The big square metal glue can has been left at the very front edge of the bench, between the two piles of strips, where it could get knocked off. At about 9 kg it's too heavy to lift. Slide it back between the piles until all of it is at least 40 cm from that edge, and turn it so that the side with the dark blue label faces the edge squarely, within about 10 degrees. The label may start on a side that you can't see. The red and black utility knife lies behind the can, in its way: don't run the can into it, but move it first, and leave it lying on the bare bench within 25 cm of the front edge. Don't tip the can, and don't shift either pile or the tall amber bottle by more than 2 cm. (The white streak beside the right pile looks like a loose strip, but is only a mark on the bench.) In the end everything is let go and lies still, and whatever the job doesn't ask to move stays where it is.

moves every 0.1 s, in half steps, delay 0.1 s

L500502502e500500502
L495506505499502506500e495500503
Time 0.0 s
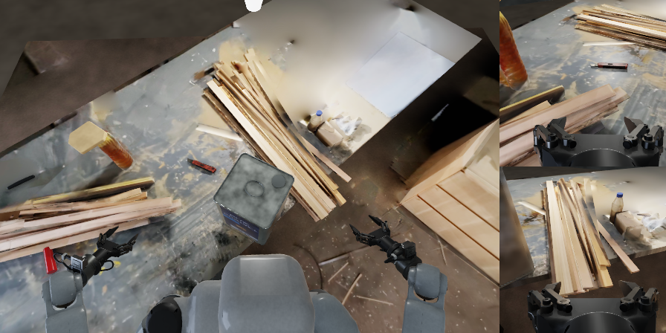C564 R607764319468559574591499541090e606729175 L379765309526561575595500468090e388730171

L490514510500504512500e490498508
L487518516500506518500e485498513
L482526519499508524500e480498516
L479526524498510528500e475498523
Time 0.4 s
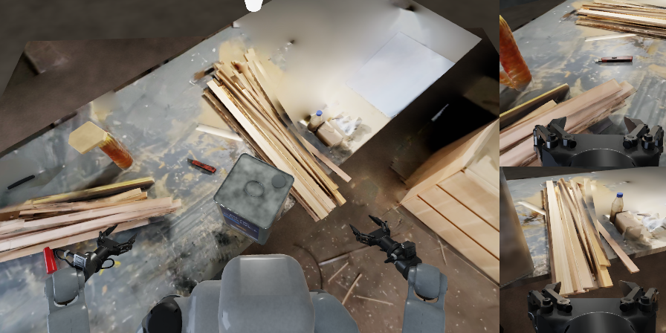C564 R607764319468559574591499541090e606729175 L375768311520564574593512464090e385729173

L479528530499514533500e472496527
L476526538500516539500e469496530
L475526542499518543500e466496534
L478520547501522545500e466494538
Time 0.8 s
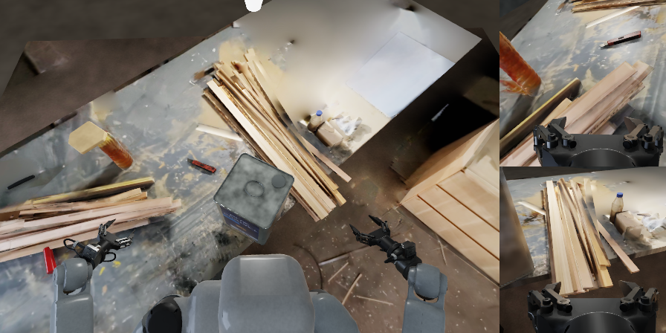C564 R607764319468559574591499541090e606729175 L369774318509569572581536455090e379728179

L483516552502526547500e465492540
L488512557504530550500e464492544
L495506562506532550500e464492546
L503502566506534552500e465490550
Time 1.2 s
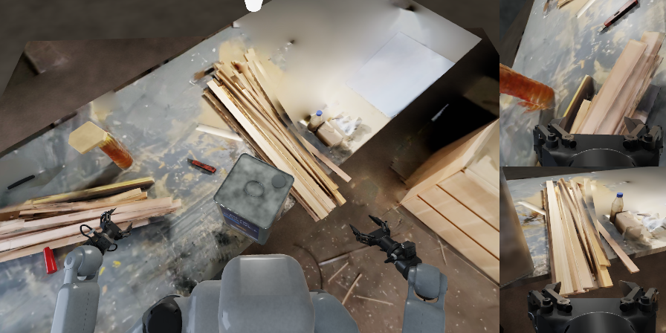C564 R607764319468559574591499541090e606729175 L366776330498568573552563443090e372727188

L512498568506538552500e465488552
L524494570506542552500e466488554
L533494568507542553500e470488555
L541494568507544553500e472486556
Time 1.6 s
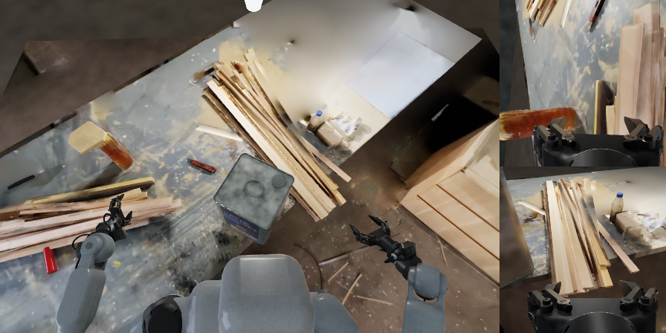C564 R607764319468559574591499541090e606729175 L369774344493562578506578438090e366724198

L554496562506546552500e474486558
L561494560506548550500e476486558
L569498553504548548500e478484557
L572502548504546548500e480484557
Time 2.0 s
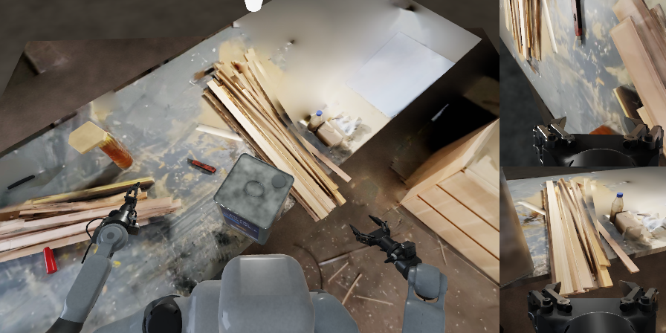C564 R607764319468559574591499541090e606729175 L380773356498557582457574448090e361721209

L573506540503546546500e482484556
L575510532502544541500e485486552
L570512527502542539500e488486549
L567516520502540537500e491486545
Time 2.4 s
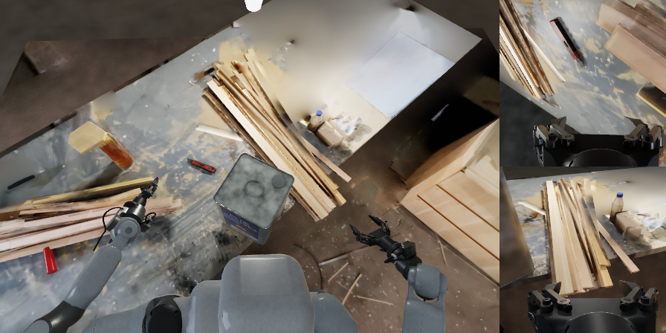C564 R607764319468559574591499541090e606729175 L395774363506556583422555469090e358718220

L560516515501536535500e493486542
L553518509500532531500e494488538
L548518506501528527500e495490534
L538518502499522522500e496492528
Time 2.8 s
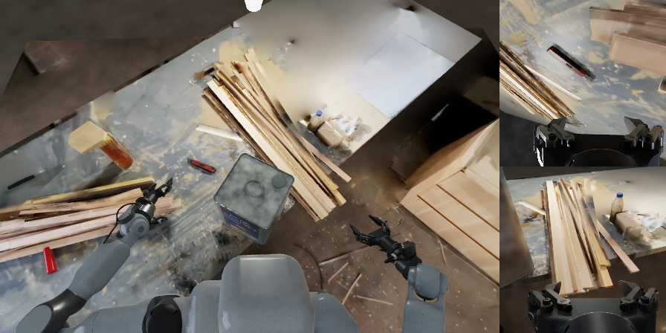C564 R607764319468559574591499541090e606729175 L405777366513557582407535490090e356716227

L531516500498518518500e497494524
L524512501500514512500e499496516
L516506501501508506500e500498510
L506504499e499498504
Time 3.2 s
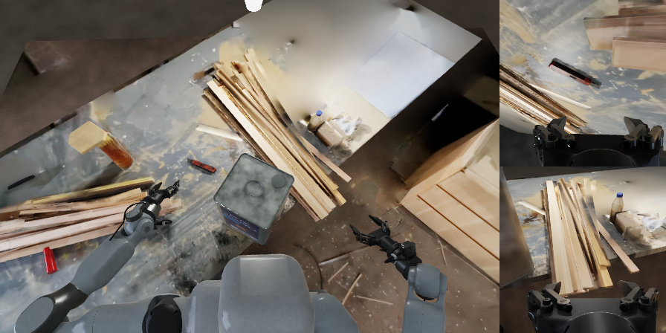C564 R607764319468559574591499541090e606729175 L410779366515558580404527499090e356715231

hold
hold
hold
hold
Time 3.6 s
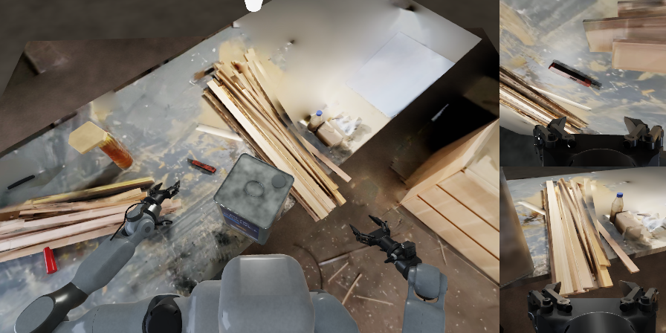C564 R607764319468559574591499541090e606729175 L410779366515558580403526499090e356714232

L503498505500502502500e499498506
L504496519504506503500e499494516
L506494538507512506500e499490533
L507494555510518510500e500484549
L514492570514524513500e501480564
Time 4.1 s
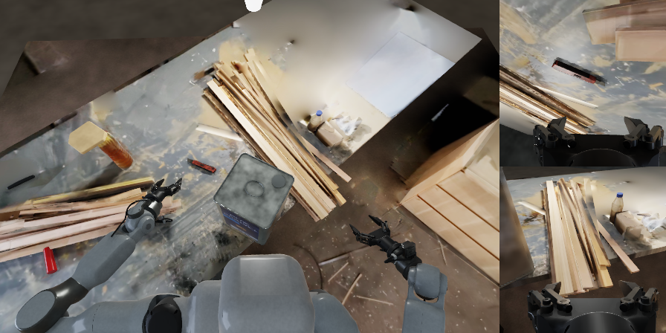C564 R607764319468559574591499541090e606729175 L413778373521555581403522510090e356712238

L520494580515530515500e507476577
L530498584514536519500e512472590
L540502584514542523500e518470600
L549510580513548527500e527470606
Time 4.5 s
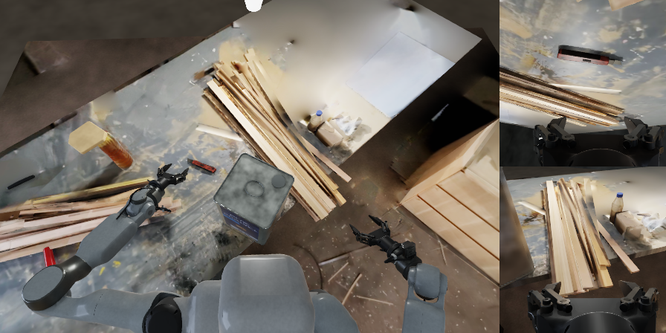C564 R607764319468559574591499541090e606729175 L422776388537550579408507538090e359707255

L556518573510552531500e536470610
L559530561507556536500e546470612
L559536549504560540500e556472612
L554546536501562543500e567474610
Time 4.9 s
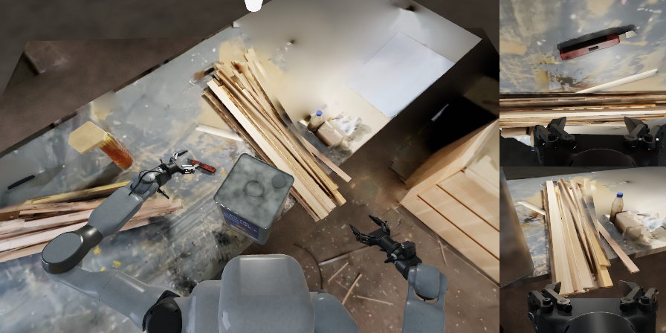C564 R607764319468559574591499541090e606729175 L438781399555557561434485574090e368701277

L541550527497560544500e576476606
L527554518492560547500e584478599
L512550513491556551500e589482592
L496542511489552551500e592484580
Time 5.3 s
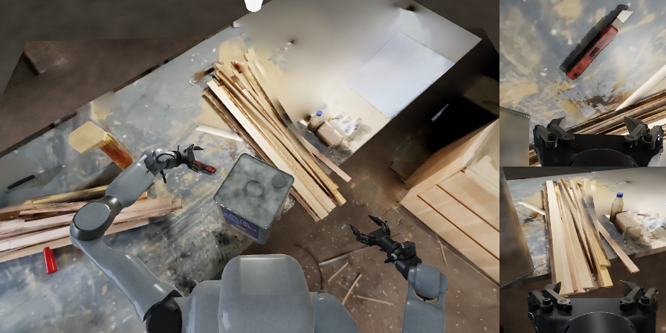C564 R607764319468559574591499541090e606729175 L447792401554578532481474595090e384697297

L482530509487546551500e591488572
L469518512489540551500e590490559
L467504512490534549500e584492550
L467494513489526545500e577496541
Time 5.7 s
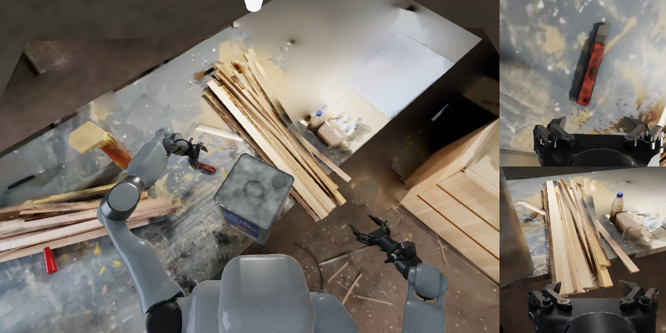C564 R607764319468559574591499541090e606729175 L443797400529595509520485597090e401695310

L469486514492520537500e569498533
L471484512494516529500e554498524
L476484509495512523500e539498516
L484488509499506514500e525500509
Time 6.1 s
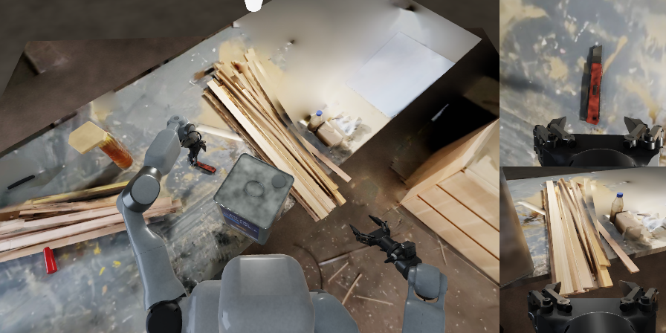C564 R607764319468559574591499541090e606729175 L438794402507600501535496594090e412694316

L493494505e507498504
L493498503
L495498503
L496498501
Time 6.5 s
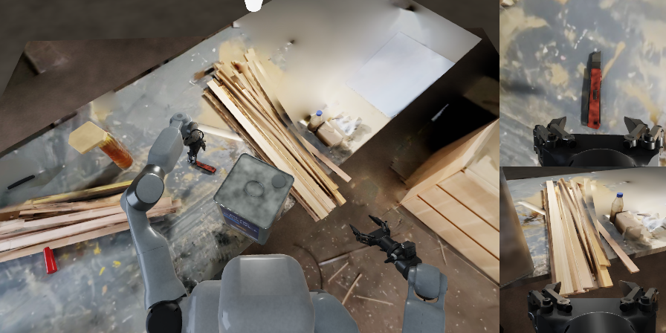C564 R607764319468559574591499541090e606729175 L438793402505600501536497593090e415694317

hold
hold
hold
L498498502
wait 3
L498504502500498500464
L498508502500498500464
L500510502500500500474
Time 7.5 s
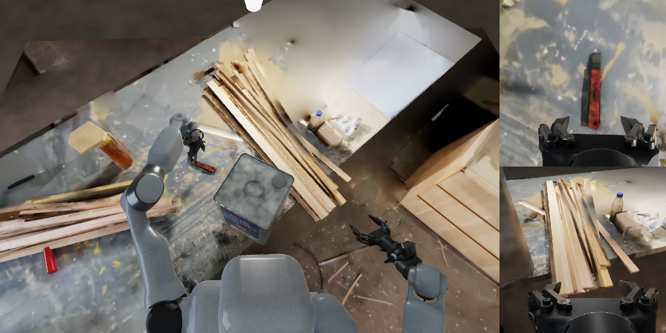C564 R607764319468559574591499541090e606729175 L437794402505600501535497594061e415694317

L500510500500500500492
L502510500
L502510500
L500512500
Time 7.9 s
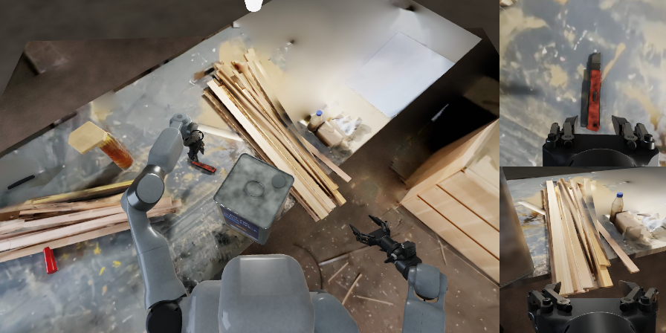C564 R607764319468559574591499541090e606729175 L437795402505600501535497594054e415695317

L500512500
L500512502
L502510500
L502510500
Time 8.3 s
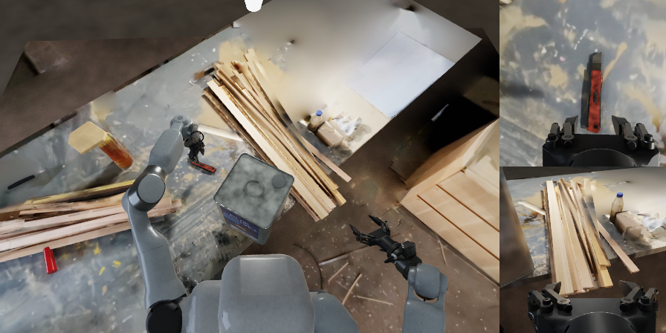C564 R607764319468559574591499541090e606729175 L437797402505600501535497594054e415696317

L502510500
L500512500
L500510500
L502510502
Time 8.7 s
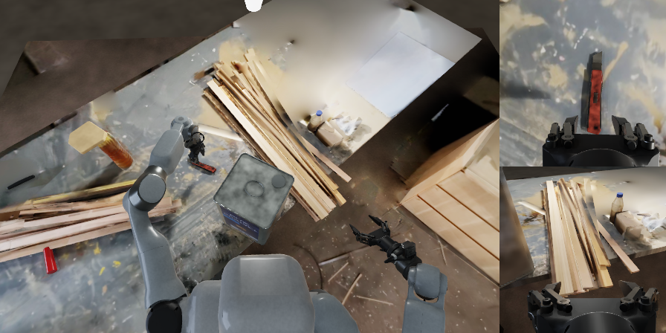C564 R607764319468559574591499541090e606729175 L437799402505600501535497594054e415697317

L502510502
L502512500
L500510500
L500510500
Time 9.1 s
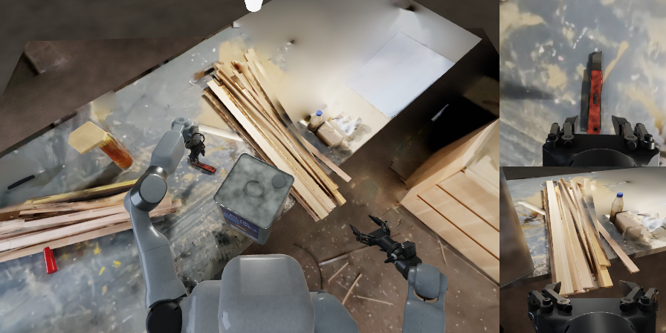C564 R607764319468559574591499541090e606729175 L437801402505600501535497594054e415698318

L500510500
L502510500
L502510500
L502512500
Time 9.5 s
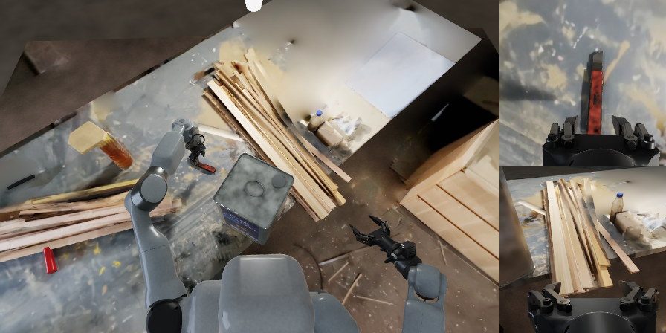C564 R607764319468559574591499541090e606729175 L438802402505600501535497594054e416699318

L500512502
L502510502
L502510502
L502510500
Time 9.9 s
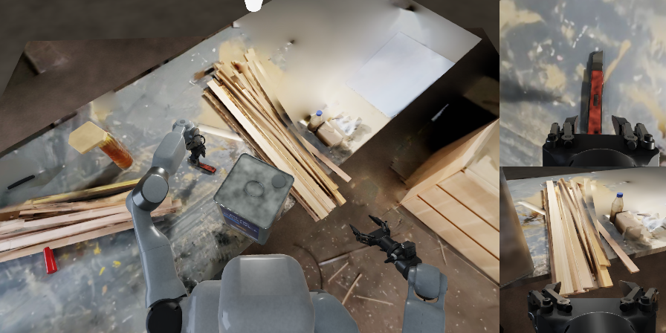C564 R607764319468559574591499541090e606729175 L438804403505600501535497594054e416700318

L500510500
L500510500
L500512500
L502510500
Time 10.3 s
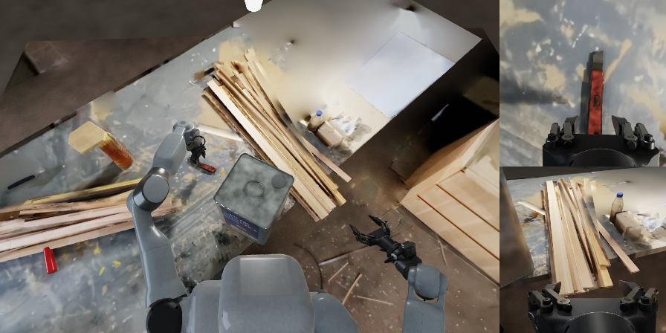C564 R607764319468559574591499541090e606729175 L437806402505600501535497594054e416701318

L502510500
L502510502
L502512500
L502510500
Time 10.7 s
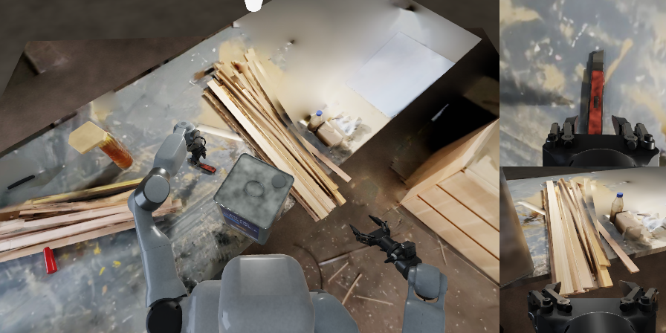C564 R607764319468559574591499541090e606729175 L438808403505600501535497594054e417703319

L500510500
L500510502
L500512502
L502510500
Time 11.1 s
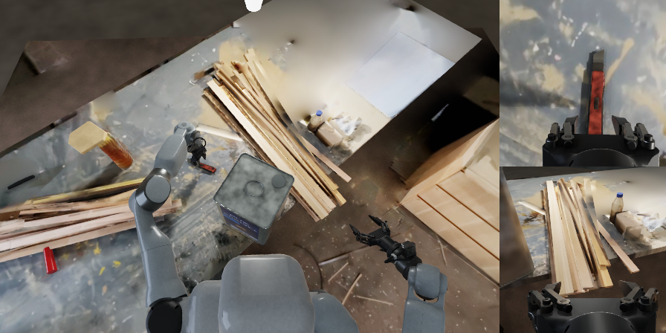C564 R607764319468559574591499541090e606729175 L437810403505600501535497594054e417704319

L502510500
L502510500
L502512500
L502510500
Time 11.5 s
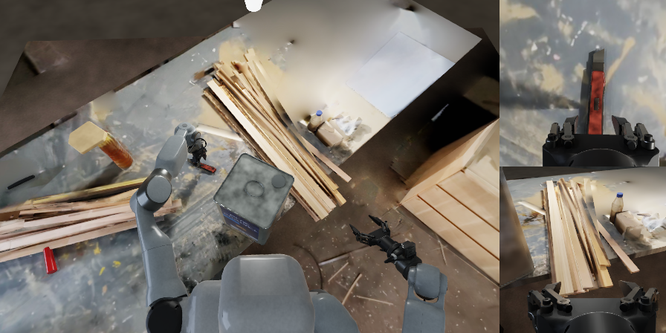C564 R607764319468559574591499541090e606729175 L438812403505600501535497594054e417705319

L502510500
L500510500
L500510502
L502510502
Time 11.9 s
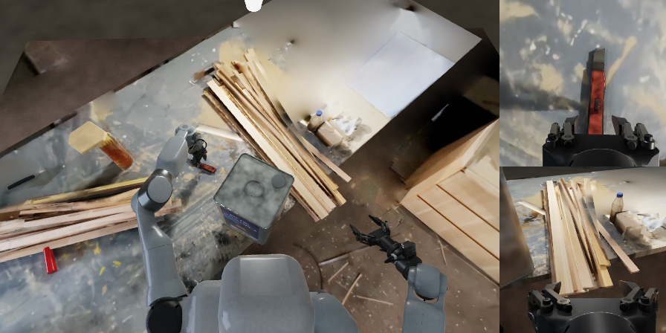C564 R607764319468559574591499541090e606729175 L438813403505600501535497594054e418706319

L502510500
L502510500
L500510500
L500512500
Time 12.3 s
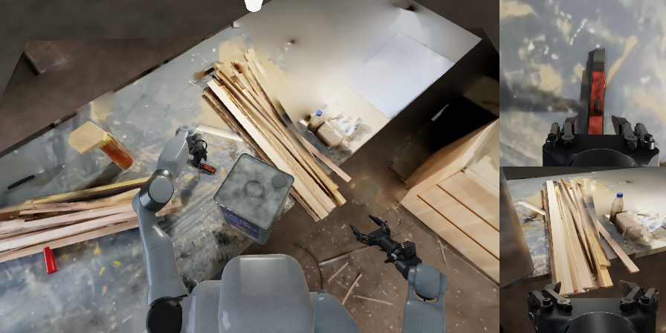C564 R607764319468559574591499541090e606729175 L438815403505600501535497594054e418707320

L502510500
L502510500
L502510502
L500512502
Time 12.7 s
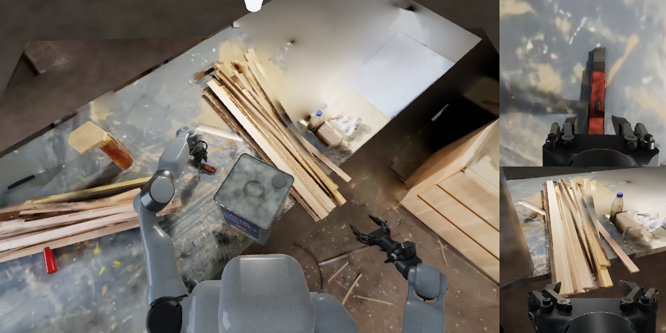C564 R607764319468559574591499541090e606729175 L438817403505600501535497594054e419708320

L502510500
L502510500
L502510500e498518500
L502512500e498518500
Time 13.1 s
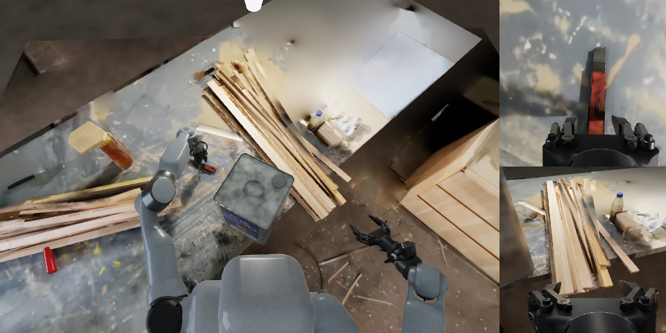C564 R607764319468559574591499541090e606729175 L438819403504600501536497593054e419710320

L504510501
L500508502
L502508500
L504506501
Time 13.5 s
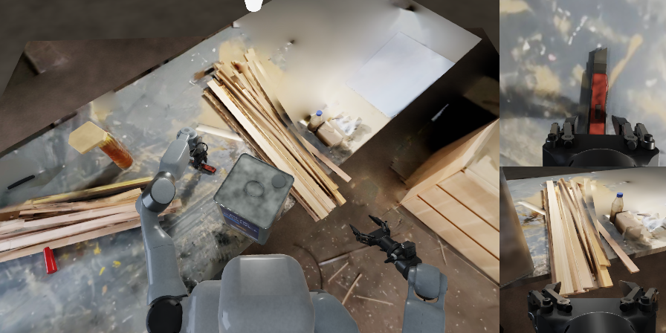C564 R607764319468559574591499541090e606729175 L437821403505600501535497594054e419712320

L504506501
L504506501
L504508501
L504508501
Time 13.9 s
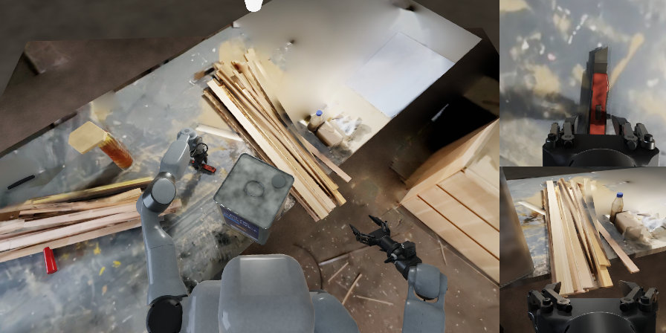C564 R607764319468559574591499541090e606729175 L437822403505600501535497594054e419713320

L504508501
L500500500
hold
hold
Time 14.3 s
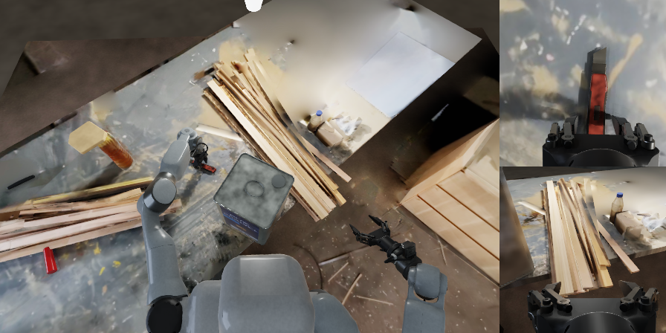C564 R607764319468559574591499541090e606729175 L437822403505600502535497594054e419713320

hold
L500500500500500500460
L500500500500500500460
L502502500500500500460
L502502500500500500472
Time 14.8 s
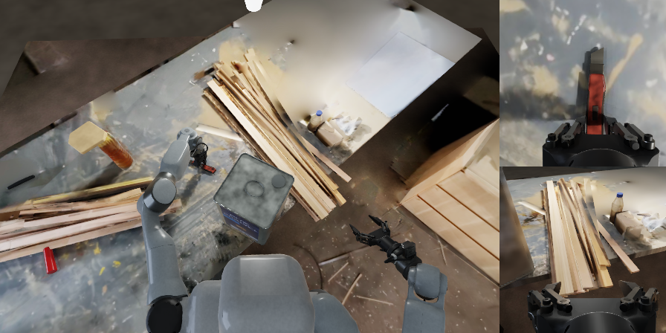C564 R607764319468559574591499541090e606729175 L437821403505600501535497594028e419713320

L500502500500500500472
L500502500500500500472
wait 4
L502488500
L502476500
L502450500
L499432504
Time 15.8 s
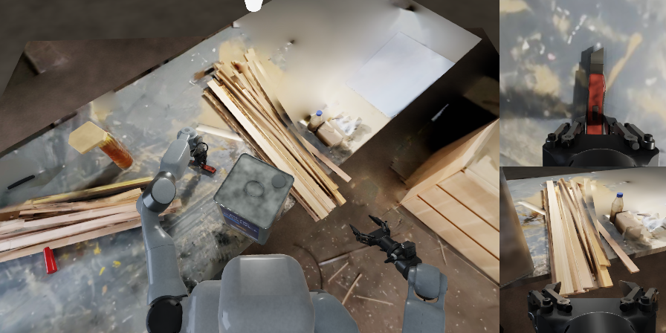C564 R607764319468559574591499541090e606729175 L437818403504600501535498593028e416709319

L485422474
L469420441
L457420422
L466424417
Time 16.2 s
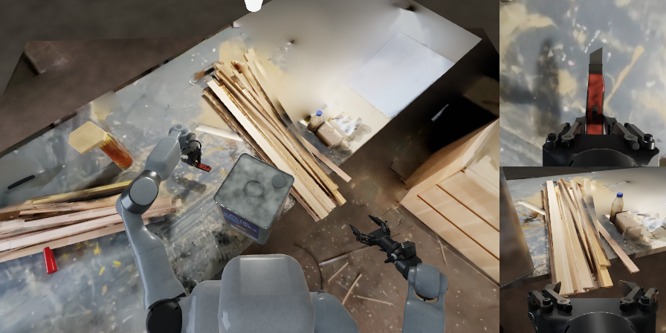C564 R607764319468559574591499541090e606729175 L431802394504600502534497594020e405695312

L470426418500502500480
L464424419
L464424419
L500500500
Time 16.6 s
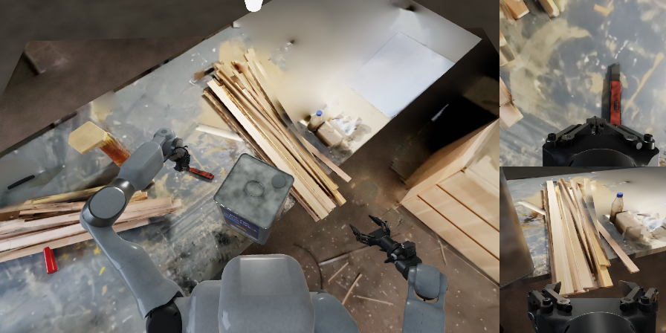C564 R607764319468559574591499541090e606729175 L423787379504600502534497594000e392683301

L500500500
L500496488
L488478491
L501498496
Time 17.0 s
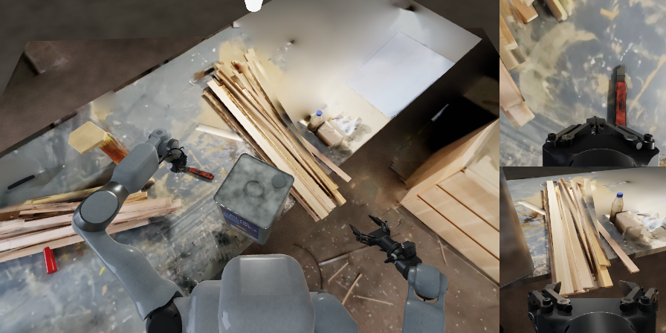C564 R607764319468559574591499541090e606729175 L423787379505600502535497594000e390681298

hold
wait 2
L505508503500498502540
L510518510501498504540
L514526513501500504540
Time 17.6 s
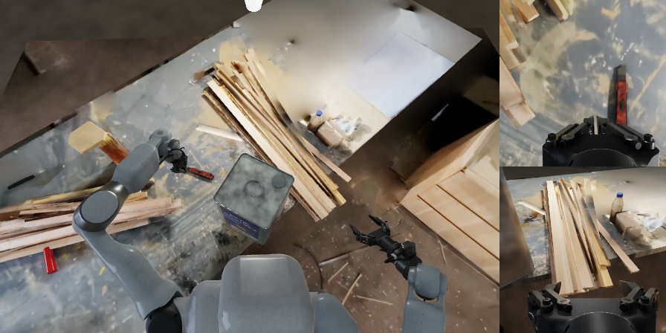C564 R607764319468559574591499541090e606729175 L424789380503600502534497594027e391682299

L509526514500500502526
L509524516500498502514
L511522517502498502506e528500520
L515520515e528498520
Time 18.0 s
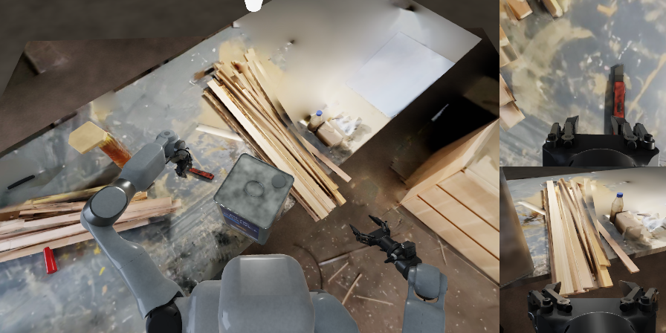C564 R607764319468559574591499541090e606729175 L426794382502600502534497594053e395684303

L509522514501500504500
L509524514
L512526513499498504500
L509524516
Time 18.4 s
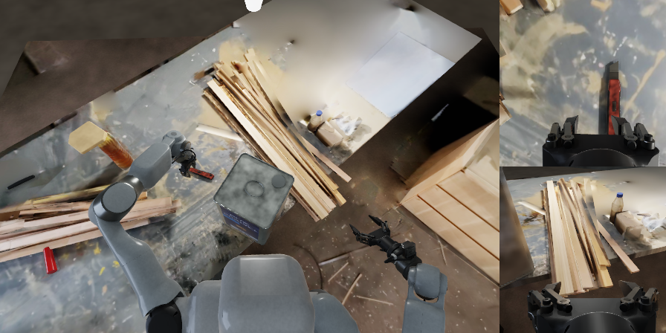C564 R607764319468559574591499541090e606729175 L428799385499600502534498594053e400685307

L513522517501498504500
L513522517
L515522515
L511522515502500502500
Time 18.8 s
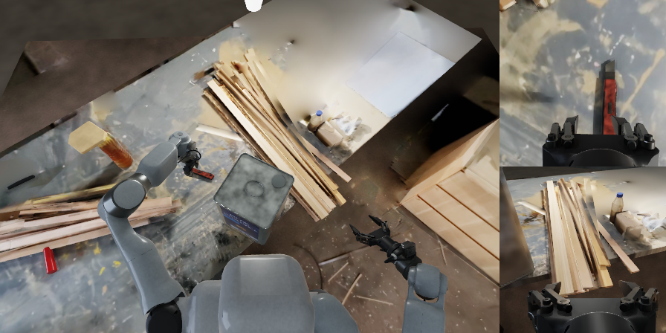C564 R607764319468559574591499541090e606729175 L430803387496600502533499594053e404688310

L513522515501500504500
L515522515
L513524517500498502500
L511522517502498502500
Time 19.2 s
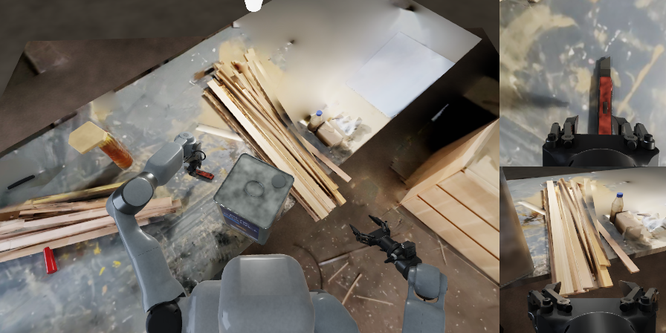C564 R607764319468559574591499541090e606729175 L432808390494600502533500594053e408691313

L513520515
L513518515502498502500
L510512512
L507512507
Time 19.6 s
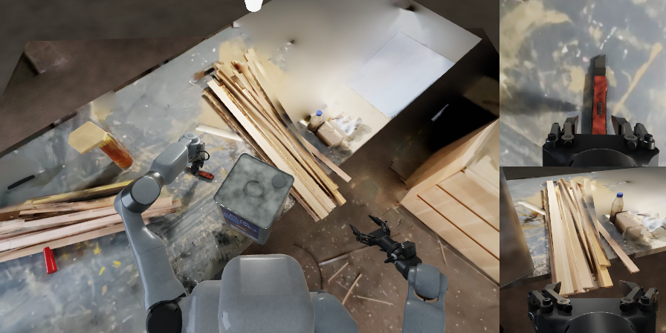C564 R607764319468559574591499541090e606729175 L434812392492600503532500595053e411695315

L503514505
L504516503
L504514503
L502512502
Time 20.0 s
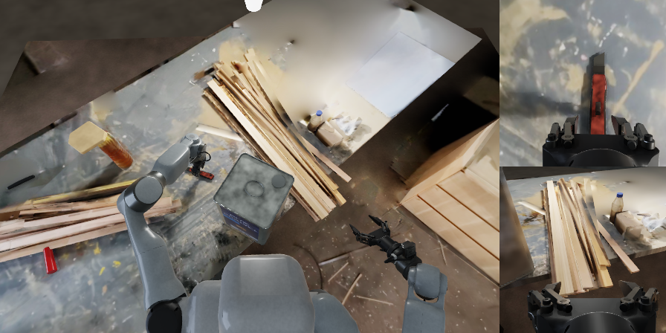C564 R607764319468559574591499541090e606729175 L434815392492600503532500595053e412697316

L502512502
L502512502
L502510502
L501508504
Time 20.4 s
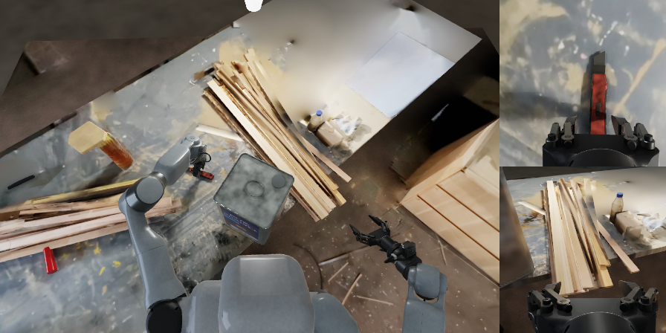C564 R607764319468559574591499541090e606729175 L435817392492600503532500595053e412698316

L501508504
L500510502
L500510502
L500508502
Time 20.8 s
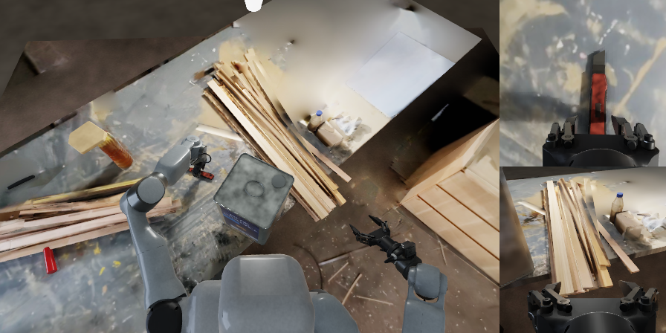C564 R607764319468559574591499541090e606729175 L434819392492600503532500595053e412699317

L502506502
L502508502
L502508502
L500508502
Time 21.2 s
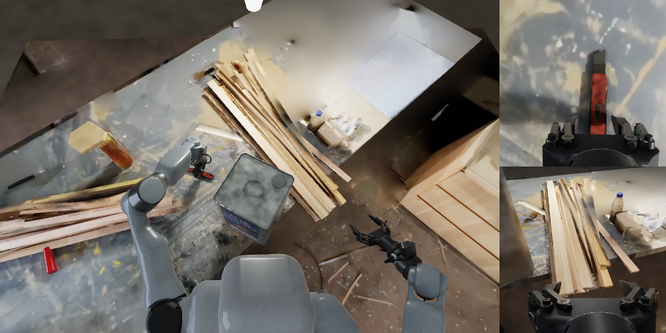C564 R607764319468559574591499541090e606729175 L435820392492600503532500595053e413700317

L500506502
L500504502
hold
hold
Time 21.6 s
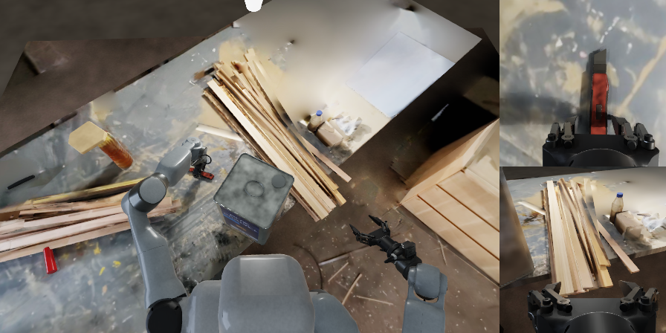C564 R607764319468559574591499541090e606729175 L434821392492600503532500595053e413701317

hold
L502500502500502500460
L502500502500502500460
L500500500500500500460
L500500500500500500473
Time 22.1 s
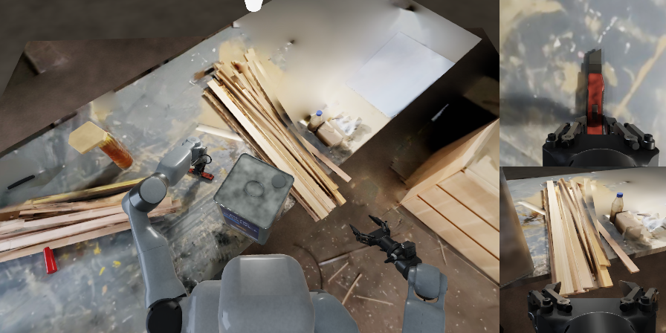C564 R607764319468559574591499541090e606729175 L435821393492600503532499595028e413701317

L500500500500500500473
L500500500500500500473
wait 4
L500488500
L500476500
L500452500
L498436500
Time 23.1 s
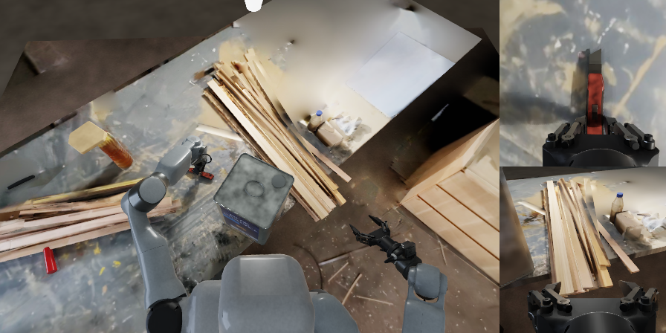C564 R607764319468559574591499541090e606729175 L434817392492600503533500594028e411697316

L493428466
L486432430
L480436408
L483440405
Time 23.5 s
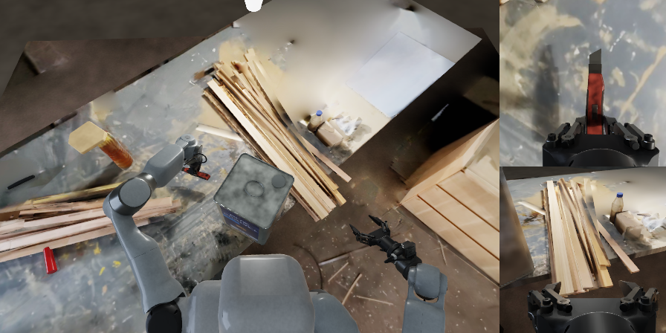C564 R607764319468559574591499541090e606729175 L431804382492600503532499595028e403685308

L485438407
L485438407
L483438407e456436426
L483438405e459440420
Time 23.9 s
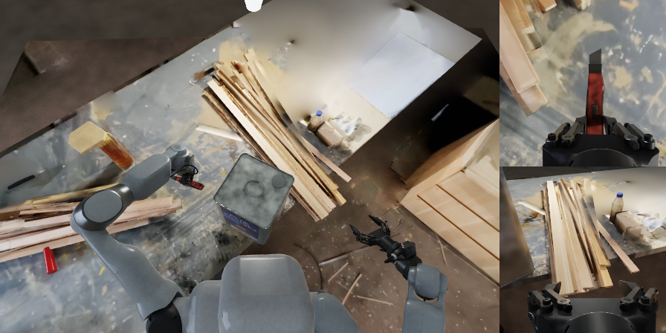C564 R607764319468559574591499541090e606729175 L427791364492600503532499595028e391673294

L481436406
L481438406
L482438408
L482438408
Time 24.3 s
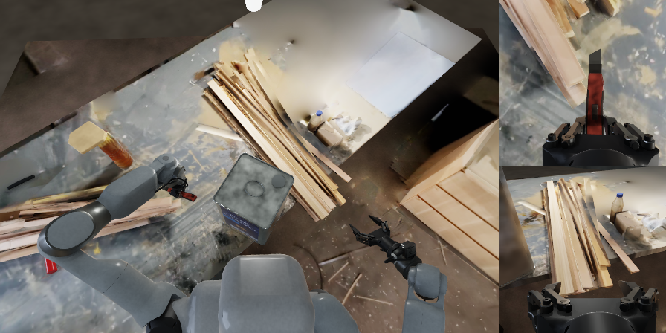C564 R607764319468559574591499541090e606729175 L422779346492600503532500595028e383665278

L491462445e484476441
L500488482e502484482
L501500496
hold
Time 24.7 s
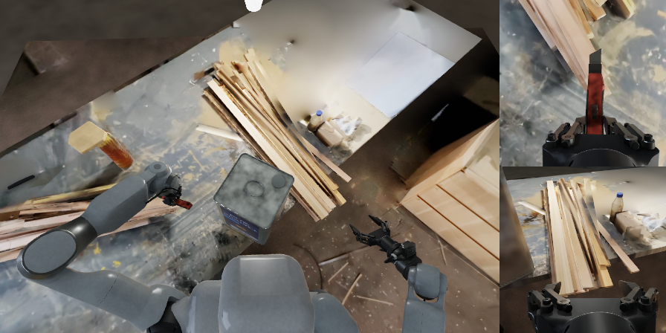C564 R607764319468559574591499541090e606729175 L421774339492600503532500595028e380661269

L504498499
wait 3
L505502497e504498503
L516514491499496496490e505496503
L529532479498494491490e507496507
L536550465498492489490e508496510
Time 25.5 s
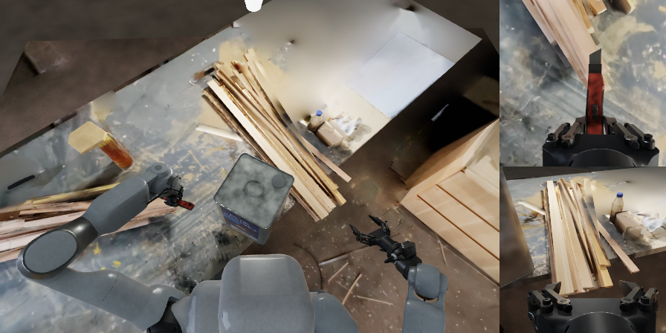C564 R607764319468559574591499541090e606729175 L424776338496600503530498595028e381661270

L543562452497488487490e512494511
L545568440495482487490e516492513
L539570432494478489490e517492516
L530572423493476493490e517490516
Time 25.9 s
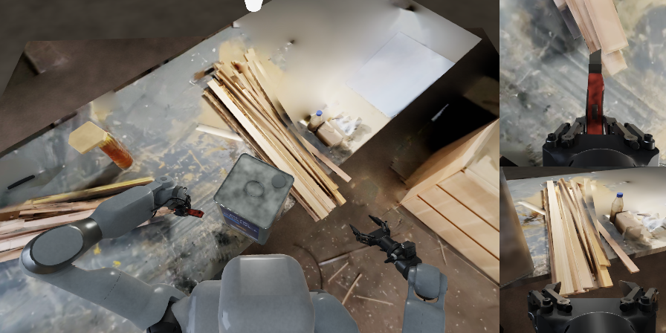C564 R607764319468559574591499541090e606729175 L434789329506600502518497598028e383659272

L519570416495472495490e519490516
L506566411494470499490e519490516
L490560408493468505490e519492516
L478552408494470509490e519492516
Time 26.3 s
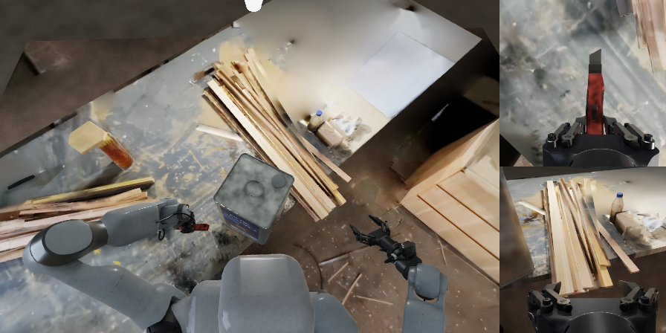C564 R607764319468559574591499541090e606729175 L436802314507600502495498600028e387657275

L468544408494472511490e518492514
L461534410493474513490e516494513
L459526420495478515490e514496513
L464518429495482515490e512496511
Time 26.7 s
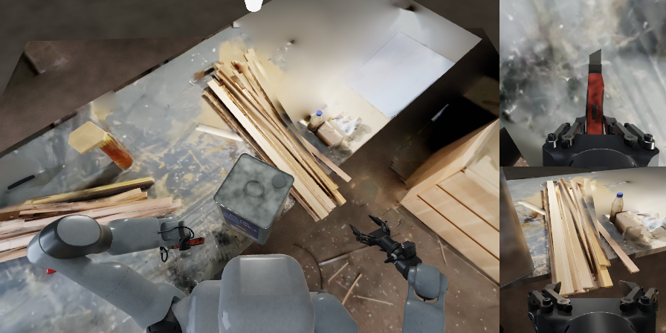C564 R607764319468559574591499541090e606729175 L429809298498600501476499597028e390656277

L473510443496488511490e511498508
L483506466496494507490e505498505
L491502484e502500502
L497502495
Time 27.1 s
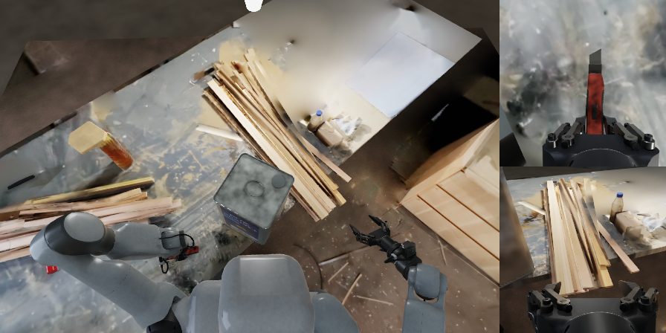C564 R607764319468559574591499541090e606729175 L425810291492600498471499596028e392655279

hold
hold
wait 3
R500500500500500500460 L500508498
R500500500500500500460 L500516498
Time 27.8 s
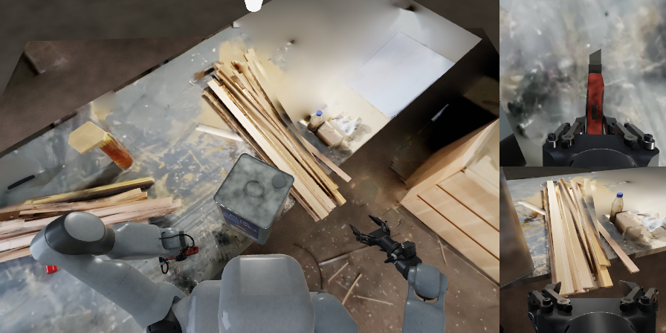C564 R607764319468559574591499541081e606728174 L425811291491600498471499596028e392656280

R500500500500500500460e505456495 L500518500
R500500500500500500460e506444493 L499518504e521504527
R501508494496500499460 L501516504e525502528
R500504498498500500464 L498514502
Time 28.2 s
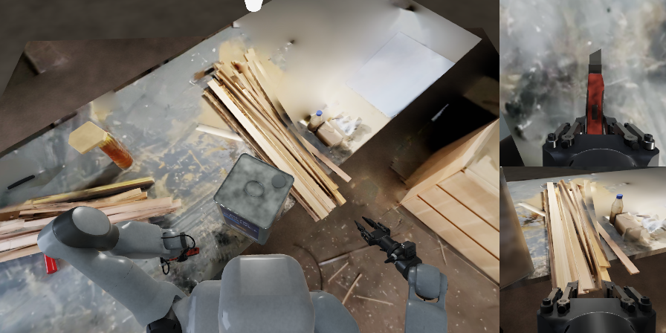C564 R607764318468559574591499541021e606722174 L425814290492600498471500596028e393658284

R500500500500500500479e504462499 L500512502
R500500500500500500494e504454499 L499512504
R501506496 L501510504
L503510505e509504514
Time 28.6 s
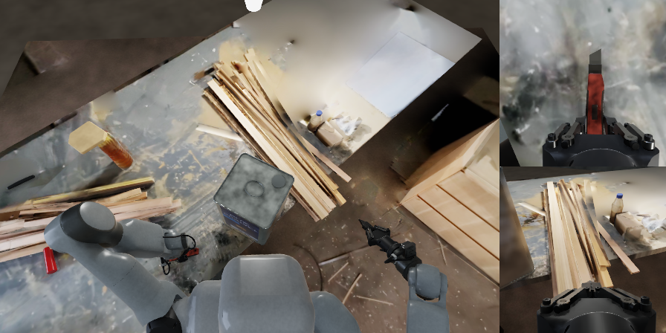C564 R607764318468559574591499541000e607717173 L424816290491600497471500596028e395660287

L503510505e511504515
Re502466500 L499510504
Re502460500 L500510502
R501506496 L501508504
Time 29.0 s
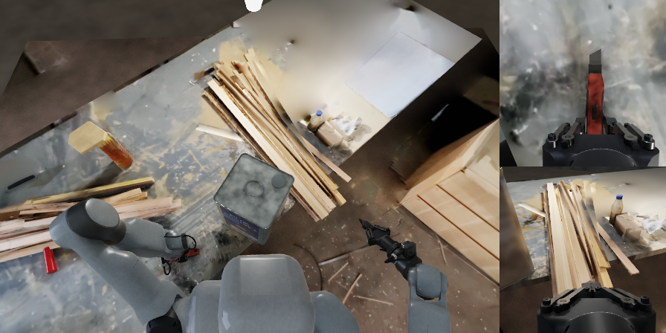C564 R607764319468559574591499541000e607714174 L424818290491600497471500596028e396661289

L503508505
L503510505
Re502478502 L501510504
Re502474502 L501510504
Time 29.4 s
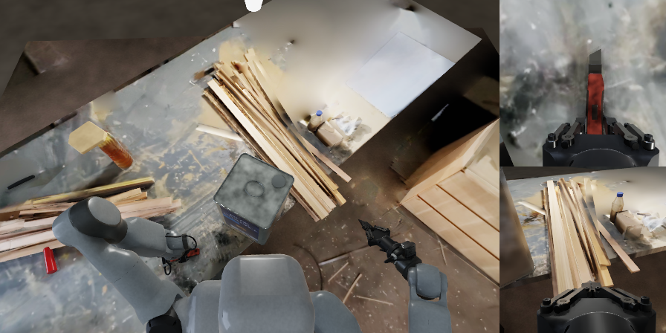C564 R607764319467559574591499541000e607711174 L424820290491600497471500596028e396663291

R500504498 L503506505
L503502505
L503500505
L501500504
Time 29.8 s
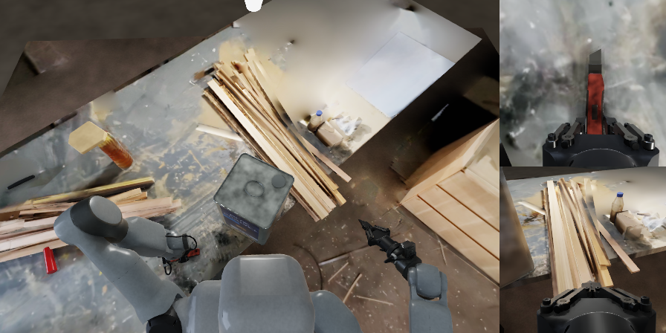C564 R607764319468559574591499541000e607709174 L424821290491600498471500596028e395664291

hold
L502500502
L502500502
L502500502
L501500504
L501500504
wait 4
L502500500500500498523
L500500500500500500523
L498500500500500500520
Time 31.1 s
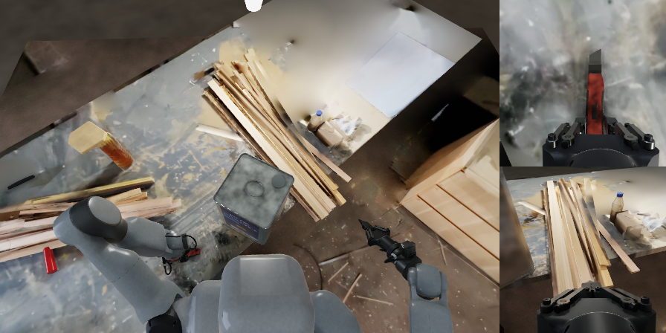C564 R607764319468559574591499541000e607709174 L425821291492600498471500596044e395664291

L498502500500500500505
hold
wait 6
L500462500
L500426500
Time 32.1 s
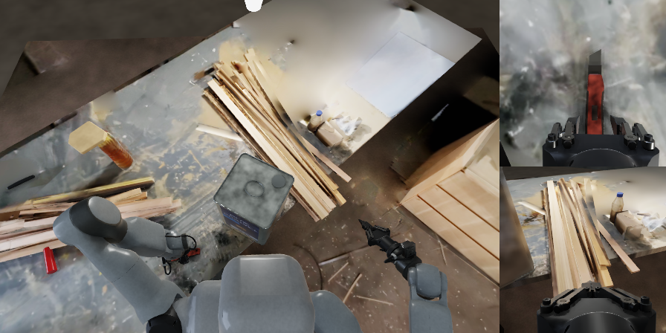C564 R607764319468559574591499541000e607709174 L424819290492600497470500595049e396660287

L502406500
L500408498
L498408500
L498408500
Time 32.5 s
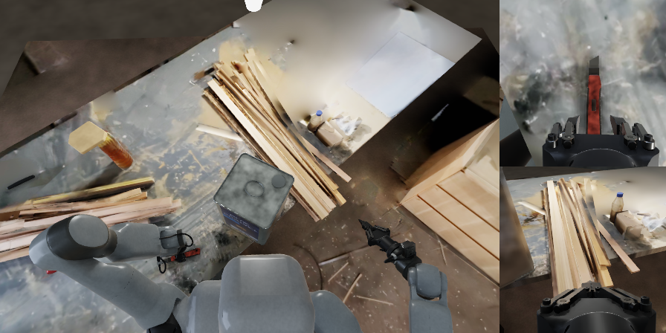C564 R607764319468559574591499541000e607709174 L425800290493600497470501596049e399646272

L500444502
L500480502
L501498494
L501500496
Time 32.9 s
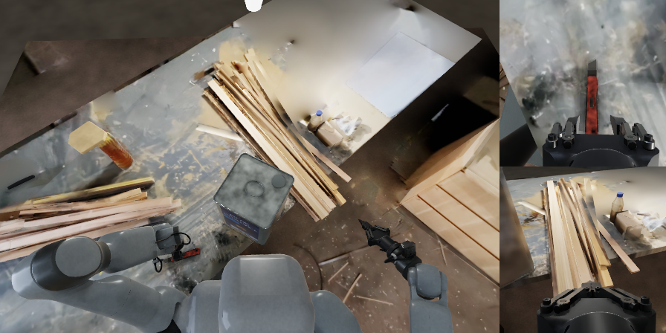C564 R607764319468559574591499541000e607709174 L425793291492600498471499596049e402639262

L501500496
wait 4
Le502500500
L502500500500496500500e502500502
L505500503500492498500e499502504
L509502506501490496500e497504505
L512502511499486494500e496504507
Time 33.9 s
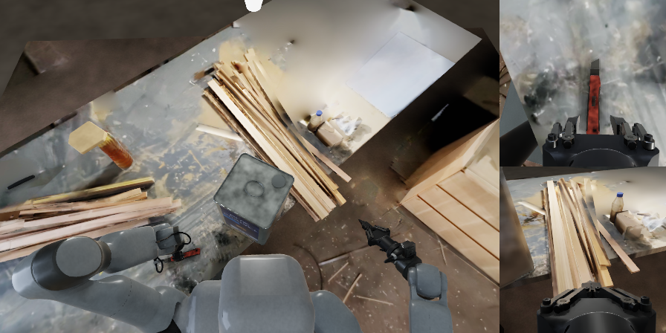C564 R607764319468559574591499541000e607709174 L426794291494600498466500594049e403639262

L515504515500482492500e494506509
L516504520502480492500e494508509
L520504522502476492500e492508511
L521504525502474490500e492508511
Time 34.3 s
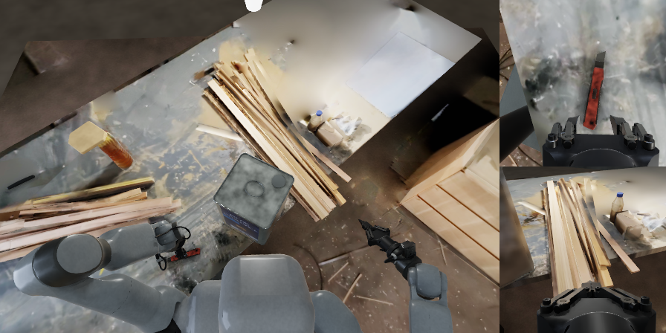C564 R607764319468559574591499541000e607709174 L429794293500600497452503588049e402640264

L521504527502470490500e492510511
L521504529500468490500e491510512
L522504533500466488500e491512514
L522504539502462488500e489512514
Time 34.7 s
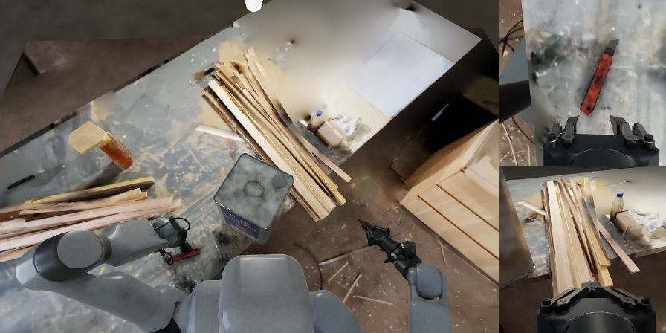C564 R607764319468559574591499541000e607709174 L434795298508600498434507574049e400642266

L521504539500460490500e489514514
L520502541499460487500e489514514
L517502544499456487500e489514514
L515504546498454489500e489514514
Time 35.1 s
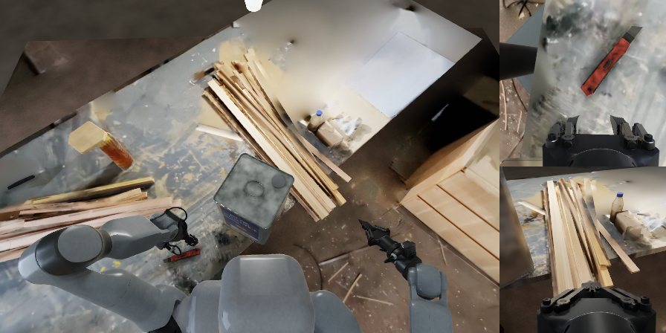C564 R607764319468559574591499541000e607709174 L438796305517599500415514550049e398644269

L513504544498454489500e489516516
L513504546496452489500e489516516
L511504545494450489500e489518516
L509504547494450489500e489518516
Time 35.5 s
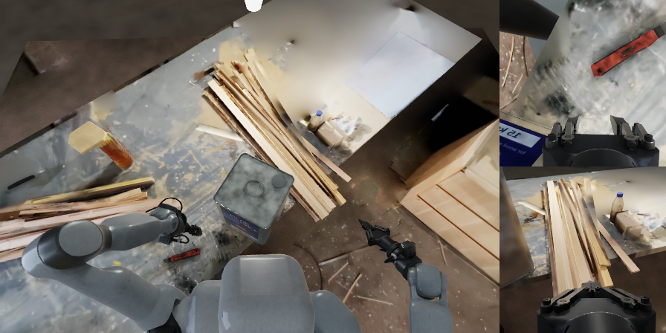C564 R607764319468559574591499541000e607709174 L441797313524597504404523517049e396647272

L505506544494450489500e489518516
L504506542492448488500e487518516
L504506540488448489500e487520516
L504506538488448489500e487520516
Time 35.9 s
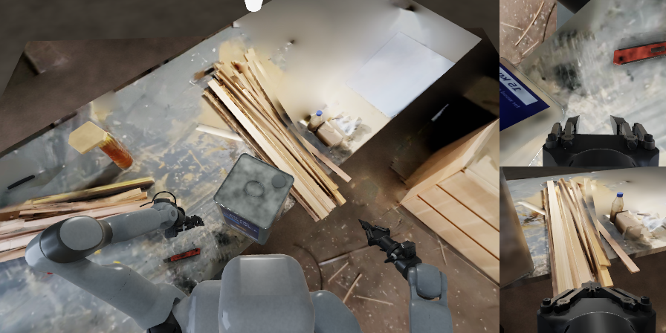C564 R607764319468559574591499541000e607709174 L442798321529595507407530478049e394651275

L505506536486450487500e489520514
L504506531484450487500e489520514
L506506532484450487500e489520514
L508506528484450487500e487520512
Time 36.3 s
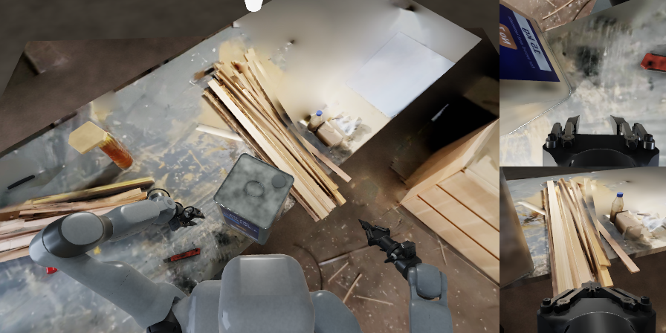C564 R607764319468559574591499541000e607709174 L444799326536593508425534443049e392655278

L509504526482452486500e487520512
L511502525480454486500e489520512
L511502527481456484500e489520512
L513500525481456484500e490520510
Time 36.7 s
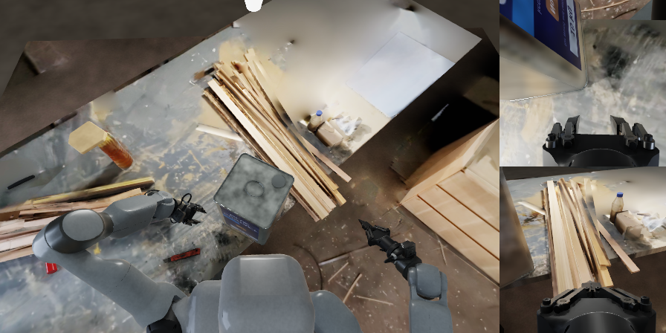C564 R607764319468559574591499541000e607709174 L447800331543590508453530417049e390658281

L516498524481458484500e488520508
L519496524481460482500e490518508
L517494524481462482500e490518508
L516492524481464482500e490518508
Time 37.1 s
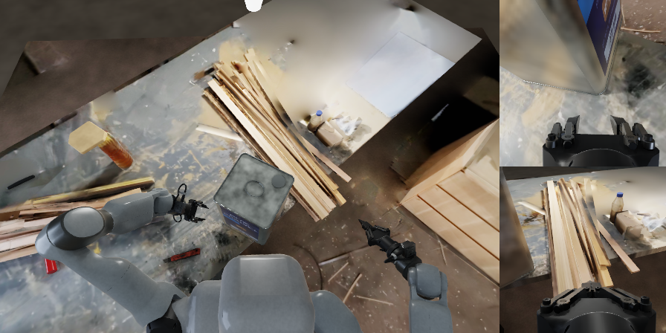C564 R607764319468559574591499541000e607709174 L451799334551585509484520403049e388662282

L517490526483466482500e491516506
L517492526483468482500e493516507
L517490526485470483500e493516507
L515488526485474485500e493514505
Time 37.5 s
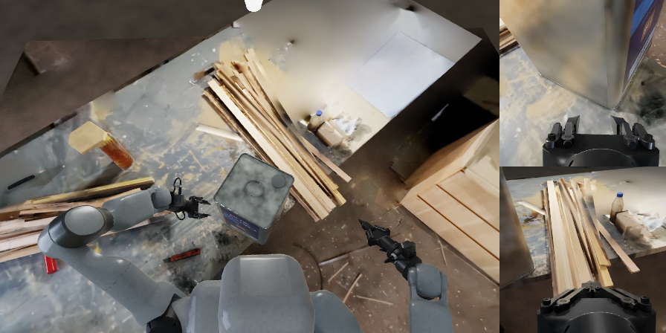C564 R607764319468559574591499541000e607709174 L455797339560579512509508401049e387665284

L516488524487476485500e493512505
L513488525489478485500e493512503
L510488520491482486500e493510503
L508488522492484488500e495508503
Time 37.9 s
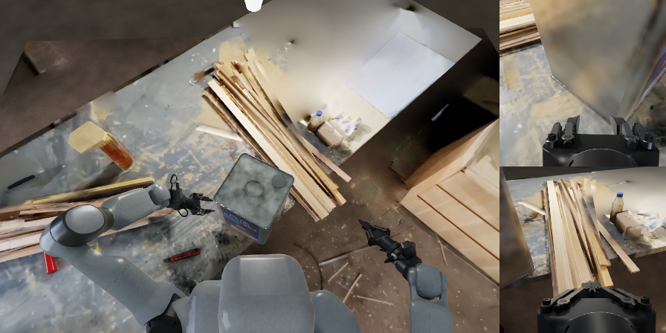C564 R607764319468559574591499541000e607709174 L458795343566574514524497403049e386667285

L507490518494486491500e496508501
L505492515495488493500e496506501
L504494511497492495500e496506501
L502496509499496496500e498504502
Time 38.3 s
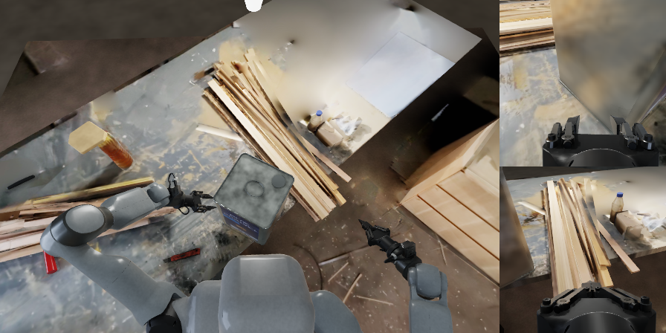C564 R607764319468559574591499541000e607709174 L459793345568571517532492406049e385668285

L501498506e498504502
L499500504
hold
hold
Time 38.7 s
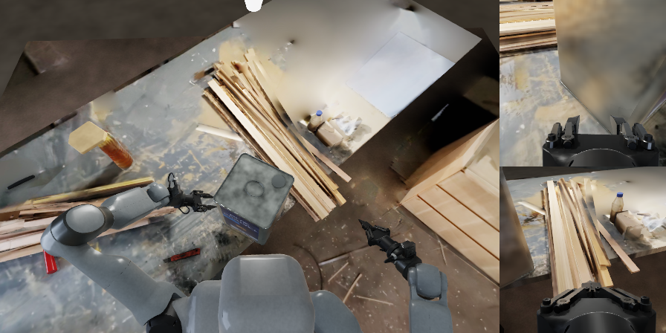C564 R607764319468559574591499541000e608708175 L459793346569570517533491406049e385668285

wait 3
R497502504500498498500e505498505
R485508513497490495500e522492521
R466520528491480492500e548486547
R444530542490470490500e569480573
R424540550488462487500e580480598
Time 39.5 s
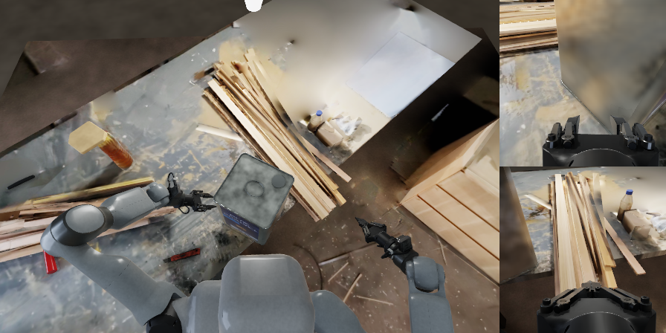C564 R602767323463564567586496551000e615706183 L459793346569570517533491406049e385669285

R405548554486456487500e585482620
R387556554486452489500e583490640
R371562551488450491500e574500654
R358564542489450494500e561514660
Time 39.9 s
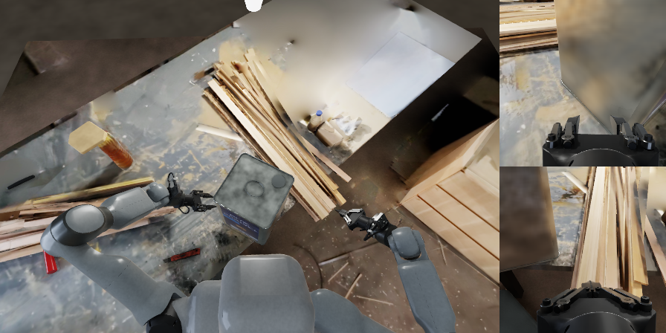C564 R583777334451572549566495575000e629705207 L459793346569570517533491406049e385669285

R352564533489450496500e546524661
R353558521490454500500e530534651
R361552510493460503500e515538634
R379544501495466503500e506538609
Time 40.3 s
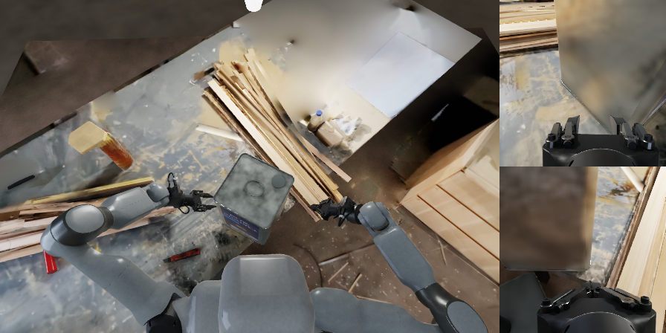C564 R556789339441576528541498591000e637709234 L459793346569570517533491406049e385669285

R406532499495474503500e499532584
R441518498498484502500e497522553
R476506499e497508522
R494502499
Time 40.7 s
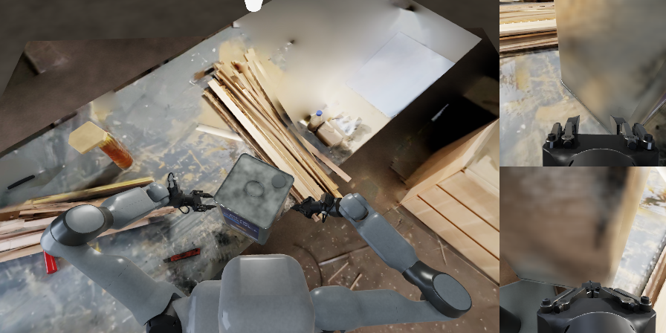C564 R543793338437575519529500596000e637714246 L459793346569570517533491406049e385669285

hold
hold
hold
R498498502 L505498495500504502460
R495498503 L512496490500506502460
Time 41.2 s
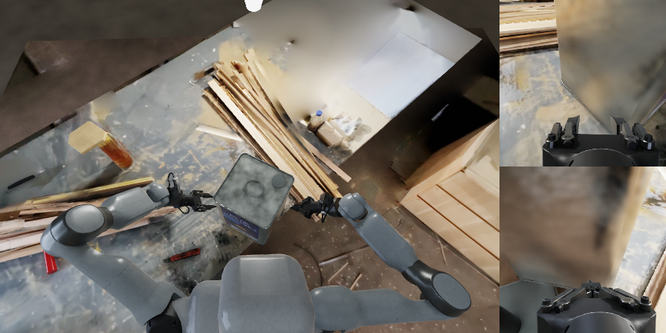C564 R543793338437575519529500596000e637714247 L460793346569570517532491406039e386668285

R491498506 L519498488502508502461
R491498506502498498500 L518498483502510502481
R489498506 L518496483500510502495
R488496508 L515494485500510502500
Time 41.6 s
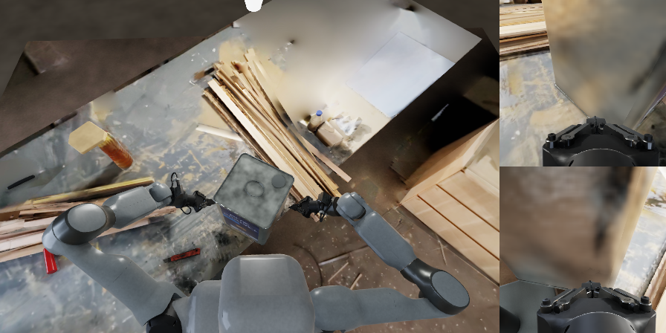C564 R541793339437576519529499596000e637715249 L463792343569571514527492404000e387667286

R488496508 L515492485502510502500
R488496508502498500500 L517496485502508502500
R488498508 L519498486
R490498510 L517500489
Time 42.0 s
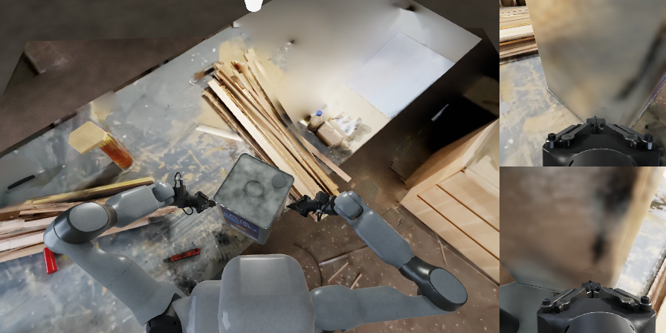C564 R539793340437576519527499596000e636716251 L466791341569572511522494403000e388666286

R492498511 L513500488
R494496511 L508500489
R493494513 L507500487498502500500
R493494513 L505500485
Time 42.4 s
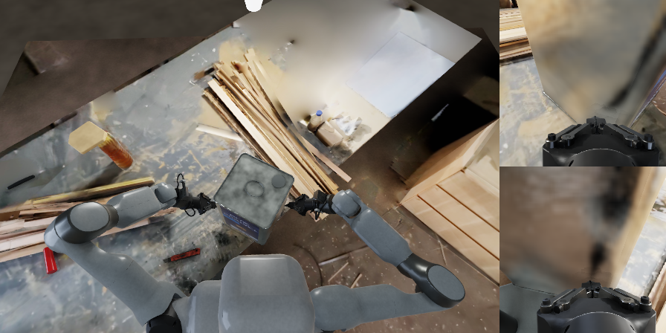C564 R537793342438576519527499596000e636716253 L467791340569571511522493403000e389666287

R490494516 L504500482500504502500
R486492520504500503500 L504498480
R481488525505500503500 L502500480
R476486526505500505500 L501500478498504502500
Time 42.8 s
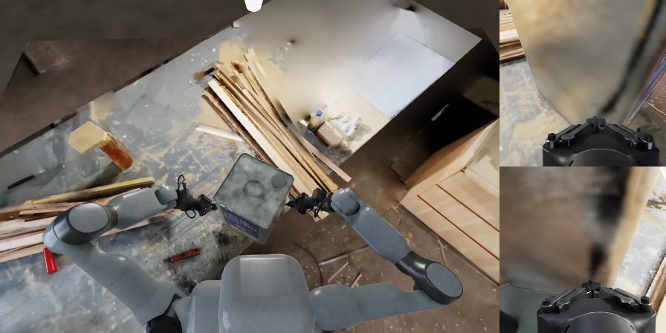C564 R538794344439577519529499596000e636717255 L468791337569572510520494402000e389665286

R472482525505498505500 L503502474498506502500
R470480525505498505500 L508502469498506502500
R464474527507498507500e495506525 L514502464496508501500
R459476532507498507500e494506531 L515502456494510501500
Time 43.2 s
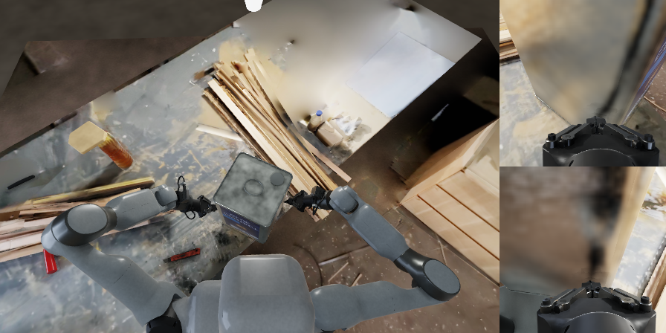C564 R537794346438576520530500595000e635718257 L467791336568573510519495402000e389664285

R451474539509498508500 L519500449494510501500
R438470544510498510500e489512545 L524498446494512499500
R441476539509498508500 L525498446494512499500
R446480515504494509500e492506531 L526494452494512499500
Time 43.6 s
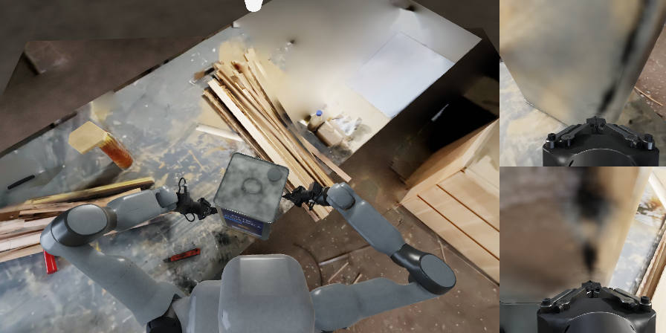C564 R535793352439576524533497594000e634719261 L467791332566575507516495401000e390662284

R443482521506494511500 L524494454494512499500
R445480509504494511500 L525492456495512497500
R429480516505494513500e488508538 L525492456495512497500
R434484515506494511500 L525492458495510497500
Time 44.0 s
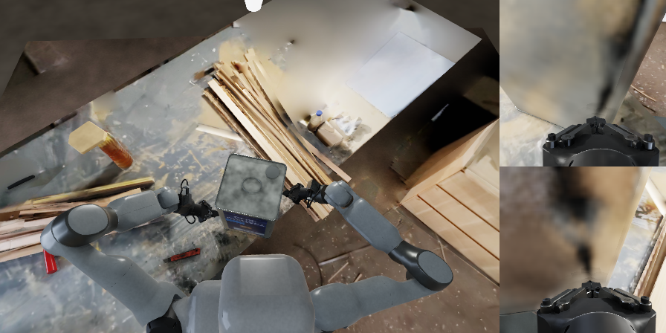C564 R534793356439575526535496594000e634720264 L468791328565576502511493401000e391661284

R417480517505492513500e484508546 L525492460495510497500
R424486511504492511500 L527492461496510497500
R408484512503492515500e484506550 L526492464496510497500
R500500500500500500500 L500500500500500500500
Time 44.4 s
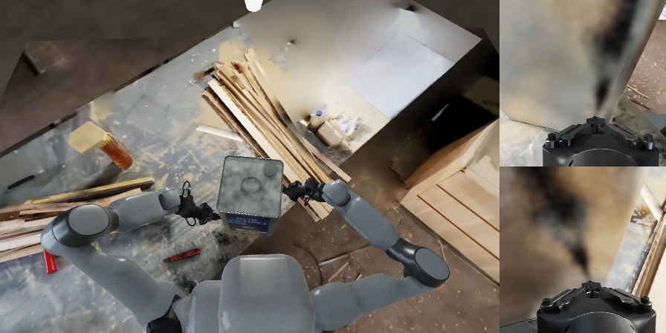C564 R534793359440575529537494593000e633721265 L470791325565576499508492401000e391661285

R500500500500500500500 L500500500500500500500
R507502497 L500504508
R513502499 L501504506
L499502504
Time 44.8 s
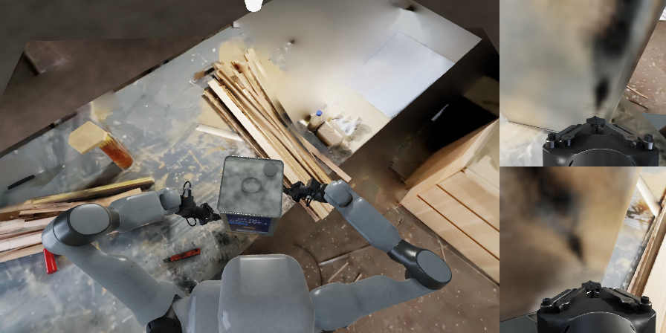C564 R534793359440575529537494593000e633720264 L470791326565576499508492401000e392661285

hold
hold
R500496498 L497500504
R498496500502498500500 L494502507502500502500
R496496501 L496504509
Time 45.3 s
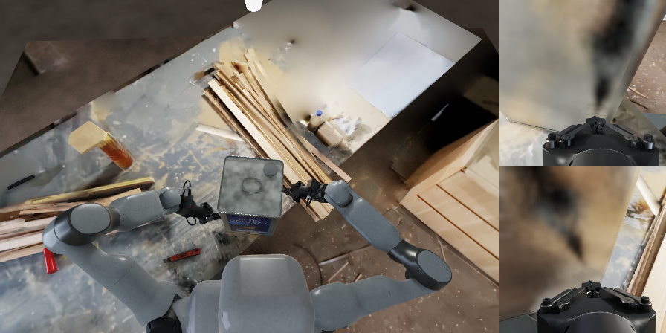C564 R534793359440575529536493593000e634720263 L469791326565576499508492401000e392661285

R494498501504498501500 L496506509503500505500
R494498501506498501500 L496508511
R494500501 L496506511501500504500
R496502499502498500500 L494506511501498504500
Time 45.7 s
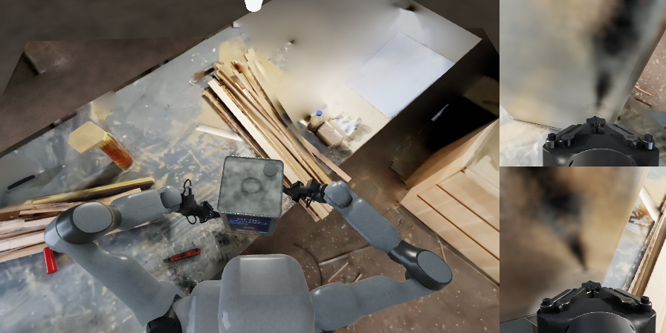C564 R533792359439573530535491593000e634720263 L469792328563577500508494401000e393661286

R494502501504498501500 L496506511
R492502500 L501504504
R490504500 L506502499
R487500503498498502500 L507498493502502500500
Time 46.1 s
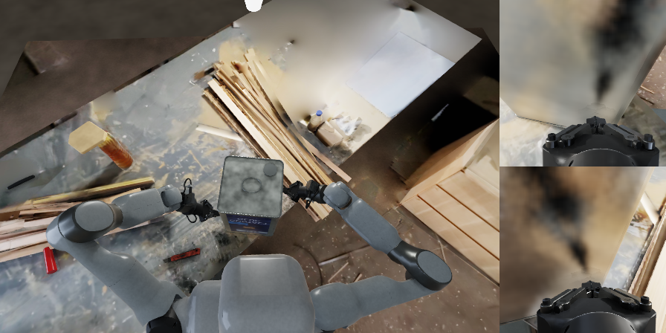C564 R532792360439572531535489593000e633720264 L469793330563578502509495401000e394661287

R483498503 L508498489
R482498507500498502500 L507498487
R474496507 L507496485
R465492509501494504500 L510496484498504500500
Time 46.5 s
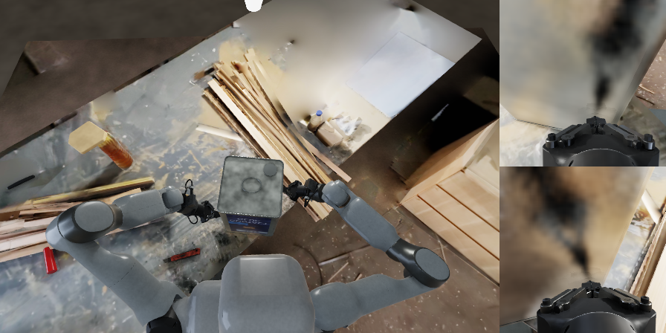C564 R531793361439573531535490593000e633721266 L470792328563578502508496400000e394660287

R458490506501492506500e490496531 L510496484
R450486504500490508500e489496532 L514498480
R447482501500490508500 L519496477498504498500
R441478500500488510500 L525494470498508498500
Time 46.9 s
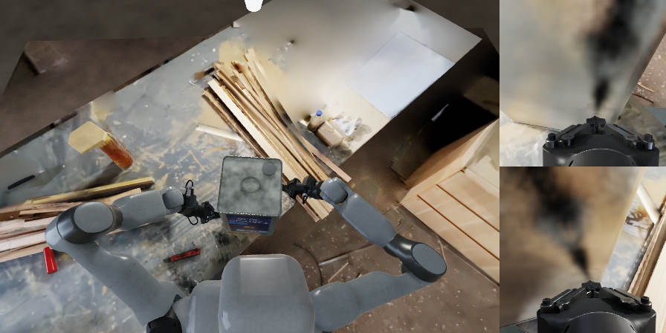C564 R530794364439573530534490593000e632721269 L470792327562579501508496400000e394660286

R424476501497486514500e480508545 L530492465497508495500
R419480506499484514500 L534490462497508495500
R404476499499482516500e476508554 L538488465497508495500
R396474497499480516500e474508558 L537488469497510495500
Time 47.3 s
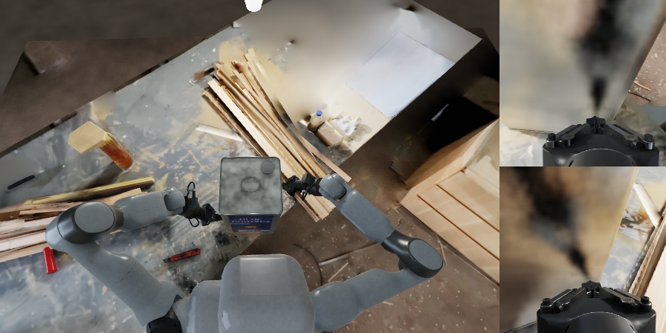C564 R528794367437573528533492594000e630722274 L472792323561579499505495400000e395659286

R402478500499480516500 L534488472497508493500
R420480483497482514500 L532490482499506494500
R428486481495482513500 L531488486502506492500
R419484475495480515500e478506538 L534486485502508492500
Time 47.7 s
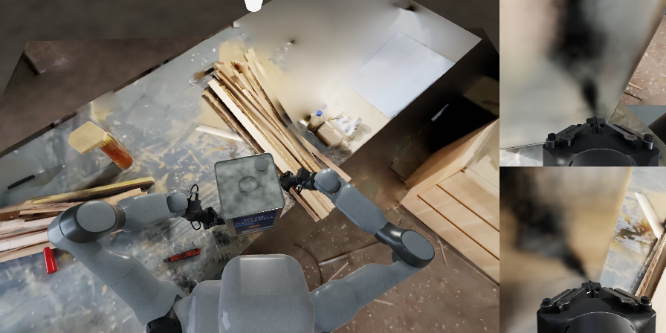C564 R522793371433570525529493595000e627722280 L474793319561579495501492400000e396659287

R418486483495482513500 L534484485499506494500
R423488476496478511500 L533484487500500490500
R429488477496472509500 L546484483499498485500e494508501
R432490476496472507500 L546484485499494484500
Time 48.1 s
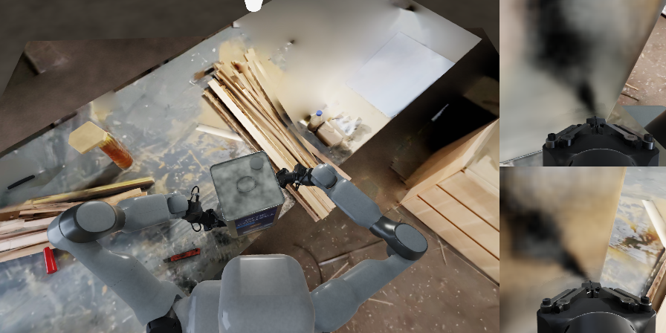C564 R516792374429568519522495597000e623723286 L476793316563577493500491400000e395660287

R430492475496472507500 L541484490501492484500
R432490474496472507500 L535484497501490484500
R434490474496472507500 L531484498501488484500
R434490472496472507500 L526484501501488484500
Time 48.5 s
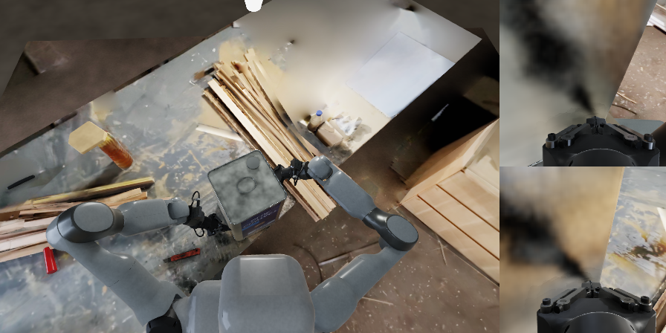C564 R511792376427568511510495599000e618724293 L480792312569572495505489401000e392662287

R432492472496472507500 L528484502503488486500
R448496477497478505500 L522492501502492490500
R463500480497484505500 L518498500504496493500
R477504485495488505500 L512502500
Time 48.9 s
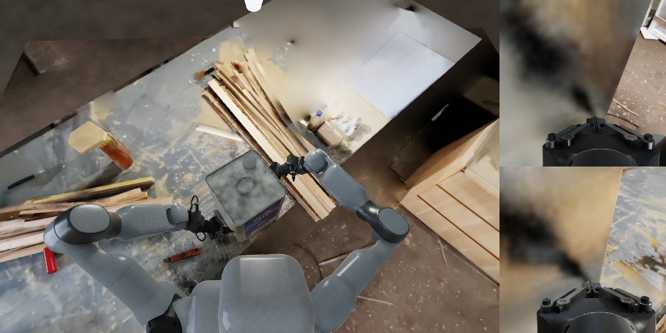C564 R507792377426567504501495600000e614724298 L483792311573569498509488401000e390664286

R484508490495492503500 L509504498
R490512498497494504500 L507504493
R490514498497496504500 L509504494
R521492508 L480480478
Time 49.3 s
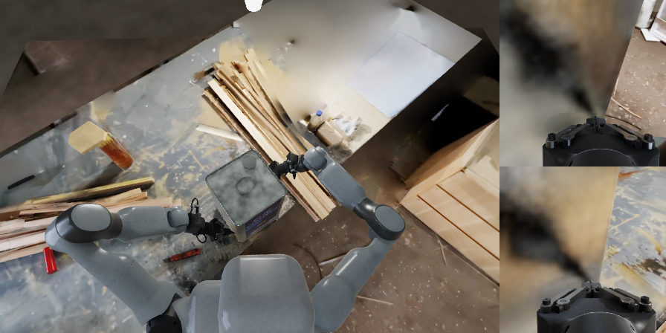C564 R507794378424565501498496600000e613724299 L483794310573568500509490401000e388664284

R554466517 L453458460
R582444507 L442448445
R592436488 L447448438
R558458486 L472468459
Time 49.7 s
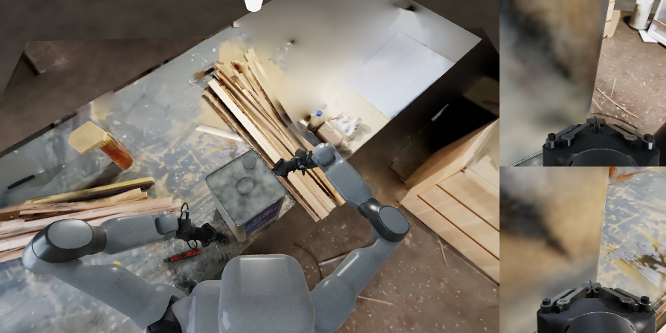C564 R519786376424565499497498600000e615722297 L473784301574567500509490401000e384660273

R523482499 L495492485
L505504495
L503502496
R500500500 L500500500
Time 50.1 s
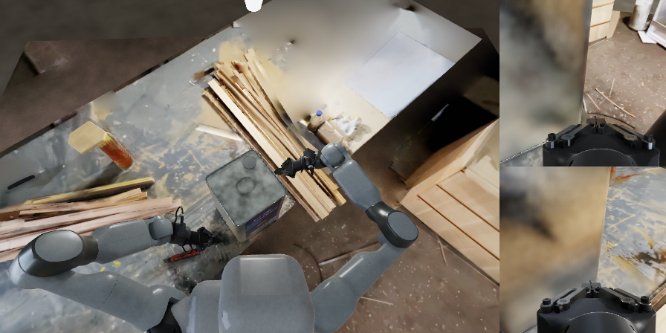C564 R522784376424565500498497600000e618720294 L473784299574567500510490401000e382657267

hold
hold
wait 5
R503498496500502502500e506500493
R509494486497510505500e520502473
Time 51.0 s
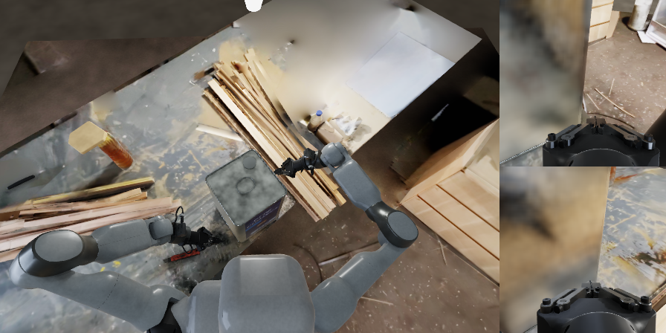C564 R522783376424565500498498600000e620721291 L473783299574567500509490401000e382657267

R520490472492520511500e538502447
R534484456485530515500e552502417
R547482442480536516500e561496392
R556480426478542516500e564488370
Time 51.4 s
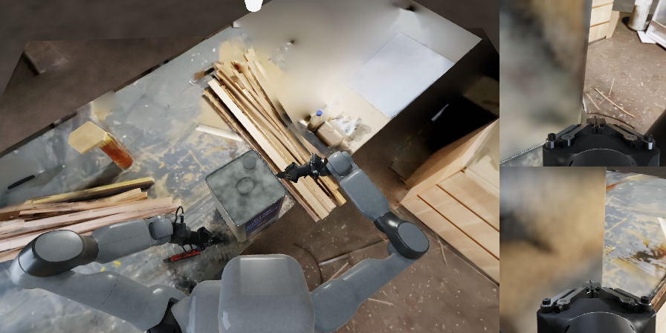C564 R526780369418557509516508598000e627720278 L473784299574567500509490401000e382657267

R561482411474544515500e558478351
R563486395471544510500e547468342
R558494387468542506500e533458339
R548496377469538502500e518450342
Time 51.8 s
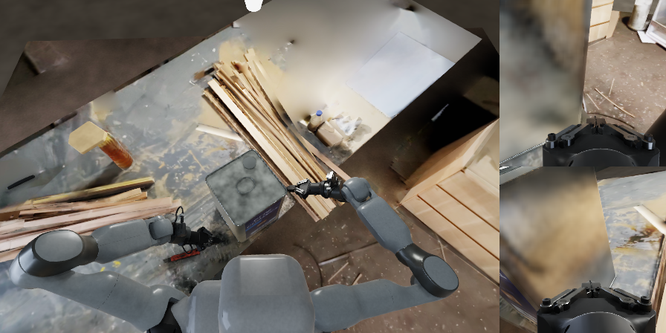C564 R536776351418553523544530585000e635715252 L473784299574567500509490401000e382657267

R538502375470534498500e504444354
R527504379470530496500e492442370
R518508393473524494500e485446395
R509508416481516494500e483458423
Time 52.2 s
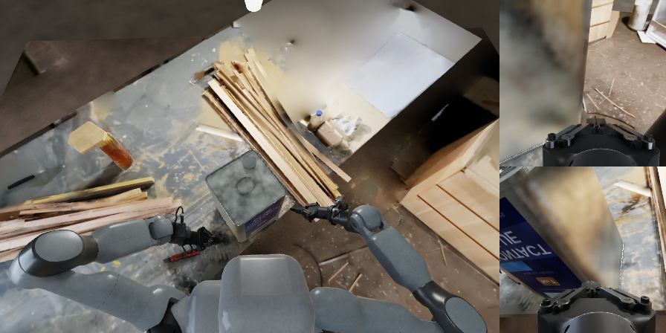C564 R541777328425559528560545566000e636706229 L473784299574567500509490401000e382657267

R507506448489508496500e487472452
R503502476495504497500e494488478
R503500495
hold
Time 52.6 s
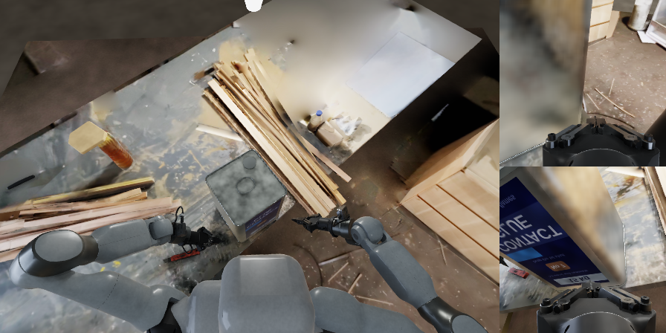C564 R542778321427562528564547561000e634702221 L473784299574567500509490401000e382657267

hold
hold
R494494501502500502500e500500500
R473478503501504506500e500498502
R449460502498508512500e499494504
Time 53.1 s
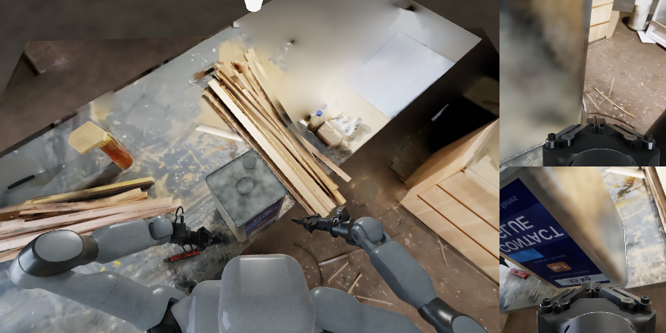C564 R540776322426561529564548560000e634701221 L473784299574567500509490401000e382657267

R428446493495510515500e501492506
R420444483493510515500e501492506
R416448472489510514500e501490506
R422458463485508513500e500490508
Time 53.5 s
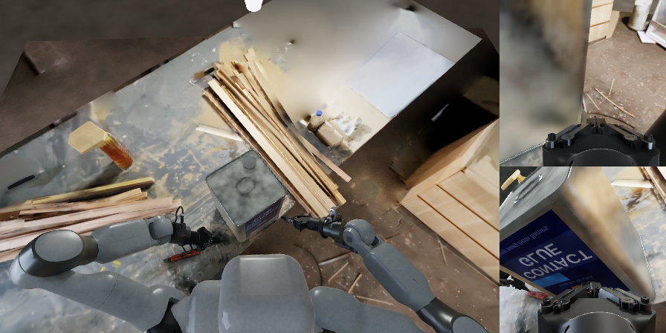C564 R525764321423554533563559551000e634700222 L473784299574567500509490401000e382657267

R433470458485506511500e500492508
R449482461486504507500e501494504
R467492471491502504500e499496504
R486498487e500498502
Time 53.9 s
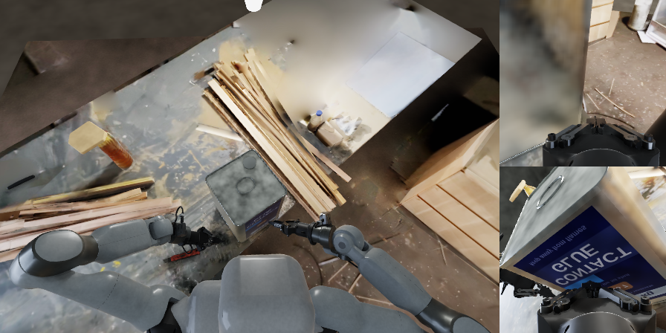C564 R515760314421552531561567543000e634699222 L473784299574567500509490401000e382657267

R497500495
hold
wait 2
R494500509501500496540
R488502518503500495540
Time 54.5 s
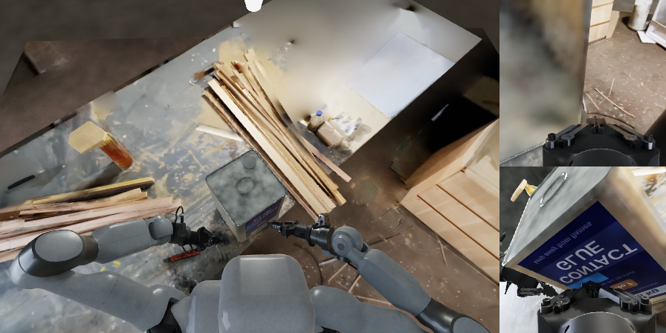C564 R515760314422554531562566542007e635700224 L473784299574567500509490401000e382657267

R479498520505498495540
R481498521505498497540
R484496517505498497540
R491496514502498498538
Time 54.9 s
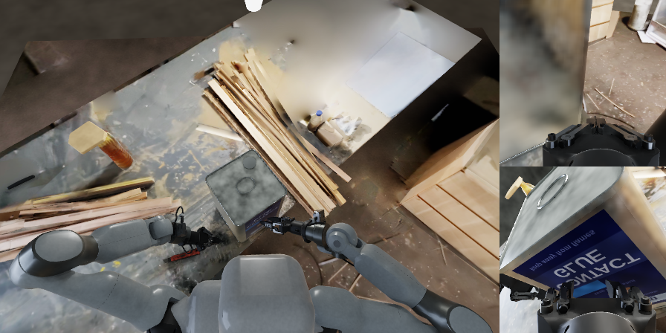C564 R512761317423555532564563545067e636704230 L473784299574567500509490401000e382657267

R492496511502498498523
R493498513502500498510
R492496511
R493494513502500498500
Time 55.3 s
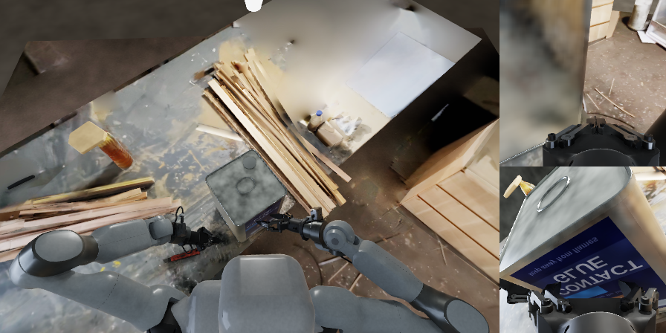C564 R510760319424556532564562546089e637706234 L473784299574567500509490401000e382657267

R497492516
R496488518503500496500
R493488523
R490486529506502499500e501510527
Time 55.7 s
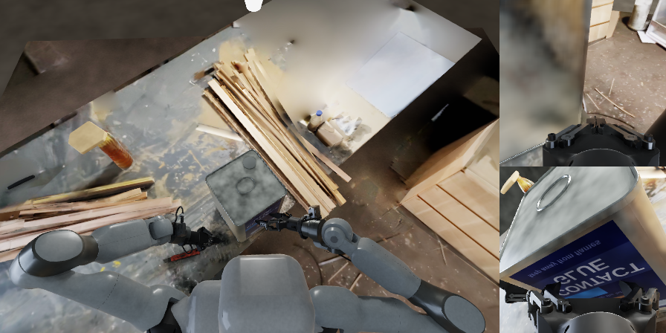C564 R510760319425559531566560546091e637708238 L473784299574567500509490401000e382657267

R491486533508502500500
R488488536508504500500
R500500500500500500500
R500500500
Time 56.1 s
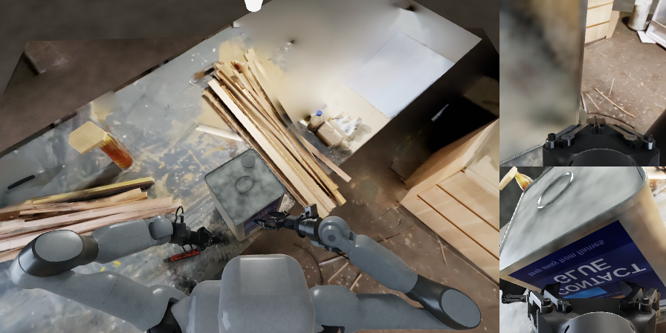C564 R509761319426560530566558547091e637709240 L473784299574567500509490401000e382657267

R507500507
R504500501
R505504497e499496496
hold
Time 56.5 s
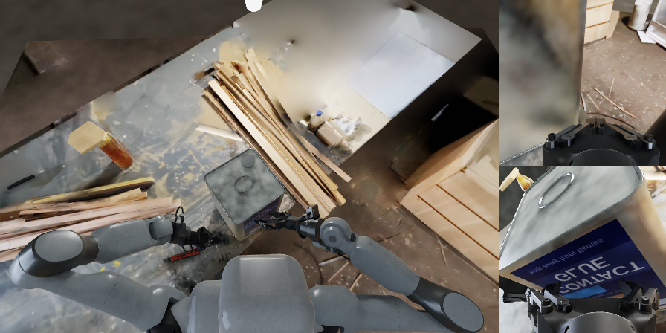C564 R509761320426560531567558547090e637708239 L473784299574567500509490401000e382657267

hold
hold
hold
R501496504502500498500
R496498509
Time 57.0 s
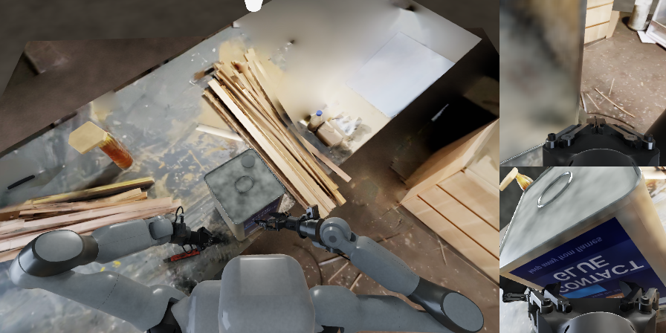C564 R510761320426560531567558547090e637709239 L473784299574567500509490401000e382657267

R493498513502502500500
R493496515
R494494521502502500500
R492490529
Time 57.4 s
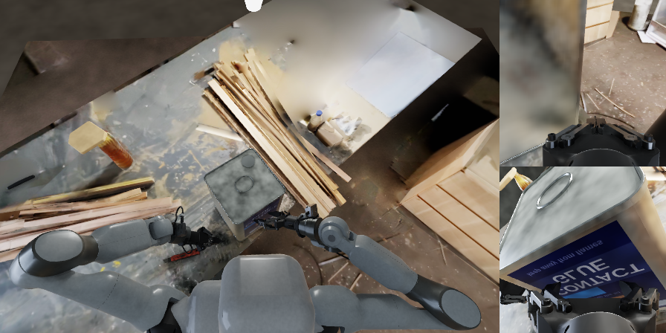C564 R508761320427561531567557547091e637710241 L473784299574567500509490401000e382657267

R490484537506504501500
R492480549510506502500e497526534
R487480552508504502500
R479480583512508500500e492558580
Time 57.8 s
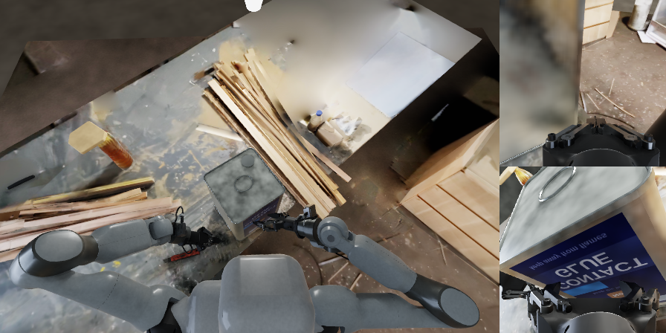C564 R508762321428562531568556547091e637711242 L473784299574567500509490401000e382657267

R500500500500500500500
R500500500500500500500
R496498489
R502502490
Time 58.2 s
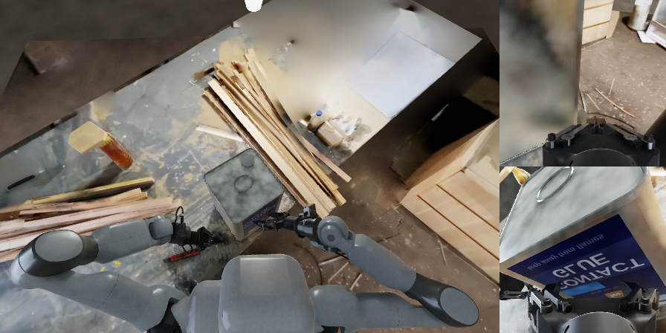C564 R509762318427562529567556548090e637711242 L473784299574567500509490401000e382657267

hold
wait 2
R501496504502502502500
R495496513
R494498517504504503500
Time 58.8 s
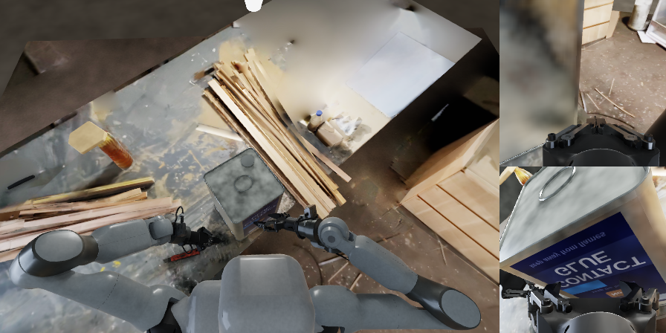C564 R509761319427562530568556548090e637710241 L473784299574567500509490401000e382657267

R490498516503506507500
R493498513501506506500
R495496515501504504500
R494492521
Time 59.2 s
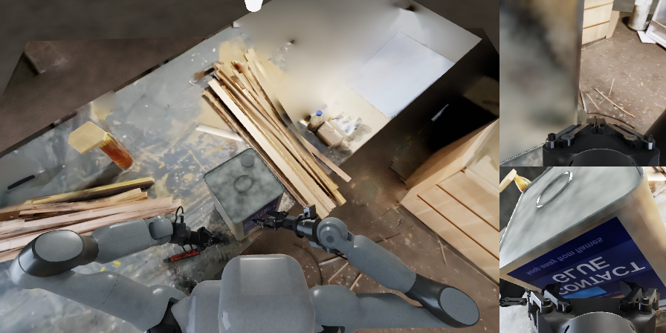C564 R507762321426559532567558546090e637711242 L473784299574567500509490401000e382657267

R497488524504504501500
R494488538506504501500e498522528
R491484533
R495484534506504501500
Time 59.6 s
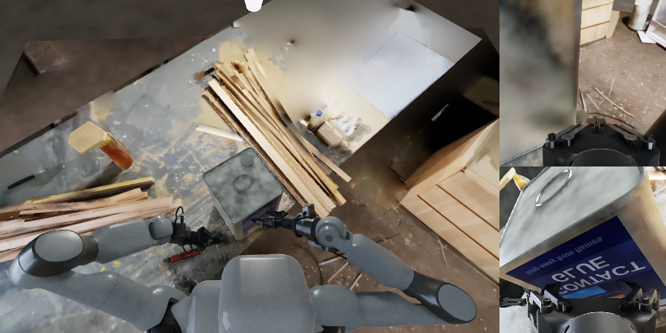C564 R506762322427560532567557547091e637713245 L473784299574567500509490401000e382657267

R495484534506504501500
R495482534506504501500
R499480535506504501500
R499480535506504501500
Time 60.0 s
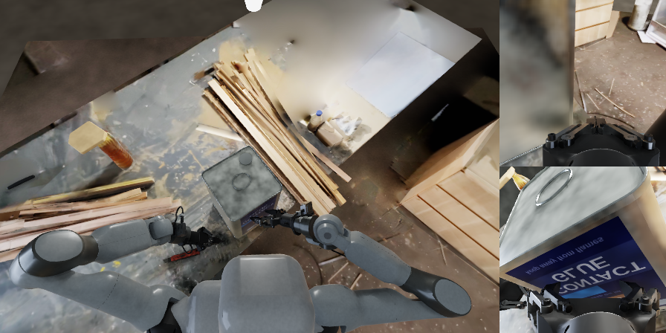C564 R505762323427561532568557547091e637715248 L473784299574567500509490401000e382657267

R496480538508504502500
R493480542508504502500
R493480542508504502500
R495478542508504502500
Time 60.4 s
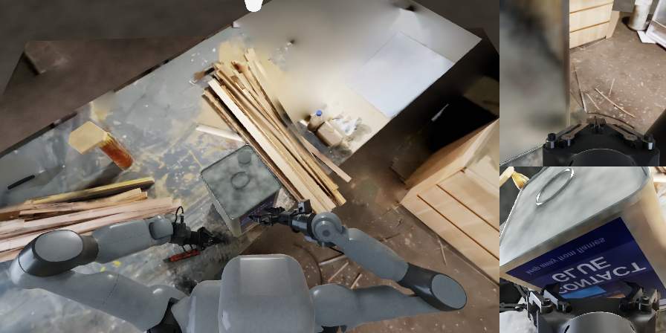C564 R504762325428561532568555548091e636718252 L473784299574567500509490401000e382657267

R493478543508504500500
R490480547508506500500
R488478549508506502500
R488478557510506502500e487522542
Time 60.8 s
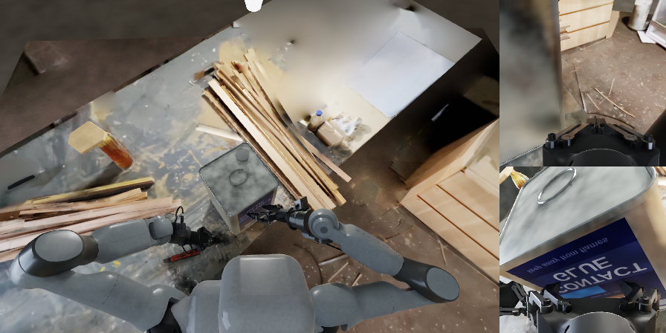C564 R503762328429563532569553549091e635721257 L473784299574567500509490401000e382657267

R482480556508504502500
R480480576510508500500e481530563
R471480561510504502500
R464478593512508502500e472536586
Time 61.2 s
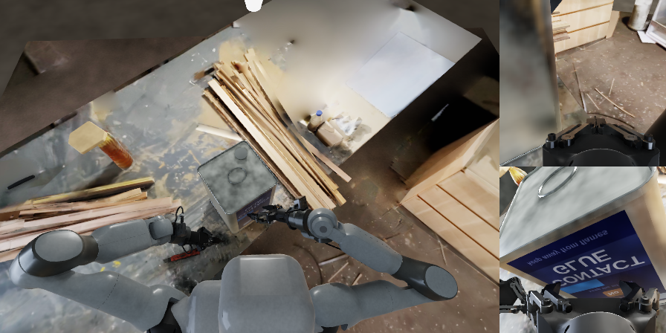C564 R502763330431565533571550550091e635721258 L473784299574567500509490401000e382657267

R460480567509504506500e475522572
R457474601511510506500e467528591
R500500500500500500500
R500500500500500500500
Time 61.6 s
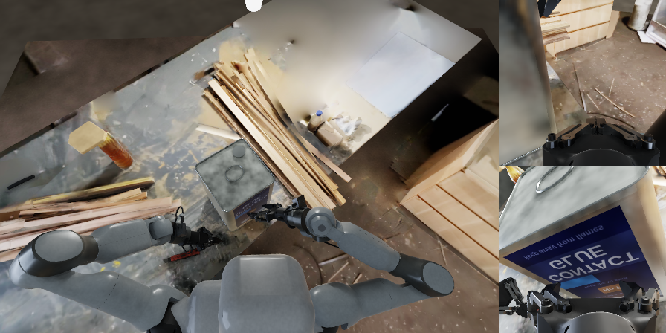C564 R503763331432565533571549550090e634723260 L473784299574567500509490401000e382657267

R498500479
R504502482
hold
hold
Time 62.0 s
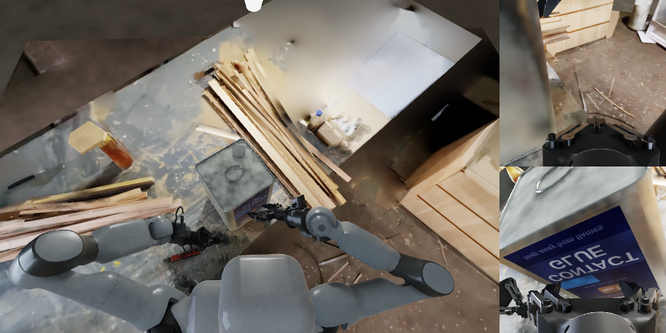C564 R502763328431565531570550551090e634723260 L473784299574567500509490401000e382657267

hold
R497492505502502502500
R491488514503504505500
R489488514503504505500
R488490510503504505500
R490490510503506505500
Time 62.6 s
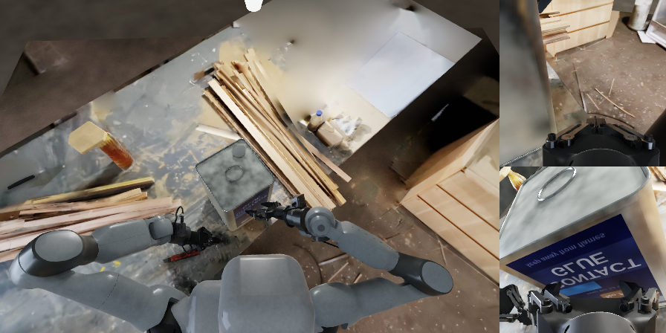C564 R501761331430562535570551549090e634723261 L473784299574567500509490401000e382657267

R490490508503504507500
R493492507
R496496509500500500500
R497496514
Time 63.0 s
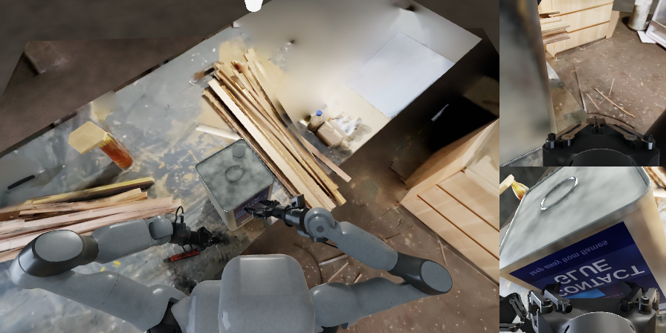C564 R500760332429561536570553549090e633724262 L473784299574567500509490401000e382657267

R496492520
R497488524502502498500e496492520
R498484528e496490520
R497482534506504501500
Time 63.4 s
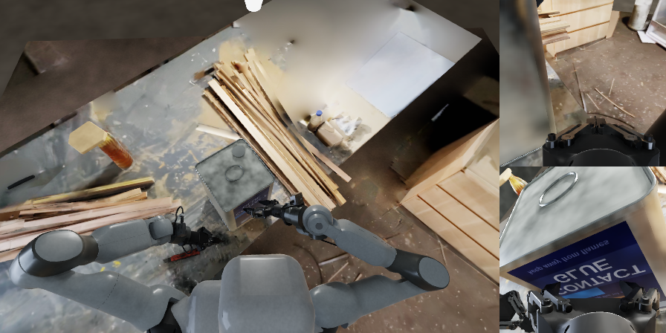C564 R499761332430563534570552549091e633724265 L473784299574567500509490401000e382657267

R492482539506504501500
R489484543506504501500
R480484557508506502500e482512549
R476482554507506504500e482508547
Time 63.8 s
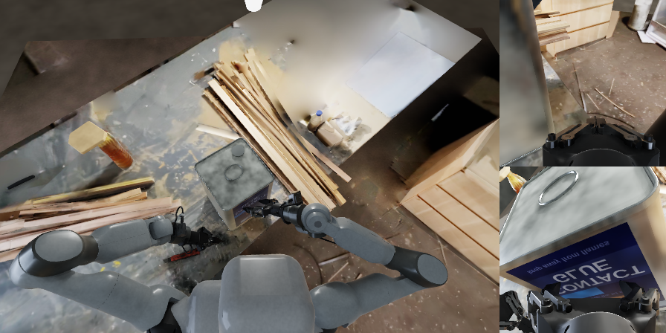C564 R499761330430564532570551550091e632724267 L473784299574567500509490401000e382657267

R464480593509508504500e470518577
R465482570505504503500e472512566
R451476620511510506500e456522605
R452480582507504506500e463514580
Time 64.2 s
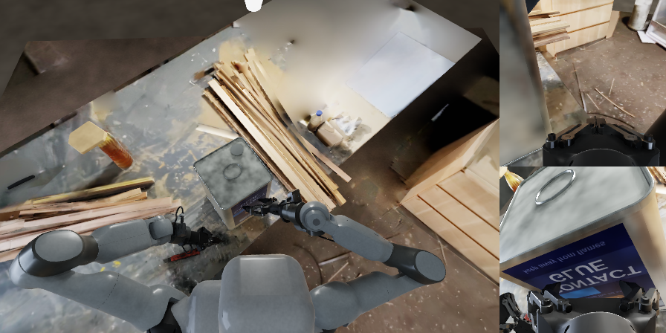C564 R499762329431565531570550551091e631724269 L473784299574567500509490401000e382657267

R500500500500500500500
R500500500500500500500
R509492516504506501500
R505496505
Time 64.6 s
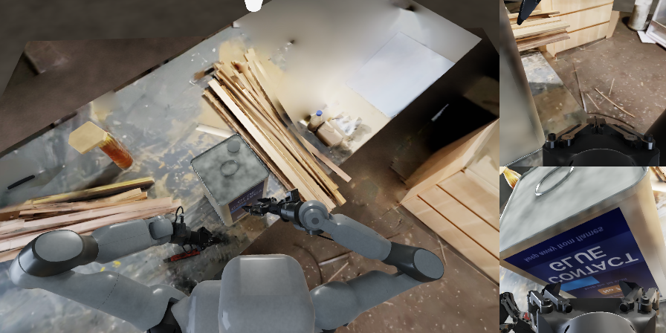C564 R498762336432565534571550549090e631724270 L473784299574567500509490401000e382657267

R503500496e503496495
hold
hold
hold
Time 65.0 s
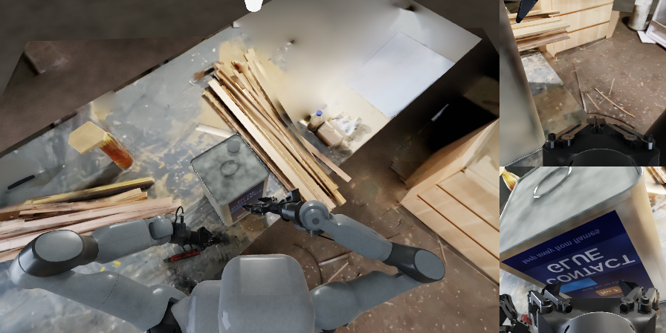C564 R498762336432565534572549549090e631724269 L473784299574567500509490401000e382657267

hold
R498506500502500502500
R493518503504502503500
R491532502
R486534497502500502500
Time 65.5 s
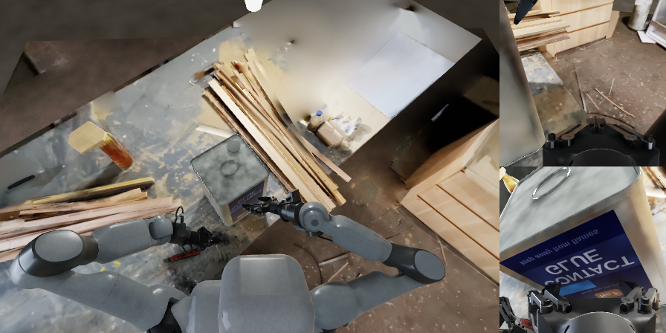C564 R498765337432563536572549550090e631725269 L473784299574567500509490401000e382657267

R486530499501500504500
R488534498499502504500
R489522502
R489512502e495496513
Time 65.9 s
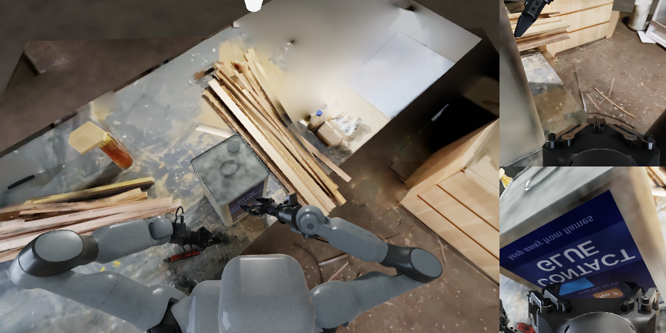C564 R495770337430561538571550549090e631726270 L473784299574567500509490401000e382657267

R494502509e497492514
R497496514
R497494516
R497494516
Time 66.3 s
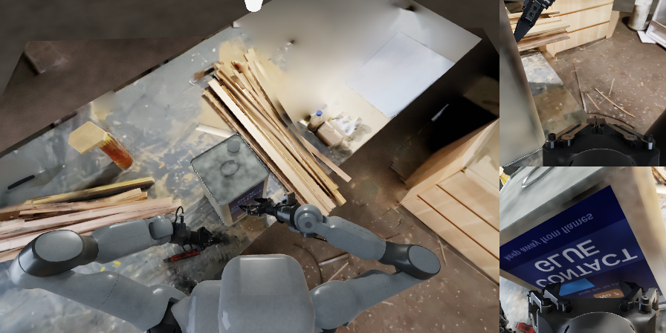C564 R494770338430562536571551550090e630726272 L473784299574567500509490401000e382657267

R497492522
R499490526
R498488530
R499486535
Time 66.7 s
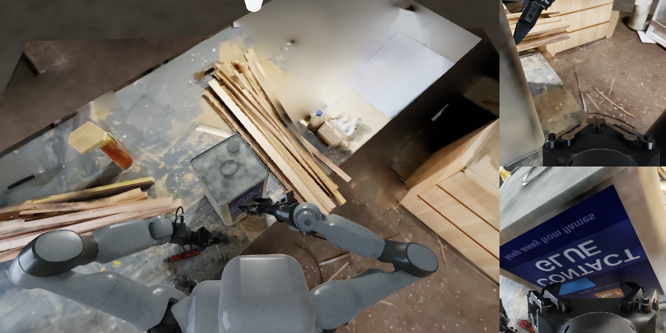C564 R493770338430562535570551550091e629726273 L473784299574567500509490401000e382657267

R498486538506504501500e494490517
R496486540506504501500e494488519
R495484542506504501500
R493486543505504503500
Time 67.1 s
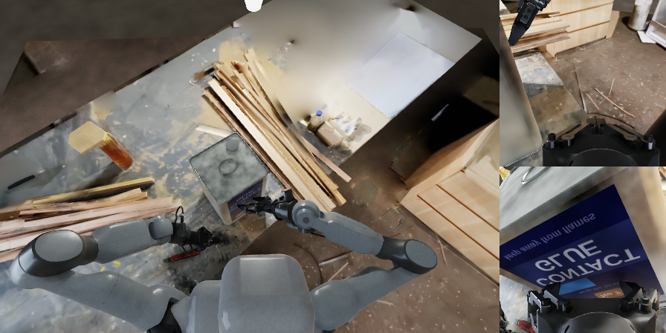C564 R492770339430563534570551550091e628725275 L473784299574567500509490401000e382657267

R489486553505506503500e486500528
R485488552505506503500
R477488573505506503500e476502548
R480488565505506503500e479498545
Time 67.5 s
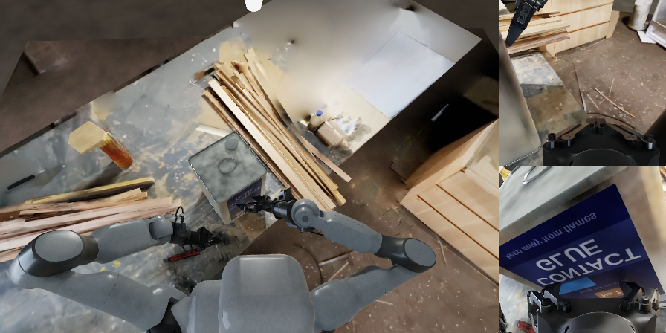C564 R491770340430562534569551551091e628725277 L473784299574567500509490401000e382657267

R479494563506506501500
R472494586507508504500e470504557
R477494552e477494542
R500500500500500500500
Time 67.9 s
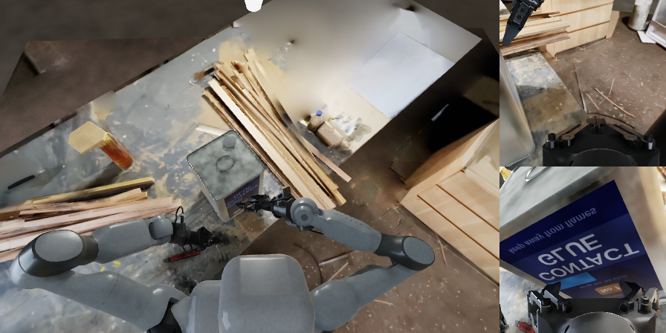C564 R490770343430562534570551551091e627725278 L473784299574567500509490401000e382657267

R500500500500500500500
R506502501
R504502499
R503500496e503496496
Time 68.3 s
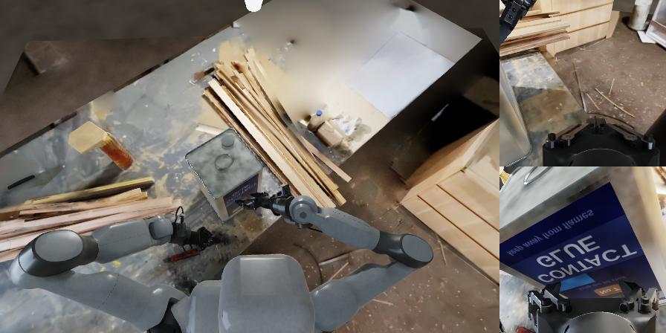C564 R490770343430562534570551551090e627724279 L473784299574567500509490401000e382657267

hold
hold
hold
hold
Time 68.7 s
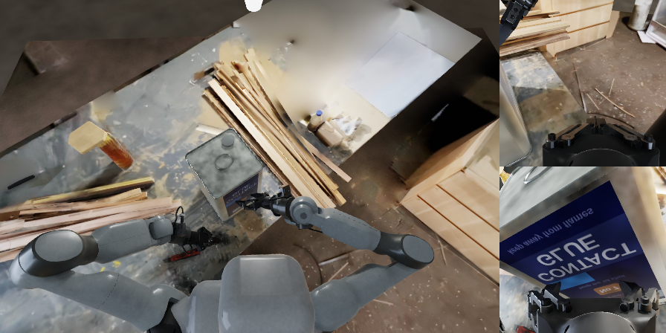C564 R490770343430562535570551551090e627724279 L473784299574567500509490401000e382657267

R499498506
R496500511502502500500
R493502513
R494506511502502500500
R496504511
R498502512
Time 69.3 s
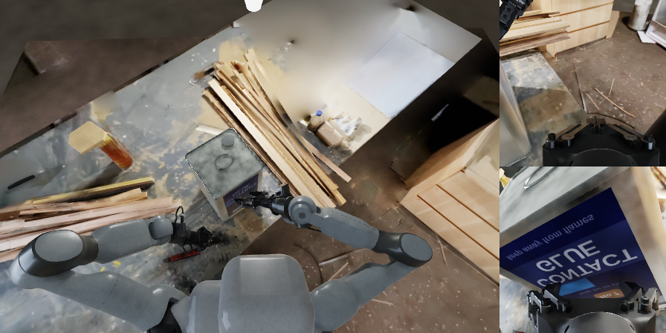C564 R489769345429561536570550551090e626724281 L473784299574567500509490401000e382657267

R497500514e496488511
R498496518e495486513
R497492522
R499488526
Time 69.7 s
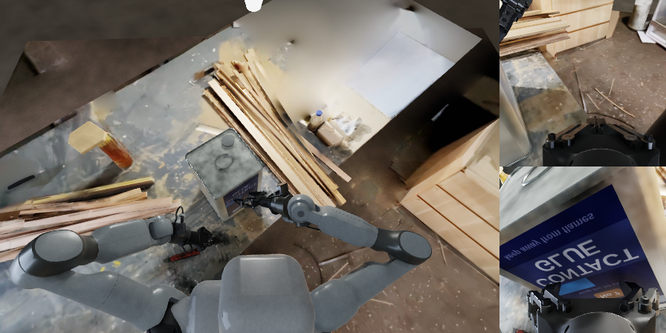C564 R488770345430562534569551551091e625723282 L473784299574567500509490401000e382657267

R498486530
R499484535
R499484535506504501500
R497484536506504501500
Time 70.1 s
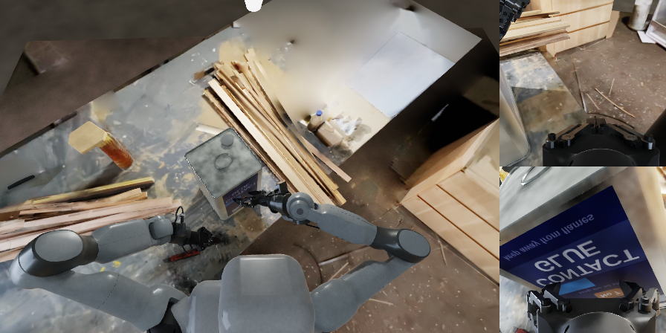C564 R488770346430563533569551551091e625723284 L473784299574567500509490401000e382657267

R496486538506504501500e493484515
R494486538506504501500e492482517
R494486538505506503500
R494484538505506503500
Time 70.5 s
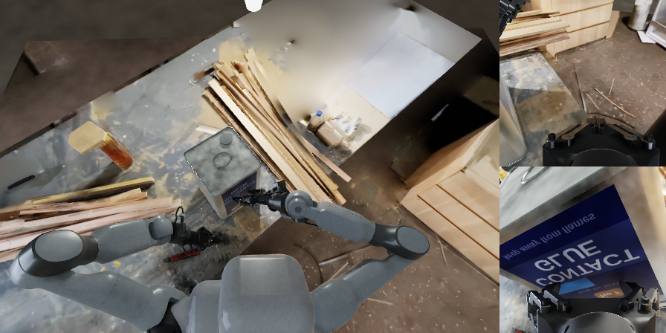C564 R486771347430563533569550552091e624721285 L473784299574567500509490401000e382657267

R494486538504506503500
R494486538504504503500
R497484536506504501500
R492486549506506501500e487490522
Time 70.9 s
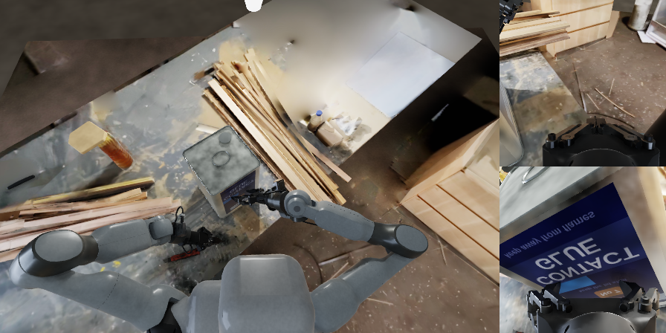C564 R486770348430563533569550552091e623721287 L473784299574567500509490401000e382657267

R489490543504504503500
R492488539505504503500
R494488538505506503500
R495488536506506501500
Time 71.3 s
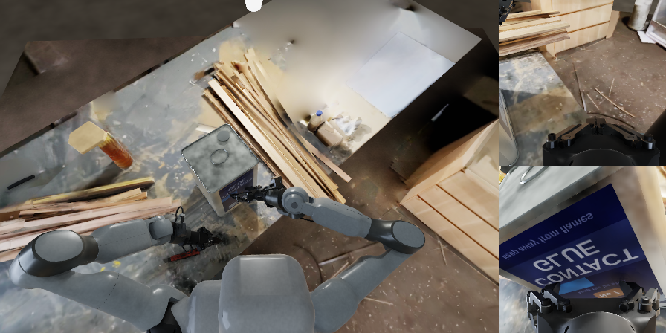C564 R484771351429563533569550552091e621720290 L473784299574567500509490401000e382657267

R495486536504504501500
R495486536504504503500e491486514
R497486536505506503500e493484513
R497486536506506501500
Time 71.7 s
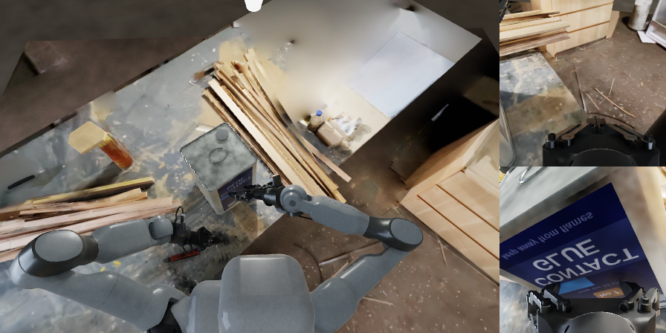C564 R482771352429563533569551552091e620719292 L473784299574567500509490401000e382657267

R494486538506504501500
R494486538504504503500
R496486538504506503500
R497486536506506501500
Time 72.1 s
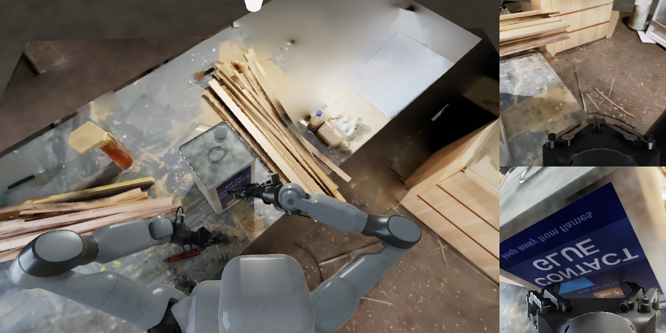C564 R481771354429563533569551552091e619718293 L473784299574567500509490401000e382657267

R497486536506504501500
R496486538505504503500
R496486538505506503500
R494486538506506501500e491484514
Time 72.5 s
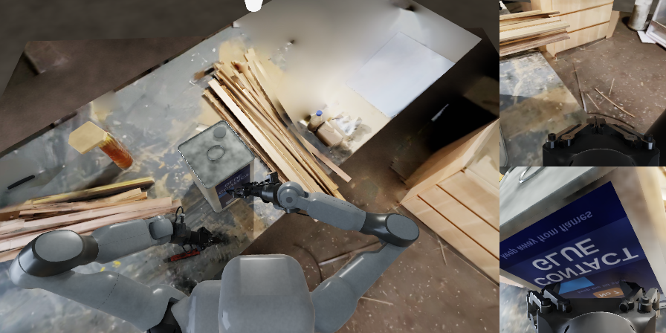C564 R480771356429563533569551552091e617718295 L473784299574567500509490401000e382657267

R494486538504506501500e489482514
R496486538504504501500
R496486538505504503500
R496486538505506503500
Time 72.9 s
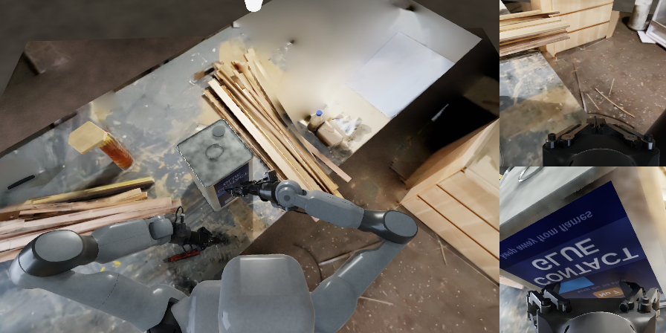C564 R478771357429563532569550552092e616717297 L473784299574567500509490401000e382657267

R496486538505506503500
R496484538505506503500
R495484544505506503500e489486512
R493488542506506501500e487486516
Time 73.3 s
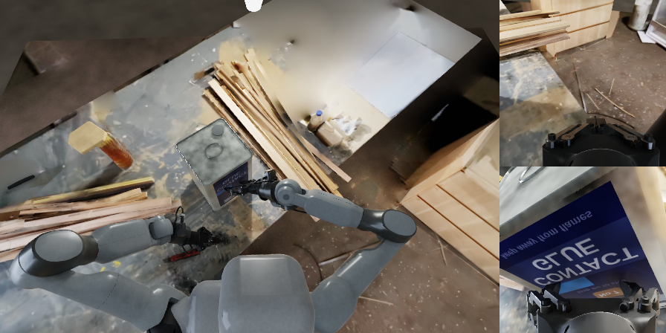C564 R478771358429563532569551552091e615716297 L473784299574567500509490401000e382657267

R489488551506506501500e483484521
R489492545504504501500
R484490568506508501500e474486529
R484492550506506501500e479484524
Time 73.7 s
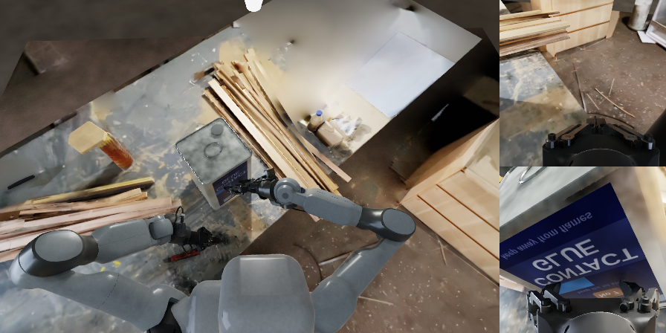C564 R477771357429563531568551553091e615716298 L473784299574567500509490401000e382657267

R479494573507508504500e468484534
R483496552506504501500
R479498573506508501500e468490534
R482498549504506501500e474486527
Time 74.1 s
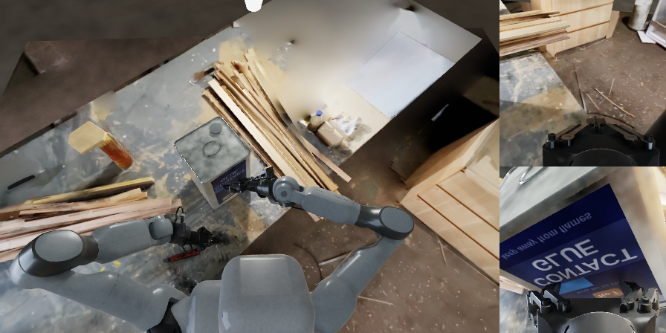C564 R476771358429563531568551553091e613715300 L473784299574567500509490401000e382657267

R474496578507508504500e464486537
R476500554506504501500
R481494561507506504500e472494527
R481502543e474492525
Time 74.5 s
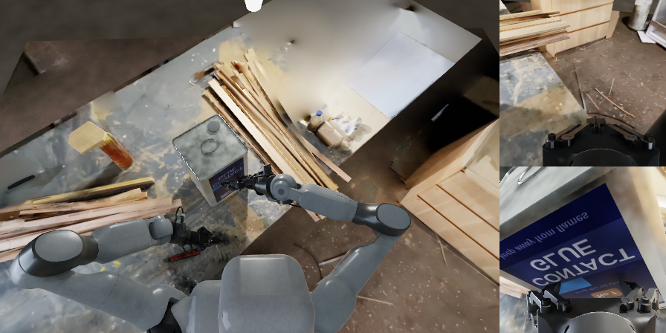C564 R474772361429563532568551553091e611714302 L473784299574567500509490401000e382657267

R474498568505506503500e464492533
R478504547
R471510572504506501500e457496540
R474508548e467494530
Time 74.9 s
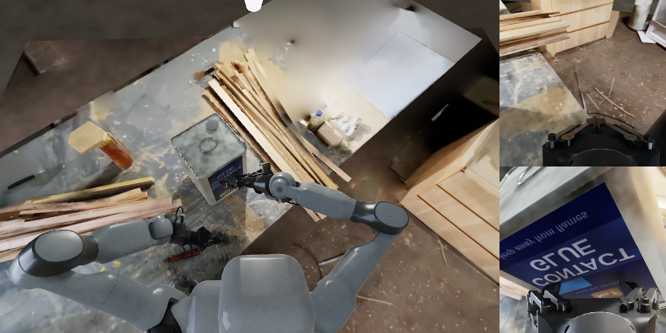C564 R473771363429562532568551553091e610714303 L473784299574567500509490401000e382657267

R500500500500500500500
R500500500500500500500
R507494506
R504500501
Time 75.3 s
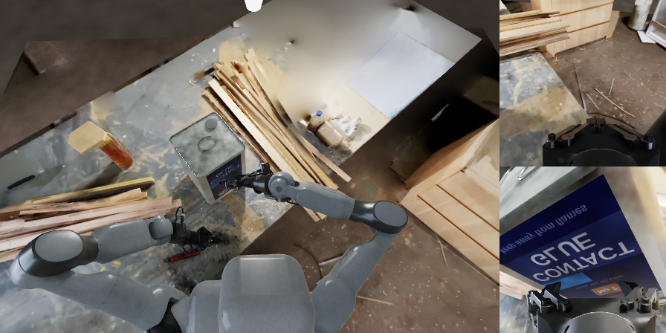C564 R472772365428562533568551552090e610713303 L473784299574567500509490401000e382657267

R503502496
hold
hold
hold
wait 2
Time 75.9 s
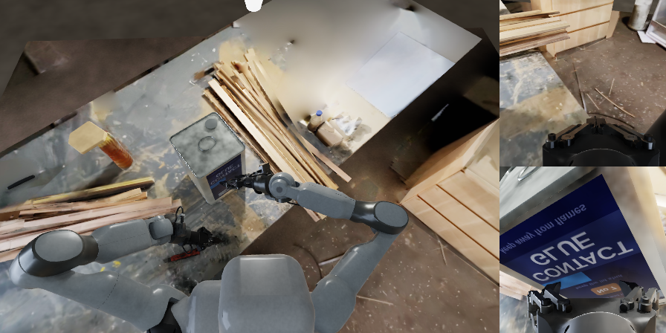C564 R473772365428562533568551552090e610714303 L473784299574567500509490401000e382657267

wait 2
R500494502502502500500
R497492504
R493490503502504498500
R489490506
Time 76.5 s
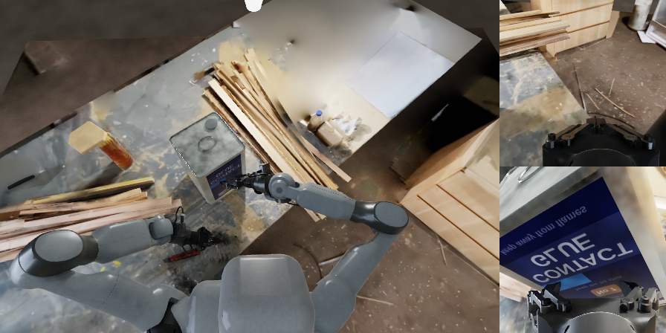C564 R473771366430562535570550551090e610713303 L473784299574567500509490401000e382657267

R487488503
R492492509
R498492512
R495490513
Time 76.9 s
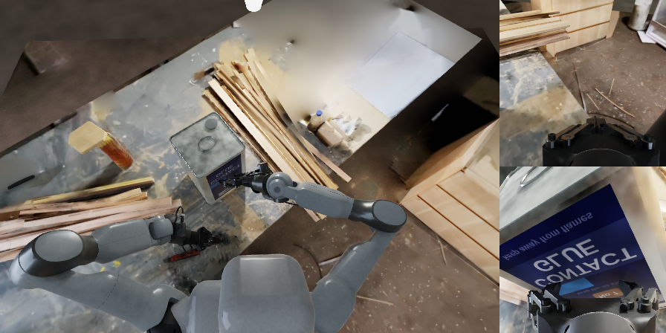C564 R471770366430562535570550551090e608713305 L473784299574567500509490401000e382657267

R494488517
R494486521
R495482525
R494478527505504503500
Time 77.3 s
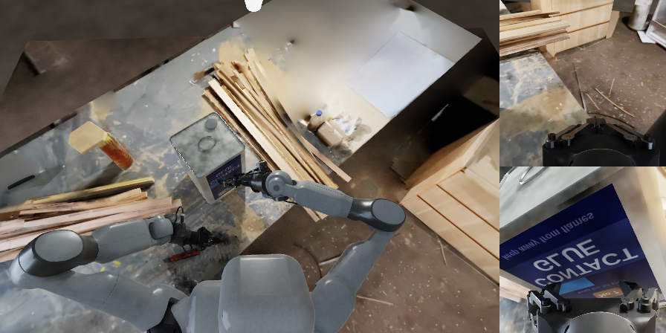C564 R471771366430563533570550552091e608712305 L473784299574567500509490401000e382657267

R496478530505504503500
R493478533505504503500e493482507
R493480535503504505500e490482510
R492480537505506503500
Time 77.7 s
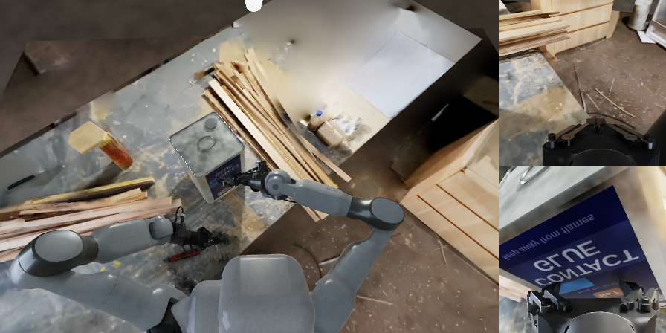C564 R470771367430563532569550552091e607711306 L473784299574567500509490401000e382657267

R492480537505506503500
R492482537505504503500
R492482537505504503500
R494482538505504503500
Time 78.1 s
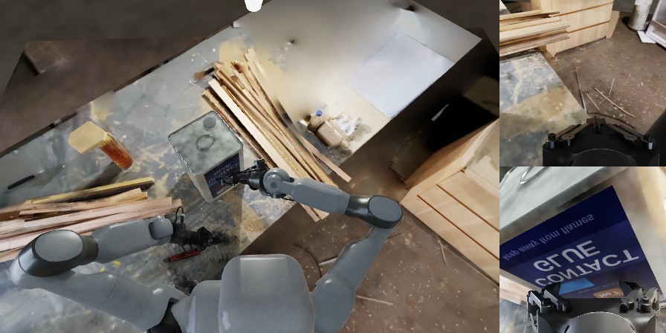C564 R468771368430563533569550552091e605711307 L473784299574567500509490401000e382657267

R495482536505504503500
R495482536505504503500
R493482535505506503500
R493482535505506503500
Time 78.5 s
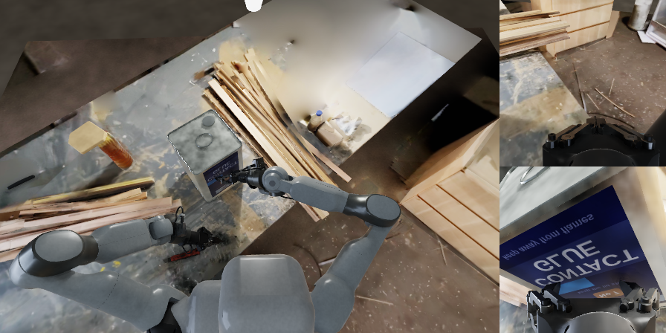C564 R467771370430563533569550552091e604710309 L473784299574567500509490401000e382657267

R493484535504504503500e488486510
R492484537504504503500e488484510
R494484538505504503500
R495482536505504503500
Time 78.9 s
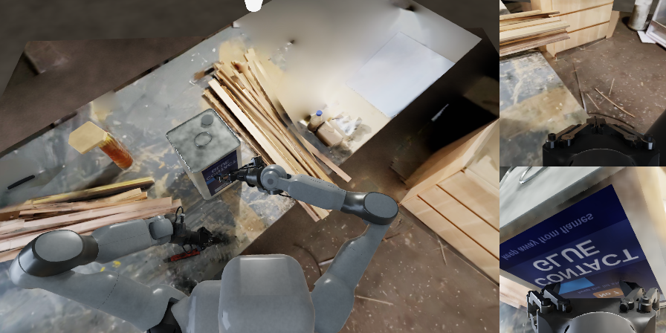C564 R466771372430563532569550552091e602709310 L473784299574567500509490401000e382657267

R495482534505506503500
R495482534505506503500
R495482536505504503500
R495482536505504503500
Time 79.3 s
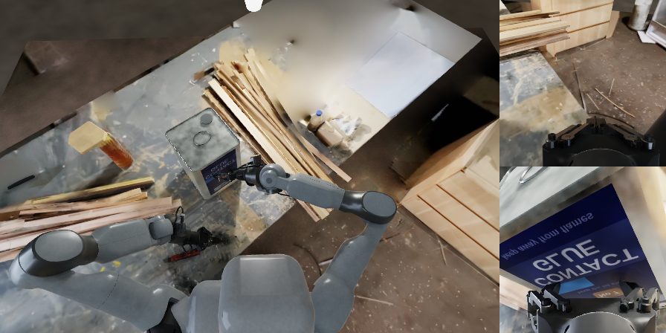C564 R465771373429563532569550552091e601709311 L473784299574567500509490401000e382657267

R495482536505504503500
R495482534504504503500
R495482536504504503500e488484508
R495482536505506503500e488484508
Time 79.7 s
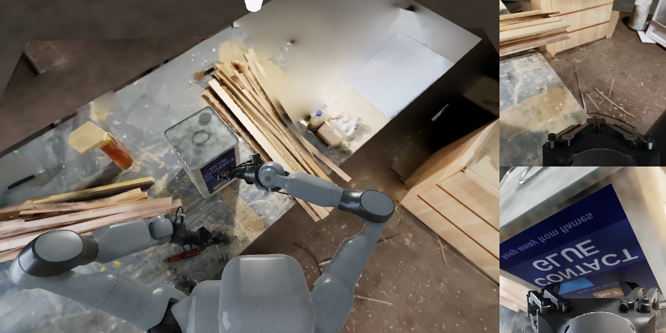C564 R464771374429563532569550552091e600709312 L473784299574567500509490401000e382657267

R495482536505506503500
R495482536505506503500
R495482536505504503500
R495482536505504503500
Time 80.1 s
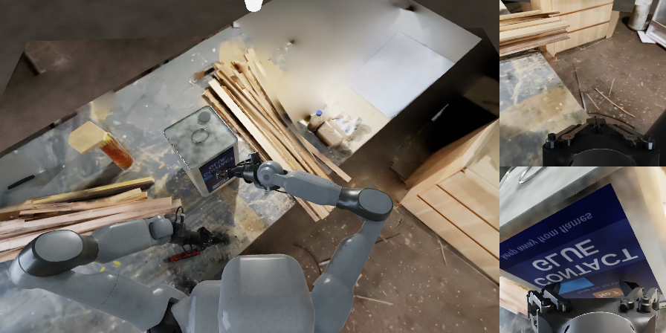C564 R463771376429563532569550552091e598707312 L473784299574567500509490401000e382657267

R494482538505504503500
R495482536504504503500
R495482534504504503500
R495482534505506503500
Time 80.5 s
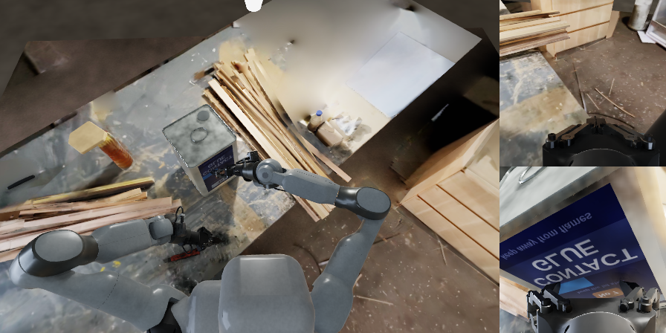C564 R462771377429563532568550553091e597707313 L473784299574567500509490401000e382657267

R495480536505506503500e489484506
R495482536505504503500e486484507
R494482538505504503500
R492482537505506503500
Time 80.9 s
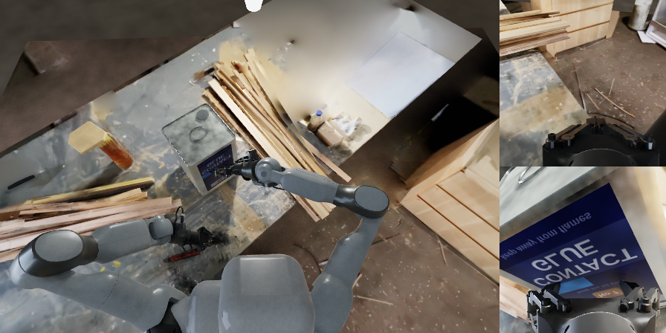C564 R461771379429563532568551553092e595706314 L473784299574567500509490401000e382657267

R495482536506506501500
R495482536505504503500
R495482536504504503500
R495482536504504503500
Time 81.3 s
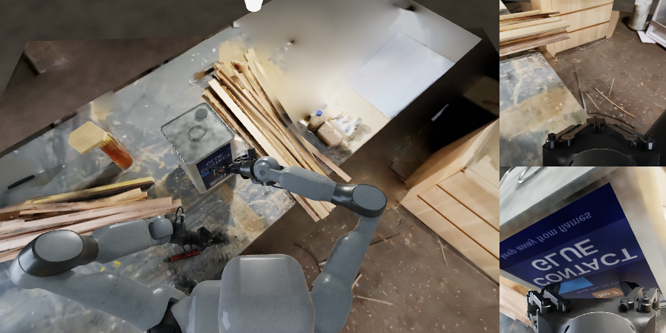C564 R459771380429563532568550553092e594706315 L473784299574567500509490401000e382657267

R495482536505506503500
R495482536505506503500
R494482538505506503500e487484505
R494480538505504503500e487482505
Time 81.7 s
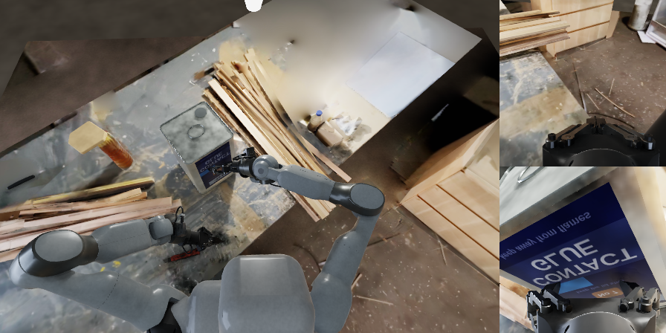C564 R458771381429563532568550553092e592705316 L473784299574567500509490401000e382657267

R497480536505504503500
R497480536505504503500
R495480536505504503500
R492480537505506503500
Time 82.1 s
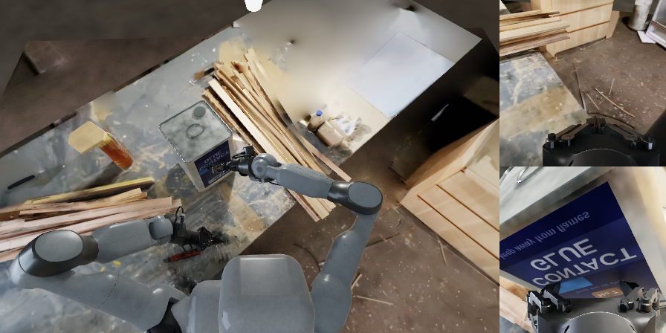C564 R457771383429563531568550553092e590704317 L473784299574567500509490401000e382657267

R492482537505506503500
R492480539505506503500e484488507
R490482539505506503500
R493482535505504503500
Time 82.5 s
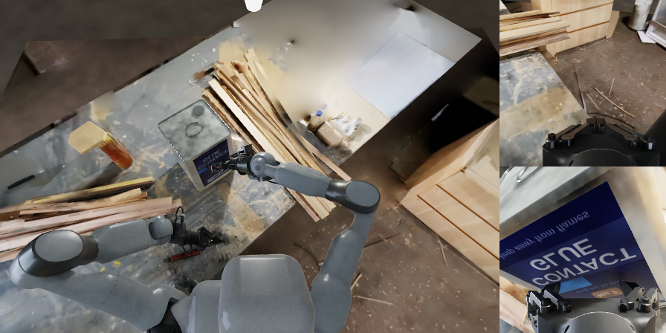C564 R456772385429563532568550553091e589704318 L473784299574567500509490401000e382657267

R495482536505504503500
R495482536505504503500
R495482536505504503500
R493482535504504503500
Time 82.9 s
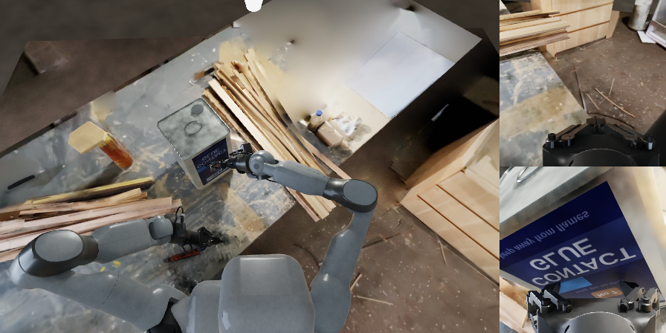C564 R455772386429563532568550553091e587703318 L473784299574567500509490401000e382657267

R492480539505506503500e482488507
R488484538505506503500e480486508
R493482535505504503500
R495480534505504503500
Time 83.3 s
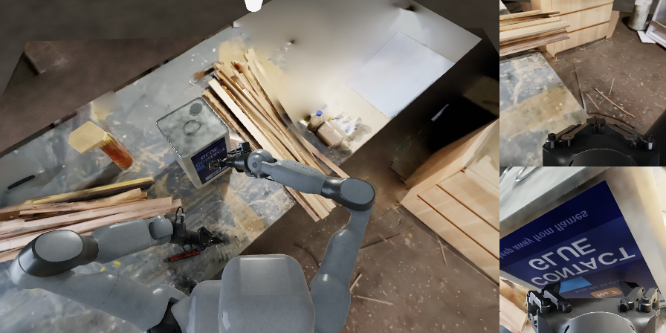C564 R454772388429563531568550553091e585702319 L473784299574567500509490401000e382657267

R495480534505504503500
R495480534505504503500
R493480535505504503500
R493480533505504503500
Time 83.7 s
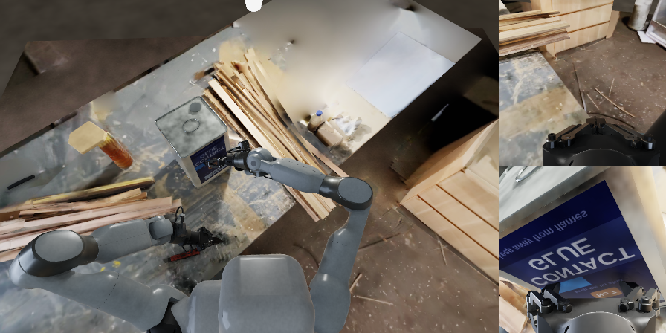C564 R453772389429563531568550553091e583702320 L473784299574567500509490401000e382657267

R493480533505504503500
R493480533504504503500e485486505
R493480533504504503500e483484505
R493480533506504501500
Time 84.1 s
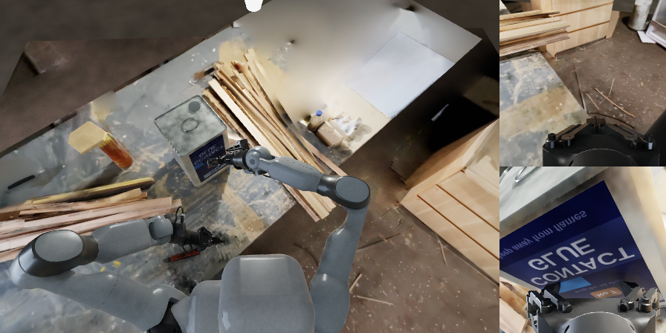C564 R452772391429563531568551553091e582701320 L473784299574567500509490401000e382657267

R495480532505504503500
R498480528505504503500
R501480527505506503500
R501480527505506503500
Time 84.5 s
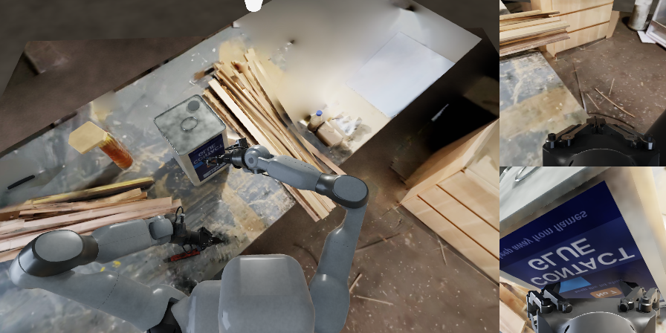C564 R451772391429563531568550553090e580700321 L473784299574567500509490401000e382657267

R500500500500500500500
hold
R502498500
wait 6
R499496504
R499494506
R496492509
R493490513
R492486517
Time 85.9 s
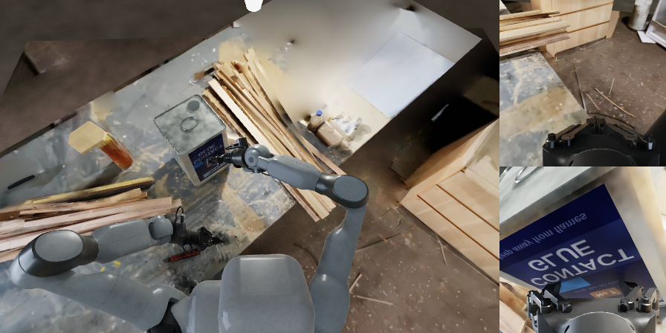C564 R451772391429564530568550553090e580700321 L473784299574567500509490401000e382657267

R492482519
R491478523e487480501
R491476525505504503500e485478501
R490474527505504503500
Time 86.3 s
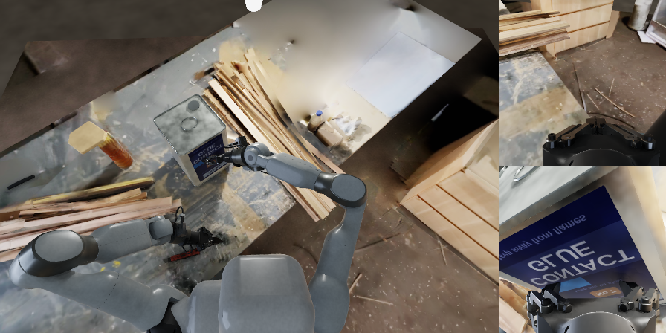C564 R451772391430565529568550553091e579698321 L473784299574567500509490401000e382657267

R490472531505504505500
R487474532505504505500
R487474532507504506500
R487474532507504506500
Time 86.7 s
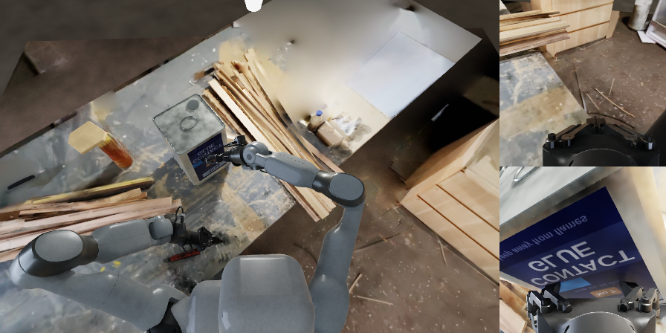C564 R450772393430565529568550553091e577697321 L473784299574567500509490401000e382657267

R487476532505504505500e481484502
R485476534505504505500e479484504
R487476534507504504500
R487476532507504504500
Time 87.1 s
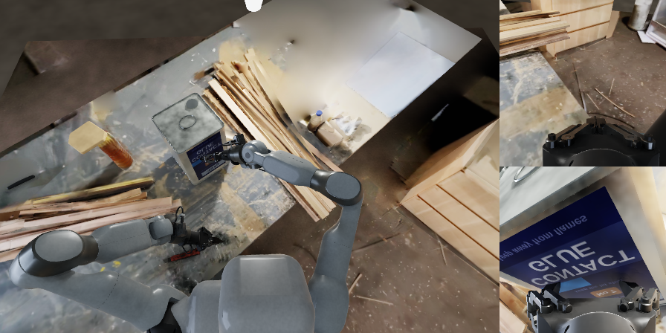C564 R449772394430565529568550553091e575696322 L473784299574567500509490401000e382657267

R487476532505504503500
R487476532505504505500
R487476532505504505500
R487476532505506505500
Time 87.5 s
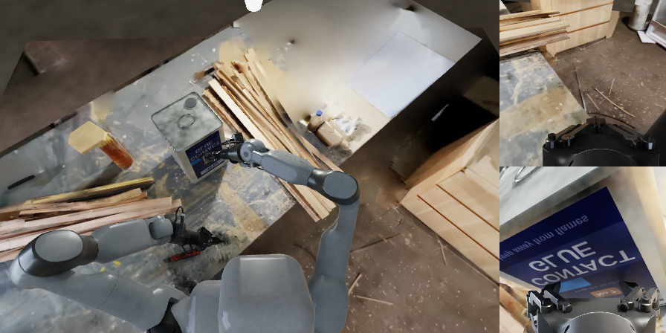C564 R447771396430565529568550553091e573696323 L473784299574567500509490401000e382657267

R487478532505506505500
R487478532507504506500
R487478532507504506500e485492503
R486476536507504506500e481490502
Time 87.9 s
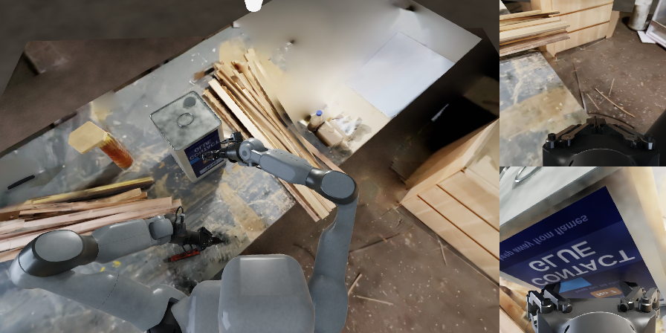C564 R446771397429564529568551553091e571696323 L473784299574567500509490401000e382657267

R484480536505504503500
R487480532505504503500
R488478530505504503500
R490480531505504503500
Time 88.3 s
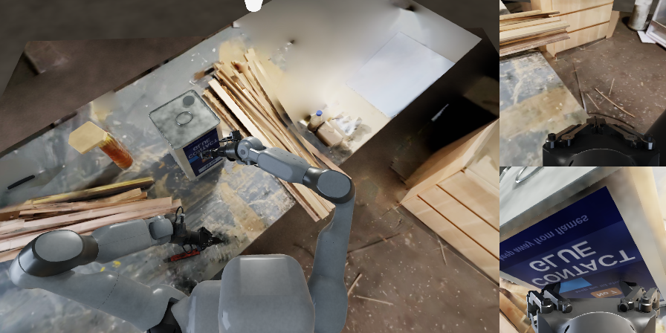C564 R445771399429564530568550553091e569695323 L473784299574567500509490401000e382657267

R488480530505504505500
R490480531505504505500
R488480530505504505500e489504504
R485482534505504503500
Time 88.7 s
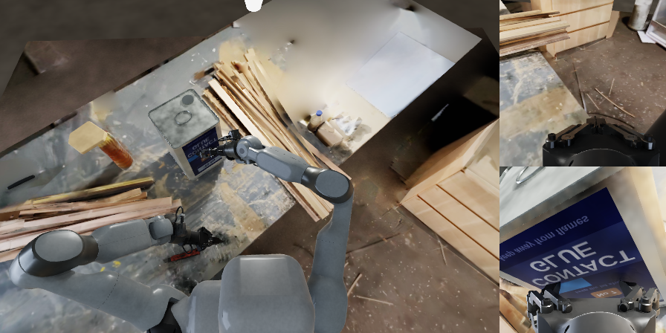C564 R443771400429564530568550553091e567695324 L473784299574567500509490401000e382657267

R488482530505504503500
R490480527505504503500
R491482525505504505500
R502480511505504505500
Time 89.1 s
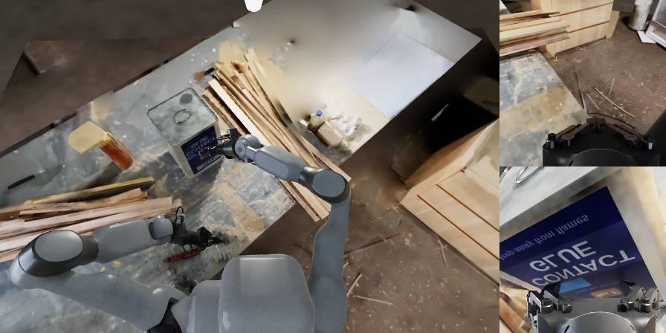C564 R442771402429564530568550553091e567695324 L473784299574567500509490401000e382657267

R513480499505504505500
R535456468
R553442442
R557432430
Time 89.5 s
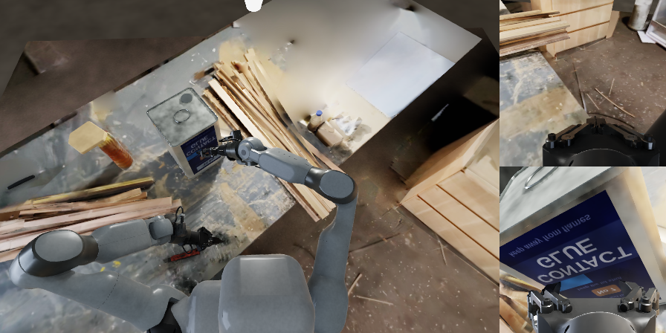C564 R448765396429562533568550553090e574692321 L473784299574567500509490401000e382657267

R559430431
R536456456
R511482488
R497504504
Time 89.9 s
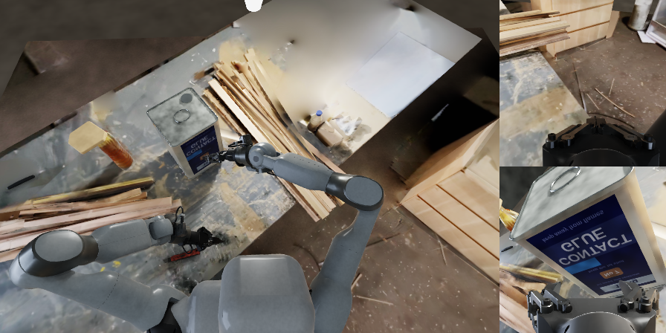C564 R455756388428561533568550554090e585687316 L473784299574567500509490401000e382657267

R493508503
R500500500
R500500500
hold
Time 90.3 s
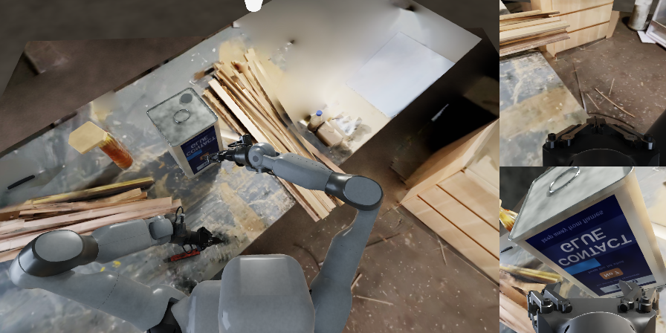C564 R455756388428562533568550553090e585687316 L473784299574567500509490401000e382657267

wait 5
L500500500500500500540
L500500500500500500540
L500500500500500500540
L500500500500500500540
L500500500500500500540
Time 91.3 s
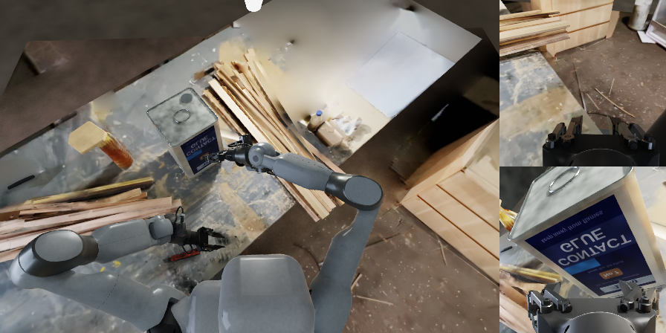C564 R454757388428562533568550553090e585687316 L473784299574567500509490401052e382657267

L500500500500500500537
L500500500500500500521
L500500500500500500509
hold
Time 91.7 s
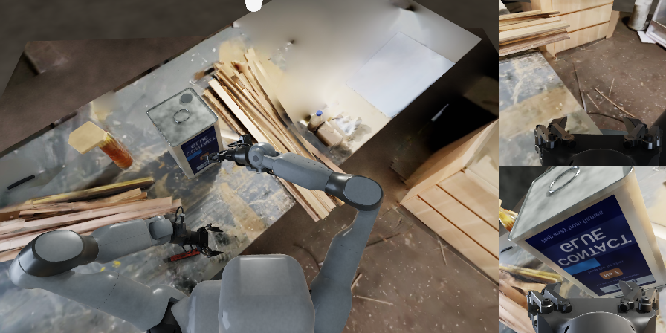C564 R454757388428562533568550553090e585687316 L473784299574567500509490401088e382657267

hold
hold
hold
hold
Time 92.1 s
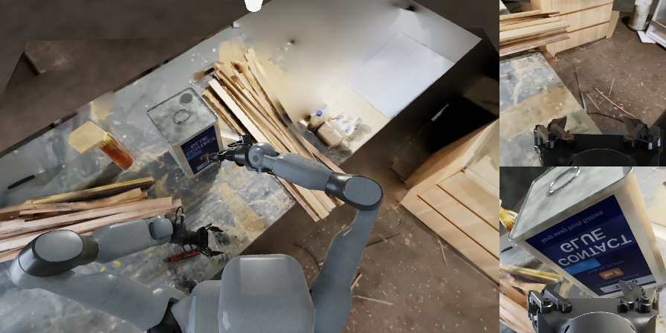C564 R454757388428562533568550553090e585687316 L473784299574567500509490401088e382657267

hold
hold
hold
hold
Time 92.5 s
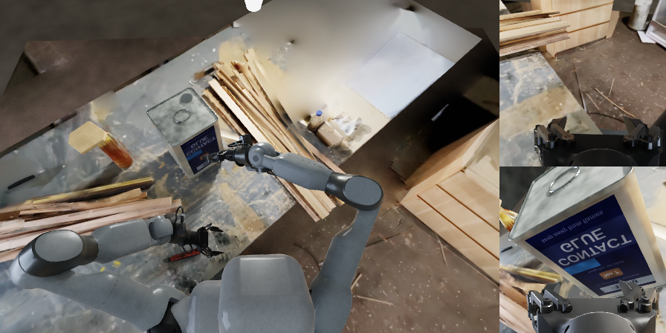C564 R454757388428562533568550553090e585687316 L473784299574567500509490401088e382657267

hold
hold
hold
hold
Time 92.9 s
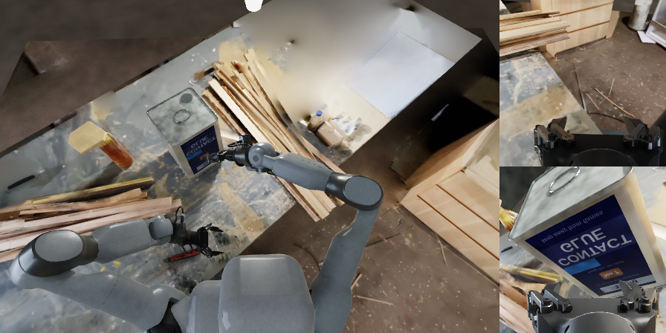C564 R454757388428562533568550553090e585687316 L473784299574567500509490401088e382657267

done
